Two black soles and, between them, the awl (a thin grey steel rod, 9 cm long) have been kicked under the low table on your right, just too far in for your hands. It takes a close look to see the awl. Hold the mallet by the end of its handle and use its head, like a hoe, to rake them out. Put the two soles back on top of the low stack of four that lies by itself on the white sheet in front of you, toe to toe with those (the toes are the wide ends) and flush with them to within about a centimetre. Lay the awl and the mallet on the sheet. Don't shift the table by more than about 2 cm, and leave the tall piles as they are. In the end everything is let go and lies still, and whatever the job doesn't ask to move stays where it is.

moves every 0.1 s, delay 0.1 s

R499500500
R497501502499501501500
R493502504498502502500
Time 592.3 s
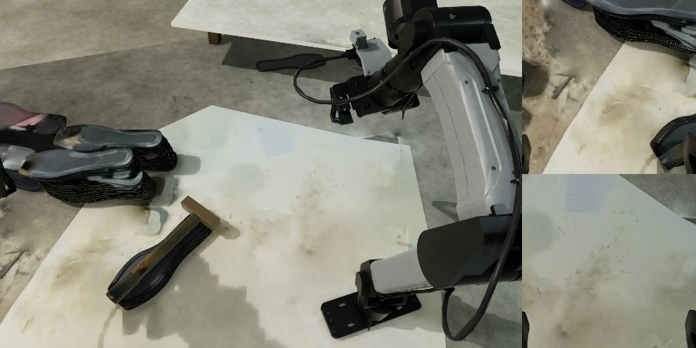C553 R550607370483588545595502533098 L395607323485589542595501532098

R488504506496504503500
R482504507495505505500
R478503509495507506500
R473501510495509507500
R469500511494511507500
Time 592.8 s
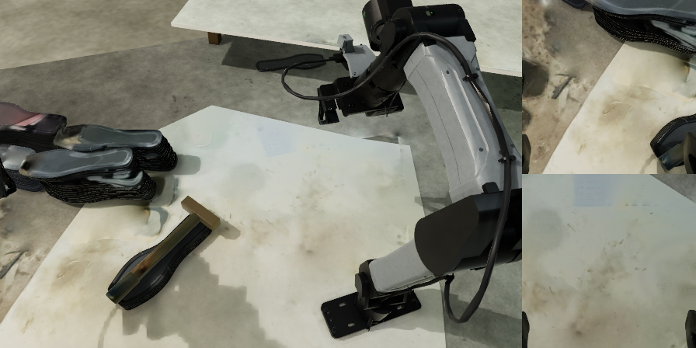C553 R542613372480591536595510528098 L395607323485589542595501532098

R465499512494513507500
R462501511493514507500
R459504509492516507500
R456506507491517506500
R452508505490519505500
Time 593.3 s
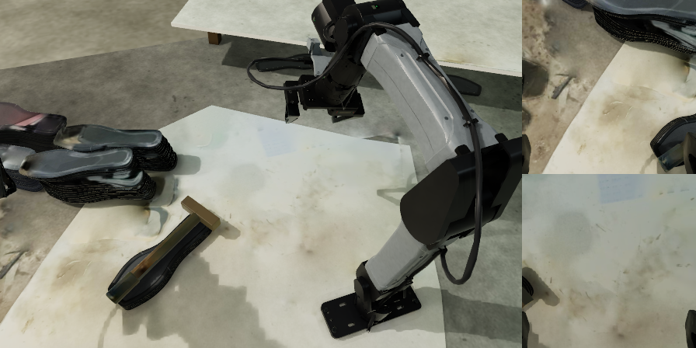C553 R526618375477594525597519514098 L395607323485589542595501532098

R449510502490520504500
R447512498490521503500
R446514495491522502500
R446515491491522501500
R445517487492522500500
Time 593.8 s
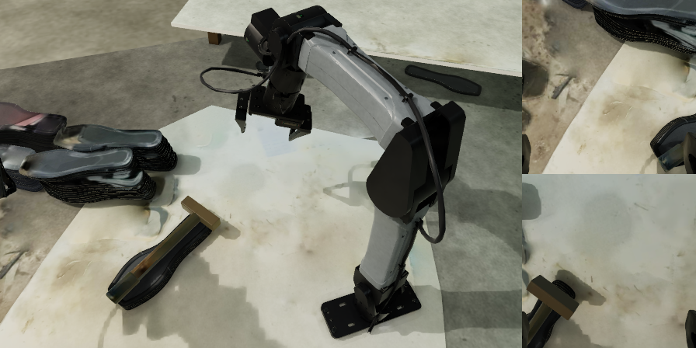C553 R500629371481598511597520490098 L395607323485589542595501532098

R445518484493522499500
R446519481493523498500
R448520478494523497500
R451521475496522496500
R454522472497521496500
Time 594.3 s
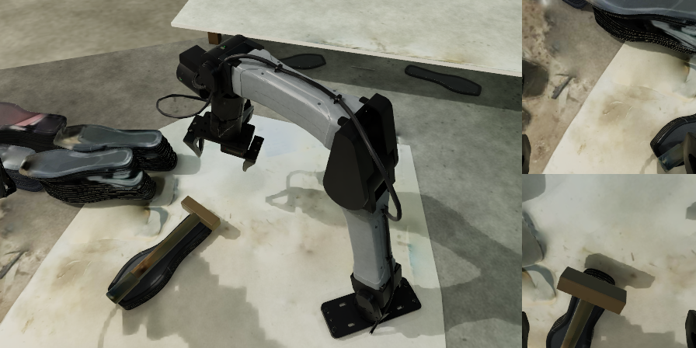C553 R480639361488599503594512469098 L395607323485589542595501532098

R457521471498521496500
R461520471499520495500
R464519471500519496500
R468519472501518496500
R472517474502516496500
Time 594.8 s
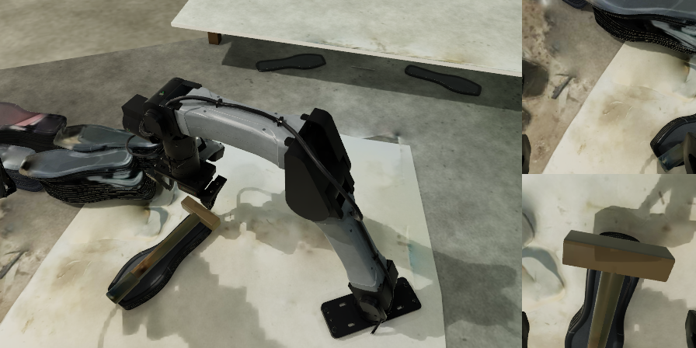C553 R465651346497600498587502452098 L395607323485589542595501532098

R475514477503515497500
R479512480503513498500
R482509484503511498500
R485505490503509499500
R489502495503506500500
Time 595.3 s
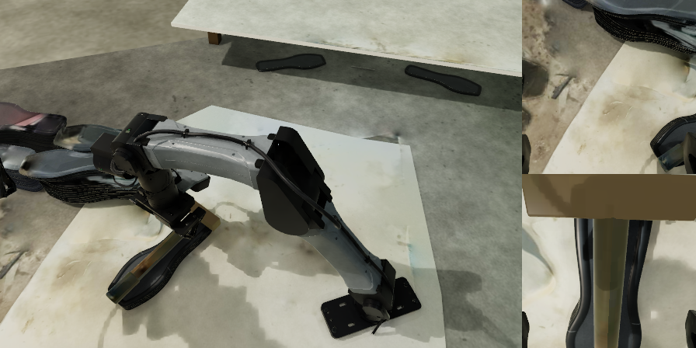C553 R458658336502600498580497441098 L395607323485589542595501532098

R493499499503504501500
R494497502504502501500
R495497502503501501500
R495497502503501501500
R494497502503500501500
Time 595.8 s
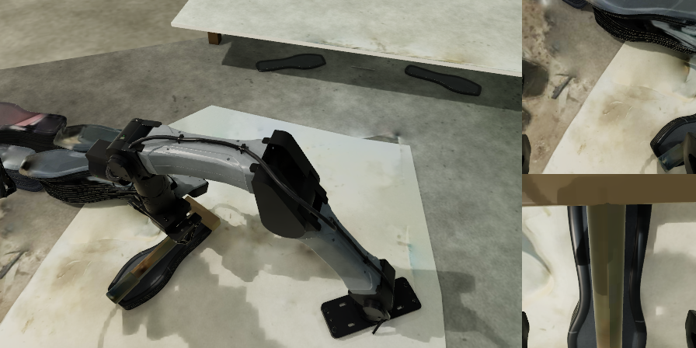C553 R457658336502600498578497438098 L395607323485589542595501532098

R495497502503500501500
R494497502503500501500
R494497502503500501500
R494497502503500501500
R494497502503500501500
R494497502503500501500
R496497502
R498499502
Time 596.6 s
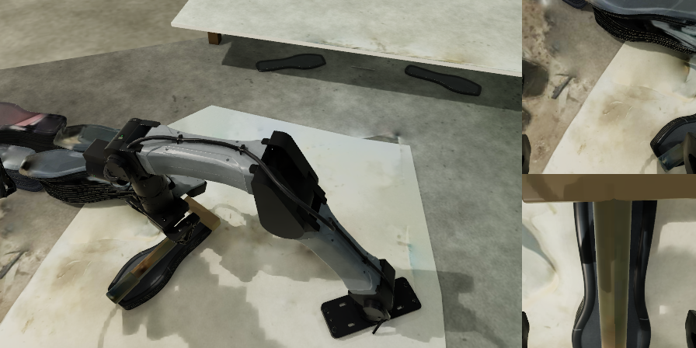C553 R456658336501600500578499438098 L395607323485589542595501532098

hold
hold
hold
hold
hold
R502496498501500502484
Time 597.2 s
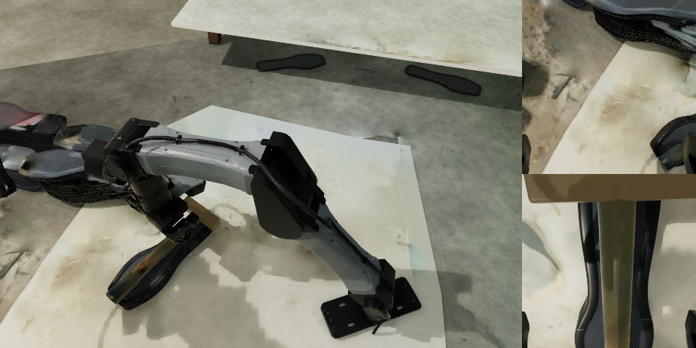C553 R456658336502600501578499438094 L395607323485589542595501532098

R504492496501499503484
R506494493500499502476
R506493493500499503483
R504491493501499504476
R504491493501499504483
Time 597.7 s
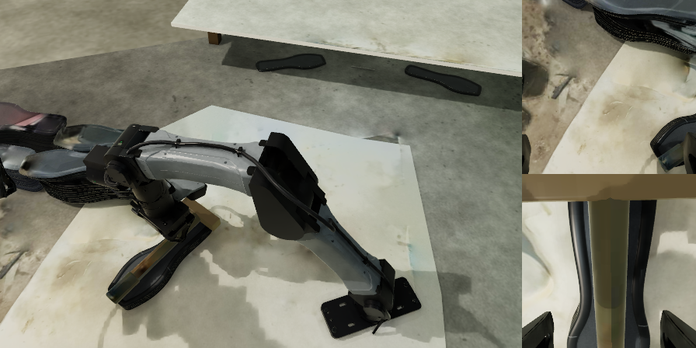C553 R457660335503600500579498438059 L395607323485589542595501532098

R503501494500499504492
R503512497500500503500
R505517497
R506517497
R505507497500500502460
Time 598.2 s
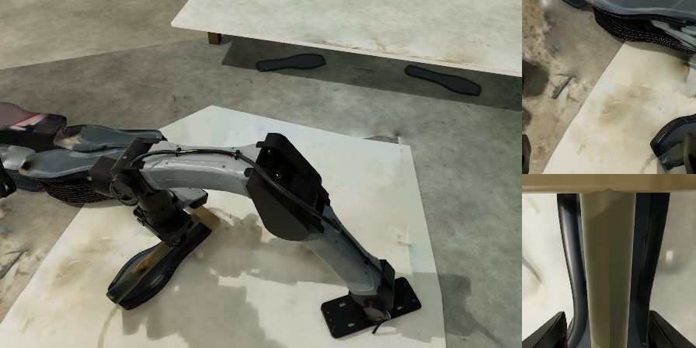C553 R457668334501600501579500439051 L395607323485589542595501532098

R505499498500500502460
R503493498500500502470
R503493498500500502475
R503493498500500502475
R503493498500500502475
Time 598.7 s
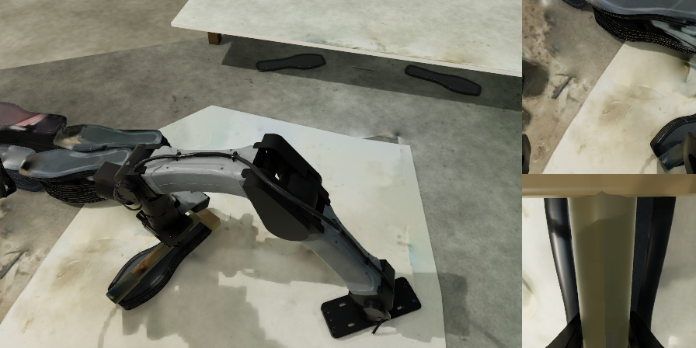C553 R458669334503600500579498439026 L395607323485589542595501532098

R505480503
R507468507500500503490
R506456512501500505490
R500445517502500508490
R508453527502498509490
R518468533502495508490
R529483536501493504490
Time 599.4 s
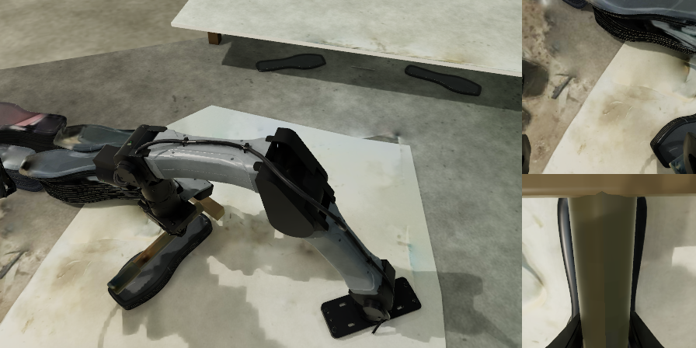C553 R463659340501600501579499439026 L395607323485589542595501532098

R527492526500493502490
R526494526500491502490
R527492527501490503490
R531489533501490503490
R524488526501492504490
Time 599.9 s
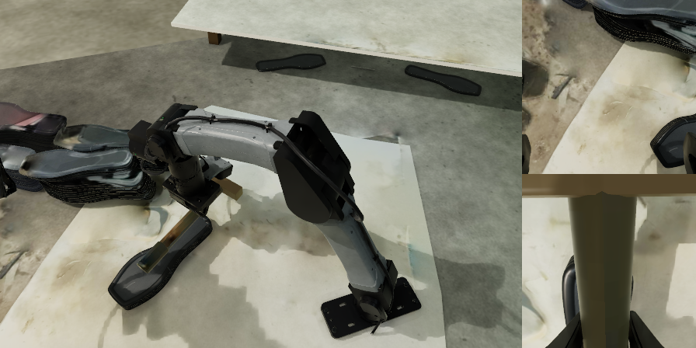C553 R474660351503600500584497445026 L395607323485589542595501532098

R524489526502491504490
R526491526502490503490
R532491532501489503490
R525490526502491503490
R525491525502491503490
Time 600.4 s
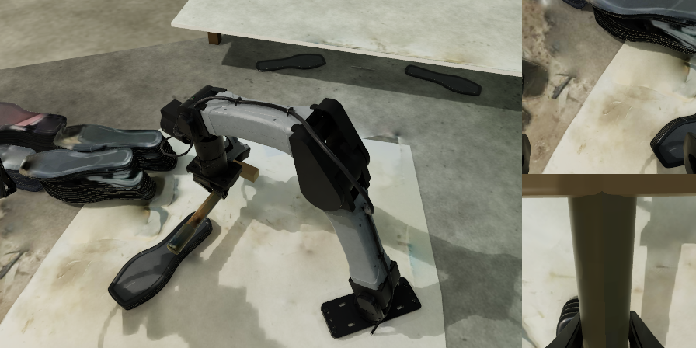C553 R483660361502600499587498451026 L395607323485589542595501532098

R526491526502490503490
R531491531502490503490
R526491526502492503490
R523494525502491503490
R523498527501490502490
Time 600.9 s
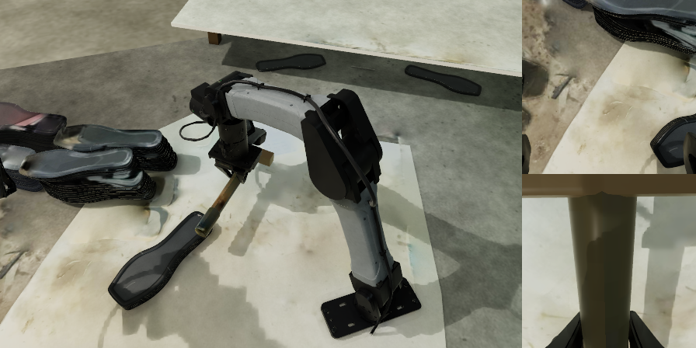C553 R493660372502600500591498460026 L395607323485589542595501532098

R527502533500490502490
R523503529500491501490
R522505530500490501490
R522506532501489502490
R527505537501489502490
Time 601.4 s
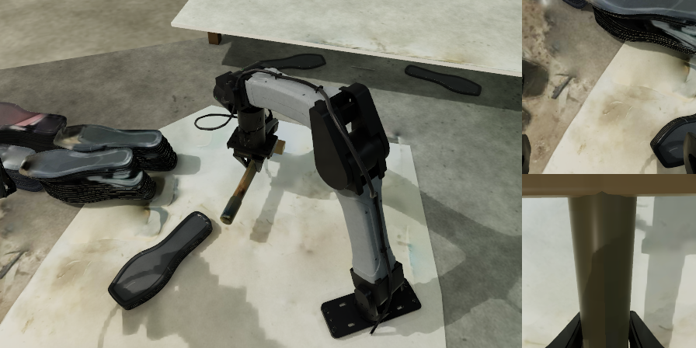C553 R502662381502600499594497467026 L395607323485589542595501532098

R521502531502492502490
R520504530502491502490
R521505532502490502490
R526507538501490502490
R522506531501492502490
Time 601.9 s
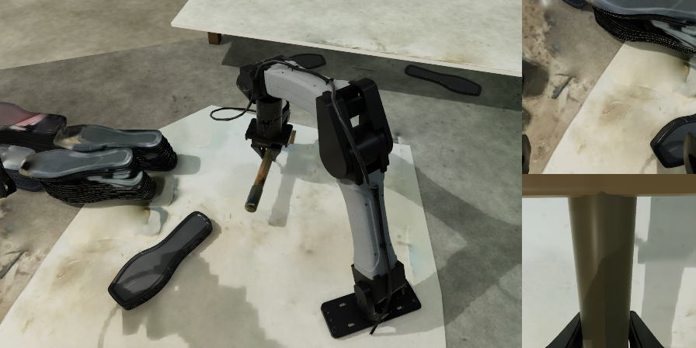C553 R512665392502600499597498475026 L395607323485589542595501532098

R520505527501492502490
R516504524501492502490
R517504525502492502490
R517505522501494502490
R514503519501494502490
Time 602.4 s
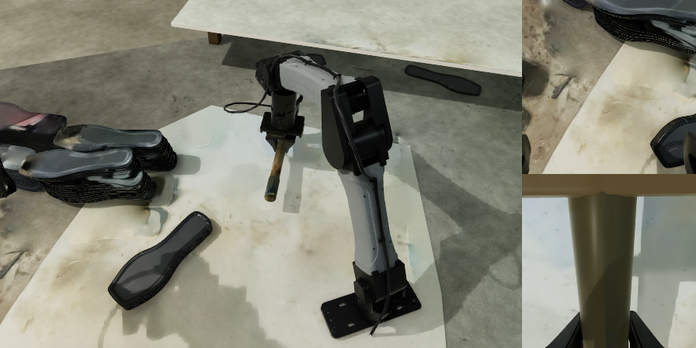C553 R520668400501600499598498482026 L395607323485589542595501532098

R511502517501495502490
R509501514501496502490
R508501512501497502490
R504500508501497502490
R500499505500497502490
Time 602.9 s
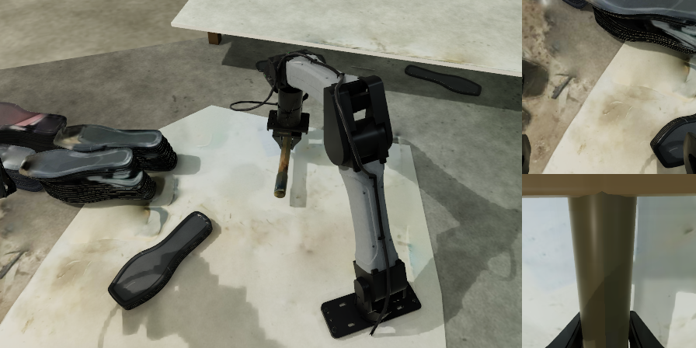C553 R523669403501600499599499486026 L395607323485589542595501532098

R496499503500497501490
R496499503
R497499503
R498499503
R498499503
R498499503
R498499503
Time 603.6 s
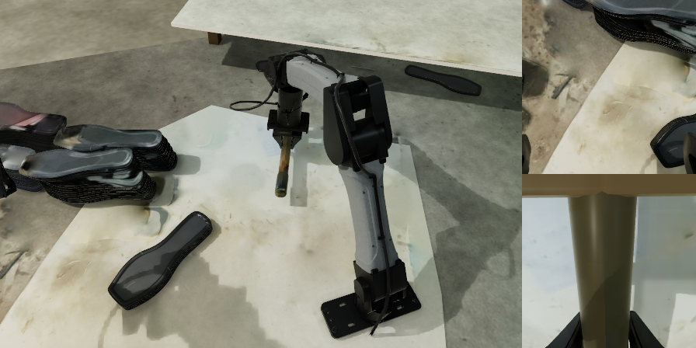C553 R522669404501600499599499487026 L395607323485589542595501532098

R498499503
hold
hold
hold
hold
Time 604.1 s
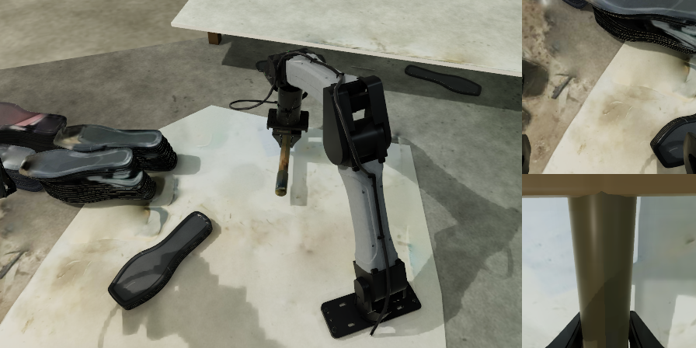C553 R522669405501600500599499488026 L395607323485589542595501532098

R500515497499500501490
R500530494497500502490
R501536489495500501490
R503535486494500500490
R503529489496500500490
R502519492497500500490
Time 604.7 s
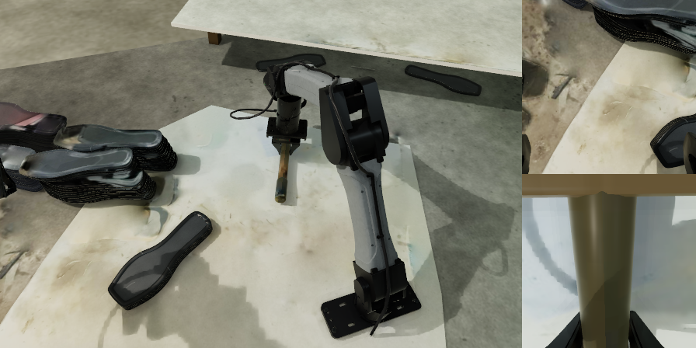C553 R522677404500600499599500489026 L395607323485589542595501532098

R503516491497500500490
R503515491496500500530
R503515491496500500530
R503514491496500500524
R503513491497501500500
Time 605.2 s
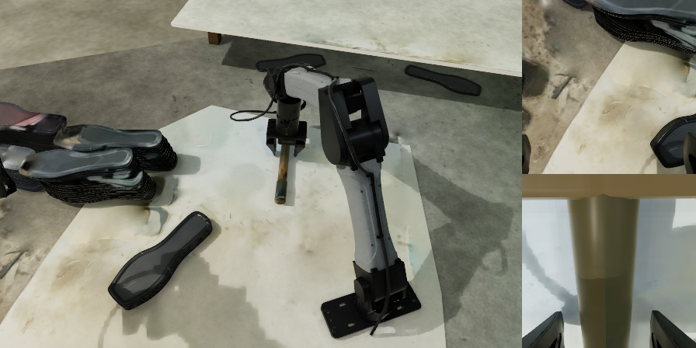C553 R522678404500600499599500489055 L395607323485589542595501532098

R503513491497501500500
R503512491496501500500
R502505488502501500500
R501500485507501500500
R501494481511501500500
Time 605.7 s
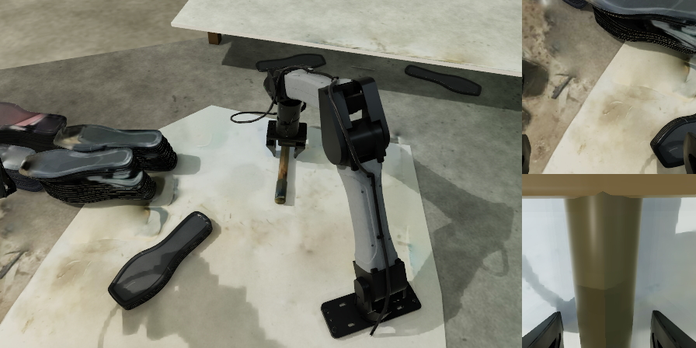C553 R522679404499600506599502489055 L395607323485589542595501532098

R500490478511501499500
R501490471515502498500
R502489471520502497500
R504489467522503496500
R506490467523504495500
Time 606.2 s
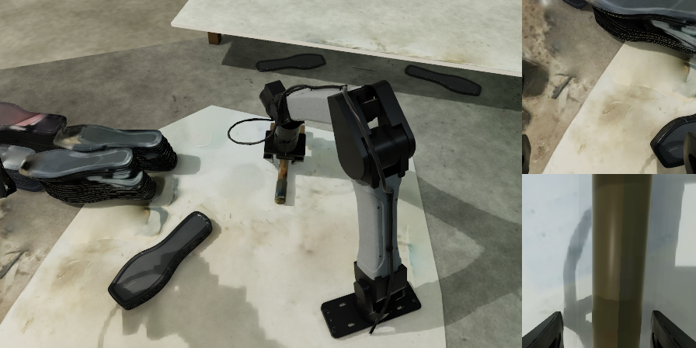C553 R519677396498596527600504493055 L395607323485589542595501532098

R509493467524505495500
R511495468524506495500
R513496469524506495500
R513497470524507495500
R514499470525507495500
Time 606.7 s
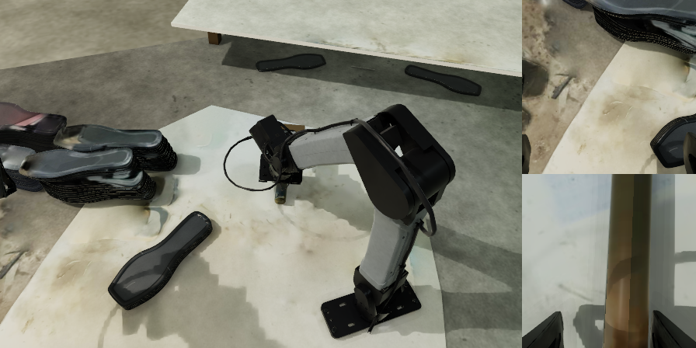C553 R516676384499582557600504495055 L395607323485589542595501532098

R515500471525508495500
R519507469524508492500
R521512469523508491500
R523513474520508491500
R525516478517508492500
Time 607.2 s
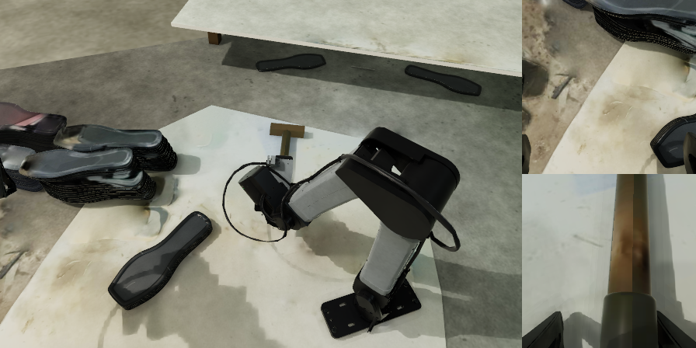C553 R514678374502559581600503495055 L395607323485589542595501532098

R525516482509506493500
R525516484502505493500
R524516486498504494460
R522515488497503495460
R519515488497502496465
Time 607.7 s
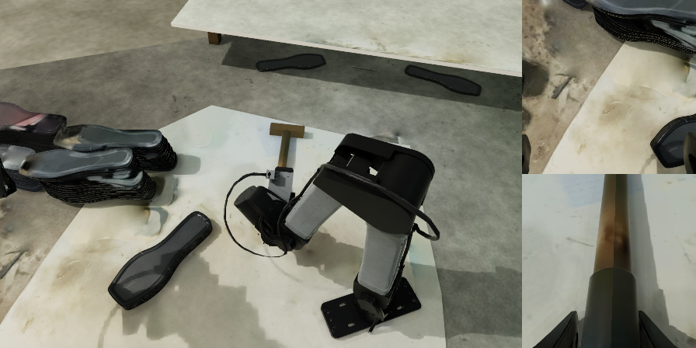C553 R516678373508549587600501490029 L395607323485589542595501532098

R518515488496501496472
R518515488496501496472
R518515488496501496472
R517500492497501498490
R516484497498501501490
R512468501500502504490
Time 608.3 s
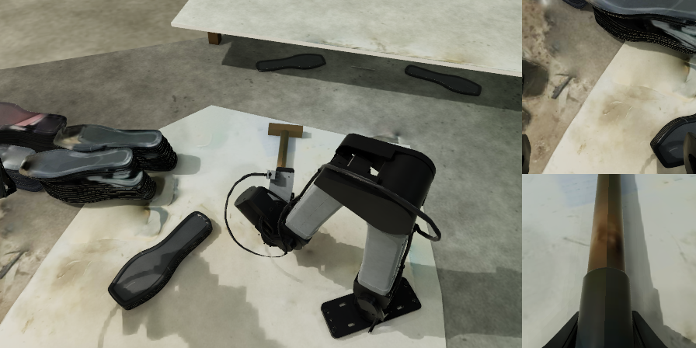C553 R517677372508551586600499491029 L395607323485589542595501532098

R508457507503502508490
R510463521505501514490
R513470533506500520490
R513482539503498520490
R511493536500494517490
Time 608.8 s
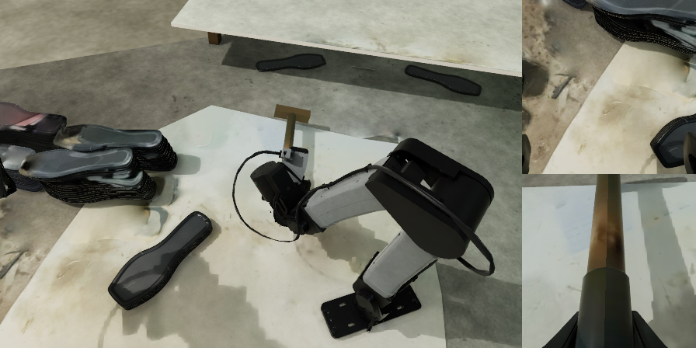C553 R521665382501548588598519488029 L395607323485589542595501532098

R504499525499493513490
R502498525499492515490
R501493531500492519490
R501488527502494517490
R498486530502493519490
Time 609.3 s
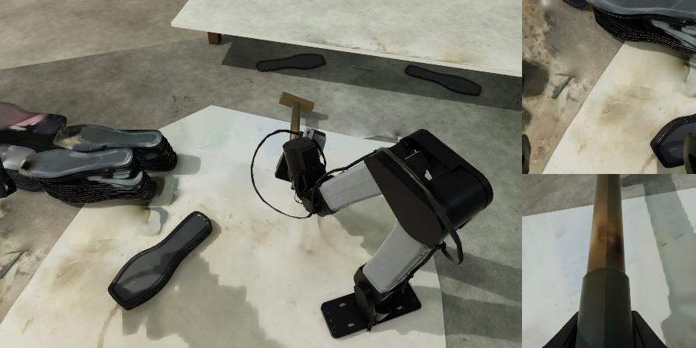C553 R525665395486549586592539493029 L395607323485589542595501532098

R498485534502493522490
R500486528502495519490
R499484529502495520490
R499483533503494523490
R501483529503496519490
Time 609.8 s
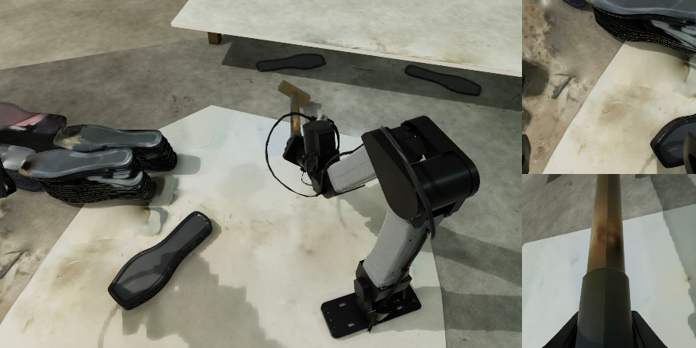C553 R527663408473544585581558496029 L395607323485589542595501532098

R502484529502495521490
R502484533502494523490
R501484528502495519490
R502484528501495521490
R501482532502494523490
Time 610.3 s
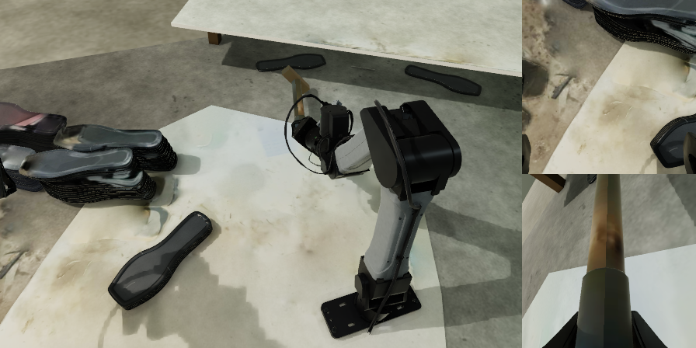C553 R529662418462539584568573497029 L395607323485589542595501532098

R503484527502495519490
R504485528501495520490
R504484531501494522490
R504484527502495519490
R506485527500496520490
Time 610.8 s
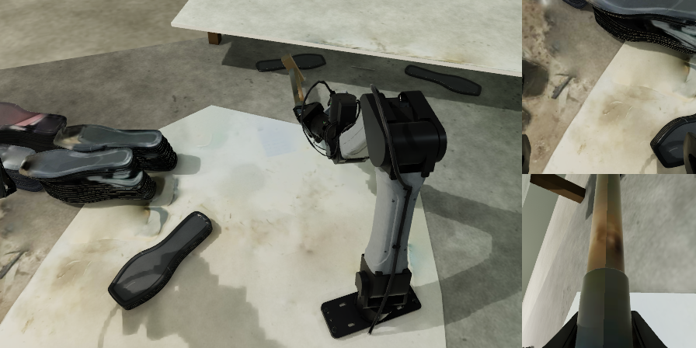C553 R532660432451528583548588498029 L395607323485589542595501532098

R505485531499495522490
R505485526500496518490
R508487527500496519490
R508487531500495522490
R507488526500496518490
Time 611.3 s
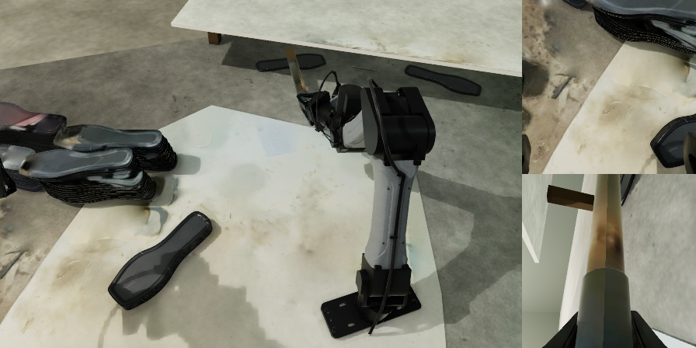C553 R533659446443516580524597498029 L395607323485589542595501532098

R509490526498495518490
R509488530498495519490
R509487529500495517490
R511490530500495513490
R512491533500495509490
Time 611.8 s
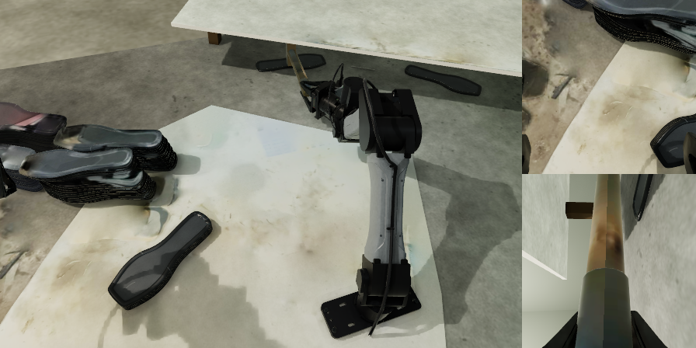C553 R536659458438507578506600496029 L395607323485589542595501532098

R513491538501495507490
R511491526502496505490
R511492523503496503490
R510493522502496502490
R510492523503496501490
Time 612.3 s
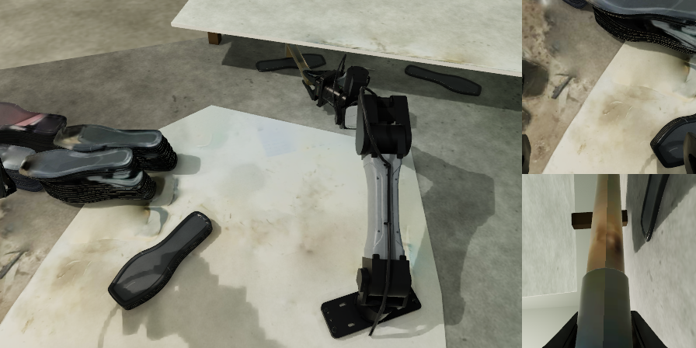C553 R538660472434504575500600494029 L395607323485589542595501532098

R511492520503497501490
R511491516504497501490
R510491513504498501490
R509492509503498500490
R505492505503498500490
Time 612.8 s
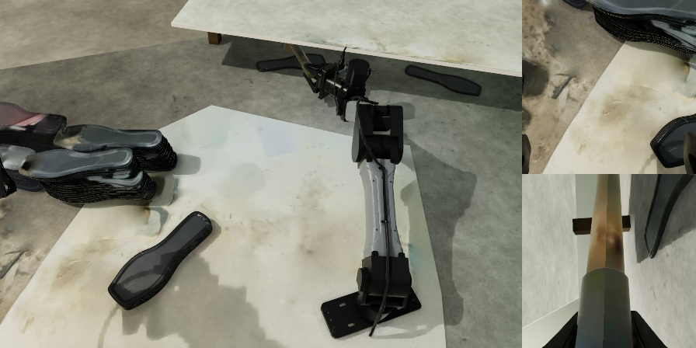C553 R540660479432503573499600495029 L395607323485589542595501532098

R502490502503499500490
R499490500503499500490
R497490500503499500490
R496490500503499500490
R499490501503499500490
R499490501503499500490
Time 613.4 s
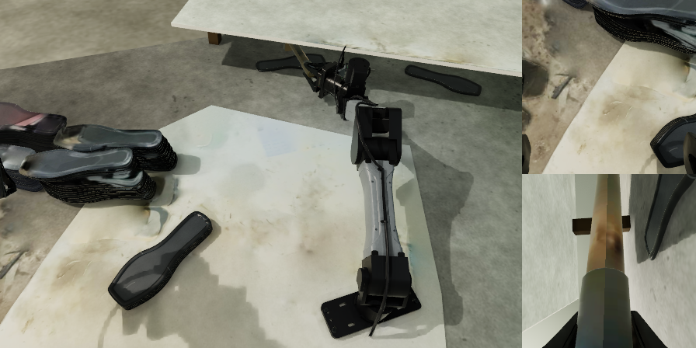C553 R540659480431503573499600496029 L395607323485589542595501532098

R499491500503499500490
R499493499
R499494499
R499494499
R499493499
R499493499
R499494499
R499494499
R499493499
R499493499
R499493499
R491491499501501500490
R484488499500502499490
R480504499496502499490
R480517499494503498490
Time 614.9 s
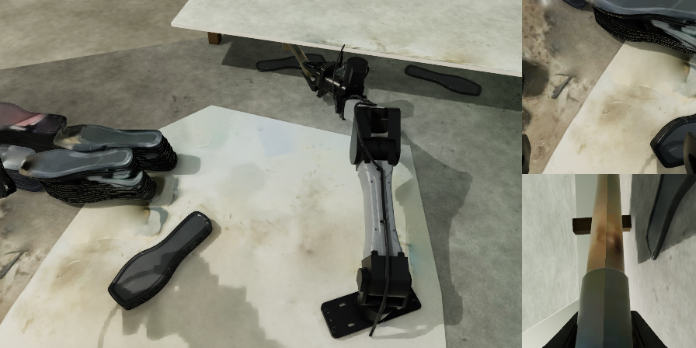C553 R536662480431505572499600492029 L395607323485589542595501532098

R484522500494504498490
R490524499494504498490
R494517492495502499490
R496511484495501500490
R497507474494500501490
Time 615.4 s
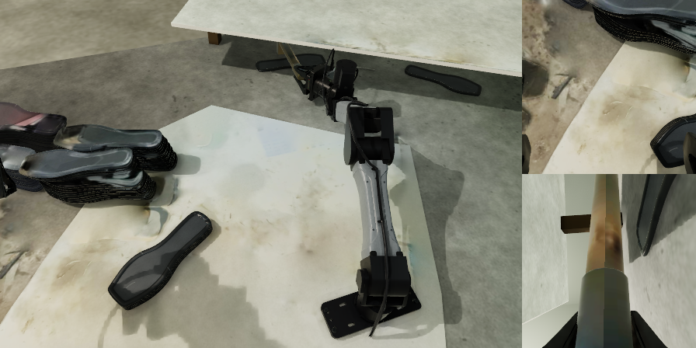C553 R532664478433507574503600494029 L395607323485589542595501532098

R498501468494500502490
R506500464494501502490
R514498463494501502490
R515497461494501502490
R513497459495501502490
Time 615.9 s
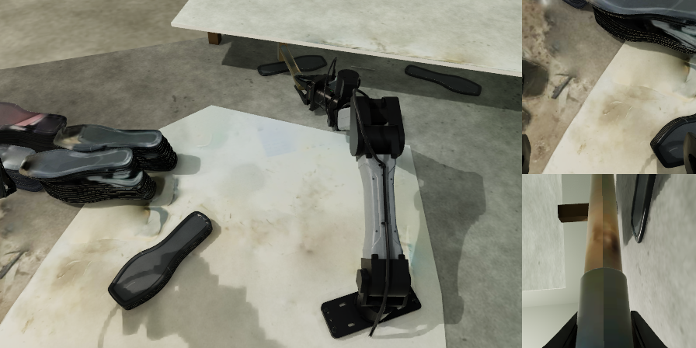C553 R533664465434508574503600492029 L395607323485589542595501532098

R513498458496501502490
R512498457496500502490
R511498457496500502490
R511497456497500502490
R510497456497500502490
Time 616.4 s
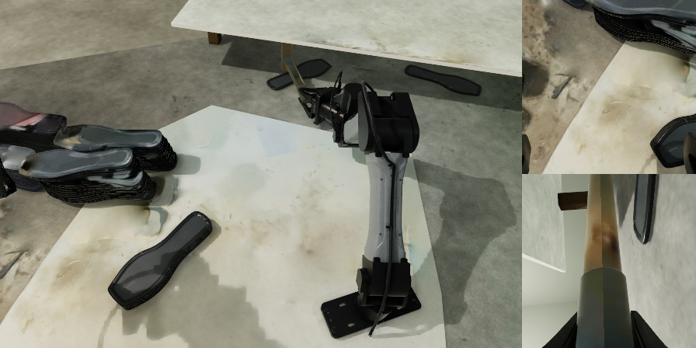C553 R535664451434509574503600491029 L395607323485589542595501532098

R510497456497499502490
R509496469497499502490
R507496481497500502490
R509477494501501502490
R512458502504503501490
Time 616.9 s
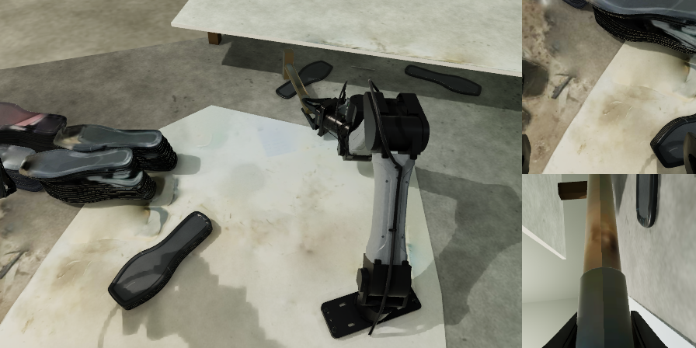C553 R536664442433509574502599490029 L395607323485589542595501532098

R505461501505502502490
R500466501508500502490
R495474499508499501490
R493479499507499501490
R492482499507499501490
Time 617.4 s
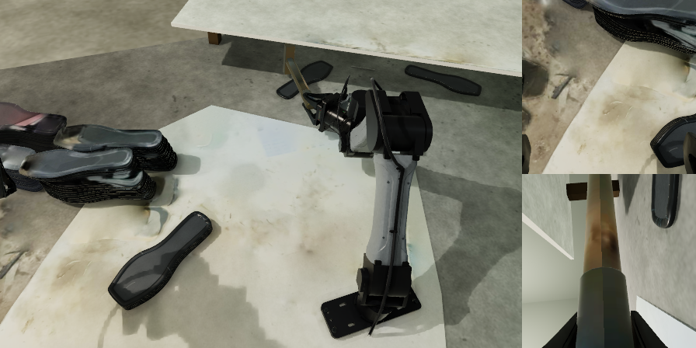C553 R536659443433506574501600493029 L395607323485589542595501532098

R489484498506498501490
R489489498505498501490
R492493499503499501490
R496497500501500501490
R498499500
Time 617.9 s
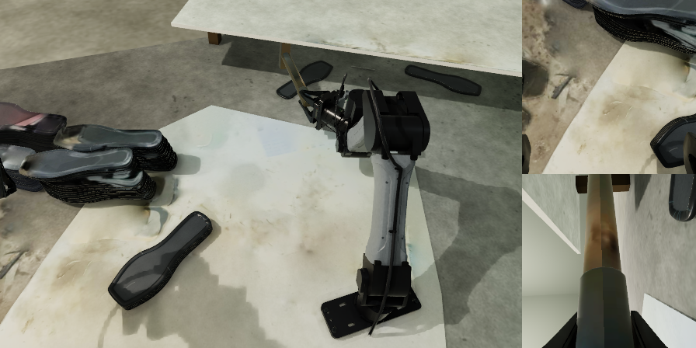C553 R533657442432503573500600496029 L395607323485589542595501532098

R499498500
R499497500
R499497500
R499497500
R499497500
R499497500
R499497500
R500498500
hold
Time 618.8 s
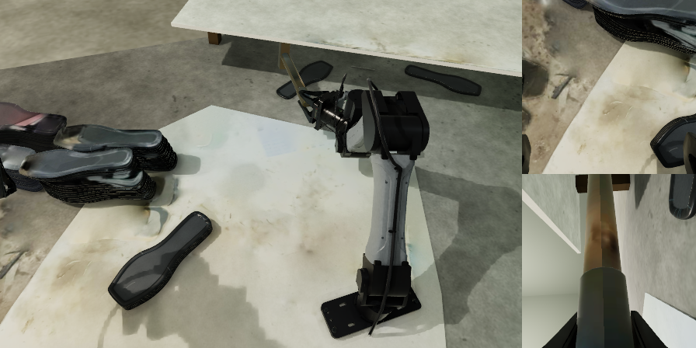C553 R533657442432503573499600496029 L395607323485589542595501532098

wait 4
R513500504500503500490
R526500508500506500490
R537500512500508500490
R547500516500510500490
R552499519500511500490
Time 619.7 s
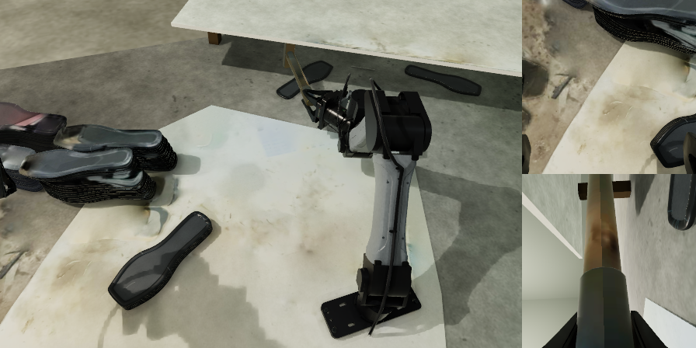C553 R539656444436502577499600497029 L395607323485589542595501532098

R551501520500512500490
R548502519500511500490
R547503519499511500490
R549503520499511500490
R548501520500511500490
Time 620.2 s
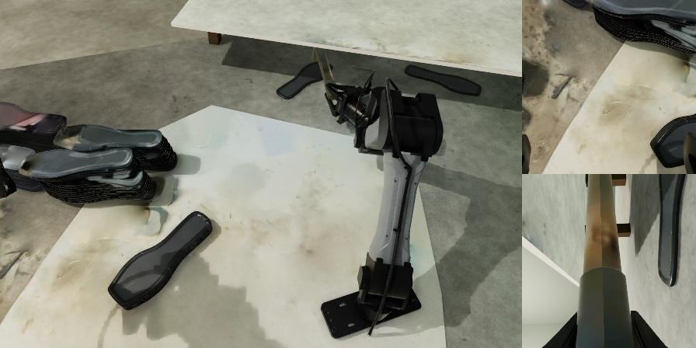C553 R556656451447502585499600497029 L395607323485589542595501532098

R549501520500511500490
R549501520500511500490
R548502519499510500490
R549502520499511500490
R550502520500511500490
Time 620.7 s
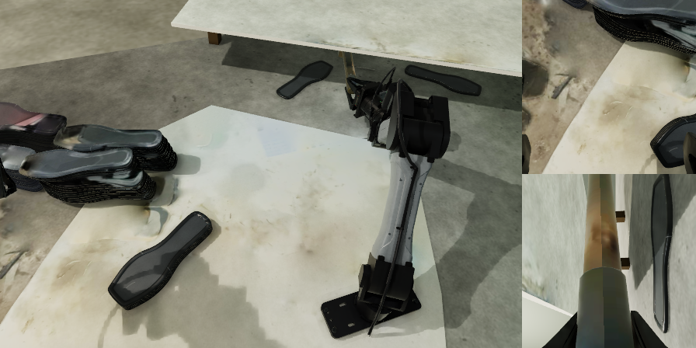C553 R573657459458502591499600497029 L395607323485589542595501532098

R547502519500511500490
R543514518497509501490
R538525516494508501490
R528534512492506502490
R519538508492504502490
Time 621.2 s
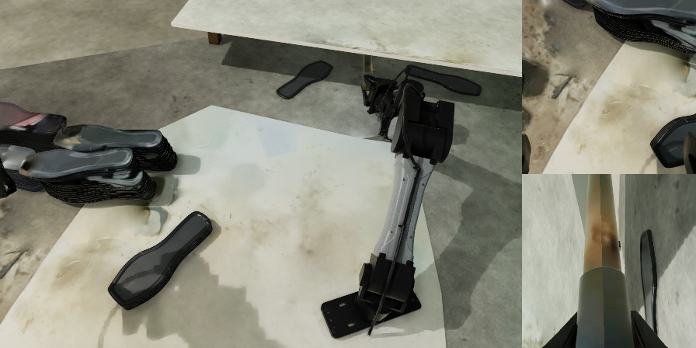C553 R586664466468506594497600492029 L395607323485589542595501532098

R510523497495502501490
R505514486496502501490
R500512474495501501490
R495509466495499502490
R495504460494498503490
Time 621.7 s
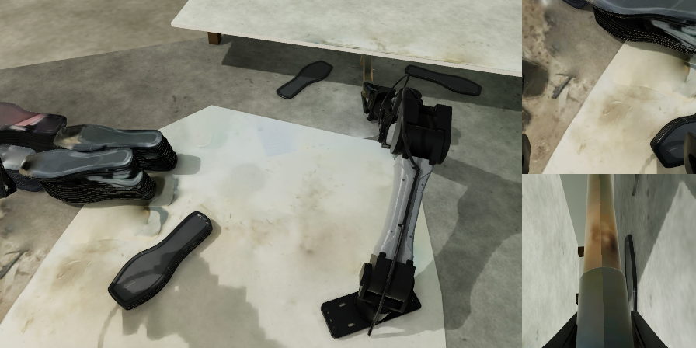C553 R585666462468506595500600493029 L395607323485589542595501532098

R495503457494496503490
R498503455494495504490
R499504453495493504490
R500504452495492503490
R499504452495491503490
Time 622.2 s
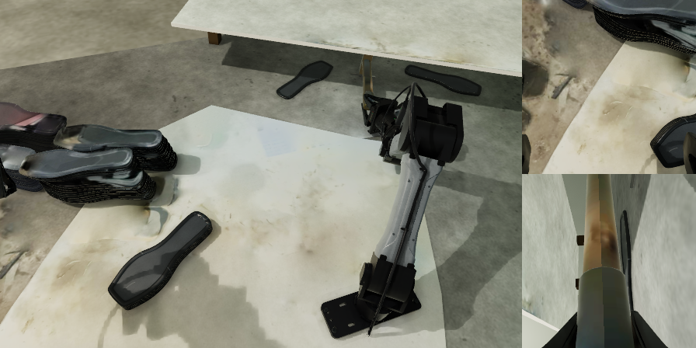C553 R583666447465507593500600492029 L395607323485589542595501532098

R499504451496491503490
R499505450496491503490
R499505450495491503490
R499504450495491503490
R497505450496492503490
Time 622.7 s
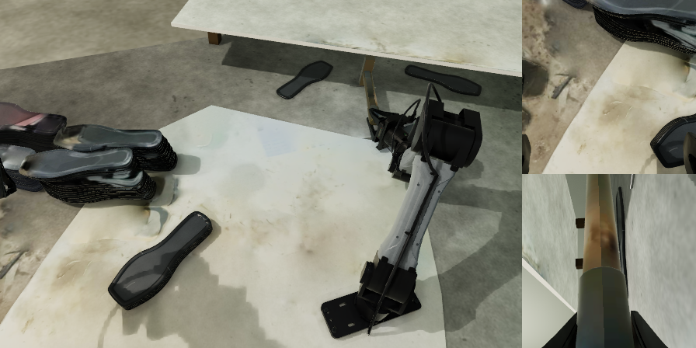C553 R584666431458508591500600491029 L395607323485589542595501532098

R495505449496493503490
R492505449496494504490
R491504450496495504490
R491504451496496504490
R491504451496496504490
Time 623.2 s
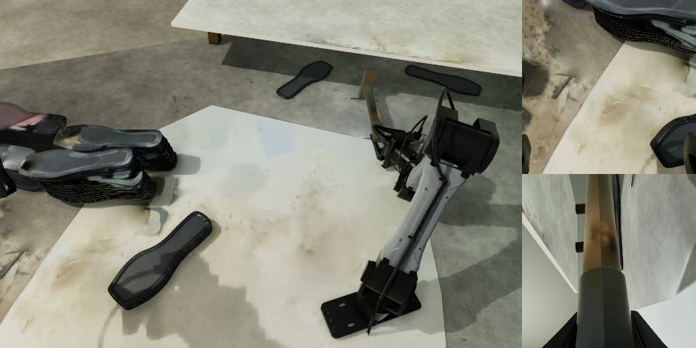C553 R582666412455507589501600492029 L395607323485589542595501532098

R491504450496496504490
R491504450496497504490
R491503451496497504490
R491504451496497504490
R490504451496497504490
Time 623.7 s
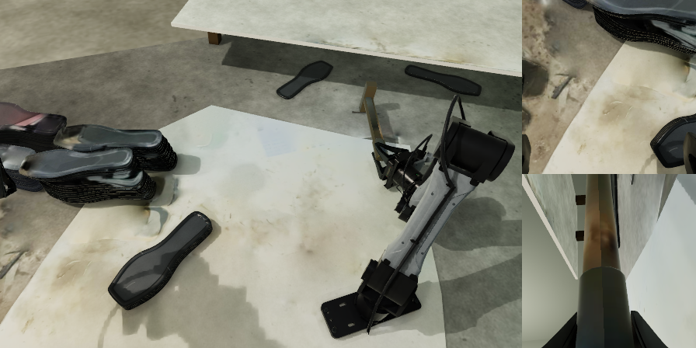C553 R581666397455507589500600492029 L395607323485589542595501532098

R489503451496497504490
R488503451496497504490
R488503451497496504490
R489503464497496504490
R490503477497496504490
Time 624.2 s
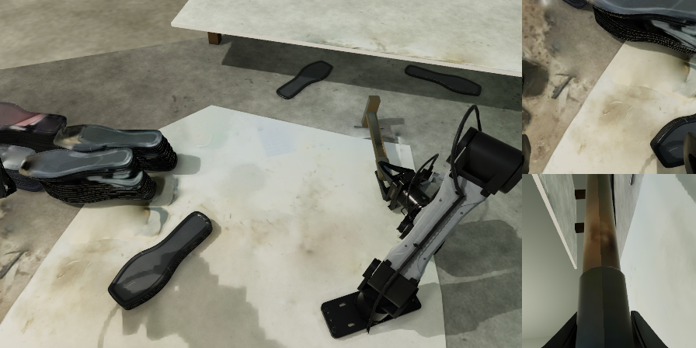C553 R580666382455508589502600492029 L395607323485589542595501532098

R497487489499498503490
R504472495500499502490
R504460509504498501490
R503453523509497497490
R496472534506496500490
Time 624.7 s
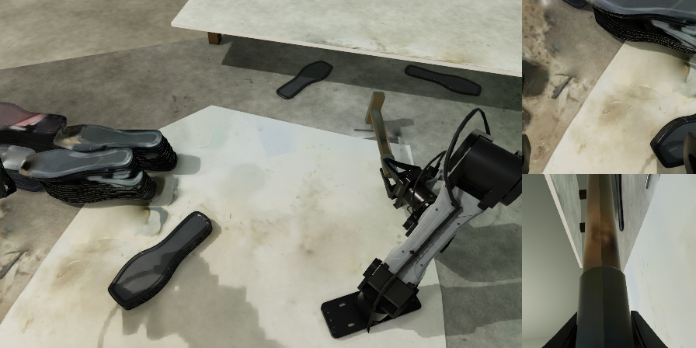C553 R581657384455506589502600494029 L395607323485589542595501532098

R488489537502495503490
R486503538498496505490
R491510529496498506490
R492507531497499504490
R490504534498498502490
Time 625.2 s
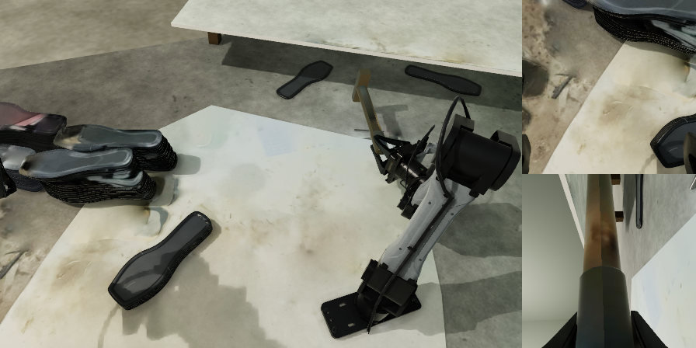C553 R575655400447503585500600496029 L395607323485589542595501532098

R487503540499497501490
R490503530
R491504530498498501490
R490503534498497501490
R487502540499496501490
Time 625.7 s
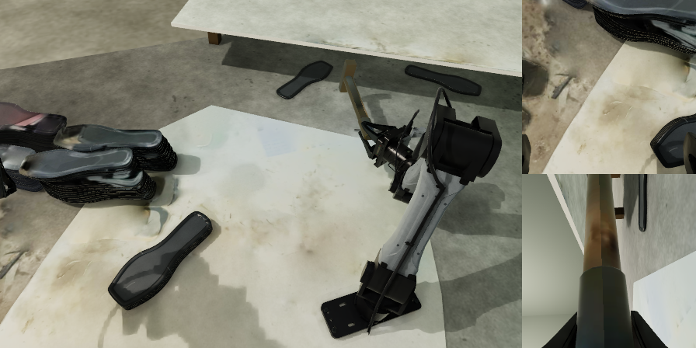C553 R569655414442503582500600496029 L395607323485589542595501532098

R490501530500497501490
R490502530499497501490
R489504534499497501490
R485503540499496501490
R488502530499497500490
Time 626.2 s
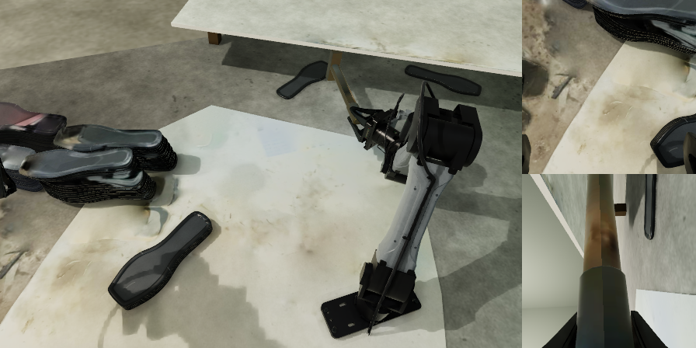C553 R564656427438502578499600497029 L395607323485589542595501532098

R490502530499497500490
R490501534500496500490
R486501540501496500490
R488502529500496500490
R488502530500496500490
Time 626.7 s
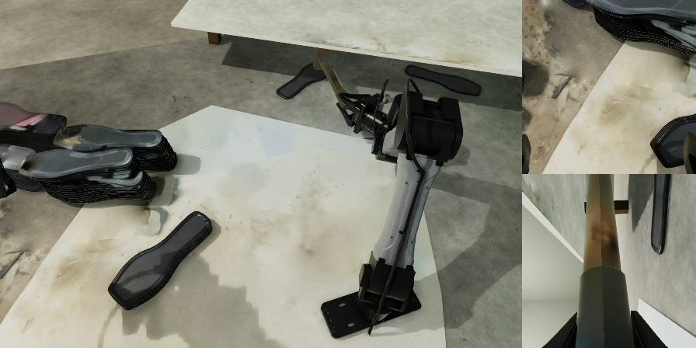C553 R558656442433502574500600497029 L395607323485589542595501532098

R488502534500496501490
R486501538500496501490
R487502529499496501490
R489502525499497500490
R492501523500497500490
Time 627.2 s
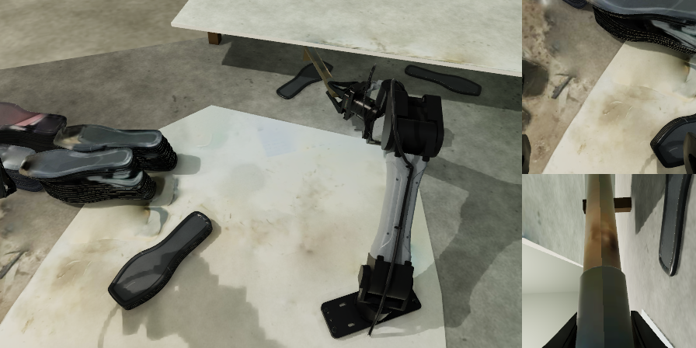C553 R554656454429501571499600497029 L395607323485589542595501532098

R493501521
R493501518500497500490
R494502514
R495502512
R495502510
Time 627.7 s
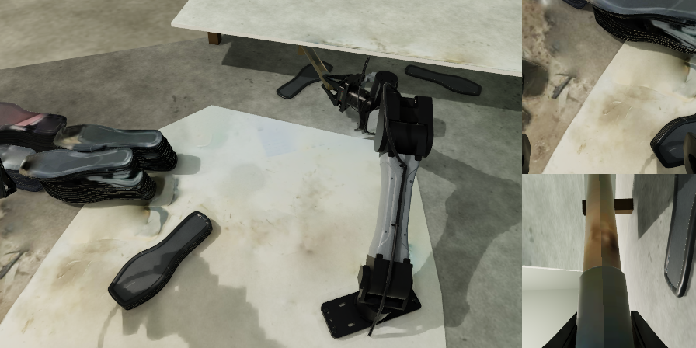C553 R551656461428501569499600498029 L395607323485589542595501532098

R496502510499498500490
R496502510
R496502509
R497502507500498500490
R497502504
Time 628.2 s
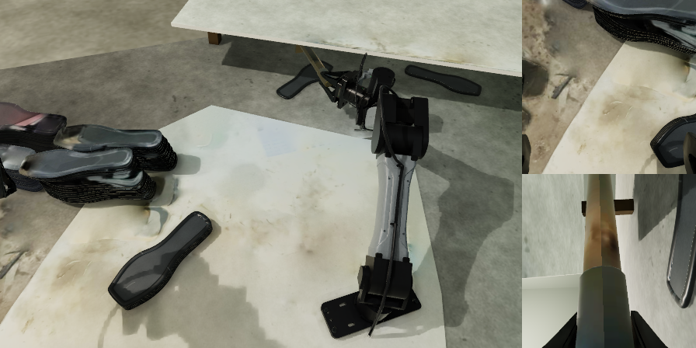C553 R550656464427501568499600498029 L395607323485589542595501532098

R498502502
R499502501
R499502501
R499502501
R499502501
R499502501
R499502500
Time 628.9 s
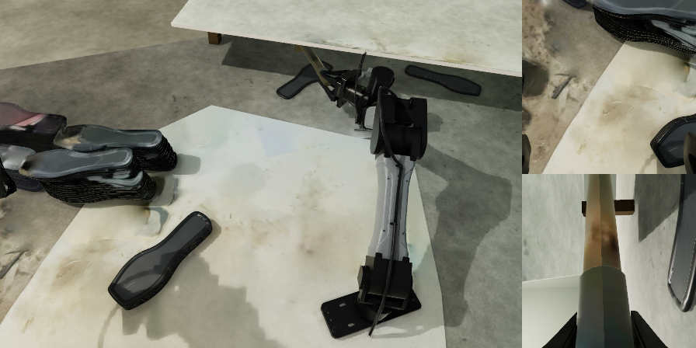C553 R550656465427501568499600498029 L395607323485589542595501532098

R499502500
hold
hold
hold
hold
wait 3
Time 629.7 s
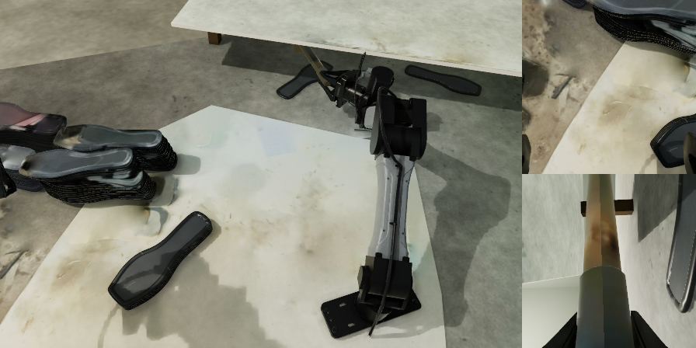C553 R550657465427501568499600498029 L395607323485589542595501532098

hold
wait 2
R500511502497500499490
R500521503495500498490
R500530504494501497490
R501534504494501497490
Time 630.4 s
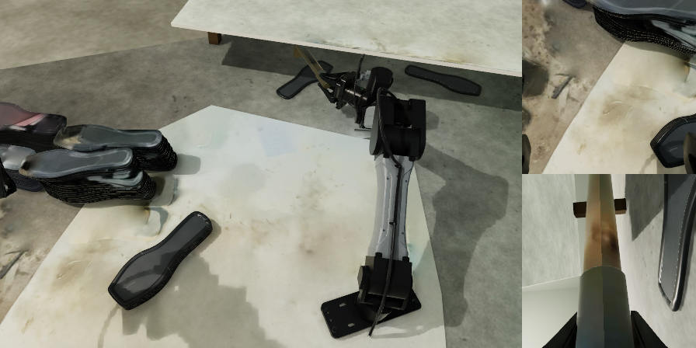C553 R550663466426506567499600490029 L395607323485589542595501532098

R508521495498502497490
R515513485498503498490
R516511473497503499490
R515505465495503500490
R518502460494503502490
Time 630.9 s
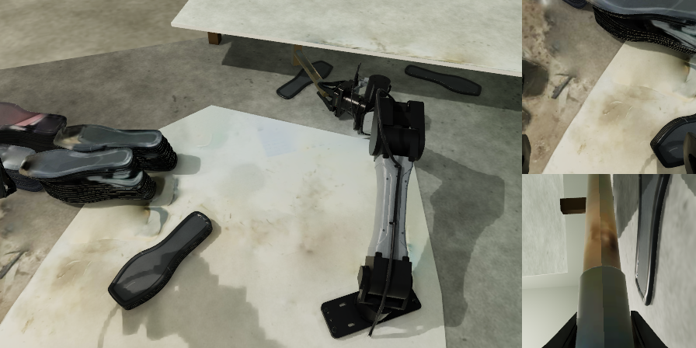C553 R551666459427507568504600493029 L395607323485589542595501532098

R518501457494503502490
R518501455494502502490
R517500454494502502490
R517501453495502502490
R516502452496502502490
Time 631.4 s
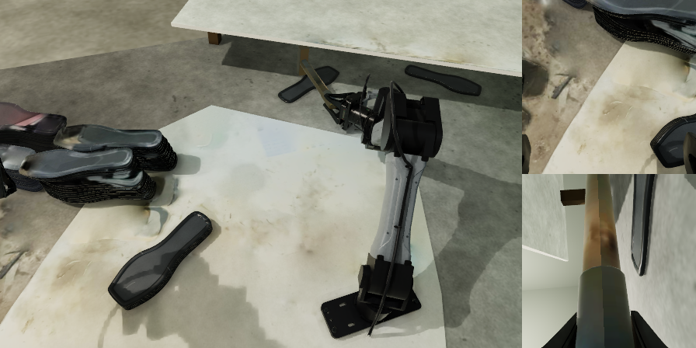C553 R554666446427508568503600492029 L395607323485589542595501532098

R515502452496502502490
R514501452495502502490
R513501452495502502490
R513501451496502502490
R513502451496502502490
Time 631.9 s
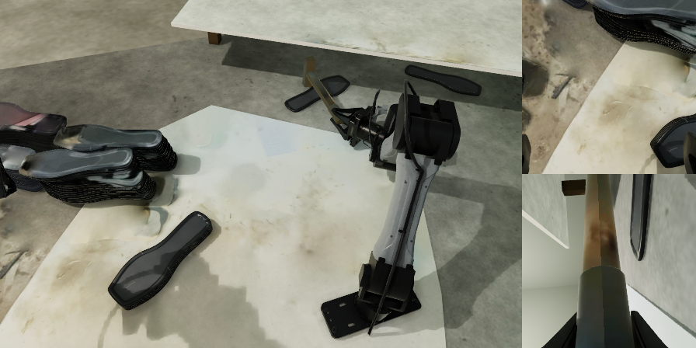C553 R557666430428508569503600492029 L395607323485589542595501532098

R512501451496502502490
R511501450496502502490
R511502450496502502490
R509501463496502502490
R506501476496502502490
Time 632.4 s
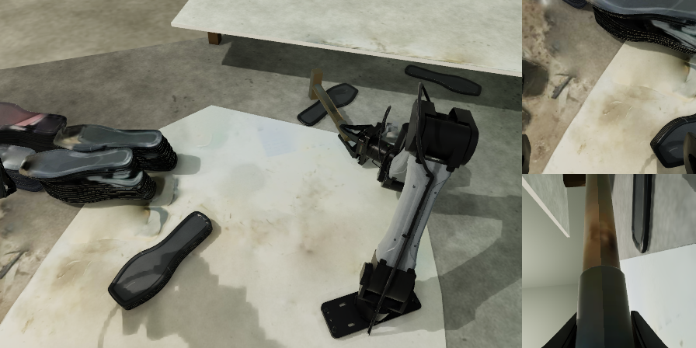C553 R561665414429508570503600492029 L395607323485589542595501532098

R499482491499501501490
R494462500501501500490
R500462514504503502490
R507468527509505502490
R521482527506508502490
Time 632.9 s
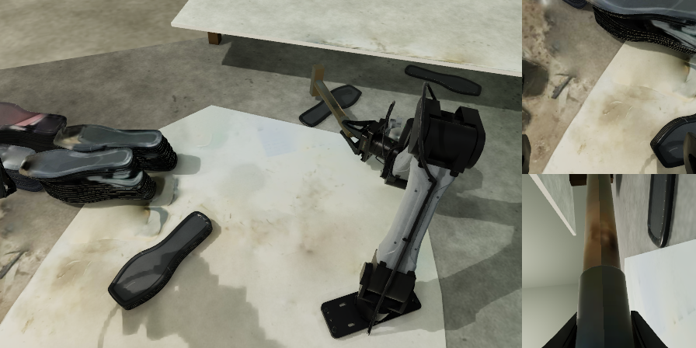C553 R561655419429503571502600498029 L395607323485589542595501532098

R533498520499510503490
R540504513497512503490
R548502513498514502490
R551501515499514501490
R550500516499514501490
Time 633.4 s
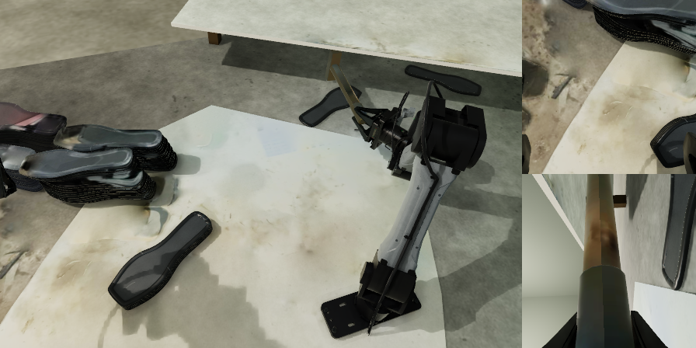C553 R574656426437502578499600497029 L395607323485589542595501532098

R550500517500514500490
R550500517500514500490
R551500518500515500490
R551501517500515500490
R551500518500515500490
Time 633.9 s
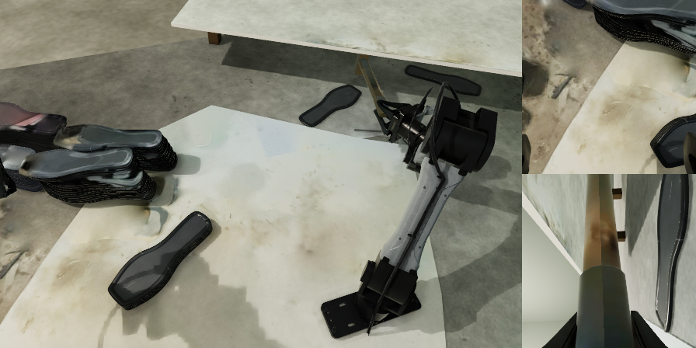C553 R591656434448502585499600497029 L395607323485589542595501532098

R552500518500514500490
R552499518501514500490
R552499518501514500490
R552500518501515500490
R551500518500515500490
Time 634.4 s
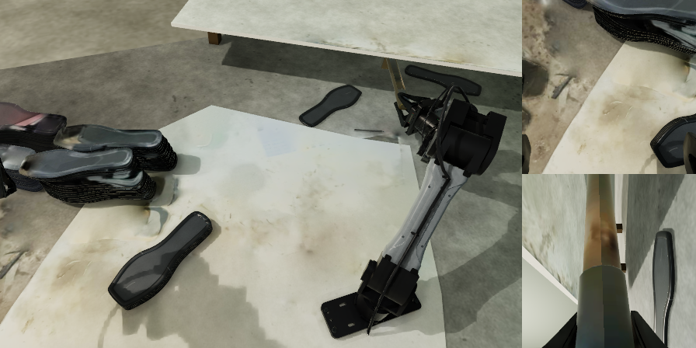C553 R607656442460502591499600498029 L395607323485589542595501532098

R552500518501515500490
R553499518501515500490
R553499518501515500490
R554499517501515500490
R554498518501515500490
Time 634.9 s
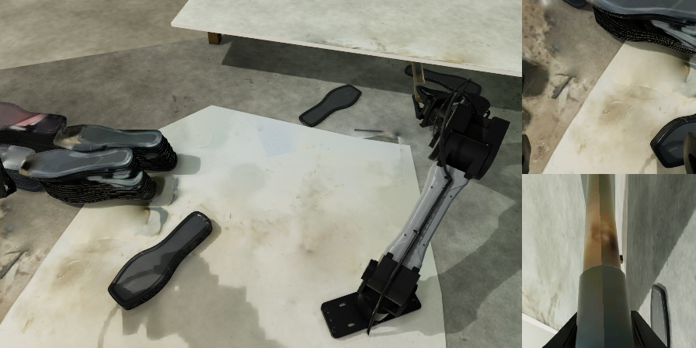C553 R623657452472501596498600498029 L395607323485589542595501532098

R553498517501515500490
R551498516501514500490
R546498513501513499490
R541498510501512499490
R536497507501511499490
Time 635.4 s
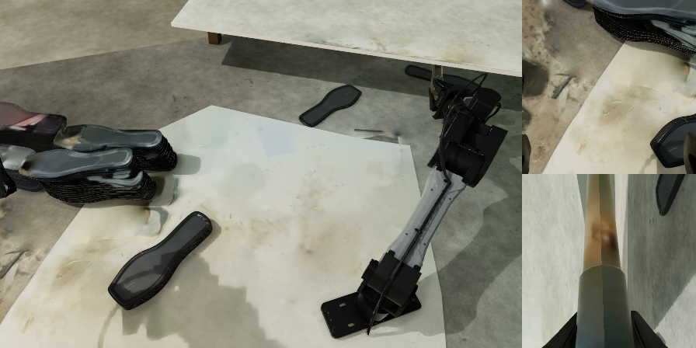C553 R636657459482502598498600498029 L395607323485589542595501532098

R533497505501510499490
R530497503501509499490
R522498500501507499490
R514499499501505500490
R509500499500504500490
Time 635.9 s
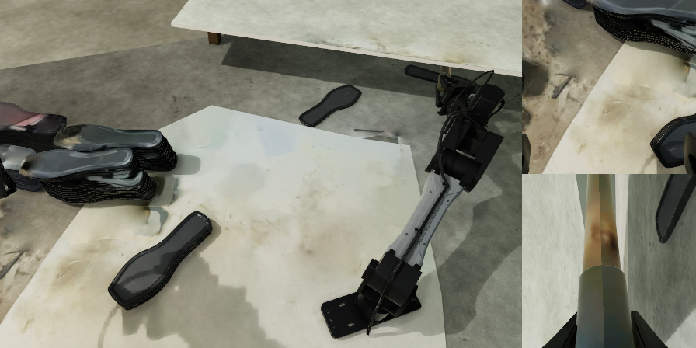C553 R641658462486501599498600498029 L395607323485589542595501532098

R506499500
R504499501500502500490
R505499500
R506498499
R506498499
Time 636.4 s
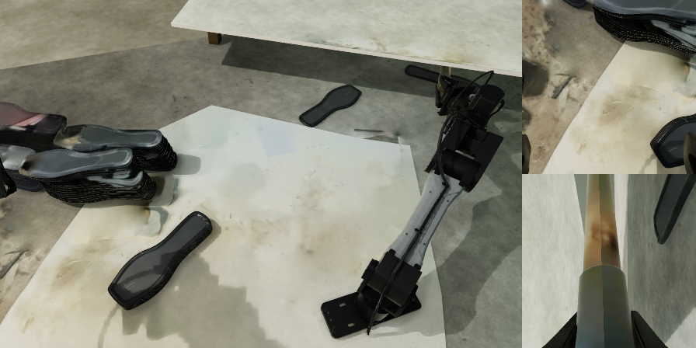C553 R641658462486502599498600498029 L395607323485589542595501532098

R505498499
R505498499
R506498499
R506499499
R506499499
R505499499
R506498499
R506498499
R506498499
R506498499
R506498499
R508508501498503500490
R510518503496504501490
R508529503494504502490
R507536503493503502490
R501525494495502501490
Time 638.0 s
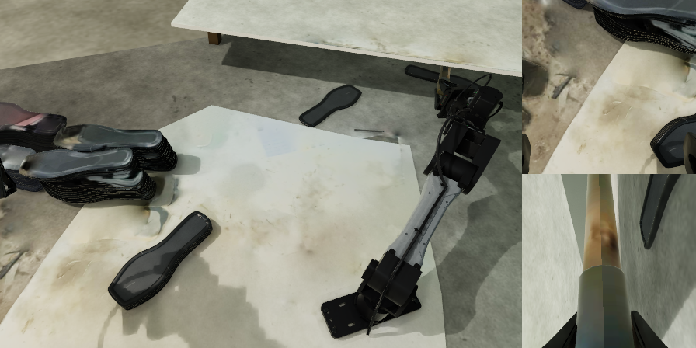C553 R643665463488507599494600492029 L395607323485589542595501532098

R494513486497501500490
R494510473496502501490
R495503464495502504490
R490500460495501505490
R488500457496501505490
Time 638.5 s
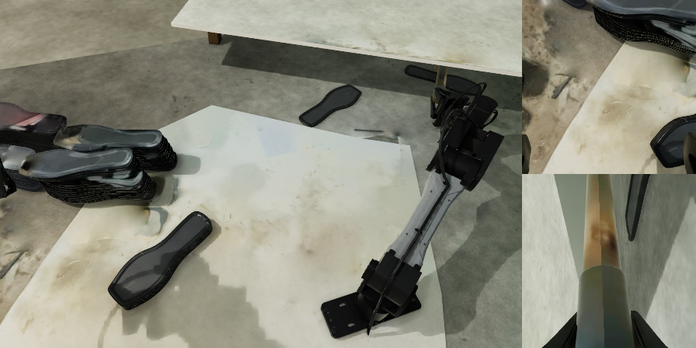C553 R639666456490507599498600493029 L395607323485589542595501532098

R486500456496501505490
R483500455497500505490
R482501455497499504490
R481501455497499504490
R480500455497499504490
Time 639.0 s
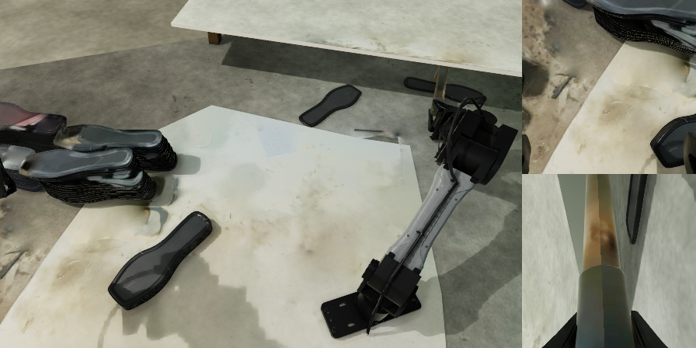C553 R632666441491508599498600492029 L395607323485589542595501532098

R478501455497499504490
R478501455497498504490
R477501455497498504490
R477501454497498504490
R476501454498498504490
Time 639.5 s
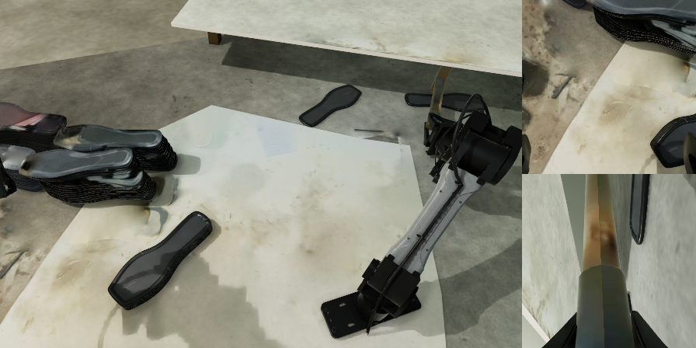C553 R624666427491508599497600492029 L395607323485589542595501532098

R482501466498498504490
R488501478497499504490
R498480489500500502490
R505460494502501500490
R501462498504500499490
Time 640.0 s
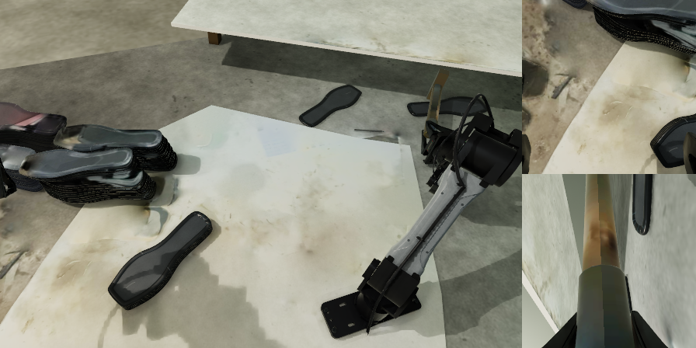C553 R622663421490509599495599490029 L395607323485589542595501532098

R498467501506500497490
R495476503506499497490
R494479505506499497490
R493480506506498497490
R491484508505498498490
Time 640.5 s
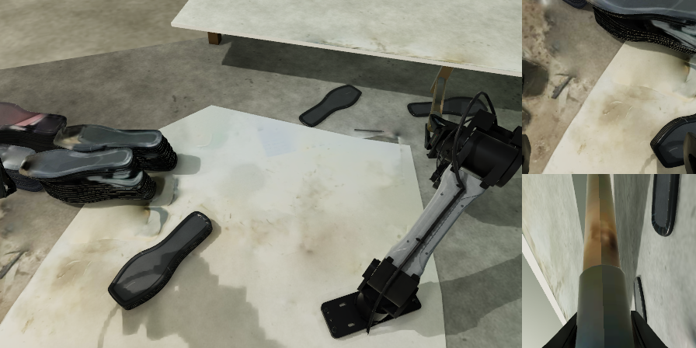C553 R622659423490505599497600495029 L395607323485589542595501532098

R492488505504498499490
R493494502502498500490
R493499499500498501490
R494500499
R494500499
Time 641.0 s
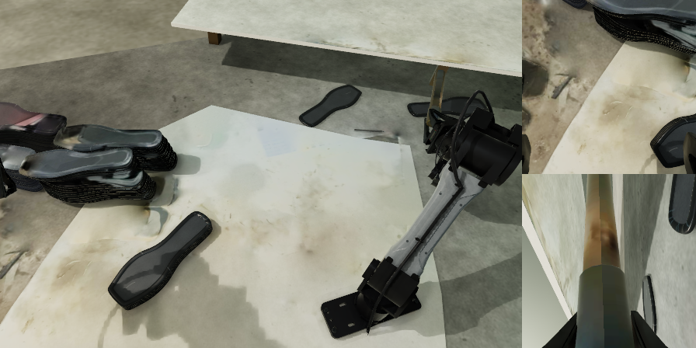C553 R620657424489503599497600497029 L395607323485589542595501532098

R494500499
R494499499
R494500499
R495500499
R495500499
R495500499
R495500499
R495500499
R496500499
R497500498
R498500498
R497500498
R497500498
R498500498
R498500498
R498500498
R498500498
R498500498
R498500498
R510506495498499500490
R522512492497499501490
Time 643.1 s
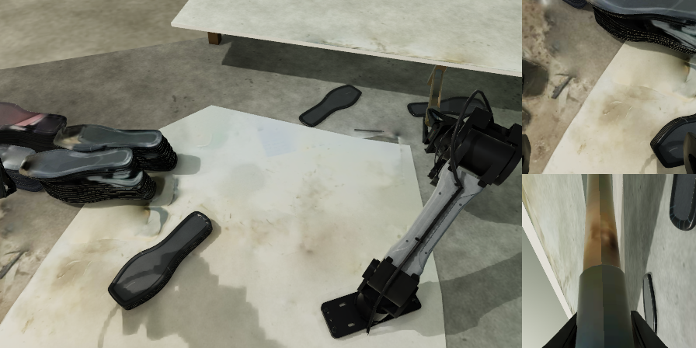C553 R619658424486504599496600496029 L395607323485589542595501532098

R527519494496497501490
R533521496497497499490
R530522498497496499490
R526522499497495498490
R516515492498496498490
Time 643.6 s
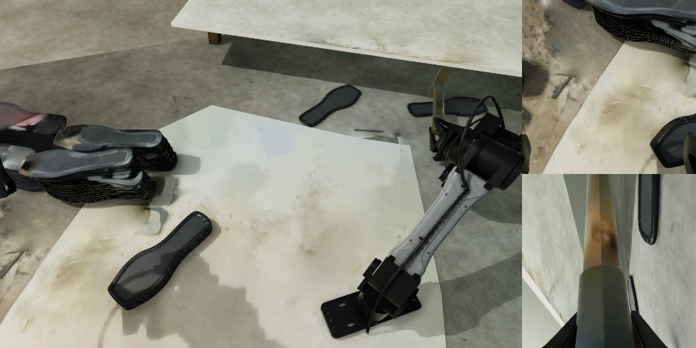C553 R628664423481508598495599491029 L395607323485589542595501532098

R508514483
R501511475
R496510469498502502490
R493506463497502503490
R493502461497503504490
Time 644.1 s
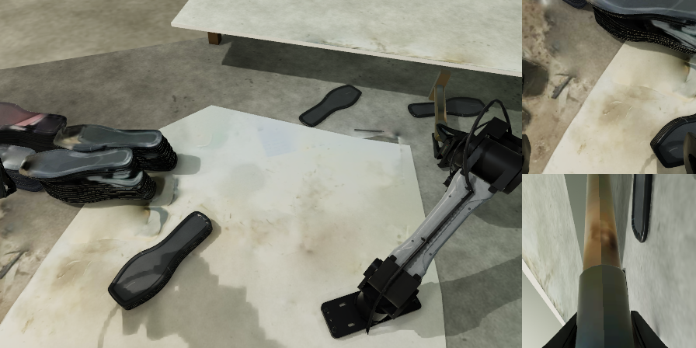C553 R626666416480508598499600492029 L395607323485589542595501532098

R494501460497503504490
R494502460498503504490
R494502460498503504490
R493502460498503503490
R493502460498503503490
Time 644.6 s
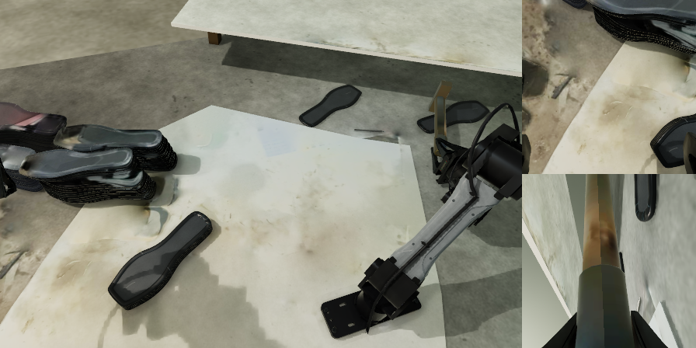C553 R622665402482508598497600491029 L395607323485589542595501532098

R493502460498503503490
R497502472498502503490
R500502483498502503490
R501484497500501500490
R500466505502501498490
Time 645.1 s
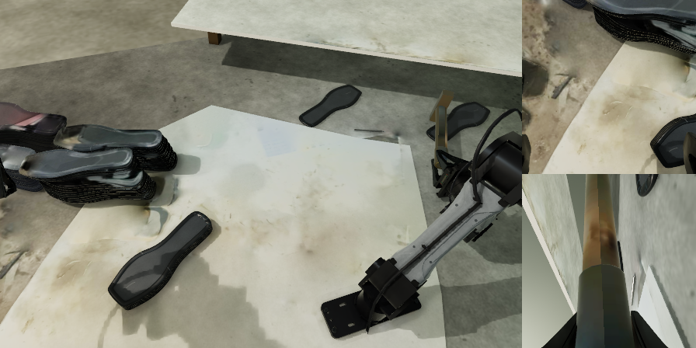C553 R620664394482509598496599490029 L395607323485589542595501532098

R502466510503501498490
R505474513505501497490
R507486514504502499490
R511488514504502499490
R512494513503503500490
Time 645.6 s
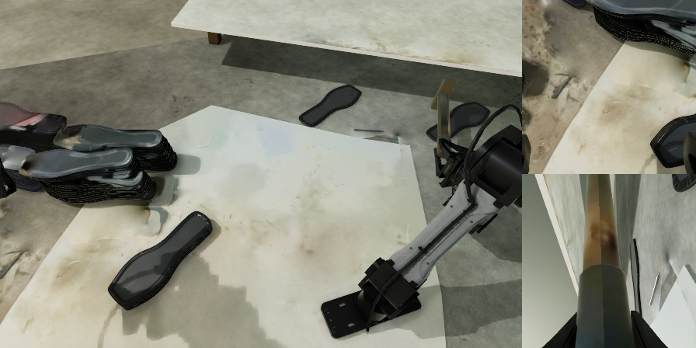C553 R619656397481505598498600495029 L395607323485589542595501532098

R511498512502503500490
R510499511501503501490
R509501508
R508502506500502501490
R508503505
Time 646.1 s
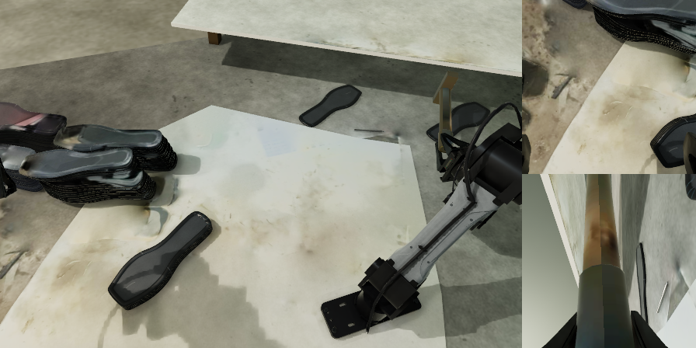C553 R620656399481503598497600496029 L395607323485589542595501532098

R508502505
R508501505
R507502504
R507501504
R507501504
R507501504
R507501504
R507501504
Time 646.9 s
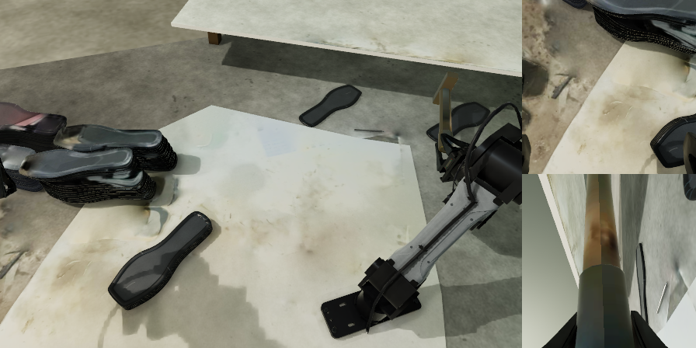C553 R620656400481503598497600496029 L395607323485589542595501532098

R506502503
R504502502
R503501501
R502500501
R502500501
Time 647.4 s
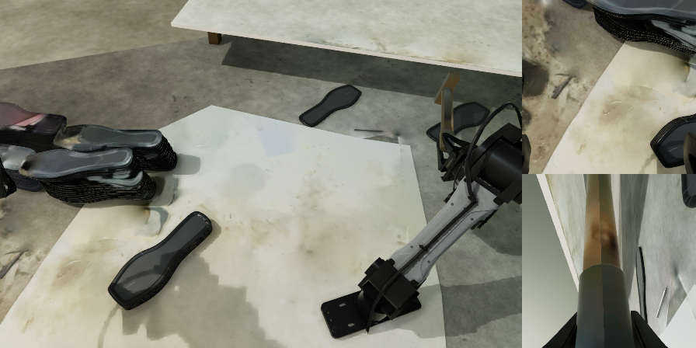C553 R621656401482503598497600496029 L395607323485589542595501532098

hold
hold
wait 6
R495498497500498496490
R491495495499496492490
R487491492499495487490
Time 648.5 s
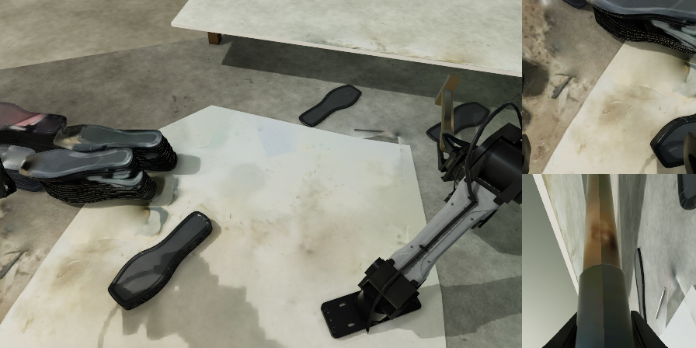C553 R622658401482506598495600493029 L395607323485589542595501532098

R484481490502494482490
R479476486503490475490
R473483483501488472490
R475485484502488472490
R480482488505488472490
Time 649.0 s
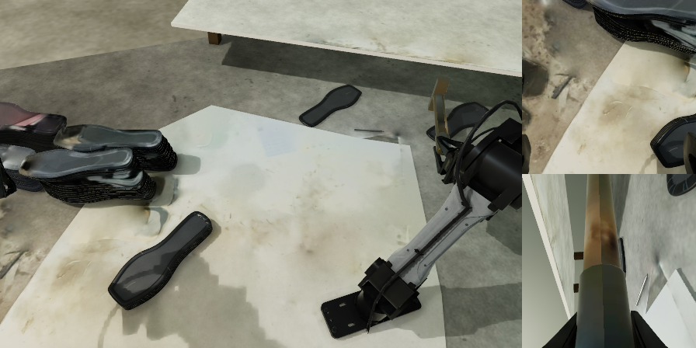C553 R617657397477518595515598485029 L395607323485589542595501532098

R483481490506489474490
R485480492506489476490
R483480491505488473490
R481480491505487469490
R477484490506486466490
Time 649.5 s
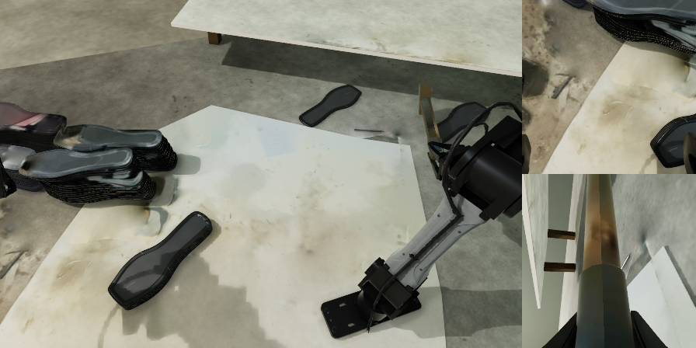C553 R610658393470530591536592482029 L395607323485589542595501532098

R476489489507485465490
R476492488506485465490
R476495488506486466490
R476495488506486467490
R475498486505486469490
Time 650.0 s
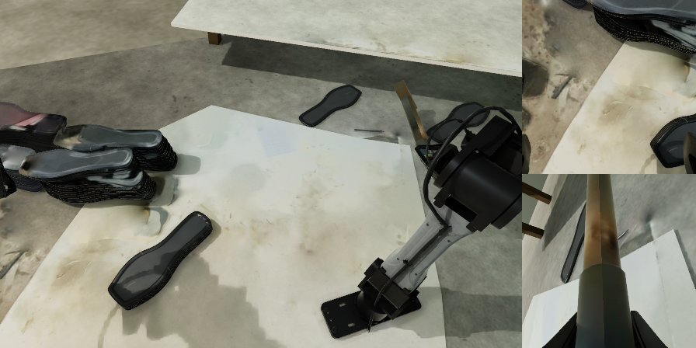C553 R602658390469541586569571491029 L395607323485589542595501532098

R474502486504486471490
R475503486505486471490
R478503488505488476490
R481502489505490480490
R483502491505492484490
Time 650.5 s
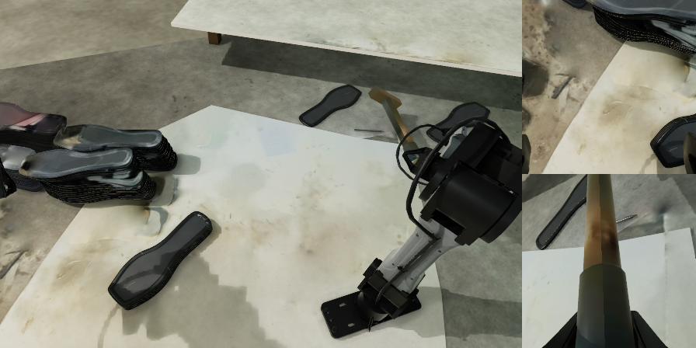C553 R597659387471548583588548502029 L395607323485589542595501532098

R483501492505492485490
R480502491505491483490
R477503490506489479490
R474504489506488477490
R473505489506487476490
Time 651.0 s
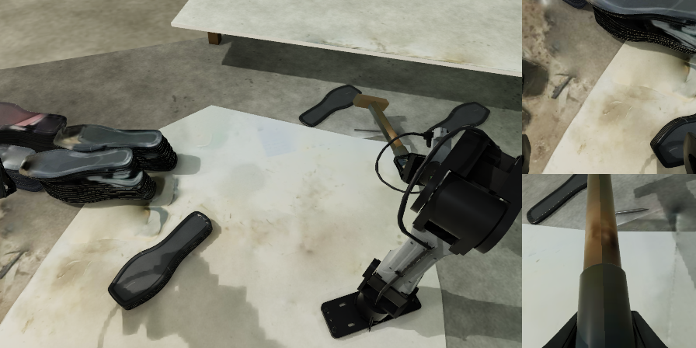C553 R591661386474551582596526514029 L395607323485589542595501532098

R466506489507484479490
R460506489507481481490
R454505489506479487490
R451502490505478491490
R458500491504481495490
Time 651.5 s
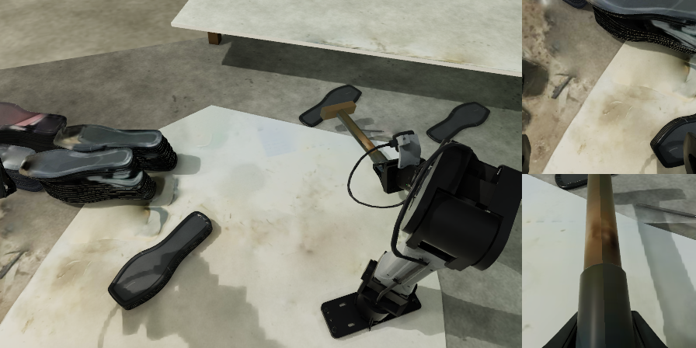C553 R577664384467554578593503537029 L395607323485589542595501532098

R456502494503481499490
R453504496501480501490
R456504497500481503490
R456503498500481503490
R455497501501481503490
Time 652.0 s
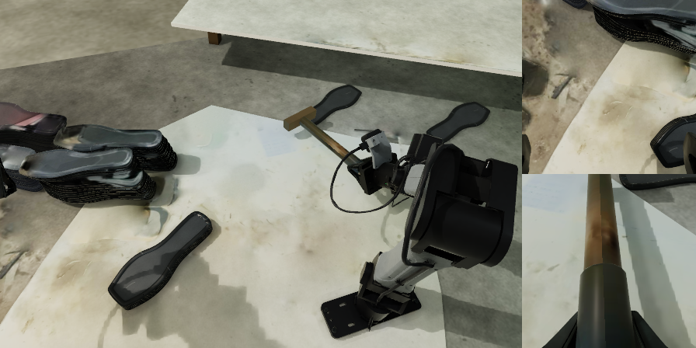C553 R559667385451556567581501559029 L395607323485589542595501532098

R454492504503480504490
R455493506503481504490
R454495506503481504490
R452496506503481504490
R465493505504486504490
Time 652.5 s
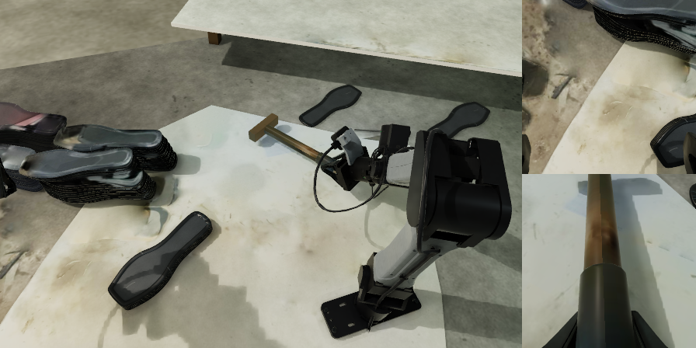C553 R542668388437557553565500576029 L395607323485589542595501532098

R466496505503487505490
R463499506503486505490
R455502506501483505490
R466500503501487505490
R478509497501491505490
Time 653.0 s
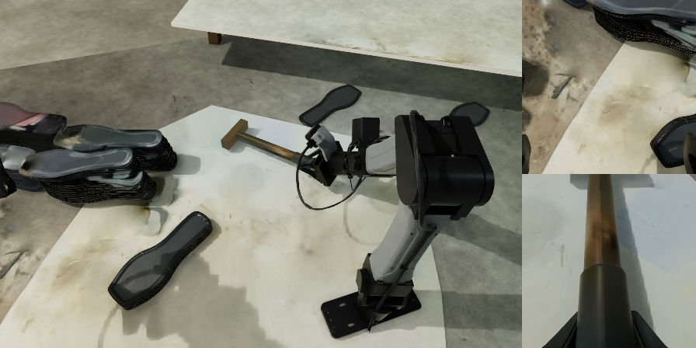C553 R530671391430556544553500585029 L395607323485589542595501532098

R487520492500494505490
R489525487497494505490
R491525482495495504490
R493524481495496503490
R495521480494496503490
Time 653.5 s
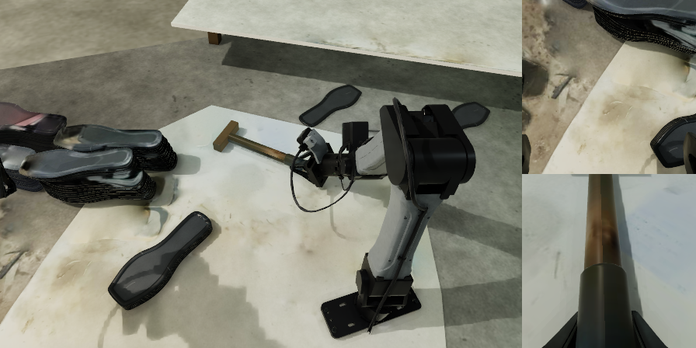C553 R527676394427553544550497586029 L395607323485589542595501532098

R496518479494497502490
R497513480494498502527
R497512481495498501527
R497512481494498501522
R497512481494498501500
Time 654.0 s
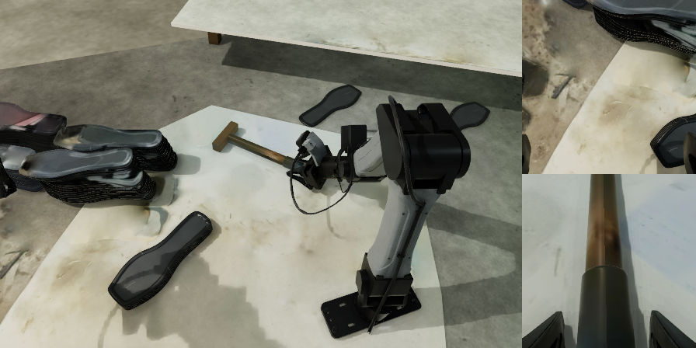C553 R527678393427552543550498587054 L395607323485589542595501532098

R497512481494498501500
R497512481494498501500
R500497484496498501500
R503483487498499501500
R506467493501500502500
R508454503507501502500
R506443505507500502495
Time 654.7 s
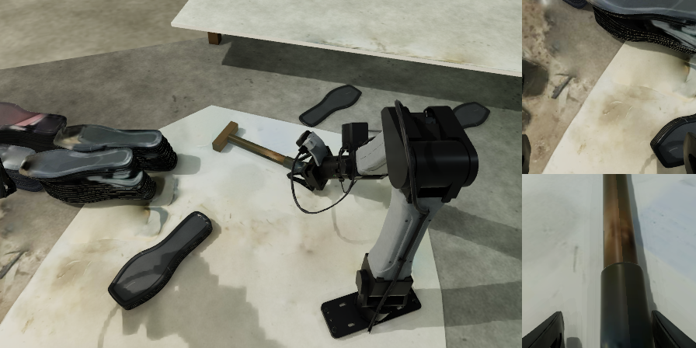C553 R527672389427555540549502587053 L395607323485589542595501532098

R504435506507500502495
R499428507508499502492
R495427505508499502495
R495429504507499502493
R496430503506499502495
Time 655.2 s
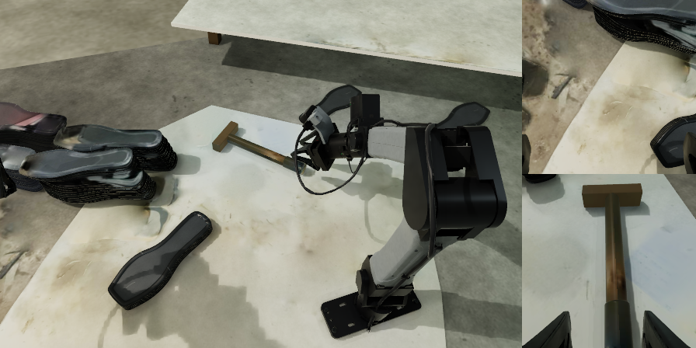C553 R527649390426555540549501587042 L395607323485589542595501532098

R498452503505500502500
R498474503504500502500
R498492499500500502500
R498498499498499502500
R499501499497500502500
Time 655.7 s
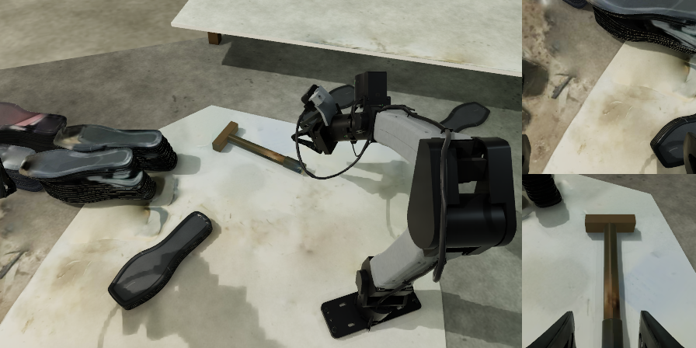C553 R526642391426553541548499588041 L395607323485589542595501532098

R499500500498500502500
R499497500
R499496500
R499496500
R499496499
R499496500
R499496500
R499496500
R499496500
R499496500
R499496500
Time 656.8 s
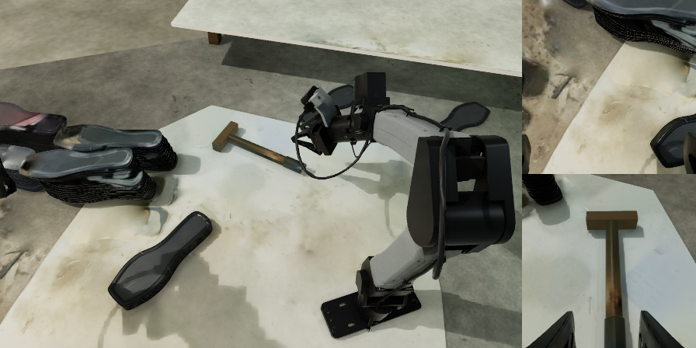C553 R526643391426554541548500588041 L395607323485589542595501532098

R499496500
R499496500
R499497500
R500498500
hold
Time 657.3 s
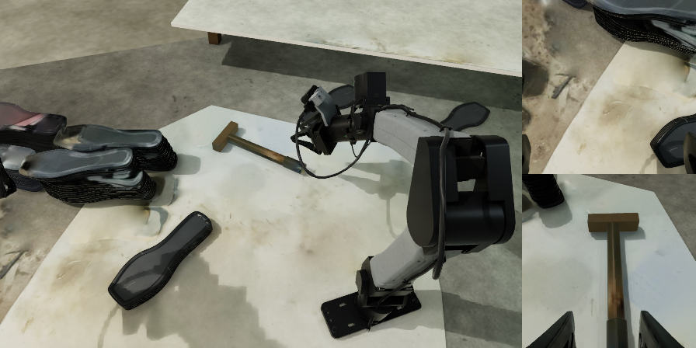C553 R526642390425553540548502588041 L395607323485589542595501532098

hold
R501499501500500500500
R502500504498502500500
R504501508495505500500
R507504513491509499500
R511507517487513499500
R516509522485517498500
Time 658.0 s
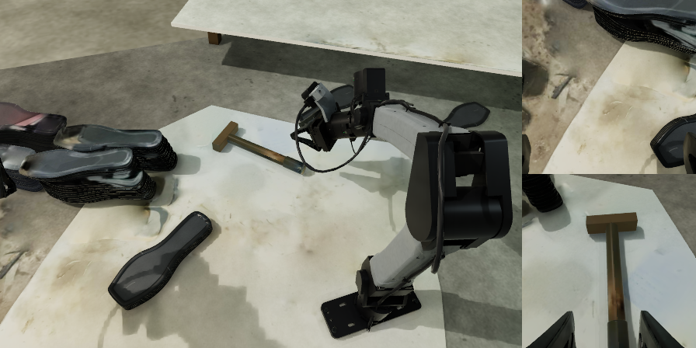C553 R526642393426555539552509585041 L395607323485589542595501532098

R519512525483521497500
R522513528480525496500
R527515531478529496500
R530517533478532496500
R534519533477535496500
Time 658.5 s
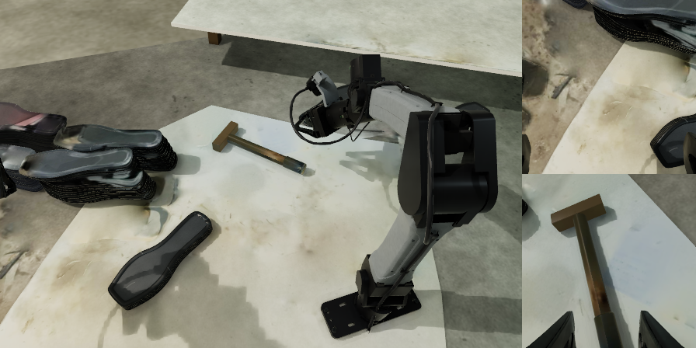C553 R531645403438567541572528563041 L395607323485589542595501532098

R538520533476538495500
R542520533477541495500
R545520533478543494500
R547521531479545494500
R549522529480547493500
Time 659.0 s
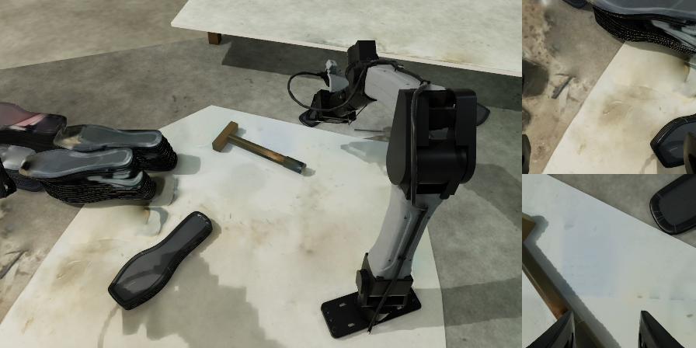C553 R542652414460582540591538515041 L395607323485589542595501532098

R551522526482548492500
R552521524484549491500
R554521522486549490500
R554520519488549489500
R554519516490548488500
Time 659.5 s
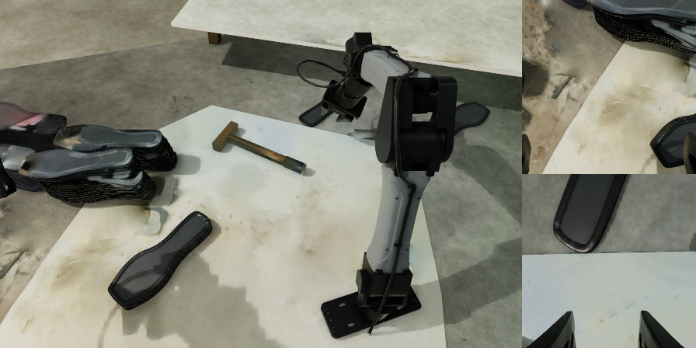C553 R556660424489594533583527451041 L395607323485589542595501532098

R553517513492547487500
R553515511494545486500
R552514509496543486500
R550513507498541485500
R548512505499538485500
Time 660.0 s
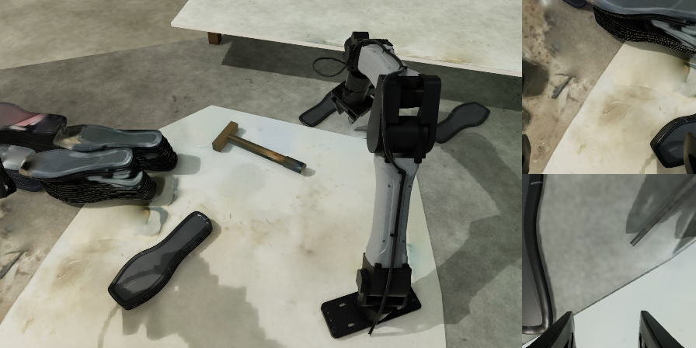C553 R568665428512596523554513417041 L395607323485589542595501532098

R545510503500535485500
R542509501501531485500
R539507500501528485500
R536505499501524486500
R533505499501520487500
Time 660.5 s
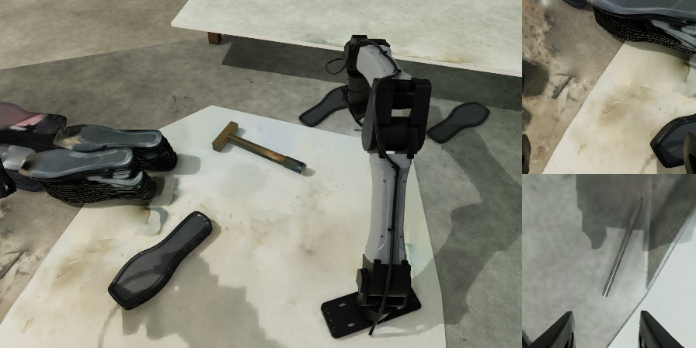C553 R578668430531594515522509403041 L395607323485589542595501532098

R529504498501516489500
R525503497500512490500
R521502497500508492500
R519502497499505493500
R518502496498504493500
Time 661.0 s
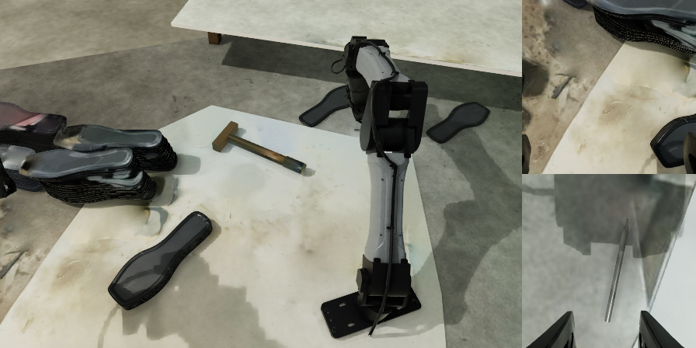C553 R580669430536592514512510401041 L395607323485589542595501532098

R517502496498503493500
R517503497498503493500
R516504496498503494500
R516504496498502494500
R516504496498502494500
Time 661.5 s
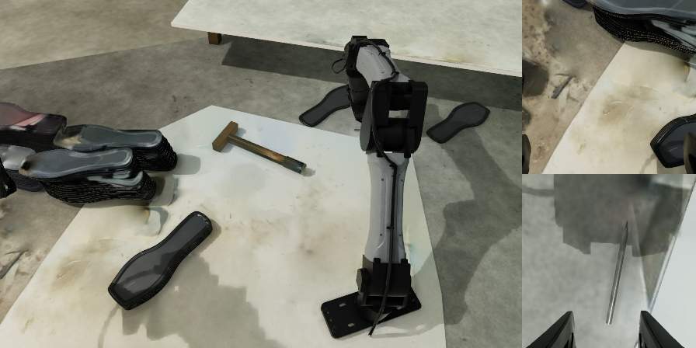C553 R581668431537592514511510401041 L395607323485589542595501532098

R516504494497502494500
R516504494497502494500
R516504494497502494500
R516504495497502494500
R516504494497502494500
R513504495498502495500
R511505496497501495500
R510505495497501496500
R510505496498501496500
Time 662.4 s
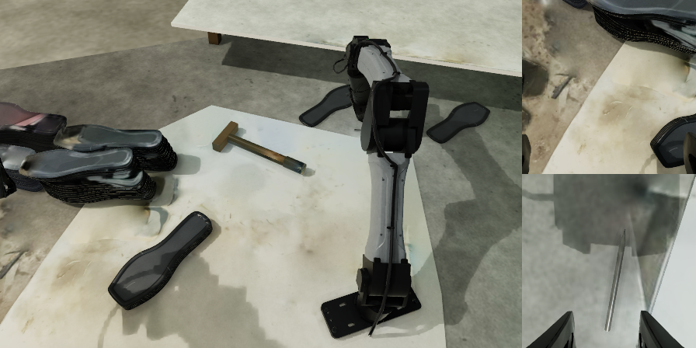C553 R582668430538592513511509401041 L395607323485589542595501532098

R509504496498501496500
R509505495497501496500
R509505495497501496500
R509504496498501496500
R509504496498501496500
R509505495497501496500
R509504495497501496500
R509504496497501496500
R509504497498501496500
R509504498499501496500
R509503497498501496500
R509503496498501496500
R509518496497503495491
R508533495495504495491
R508538494494505495500
R509541492494504495500
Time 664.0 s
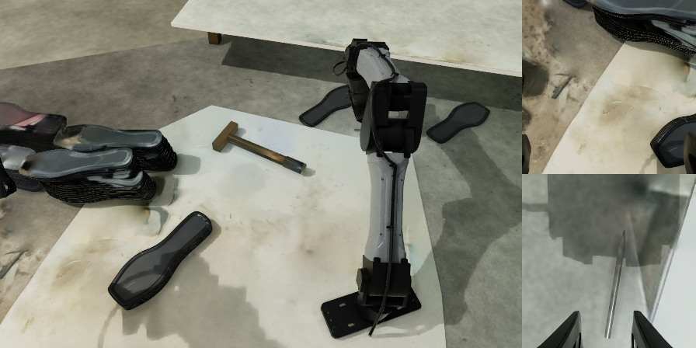C553 R583675430539591510508507401033 L395607323485589542595501532098

R510537493496502496500
R509531493497501496500
R509529491496501496500
R508526489495501497468
R506526486494501498468
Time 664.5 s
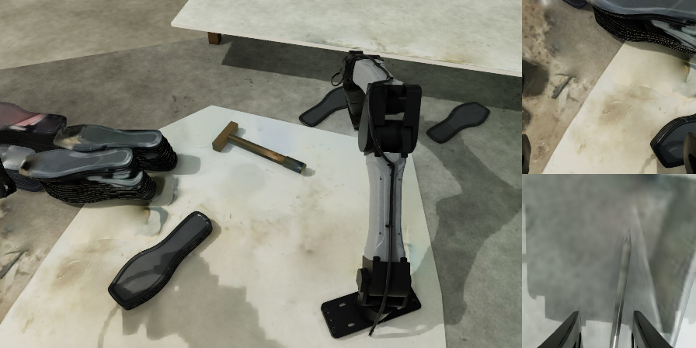C553 R584679432543590512507510401008 L395607323485589542595501532098

R504526487494501499489
R503525485493500500500
R503525485493500500500
R503525485493501500500
R503506487494501500497
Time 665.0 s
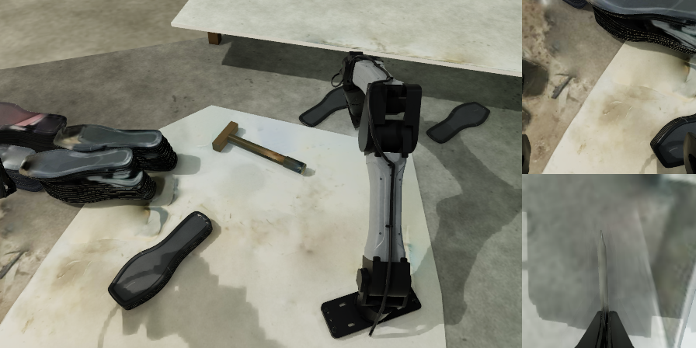C553 R585679432543589513507511401004 L395607323485589542595501532098

R503487490496501500497
R503469494499500500497
R504451505505500499497
R504460508506500499497
R505473507505501499497
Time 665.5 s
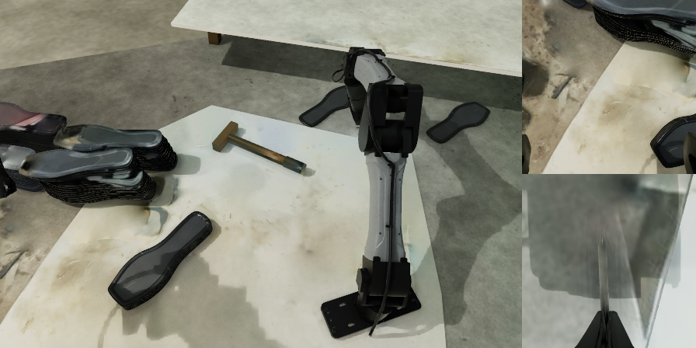C553 R584672431542590510507507401004 L395607323485589542595501532098

R504487502
R504493502501501499497
R504498500
R504500501500500499497
R504503499
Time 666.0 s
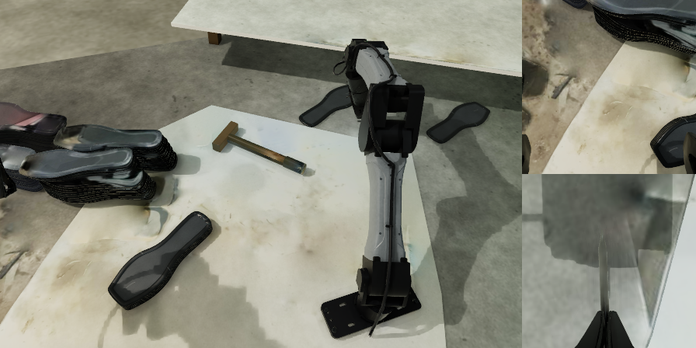C553 R584670431541590510507508401004 L395607323485589542595501532098

R504503499
R504503499
R505503499
R505503499
R505503499
R505503499
R505503499
R505503499
R505503499
R505503499
R505503499
R505503499
R501500485500503498497
R497498470500506498497
R494493458500508497497
R495481459504509497497
R494478461506510496497
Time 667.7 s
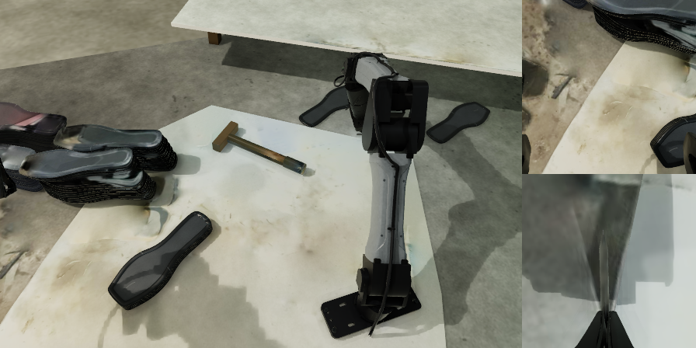C553 R582674418541591504499505400004 L395607323485589542595501532098

R494484462505510496497
R497499471504508496497
R499511479503506496497
R501522485500503496497
R502527486496501496497
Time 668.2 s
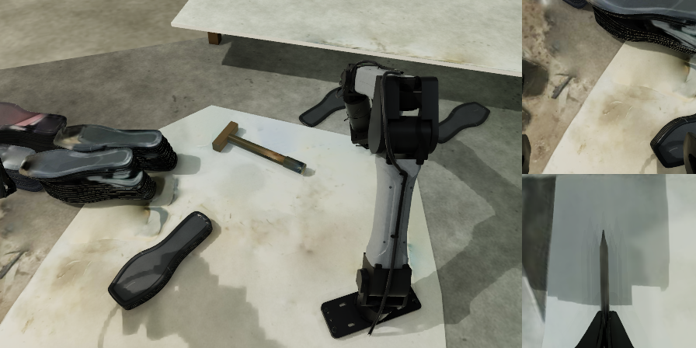C553 R581678409541591502490507401004 L395607323485589542595501532098

R502518491497500496497
R502515491496500496497
R502515491496499497532
R502515490496499497532
R501514489495499497520
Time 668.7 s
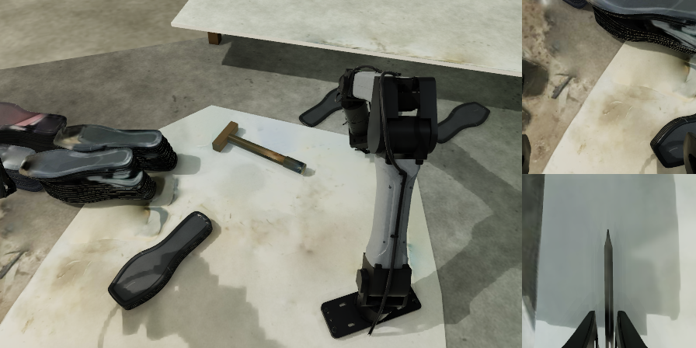C553 R581678412544590507490512401034 L395607323485589542595501532098

R500516482492500499500
R500516482492499499500
R500516482492499499500
R500500485494499499507
R499484487496499499507
R499468492499500499510
R499452504505500499506
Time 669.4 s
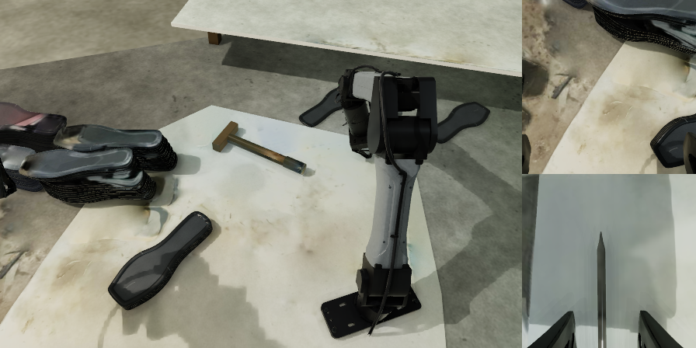C553 R581676407543590499490504401045 L395607323485589542595501532098

R499447511509499498527
R500450511509499498524
R501459506506499498536
R501466503504499498524
R502476502504499498512
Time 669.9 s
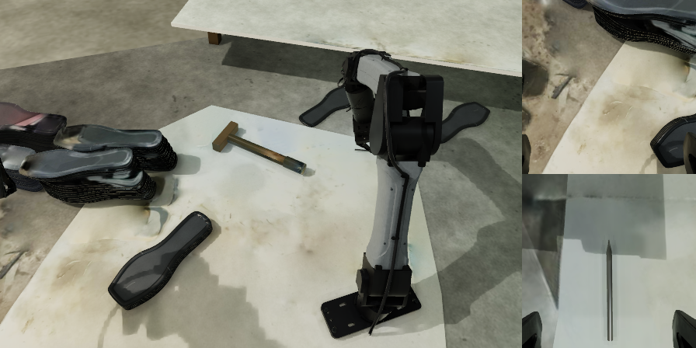C553 R581665409543590502489507401093 L395607323485589542595501532098

R503484502504500499500
R503489500502500499500
R504492500
R503494500501500499500
R504495500
R504494500
R504494500
R504494500
R504494500
R504494500
R504494500
R504494500
R504495500
R504494500
R503495500
R503495500
R503495500
R503495500
R501495504501498499500
R497497515502492497500
R490499531502483494500
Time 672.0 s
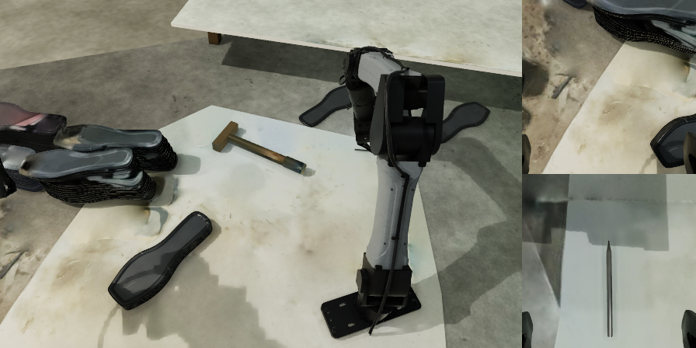C553 R581663411543590504492509401094 L395607323485589542595501532098

R480504546502474491500
R469512557500466487500
R458522559496461484500
R453523558495459480500
R452520555495460478500
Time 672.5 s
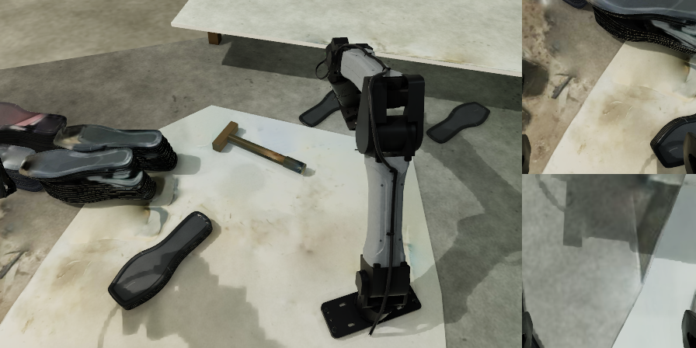C553 R568665435548582531535515407094 L395607323485589542595501532098

R453517549495462477500
R457515540495467478500
R464515529495474480500
R475514518495482485500
R486513509496489490500
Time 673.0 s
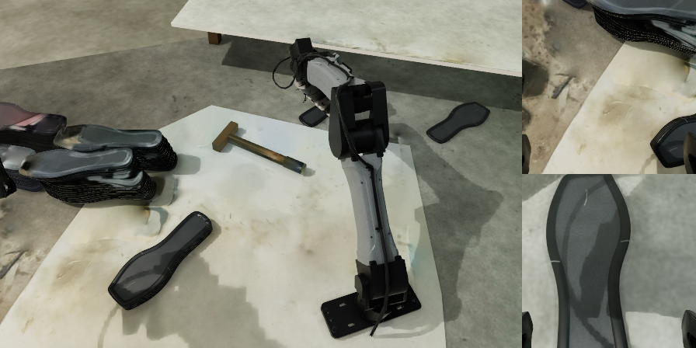C553 R554667449550573547566504425094 L395607323485589542595501532098

R492512504497494493500
R494512502498496495500
R494513501498498497500
R493514500498498497500
R493514500498498498500
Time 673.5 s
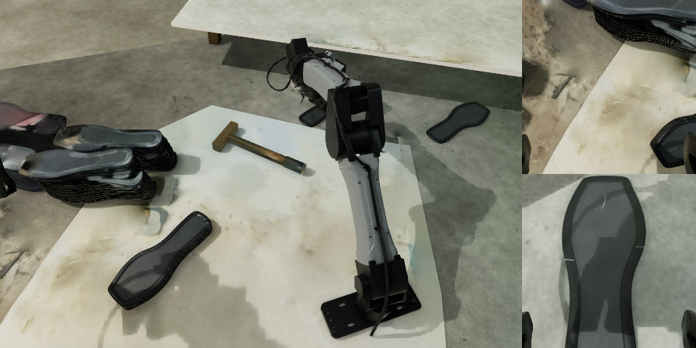C553 R554666450550571549569502427094 L395607323485589542595501532098

R493514500498498498500
R493514500498498498500
R493514500498499498500
R493514500498499498500
R493514500498499498500
R493514500498499498500
R493515500498499498500
R493515500498499498500
R488526501496498497500
R484538502495497496500
R491551499494498496500
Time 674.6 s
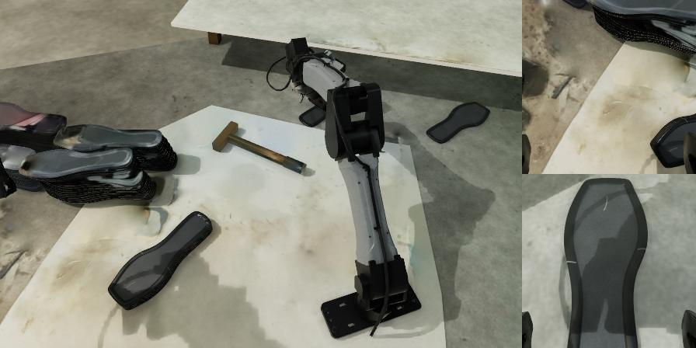C553 R554668451551571549569501428094 L395607323485589542595501532098

R500557496493499496500
R508554493493500497500
R507554490492500496500
R506555489493500497500
R505546490493500497460
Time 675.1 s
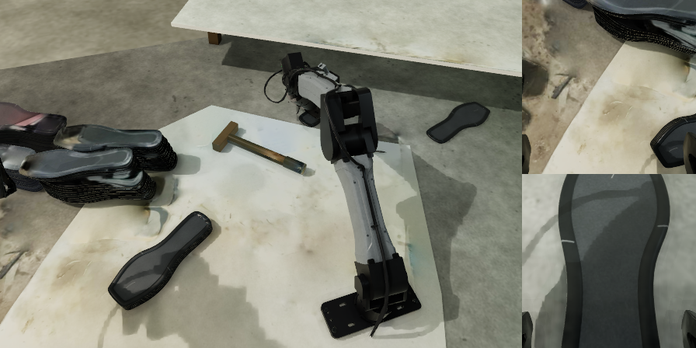C553 R553679453551570550569501428094 L395607323485589542595501532098

R505539488492500497460
R504539487491500498460
R502539487491499498460
R502539487491499498460
R502539487491499498460
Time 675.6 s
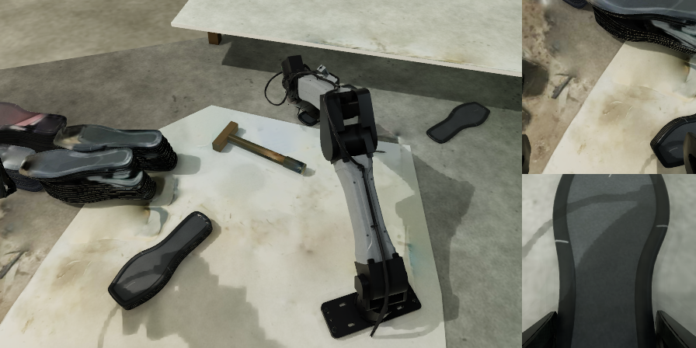C553 R554679453552569550569500428061 L395607323485589542595501532098

R502521488493499499490
R501504490495499499490
R501486491496499500490
R500469493498499500490
R496465483
R492462472501498501490
R488464471502497501490
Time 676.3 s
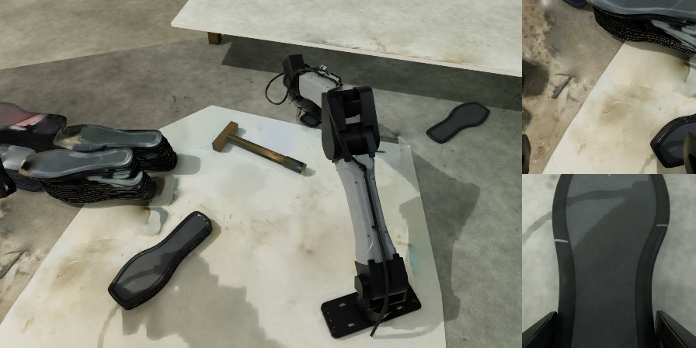C553 R555677446553572545569493428060 L395607323485589542595501532098

R490459468504498502490
R489456463505498502490
R492454457506498502490
R494451457507499502490
R496462474506500502490
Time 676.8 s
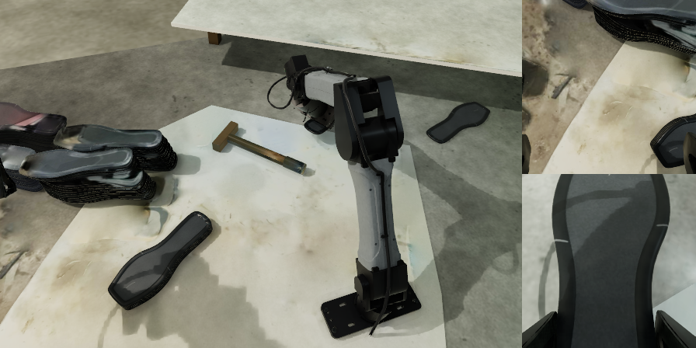C553 R555663428552572546571494430060 L395607323485589542595501532098

R497474492506501503490
R497487499504501502490
R497492498503501501490
R496492498
R496492498
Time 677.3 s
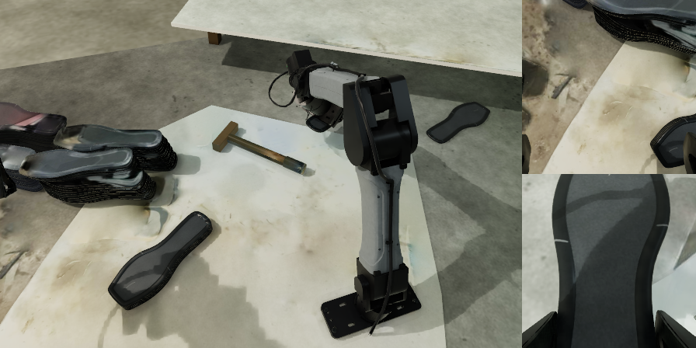C553 R555660427551572547570496429060 L395607323485589542595501532098

R497492498
R497492498
R497492499
R497492499
R497492499
R497492499
R497492499
R497492499
R497492499
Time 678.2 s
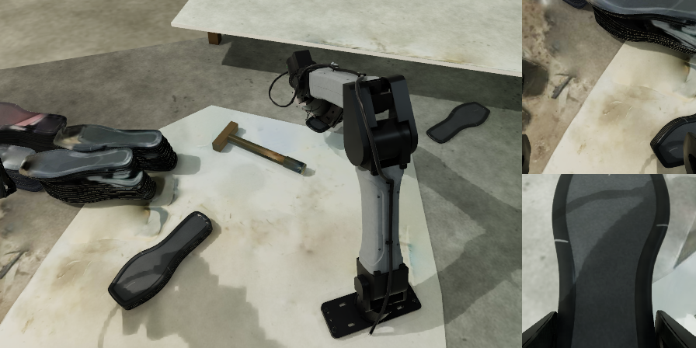C553 R555660427551572547570497428060 L395607323485589542595501532098

R497492500
R498494500
R499497500
hold
hold
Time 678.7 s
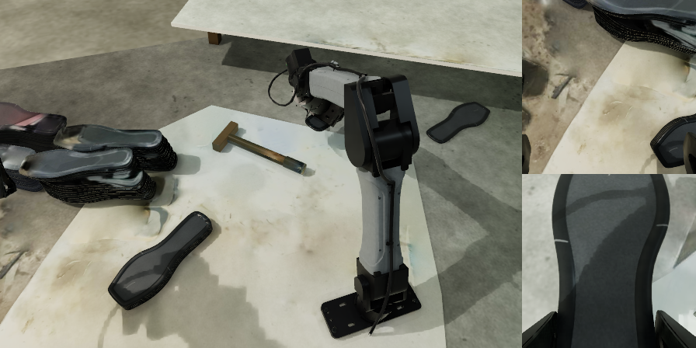C553 R555659427551571548570499429060 L395607323485589542595501532098

R493496498500495500490
R486494495500491500490
R480491493499487500490
R477491493498484500490
R474490493498479500490
R471490493497475500490
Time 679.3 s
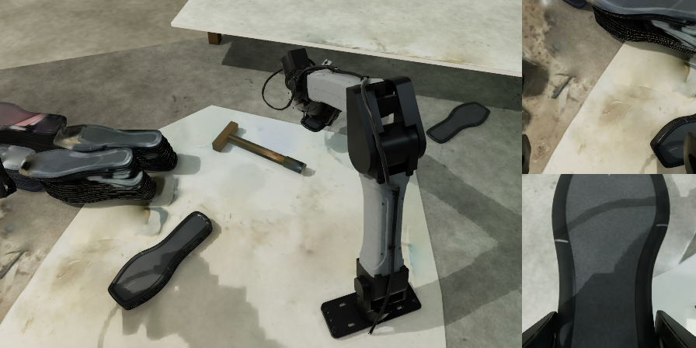C553 R548655424544570556579500438060 L395607323485589542595501532098

R470490492496472499490
R470491492496470499490
R471494492496469499490
R472496491496469499490
R477498492496469499490
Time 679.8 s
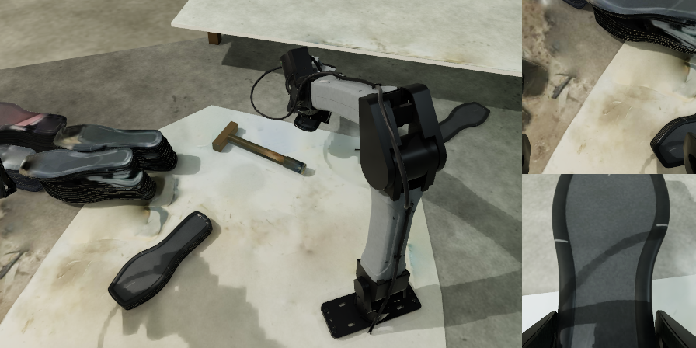C553 R539649421524570567594500466060 L395607323485589542595501532098

R482498493497470499490
R483499493497469499490
R482500492497469500490
R483501492498469500490
R482501491498468500490
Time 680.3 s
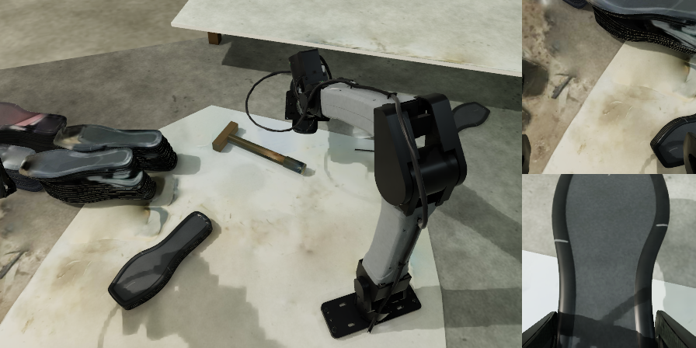C553 R532648417498571570600499504060 L395607323485589542595501532098

R482502490498467500490
R482502489499467501490
R482502488499467501490
R482502487499467502490
R482503484499467502490
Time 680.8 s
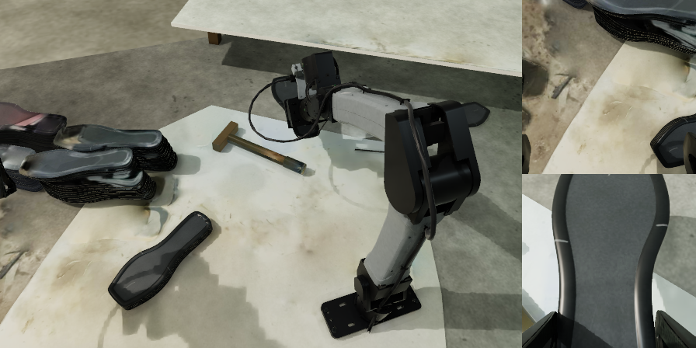C553 R528648413477572565594499534060 L395607323485589542595501532098

R482506481498467502490
R482507479498467502490
R482506479499466503490
R481510481499466503490
R479514484498466504490
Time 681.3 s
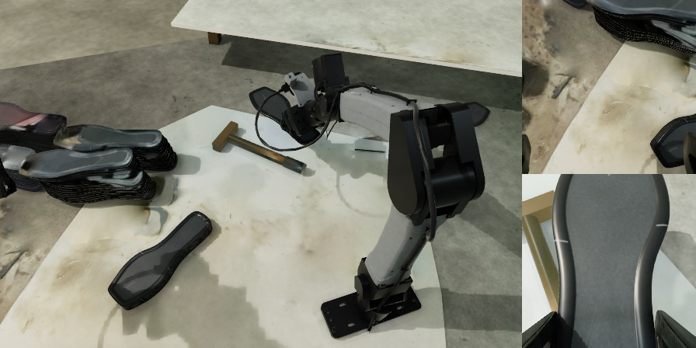C553 R523650406456574551576500565060 L395607323485589542595501532098

R478515483498467504490
R478514482498467504490
R478507485500471505490
R478500490502474506490
R477498492503477506490
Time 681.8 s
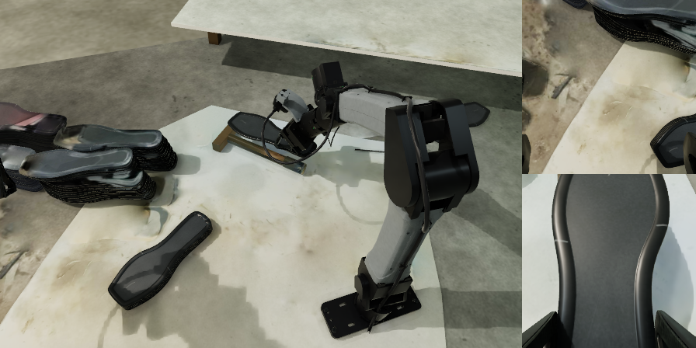C553 R518655397443576530550503586060 L395607323485589542595501532098

R477500491502478506490
R474503485500475506490
R471505479499472506490
R468505475500469507490
R466504474501468508490
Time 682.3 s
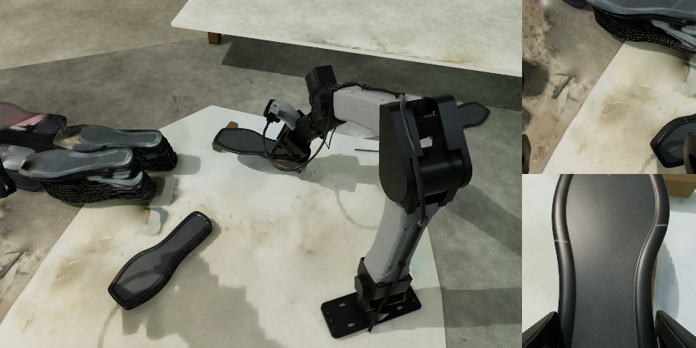C553 R512657389437577513526505596060 L395607323485589542595501532098

R464504473502468508490
R463504472501468509490
R463504470501469508490
R462504470500470509490
R469502479500478508490
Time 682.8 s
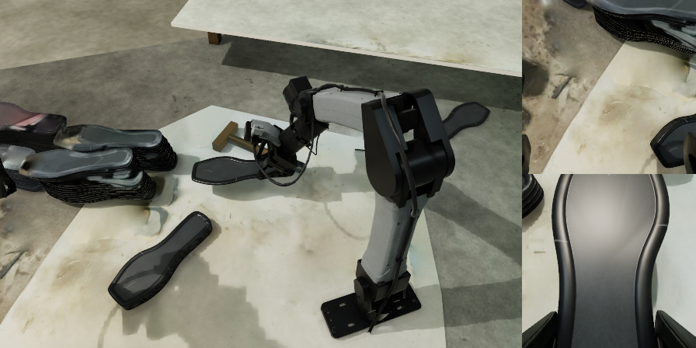C553 R501661375436576488488506599060 L395607323485589542595501532098

R469502479499479508490
R468502476498480508490
R468503476498481508490
R466504474497481507490
R465504473496481506490
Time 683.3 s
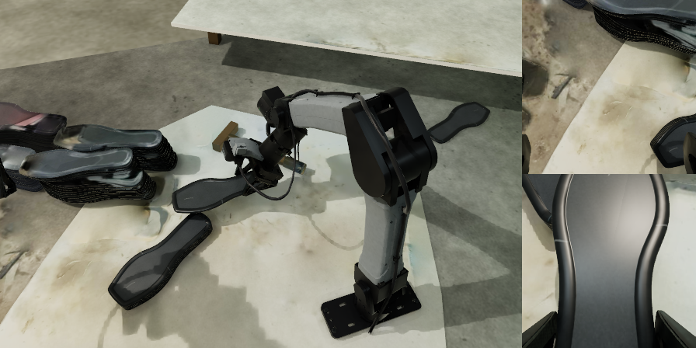C553 R492662366439575474465504594060 L395607323485589542595501532098

R464504472496481506490
R463504471496481506490
R463504471495482506490
R462504469495482506490
R471503478495487506490
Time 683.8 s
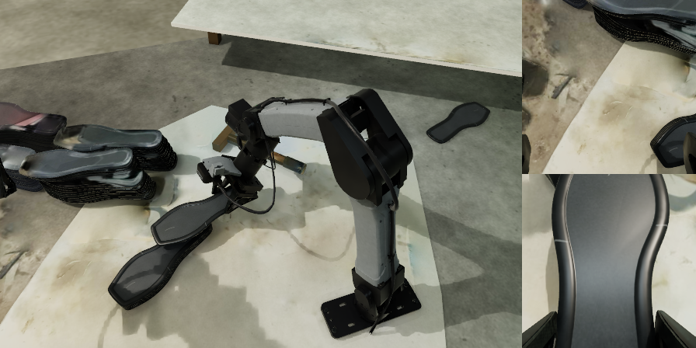C553 R479665353448575460443504582060 L395607323485589542595501532098

R470503477494488505490
R467503476494487505490
R462504469494485504490
R470504474494488504490
R472504477493490504490
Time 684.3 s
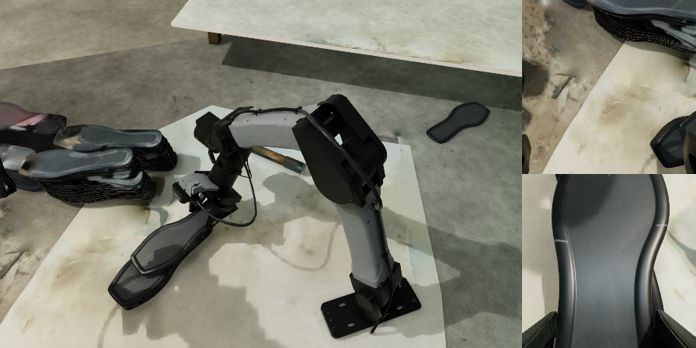C553 R469666343455575452430503571060 L395607323485589542595501532098

R473503480493491504490
R472504479493491504490
R475504479493491503490
R479503483493493503490
R481503487493494503490
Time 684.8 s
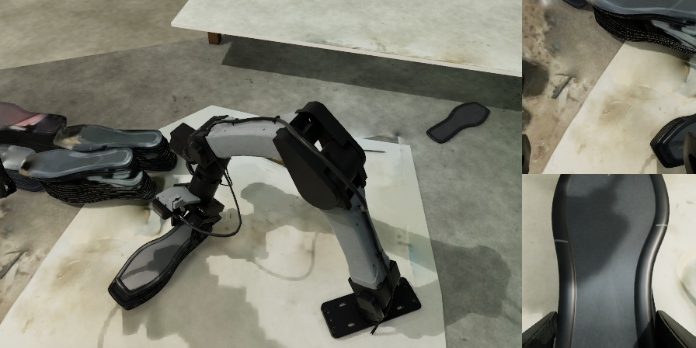C553 R461667337460575447423503564060 L395607323485589542595501532098

R484503488493495503490
R487498494494497505490
R491492499495499506490
R492492501495499506490
R493492500495499505490
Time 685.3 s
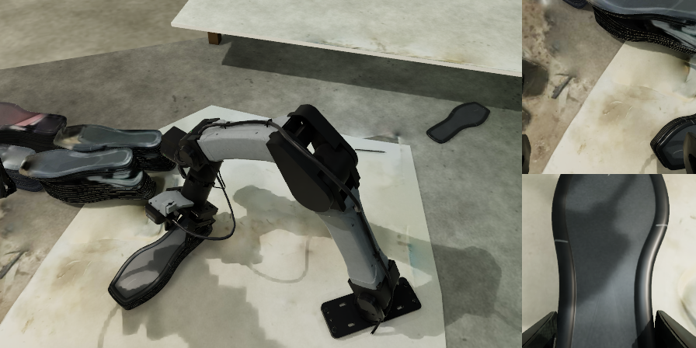C553 R459667335461575447421503562060 L395607323485589542595501532098

R492492499495499505490
R492492499495499505490
R492492499495499505490
R492492499495499505490
R492492500495499506490
R492492500495499506490
R493494499495499505490
R494495499496499504490
R494495500496499504490
R494495500496499503490
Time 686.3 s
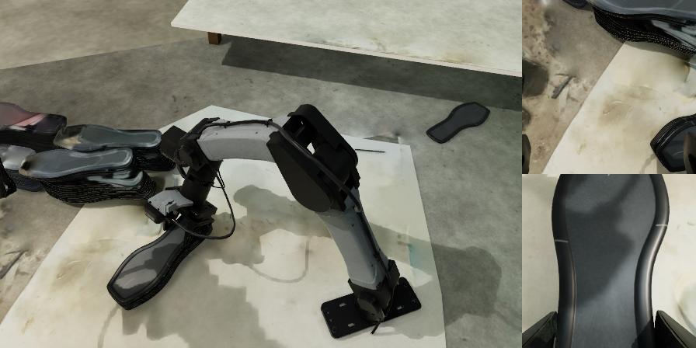C553 R459666335460574446421502561060 L395607323485589542595501532098

R494496500496500503490
R494497500496500503490
R495498499496500503490
R496498499495500503490
R496498499495500502490
R496498498495500502490
R496498499495500503490
R495498499496500503490
R496498499495500502490
R496498499495500502490
R496498499496500503490
R495498499496500503490
R496498499495500502490
R498513499493500500490
R500528500491501498490
R502535500490501497490
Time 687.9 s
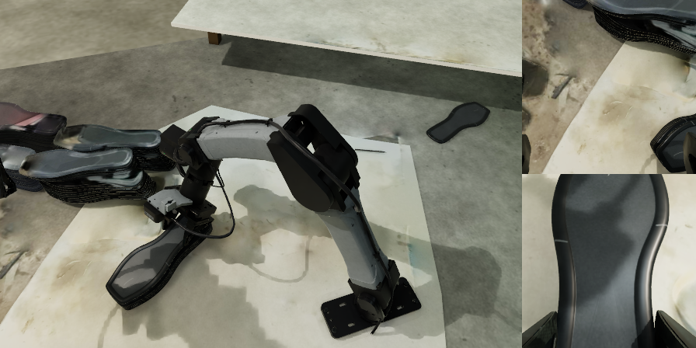C553 R458666335460573445421502561060 L395607323485589542595501532098

R503534500491501497490
R504528499493501498490
R504526499495501497490
R506524498495501496490
R507523498495501495535
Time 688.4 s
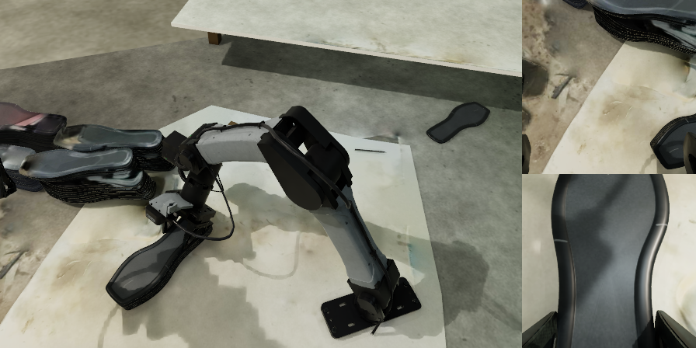C553 R457670335459571443420502560060 L395607323485589542595501532098

R507523498495501495535
R507523498495501495527
R507521498495501496500
R507520498495502496500
R507519498495501496500
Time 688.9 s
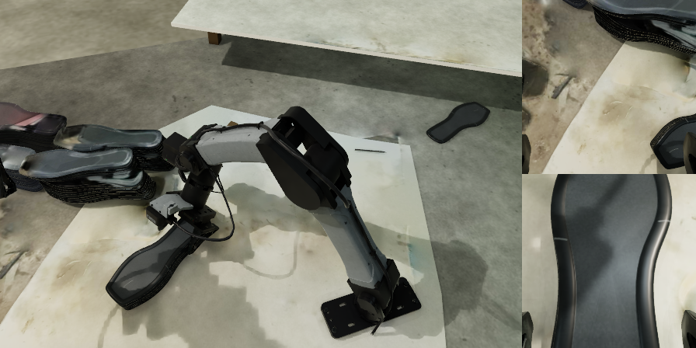C553 R458671335459571443420503560093 L395607323485589542595501532098

R506518498495501496500
R507501500496501498500
R508485501497501499500
R508469504499502501500
R505454508502501506500
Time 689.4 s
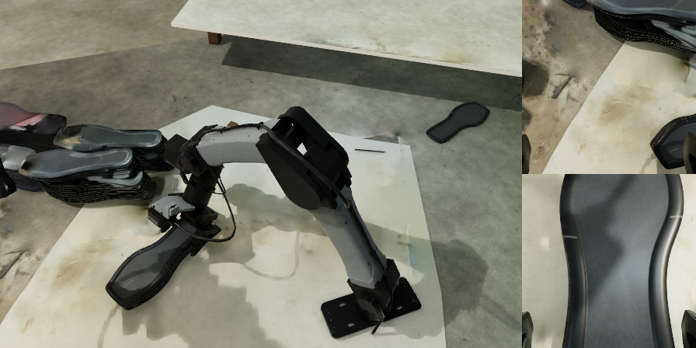C553 R461668334461571441421507561093 L395607323485589542595501532098

R513457504502501507500
R524469498501501505500
R536483490498501501500
R533495488496500498500
R533495489496500499500
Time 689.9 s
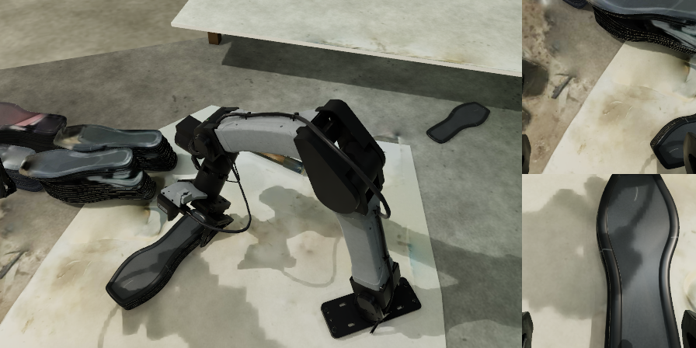C553 R470656332458571444421502562093 L395607323485589542595501532098

R535491488497500500500
R538487488
R527488492
R522492493
R521496492498499501500
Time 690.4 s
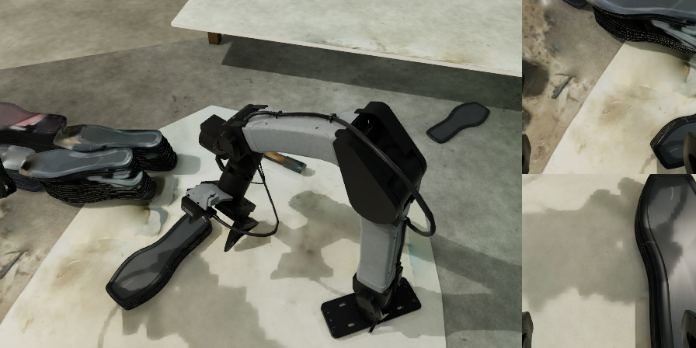C553 R480651328458571444421502562093 L395607323485589542595501532098

R521496492
R518495493
R515497495
R513499495
R512500496498500500500
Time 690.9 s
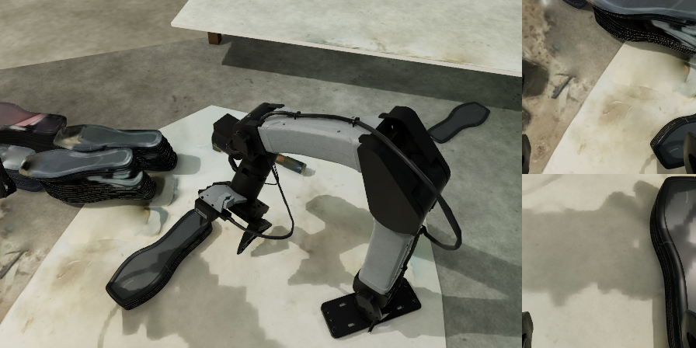C553 R486648325458571444421500561093 L395607323485589542595501532098

R511499496
R512499496
R511500496
R509502497
R506503498
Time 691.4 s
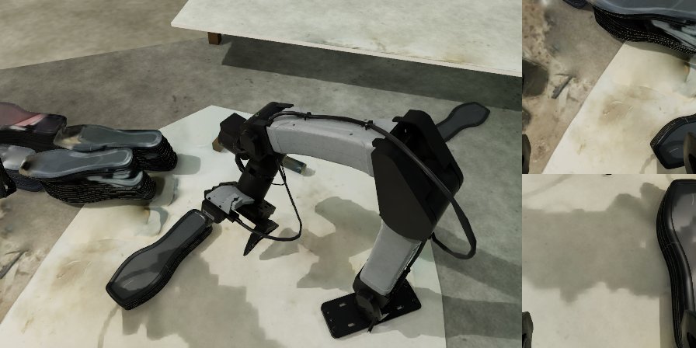C553 R489647324457571444420499560093 L395607323485589542595501532098

R505504499
R505503499497500499500
R505504499497500499500
R504504499
R504503500497501499500
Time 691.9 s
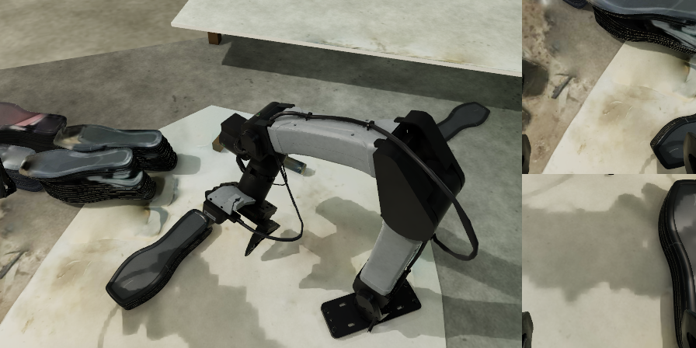C553 R489647324458571444420499560093 L395607323485589542595501532098

R504503500497501499500
R504503500497501499500
R504504500497501499500
R504503499497501499500
R504503499497501499500
R504503499497501499500
R504503499497501499500
R504503499497501499500
R503503499
R501502499
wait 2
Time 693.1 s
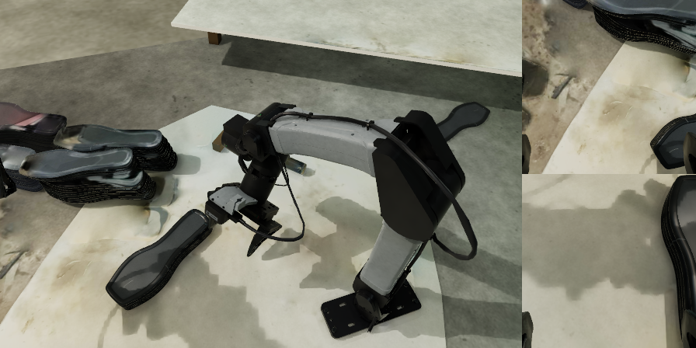C553 R490648324458571444420501560093 L395607323485589542595501532098

hold
R500501501498501500500
R499503508499504498500
R499506518500509496500
R499509531501514494500
R500514545502520490500
R501518559503525487500
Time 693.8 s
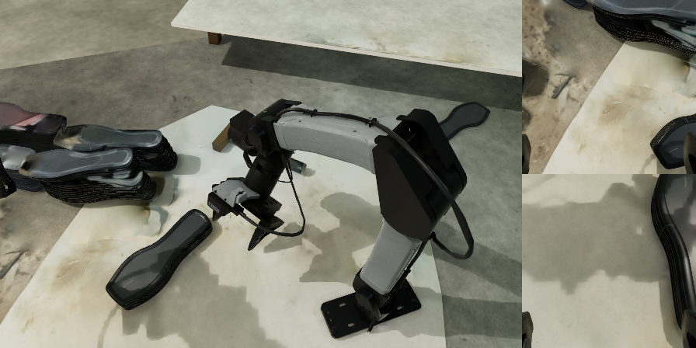C553 R492649331454572449428504569093 L395607323485589542595501532098

R503519571505531486500
R508518583506536485500
R517519590505541483500
R526520597504546483500
R537520602504551483500
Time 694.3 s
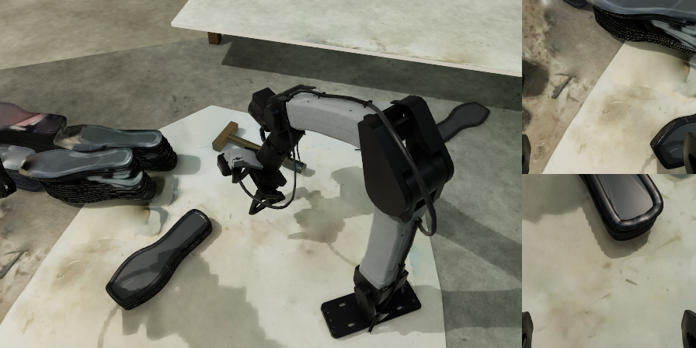C553 R499658365449584480474508596093 L395607323485589542595501532098

R549520605504555484500
R562519606503559485500
R575518605503562486500
R587516601504565488500
R599514595505567490500
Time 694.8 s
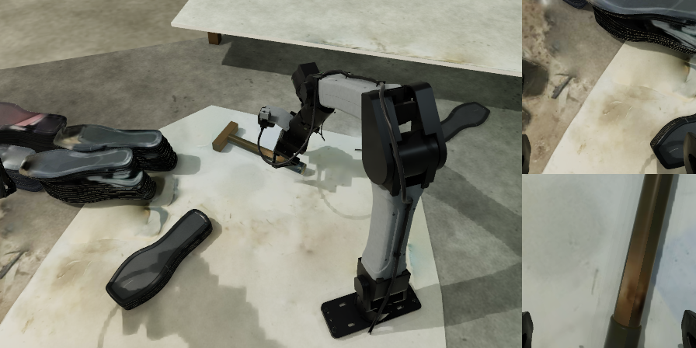C553 R528665405463591520550501587093 L395607323485589542595501532098

R609511586506568492500
R618509576507568494500
R624507564509568495500
R628505552510567496500
R628503539512565497500
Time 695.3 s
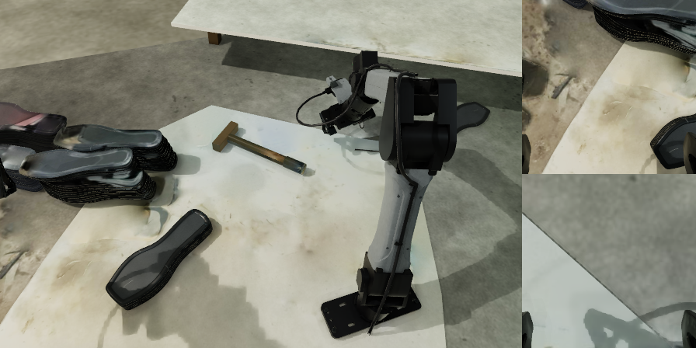C553 R576670429498588547598492519093 L395607323485589542595501532098

R626501528514562498500
R621499517515559498500
R614498508515555498500
R605497501515550497500
R594496496515545497500
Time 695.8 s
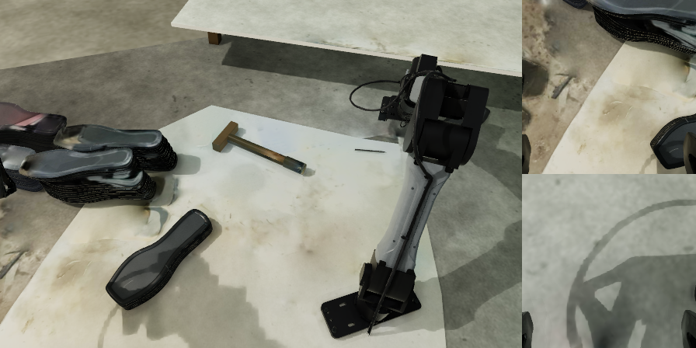C553 R621671431534580549587493450093 L395607323485589542595501532098

R581495493514539496500
R567495493513533496500
R552495495510526496500
R536495499508519497500
R523494504506512496500
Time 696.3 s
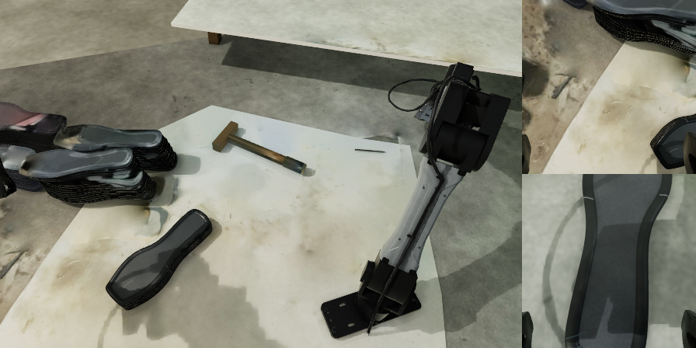C553 R641671427550575543566499425093 L395607323485589542595501532098

R515494507504508496500
R512495508503506496500
R511496507503505496500
R510498506502504496500
R509498506502504497500
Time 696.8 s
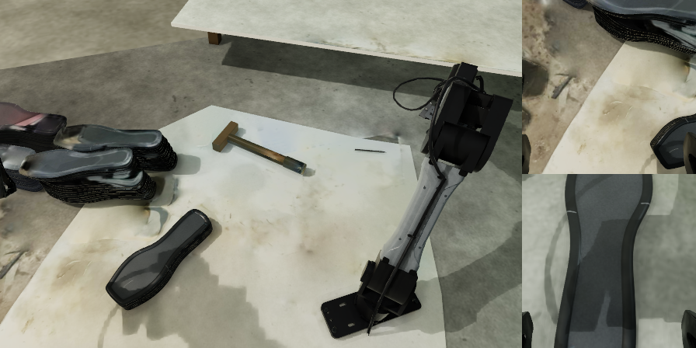C553 R642670427552574543564500423093 L395607323485589542595501532098

R509498506502504497500
R509498506502504497500
R509498506502504496500
R509498506502504496500
R508498505502504497500
R507497505502503497500
R507497505502503497500
R507497505502503497500
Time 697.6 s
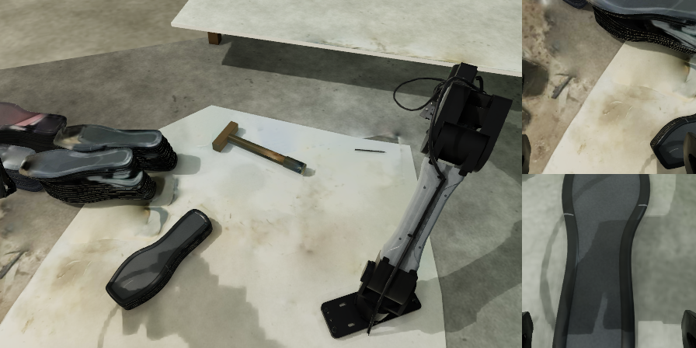C553 R643671427553573543563500422093 L395607323485589542595501532098

R506497505502503497500
R506497505501503498500
R506498505501503498500
R506498505501502498500
R505499503501502498500
R505499503501502498500
R505500503501502498500
R505500503501502498500
R505500503501502498500
R505500503501502498500
R505500503501502498500
R505500502500502498500
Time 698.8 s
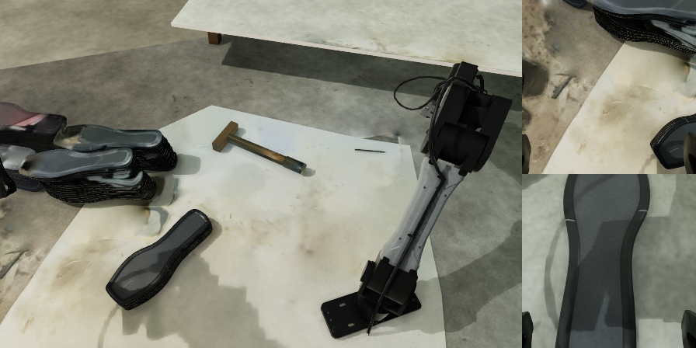C553 R644671428554573543562500422093 L395607323485589542595501532098

R504499502
R502497502
R502496502
R501496502
R501496502
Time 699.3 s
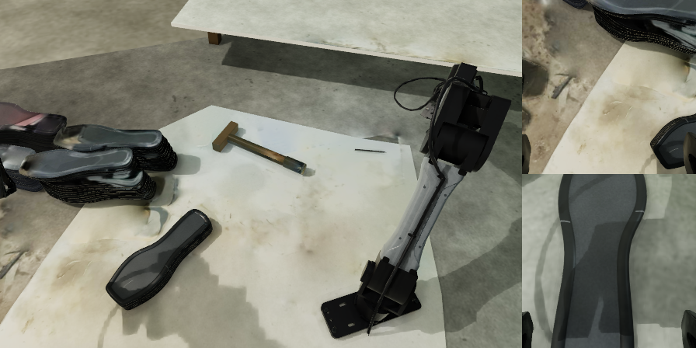C553 R644671428555572542562499421093 L395607323485589542595501532098

R501497502
R501497502
R501497502
R501497502
R501497502
R501498502
R500498501
R500498501
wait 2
R506503511
R512508521499502500500
R510525515
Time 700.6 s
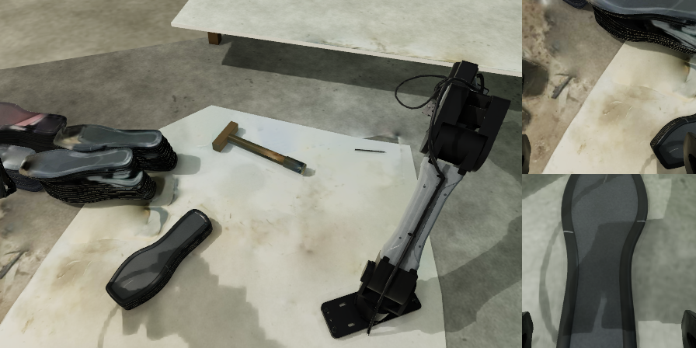C553 R647670432556571543561500421093 L395607323485589542595501532098

R505539504497501501500
R500538497497500502500
R499533496497500501500
R499530495
R498526493497500502460
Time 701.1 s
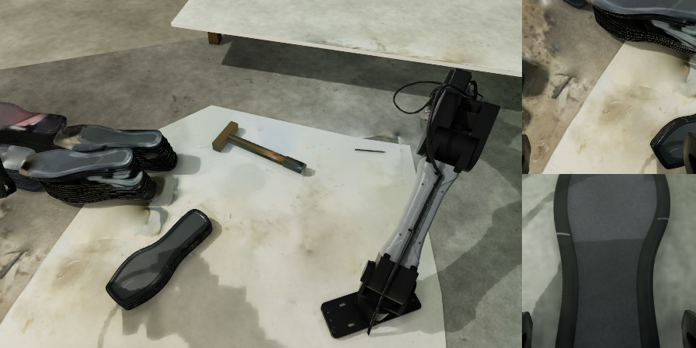C553 R649679435557570543560500420093 L395607323485589542595501532098

R496525490495500503460
R495525488494500503460
R494525489494499503460
R494525489494499503460
R494525489494499503460
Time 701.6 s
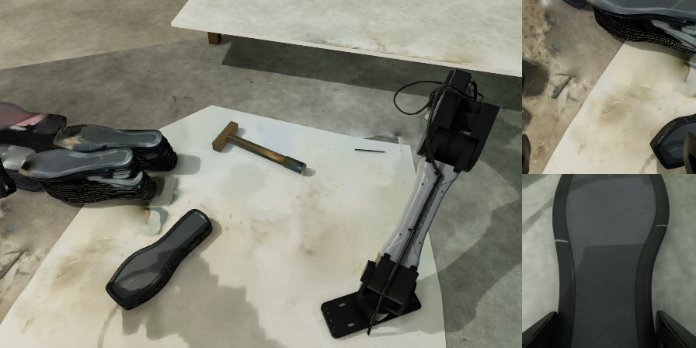C553 R650679435558569543560500420060 L395607323485589542595501532098

R492509487495499503490
R491493485496499503490
R489477483497499502490
R489460483499499501490
R481457479
R475457477503498499490
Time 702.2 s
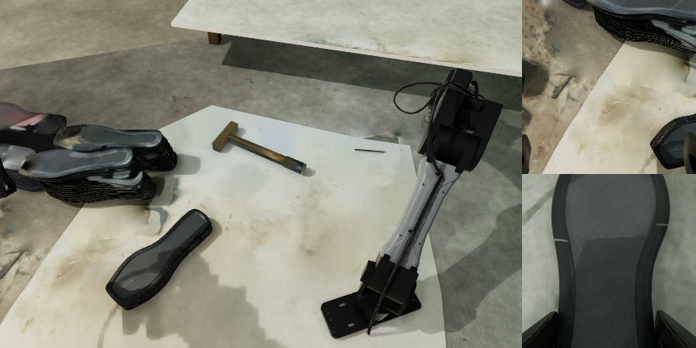C553 R646677429555574539560497420060 L395607323485589542595501532098

R469456476505497498490
R476459485506497497490
R477461486506497497490
R478466484505498498490
R478469481504498498490
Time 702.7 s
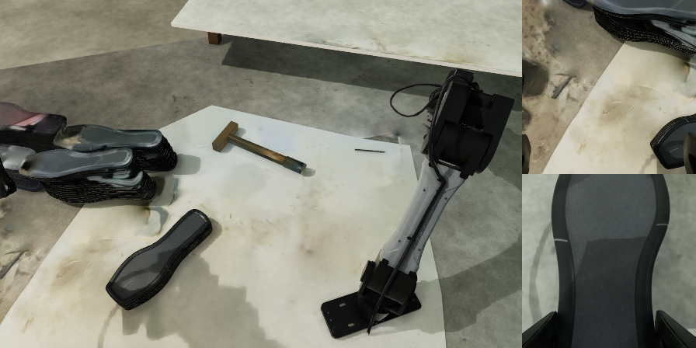C553 R639671419555574540561497421060 L395607323485589542595501532098

R481467486505498498490
R483468489505499498490
R485471492505499498490
R488474496505499498490
R493479499504499498490
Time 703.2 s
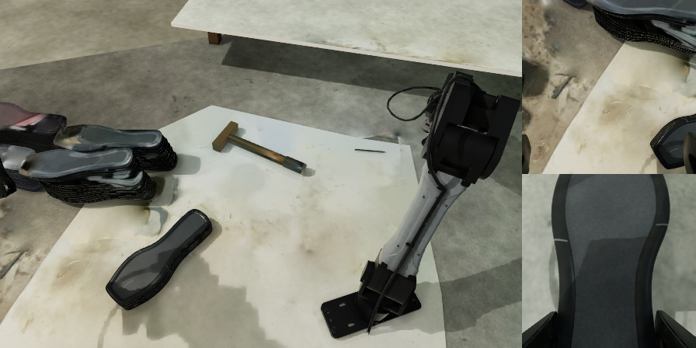C553 R635668413555574540561498421060 L395607323485589542595501532098

R497482501504499498490
R499484502504500498490
R501487502504500498490
R502489501503500499490
R501491501
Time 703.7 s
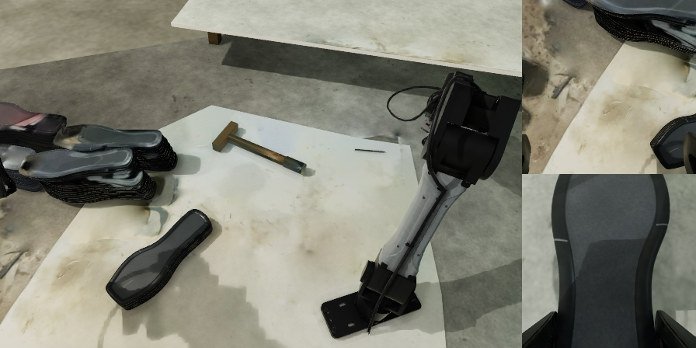C553 R635667413555573541561499421060 L395607323485589542595501532098

R500491501
R500491501
R500491501
R500491501
R500491501
R500491501
R500491501
R500491501
R500492501
R500492501
R500492501
R500492501
R500492501
R500492501
R500492501
R500493500
R500496500
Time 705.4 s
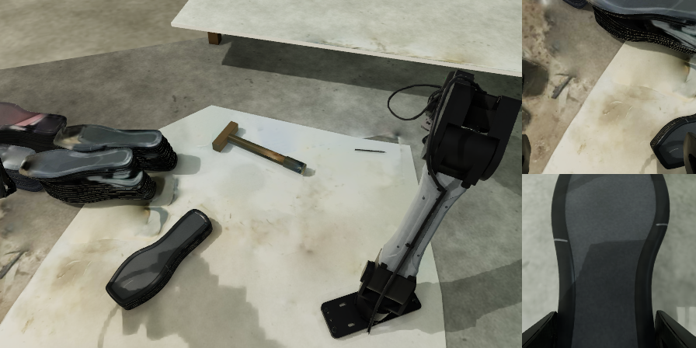C553 R635665414555572542561500421060 L395607323485589542595501532098

hold
R500502499
R500502499
R500502499
R500502499
R500502499
R500502499
R500502500
R500502500
hold
R490497501500496500490
R480492503500491499490
R471488504501487499490
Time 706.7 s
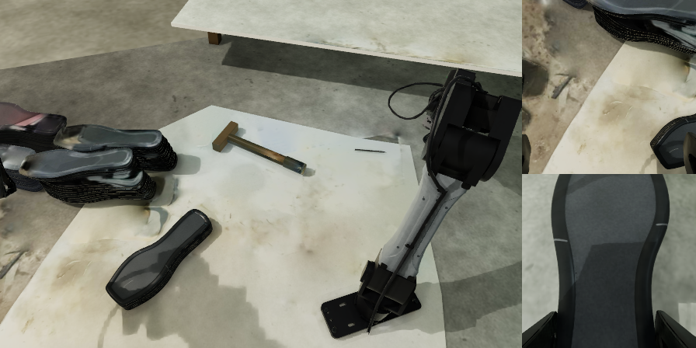C553 R634664413555572544562500422060 L395607323485589542595501532098

R467486506501484499490
R458489508499478499490
R452492509498474500490
R449494508498471500490
R448495508498470500490
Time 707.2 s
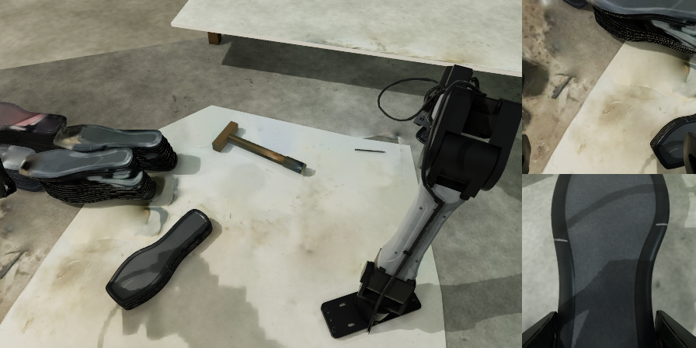C553 R622657414544570556578501437060 L395607323485589542595501532098

R447496505498469499490
R446498504498469500490
R445499502498469500490
R445498502498468500490
R444499499497468500490
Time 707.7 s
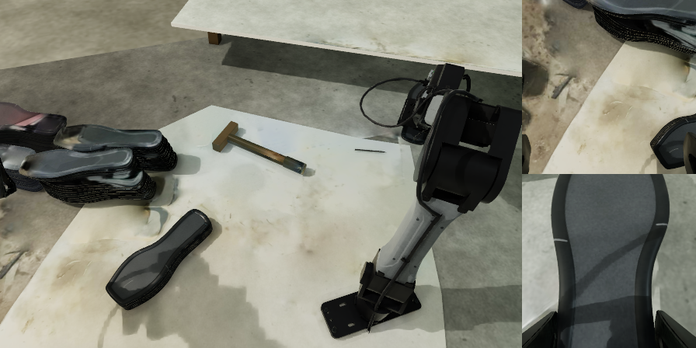C553 R606653415523570568594501467060 L395607323485589542595501532098

R443500497497468500490
R442501495498468500490
R442501493498468500490
R443502491498468500490
R443502490499468500490
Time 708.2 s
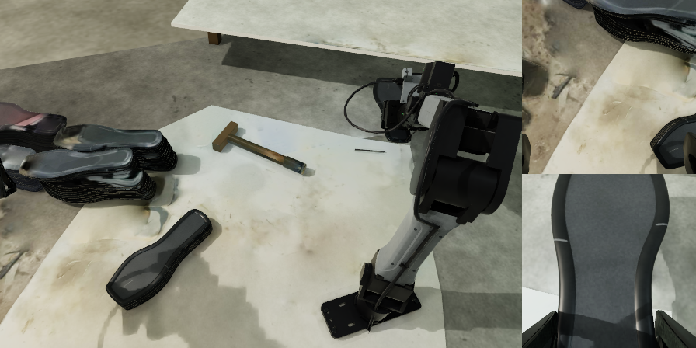C553 R589650413499571571600500501060 L395607323485589542595501532098

R443503489499468500490
R442503487499467501490
R442503485499467501490
R442502483499467501490
R442502481499468501490
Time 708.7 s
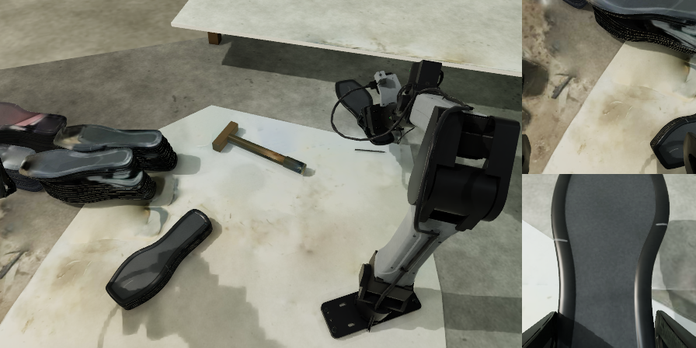C553 R569650408472572564592500540060 L395607323485589542595501532098

R443502481500468501490
R458501486501476501490
R459496488503476501490
R455492488503475501490
R448493483502471501490
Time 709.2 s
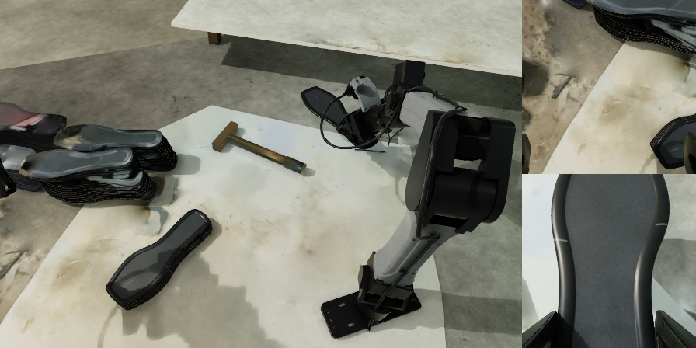C553 R556649404457572555579500562060 L395607323485589542595501532098

R446492482503470501490
R460490490505477501490
R461489490505477502490
R458490485504476502490
R462491487503479502490
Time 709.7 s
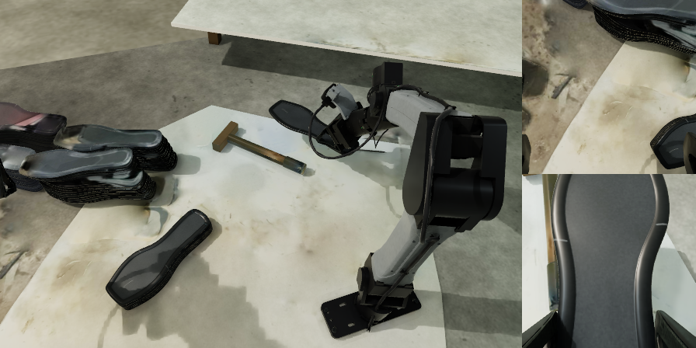C553 R542650397444572540558500581060 L395607323485589542595501532098

R461498487502479502490
R461504486499478503490
R462508485498479503490
R460508483498478503490
R457507479498477502490
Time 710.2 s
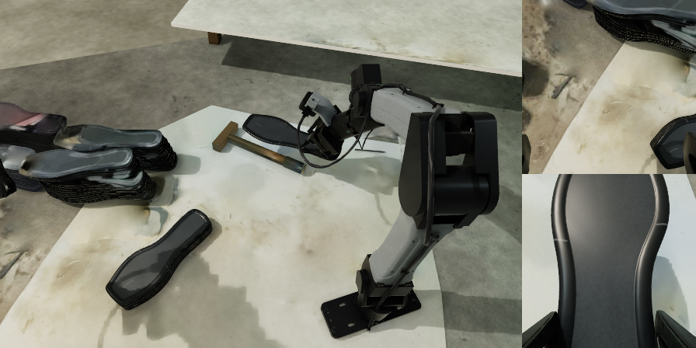C553 R529651389436573524535501594060 L395607323485589542595501532098

R461505482498479503490
R461504482499479503490
R460505479498478503490
R461505480498479503490
R461504479498479503490
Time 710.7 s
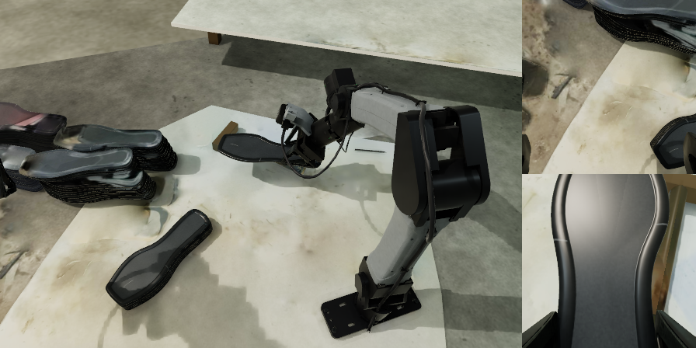C553 R516652381432573507512501599060 L395607323485589542595501532098

R460505477498479503490
R462505477498480503490
R461506475498480503490
R460506473497479503490
R462506474497480503490
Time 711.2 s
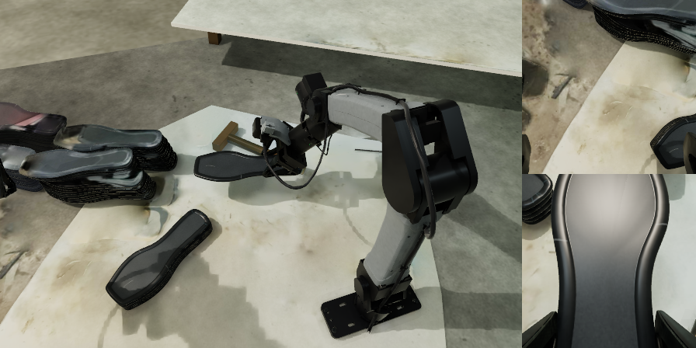C553 R503654372432573491488500599060 L395607323485589542595501532098

R462507473497480503490
R461507472497480502490
R462507471496480502490
R462508470496480502490
R462508469496480502490
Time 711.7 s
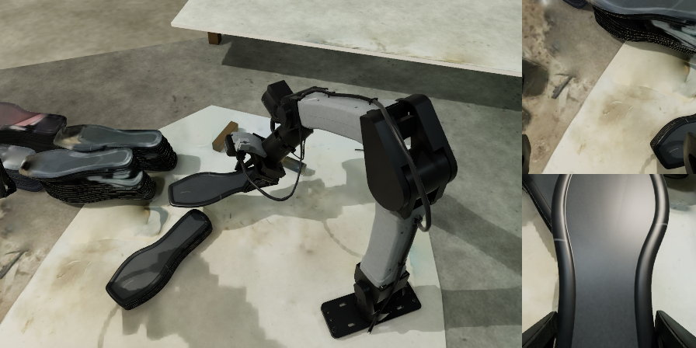C553 R491655364435573478467500594060 L395607323485589542595501532098

R462509468496481502490
R462509467496481502490
R462509466495481501490
R463510466495481501490
R463510465496480501490
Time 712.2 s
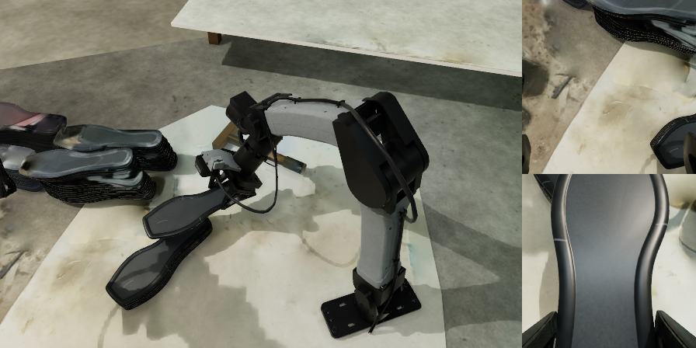C553 R476658351443573462444500583060 L395607323485589542595501532098

R464511464496481501490
R463511463496481501490
R474510472495486500490
R477510474495487500490
R478509476495488500490
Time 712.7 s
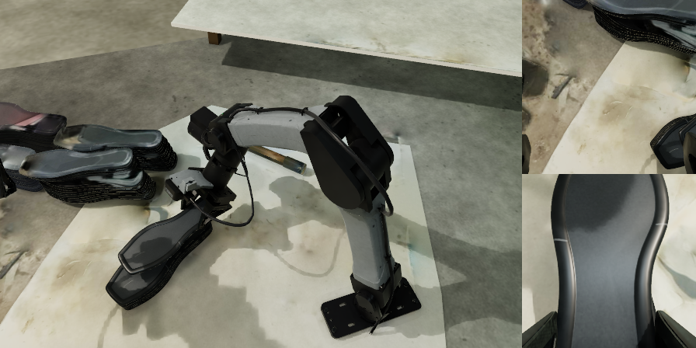C553 R466660342451573452430500571060 L395607323485589542595501532098

R477510475495488500490
R479510475495489500490
R483510478495490500490
R485509480495491500490
R487508482495493500490
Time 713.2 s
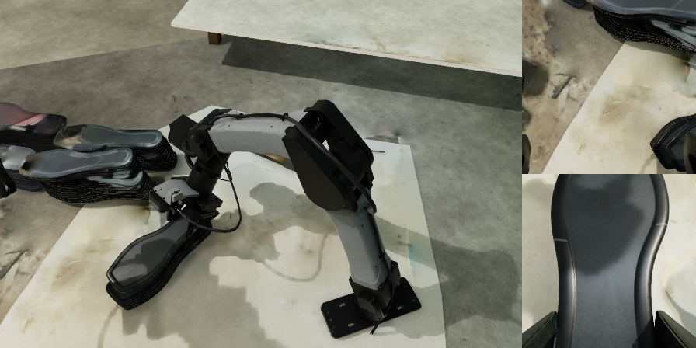C553 R460661337456573448423499564060 L395607323485589542595501532098

R489508483495494499490
R491508489495496499490
R493508494495497500490
R496508497495498500490
R496508497495498500490
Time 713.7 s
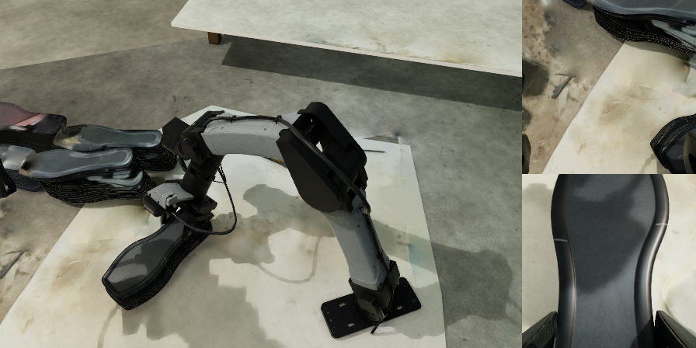C553 R459661336457573447422499562060 L395607323485589542595501532098

R496508496495498499490
R496508496495498499490
R496508495495499499490
R496508495495499499490
R497509495494499499490
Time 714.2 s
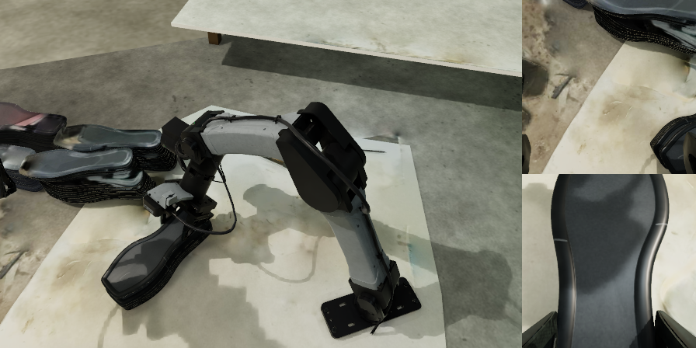C553 R458661336456572447421498562060 L395607323485589542595501532098

R498509494494499498490
R498509494494499498490
R498509494494499498490
R498509494494499498490
R498509494494499498490
R497507496496499499490
R497502497
R497499498
R498498498
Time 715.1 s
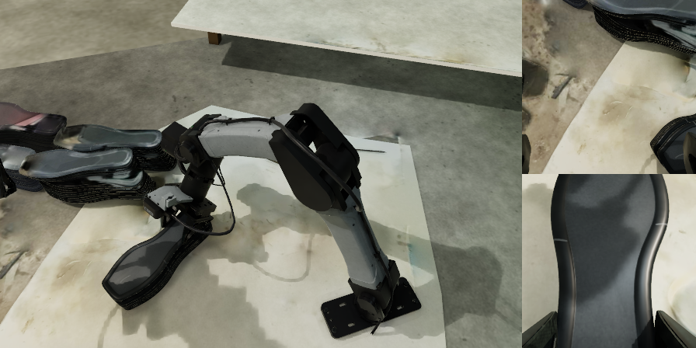C553 R458663335457571444421501562060 L395607323485589542595501532098

R499499498
R499500498
R499500498
R499500498
R499500498
R499500498
R499500498
hold
R503512497499499499490
R506525495498499497490
R508527494497500496490
R509527494497500496490
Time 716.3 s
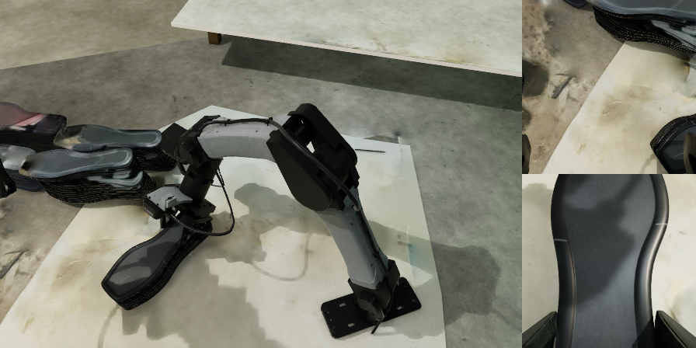C553 R458667335458571443421503561060 L395607323485589542595501532098

R508518495498500497490
R506512496
R507511496499500498535
R507511496499500498535
R507510495499500498527
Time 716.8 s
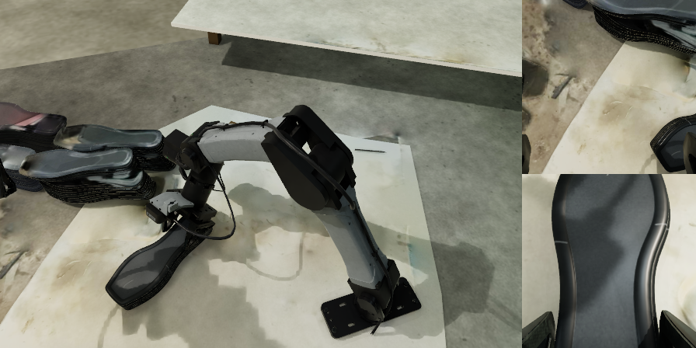C553 R458668335458570442421503561093 L395607323485589542595501532098

R507510496
R507510496
R507510496
R507510496
R506494499500500498500
R505478502501500500500
R501463505503500503500
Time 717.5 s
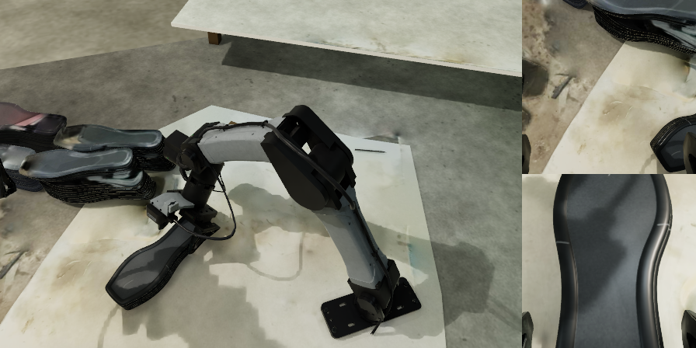C553 R459668333460570441421507561093 L395607323485589542595501532098

R495450510506500507500
R493448517505500505500
R492450523503500503500
R489449530504501503500
R489456531503501502500
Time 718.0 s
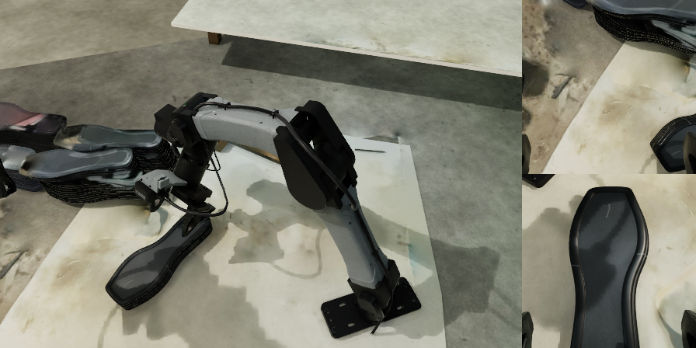C553 R456645340459570441421504561093 L395607323485589542595501532098

R493476522503500502500
R496492514503500502500
R501503507
R502506505
R502505504
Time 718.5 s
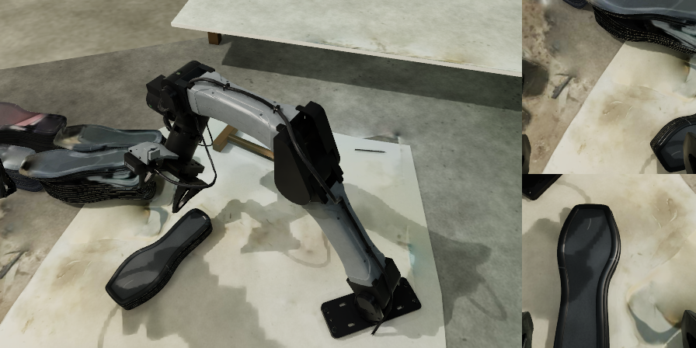C553 R454641343457570442420501560093 L395607323485589542595501532098

R503504504
R503503504
R503503504
R503503504
R503503504
R503503504
R502503504
R502503503
R502503502
R501503501
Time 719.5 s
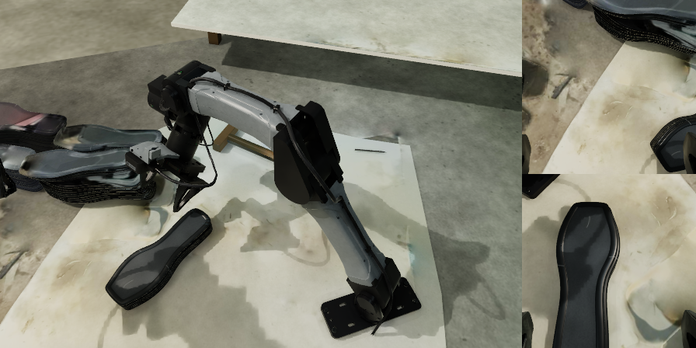C553 R454641344457570443421501561093 L395607323485589542595501532098

R501503501
R502503501
R501503501
R501503501
R501503501
R501503501
R501503501
R501503501
R501503501
R501503501
R501503501
R501503501
R501503501
R501502501
R501502501
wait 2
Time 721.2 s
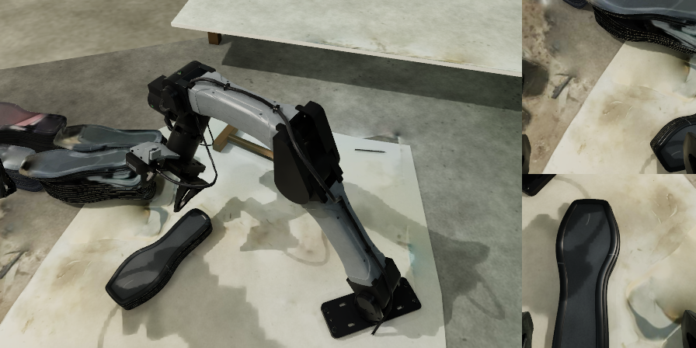C553 R454641344458570443421501561093 L395607323485589542595501532098

hold
hold
hold
hold
hold
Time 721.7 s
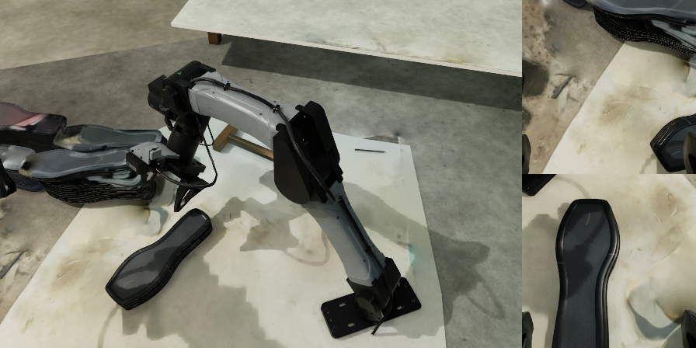C553 R454641344458570443421501561093 L395607323485589542595501532098

done
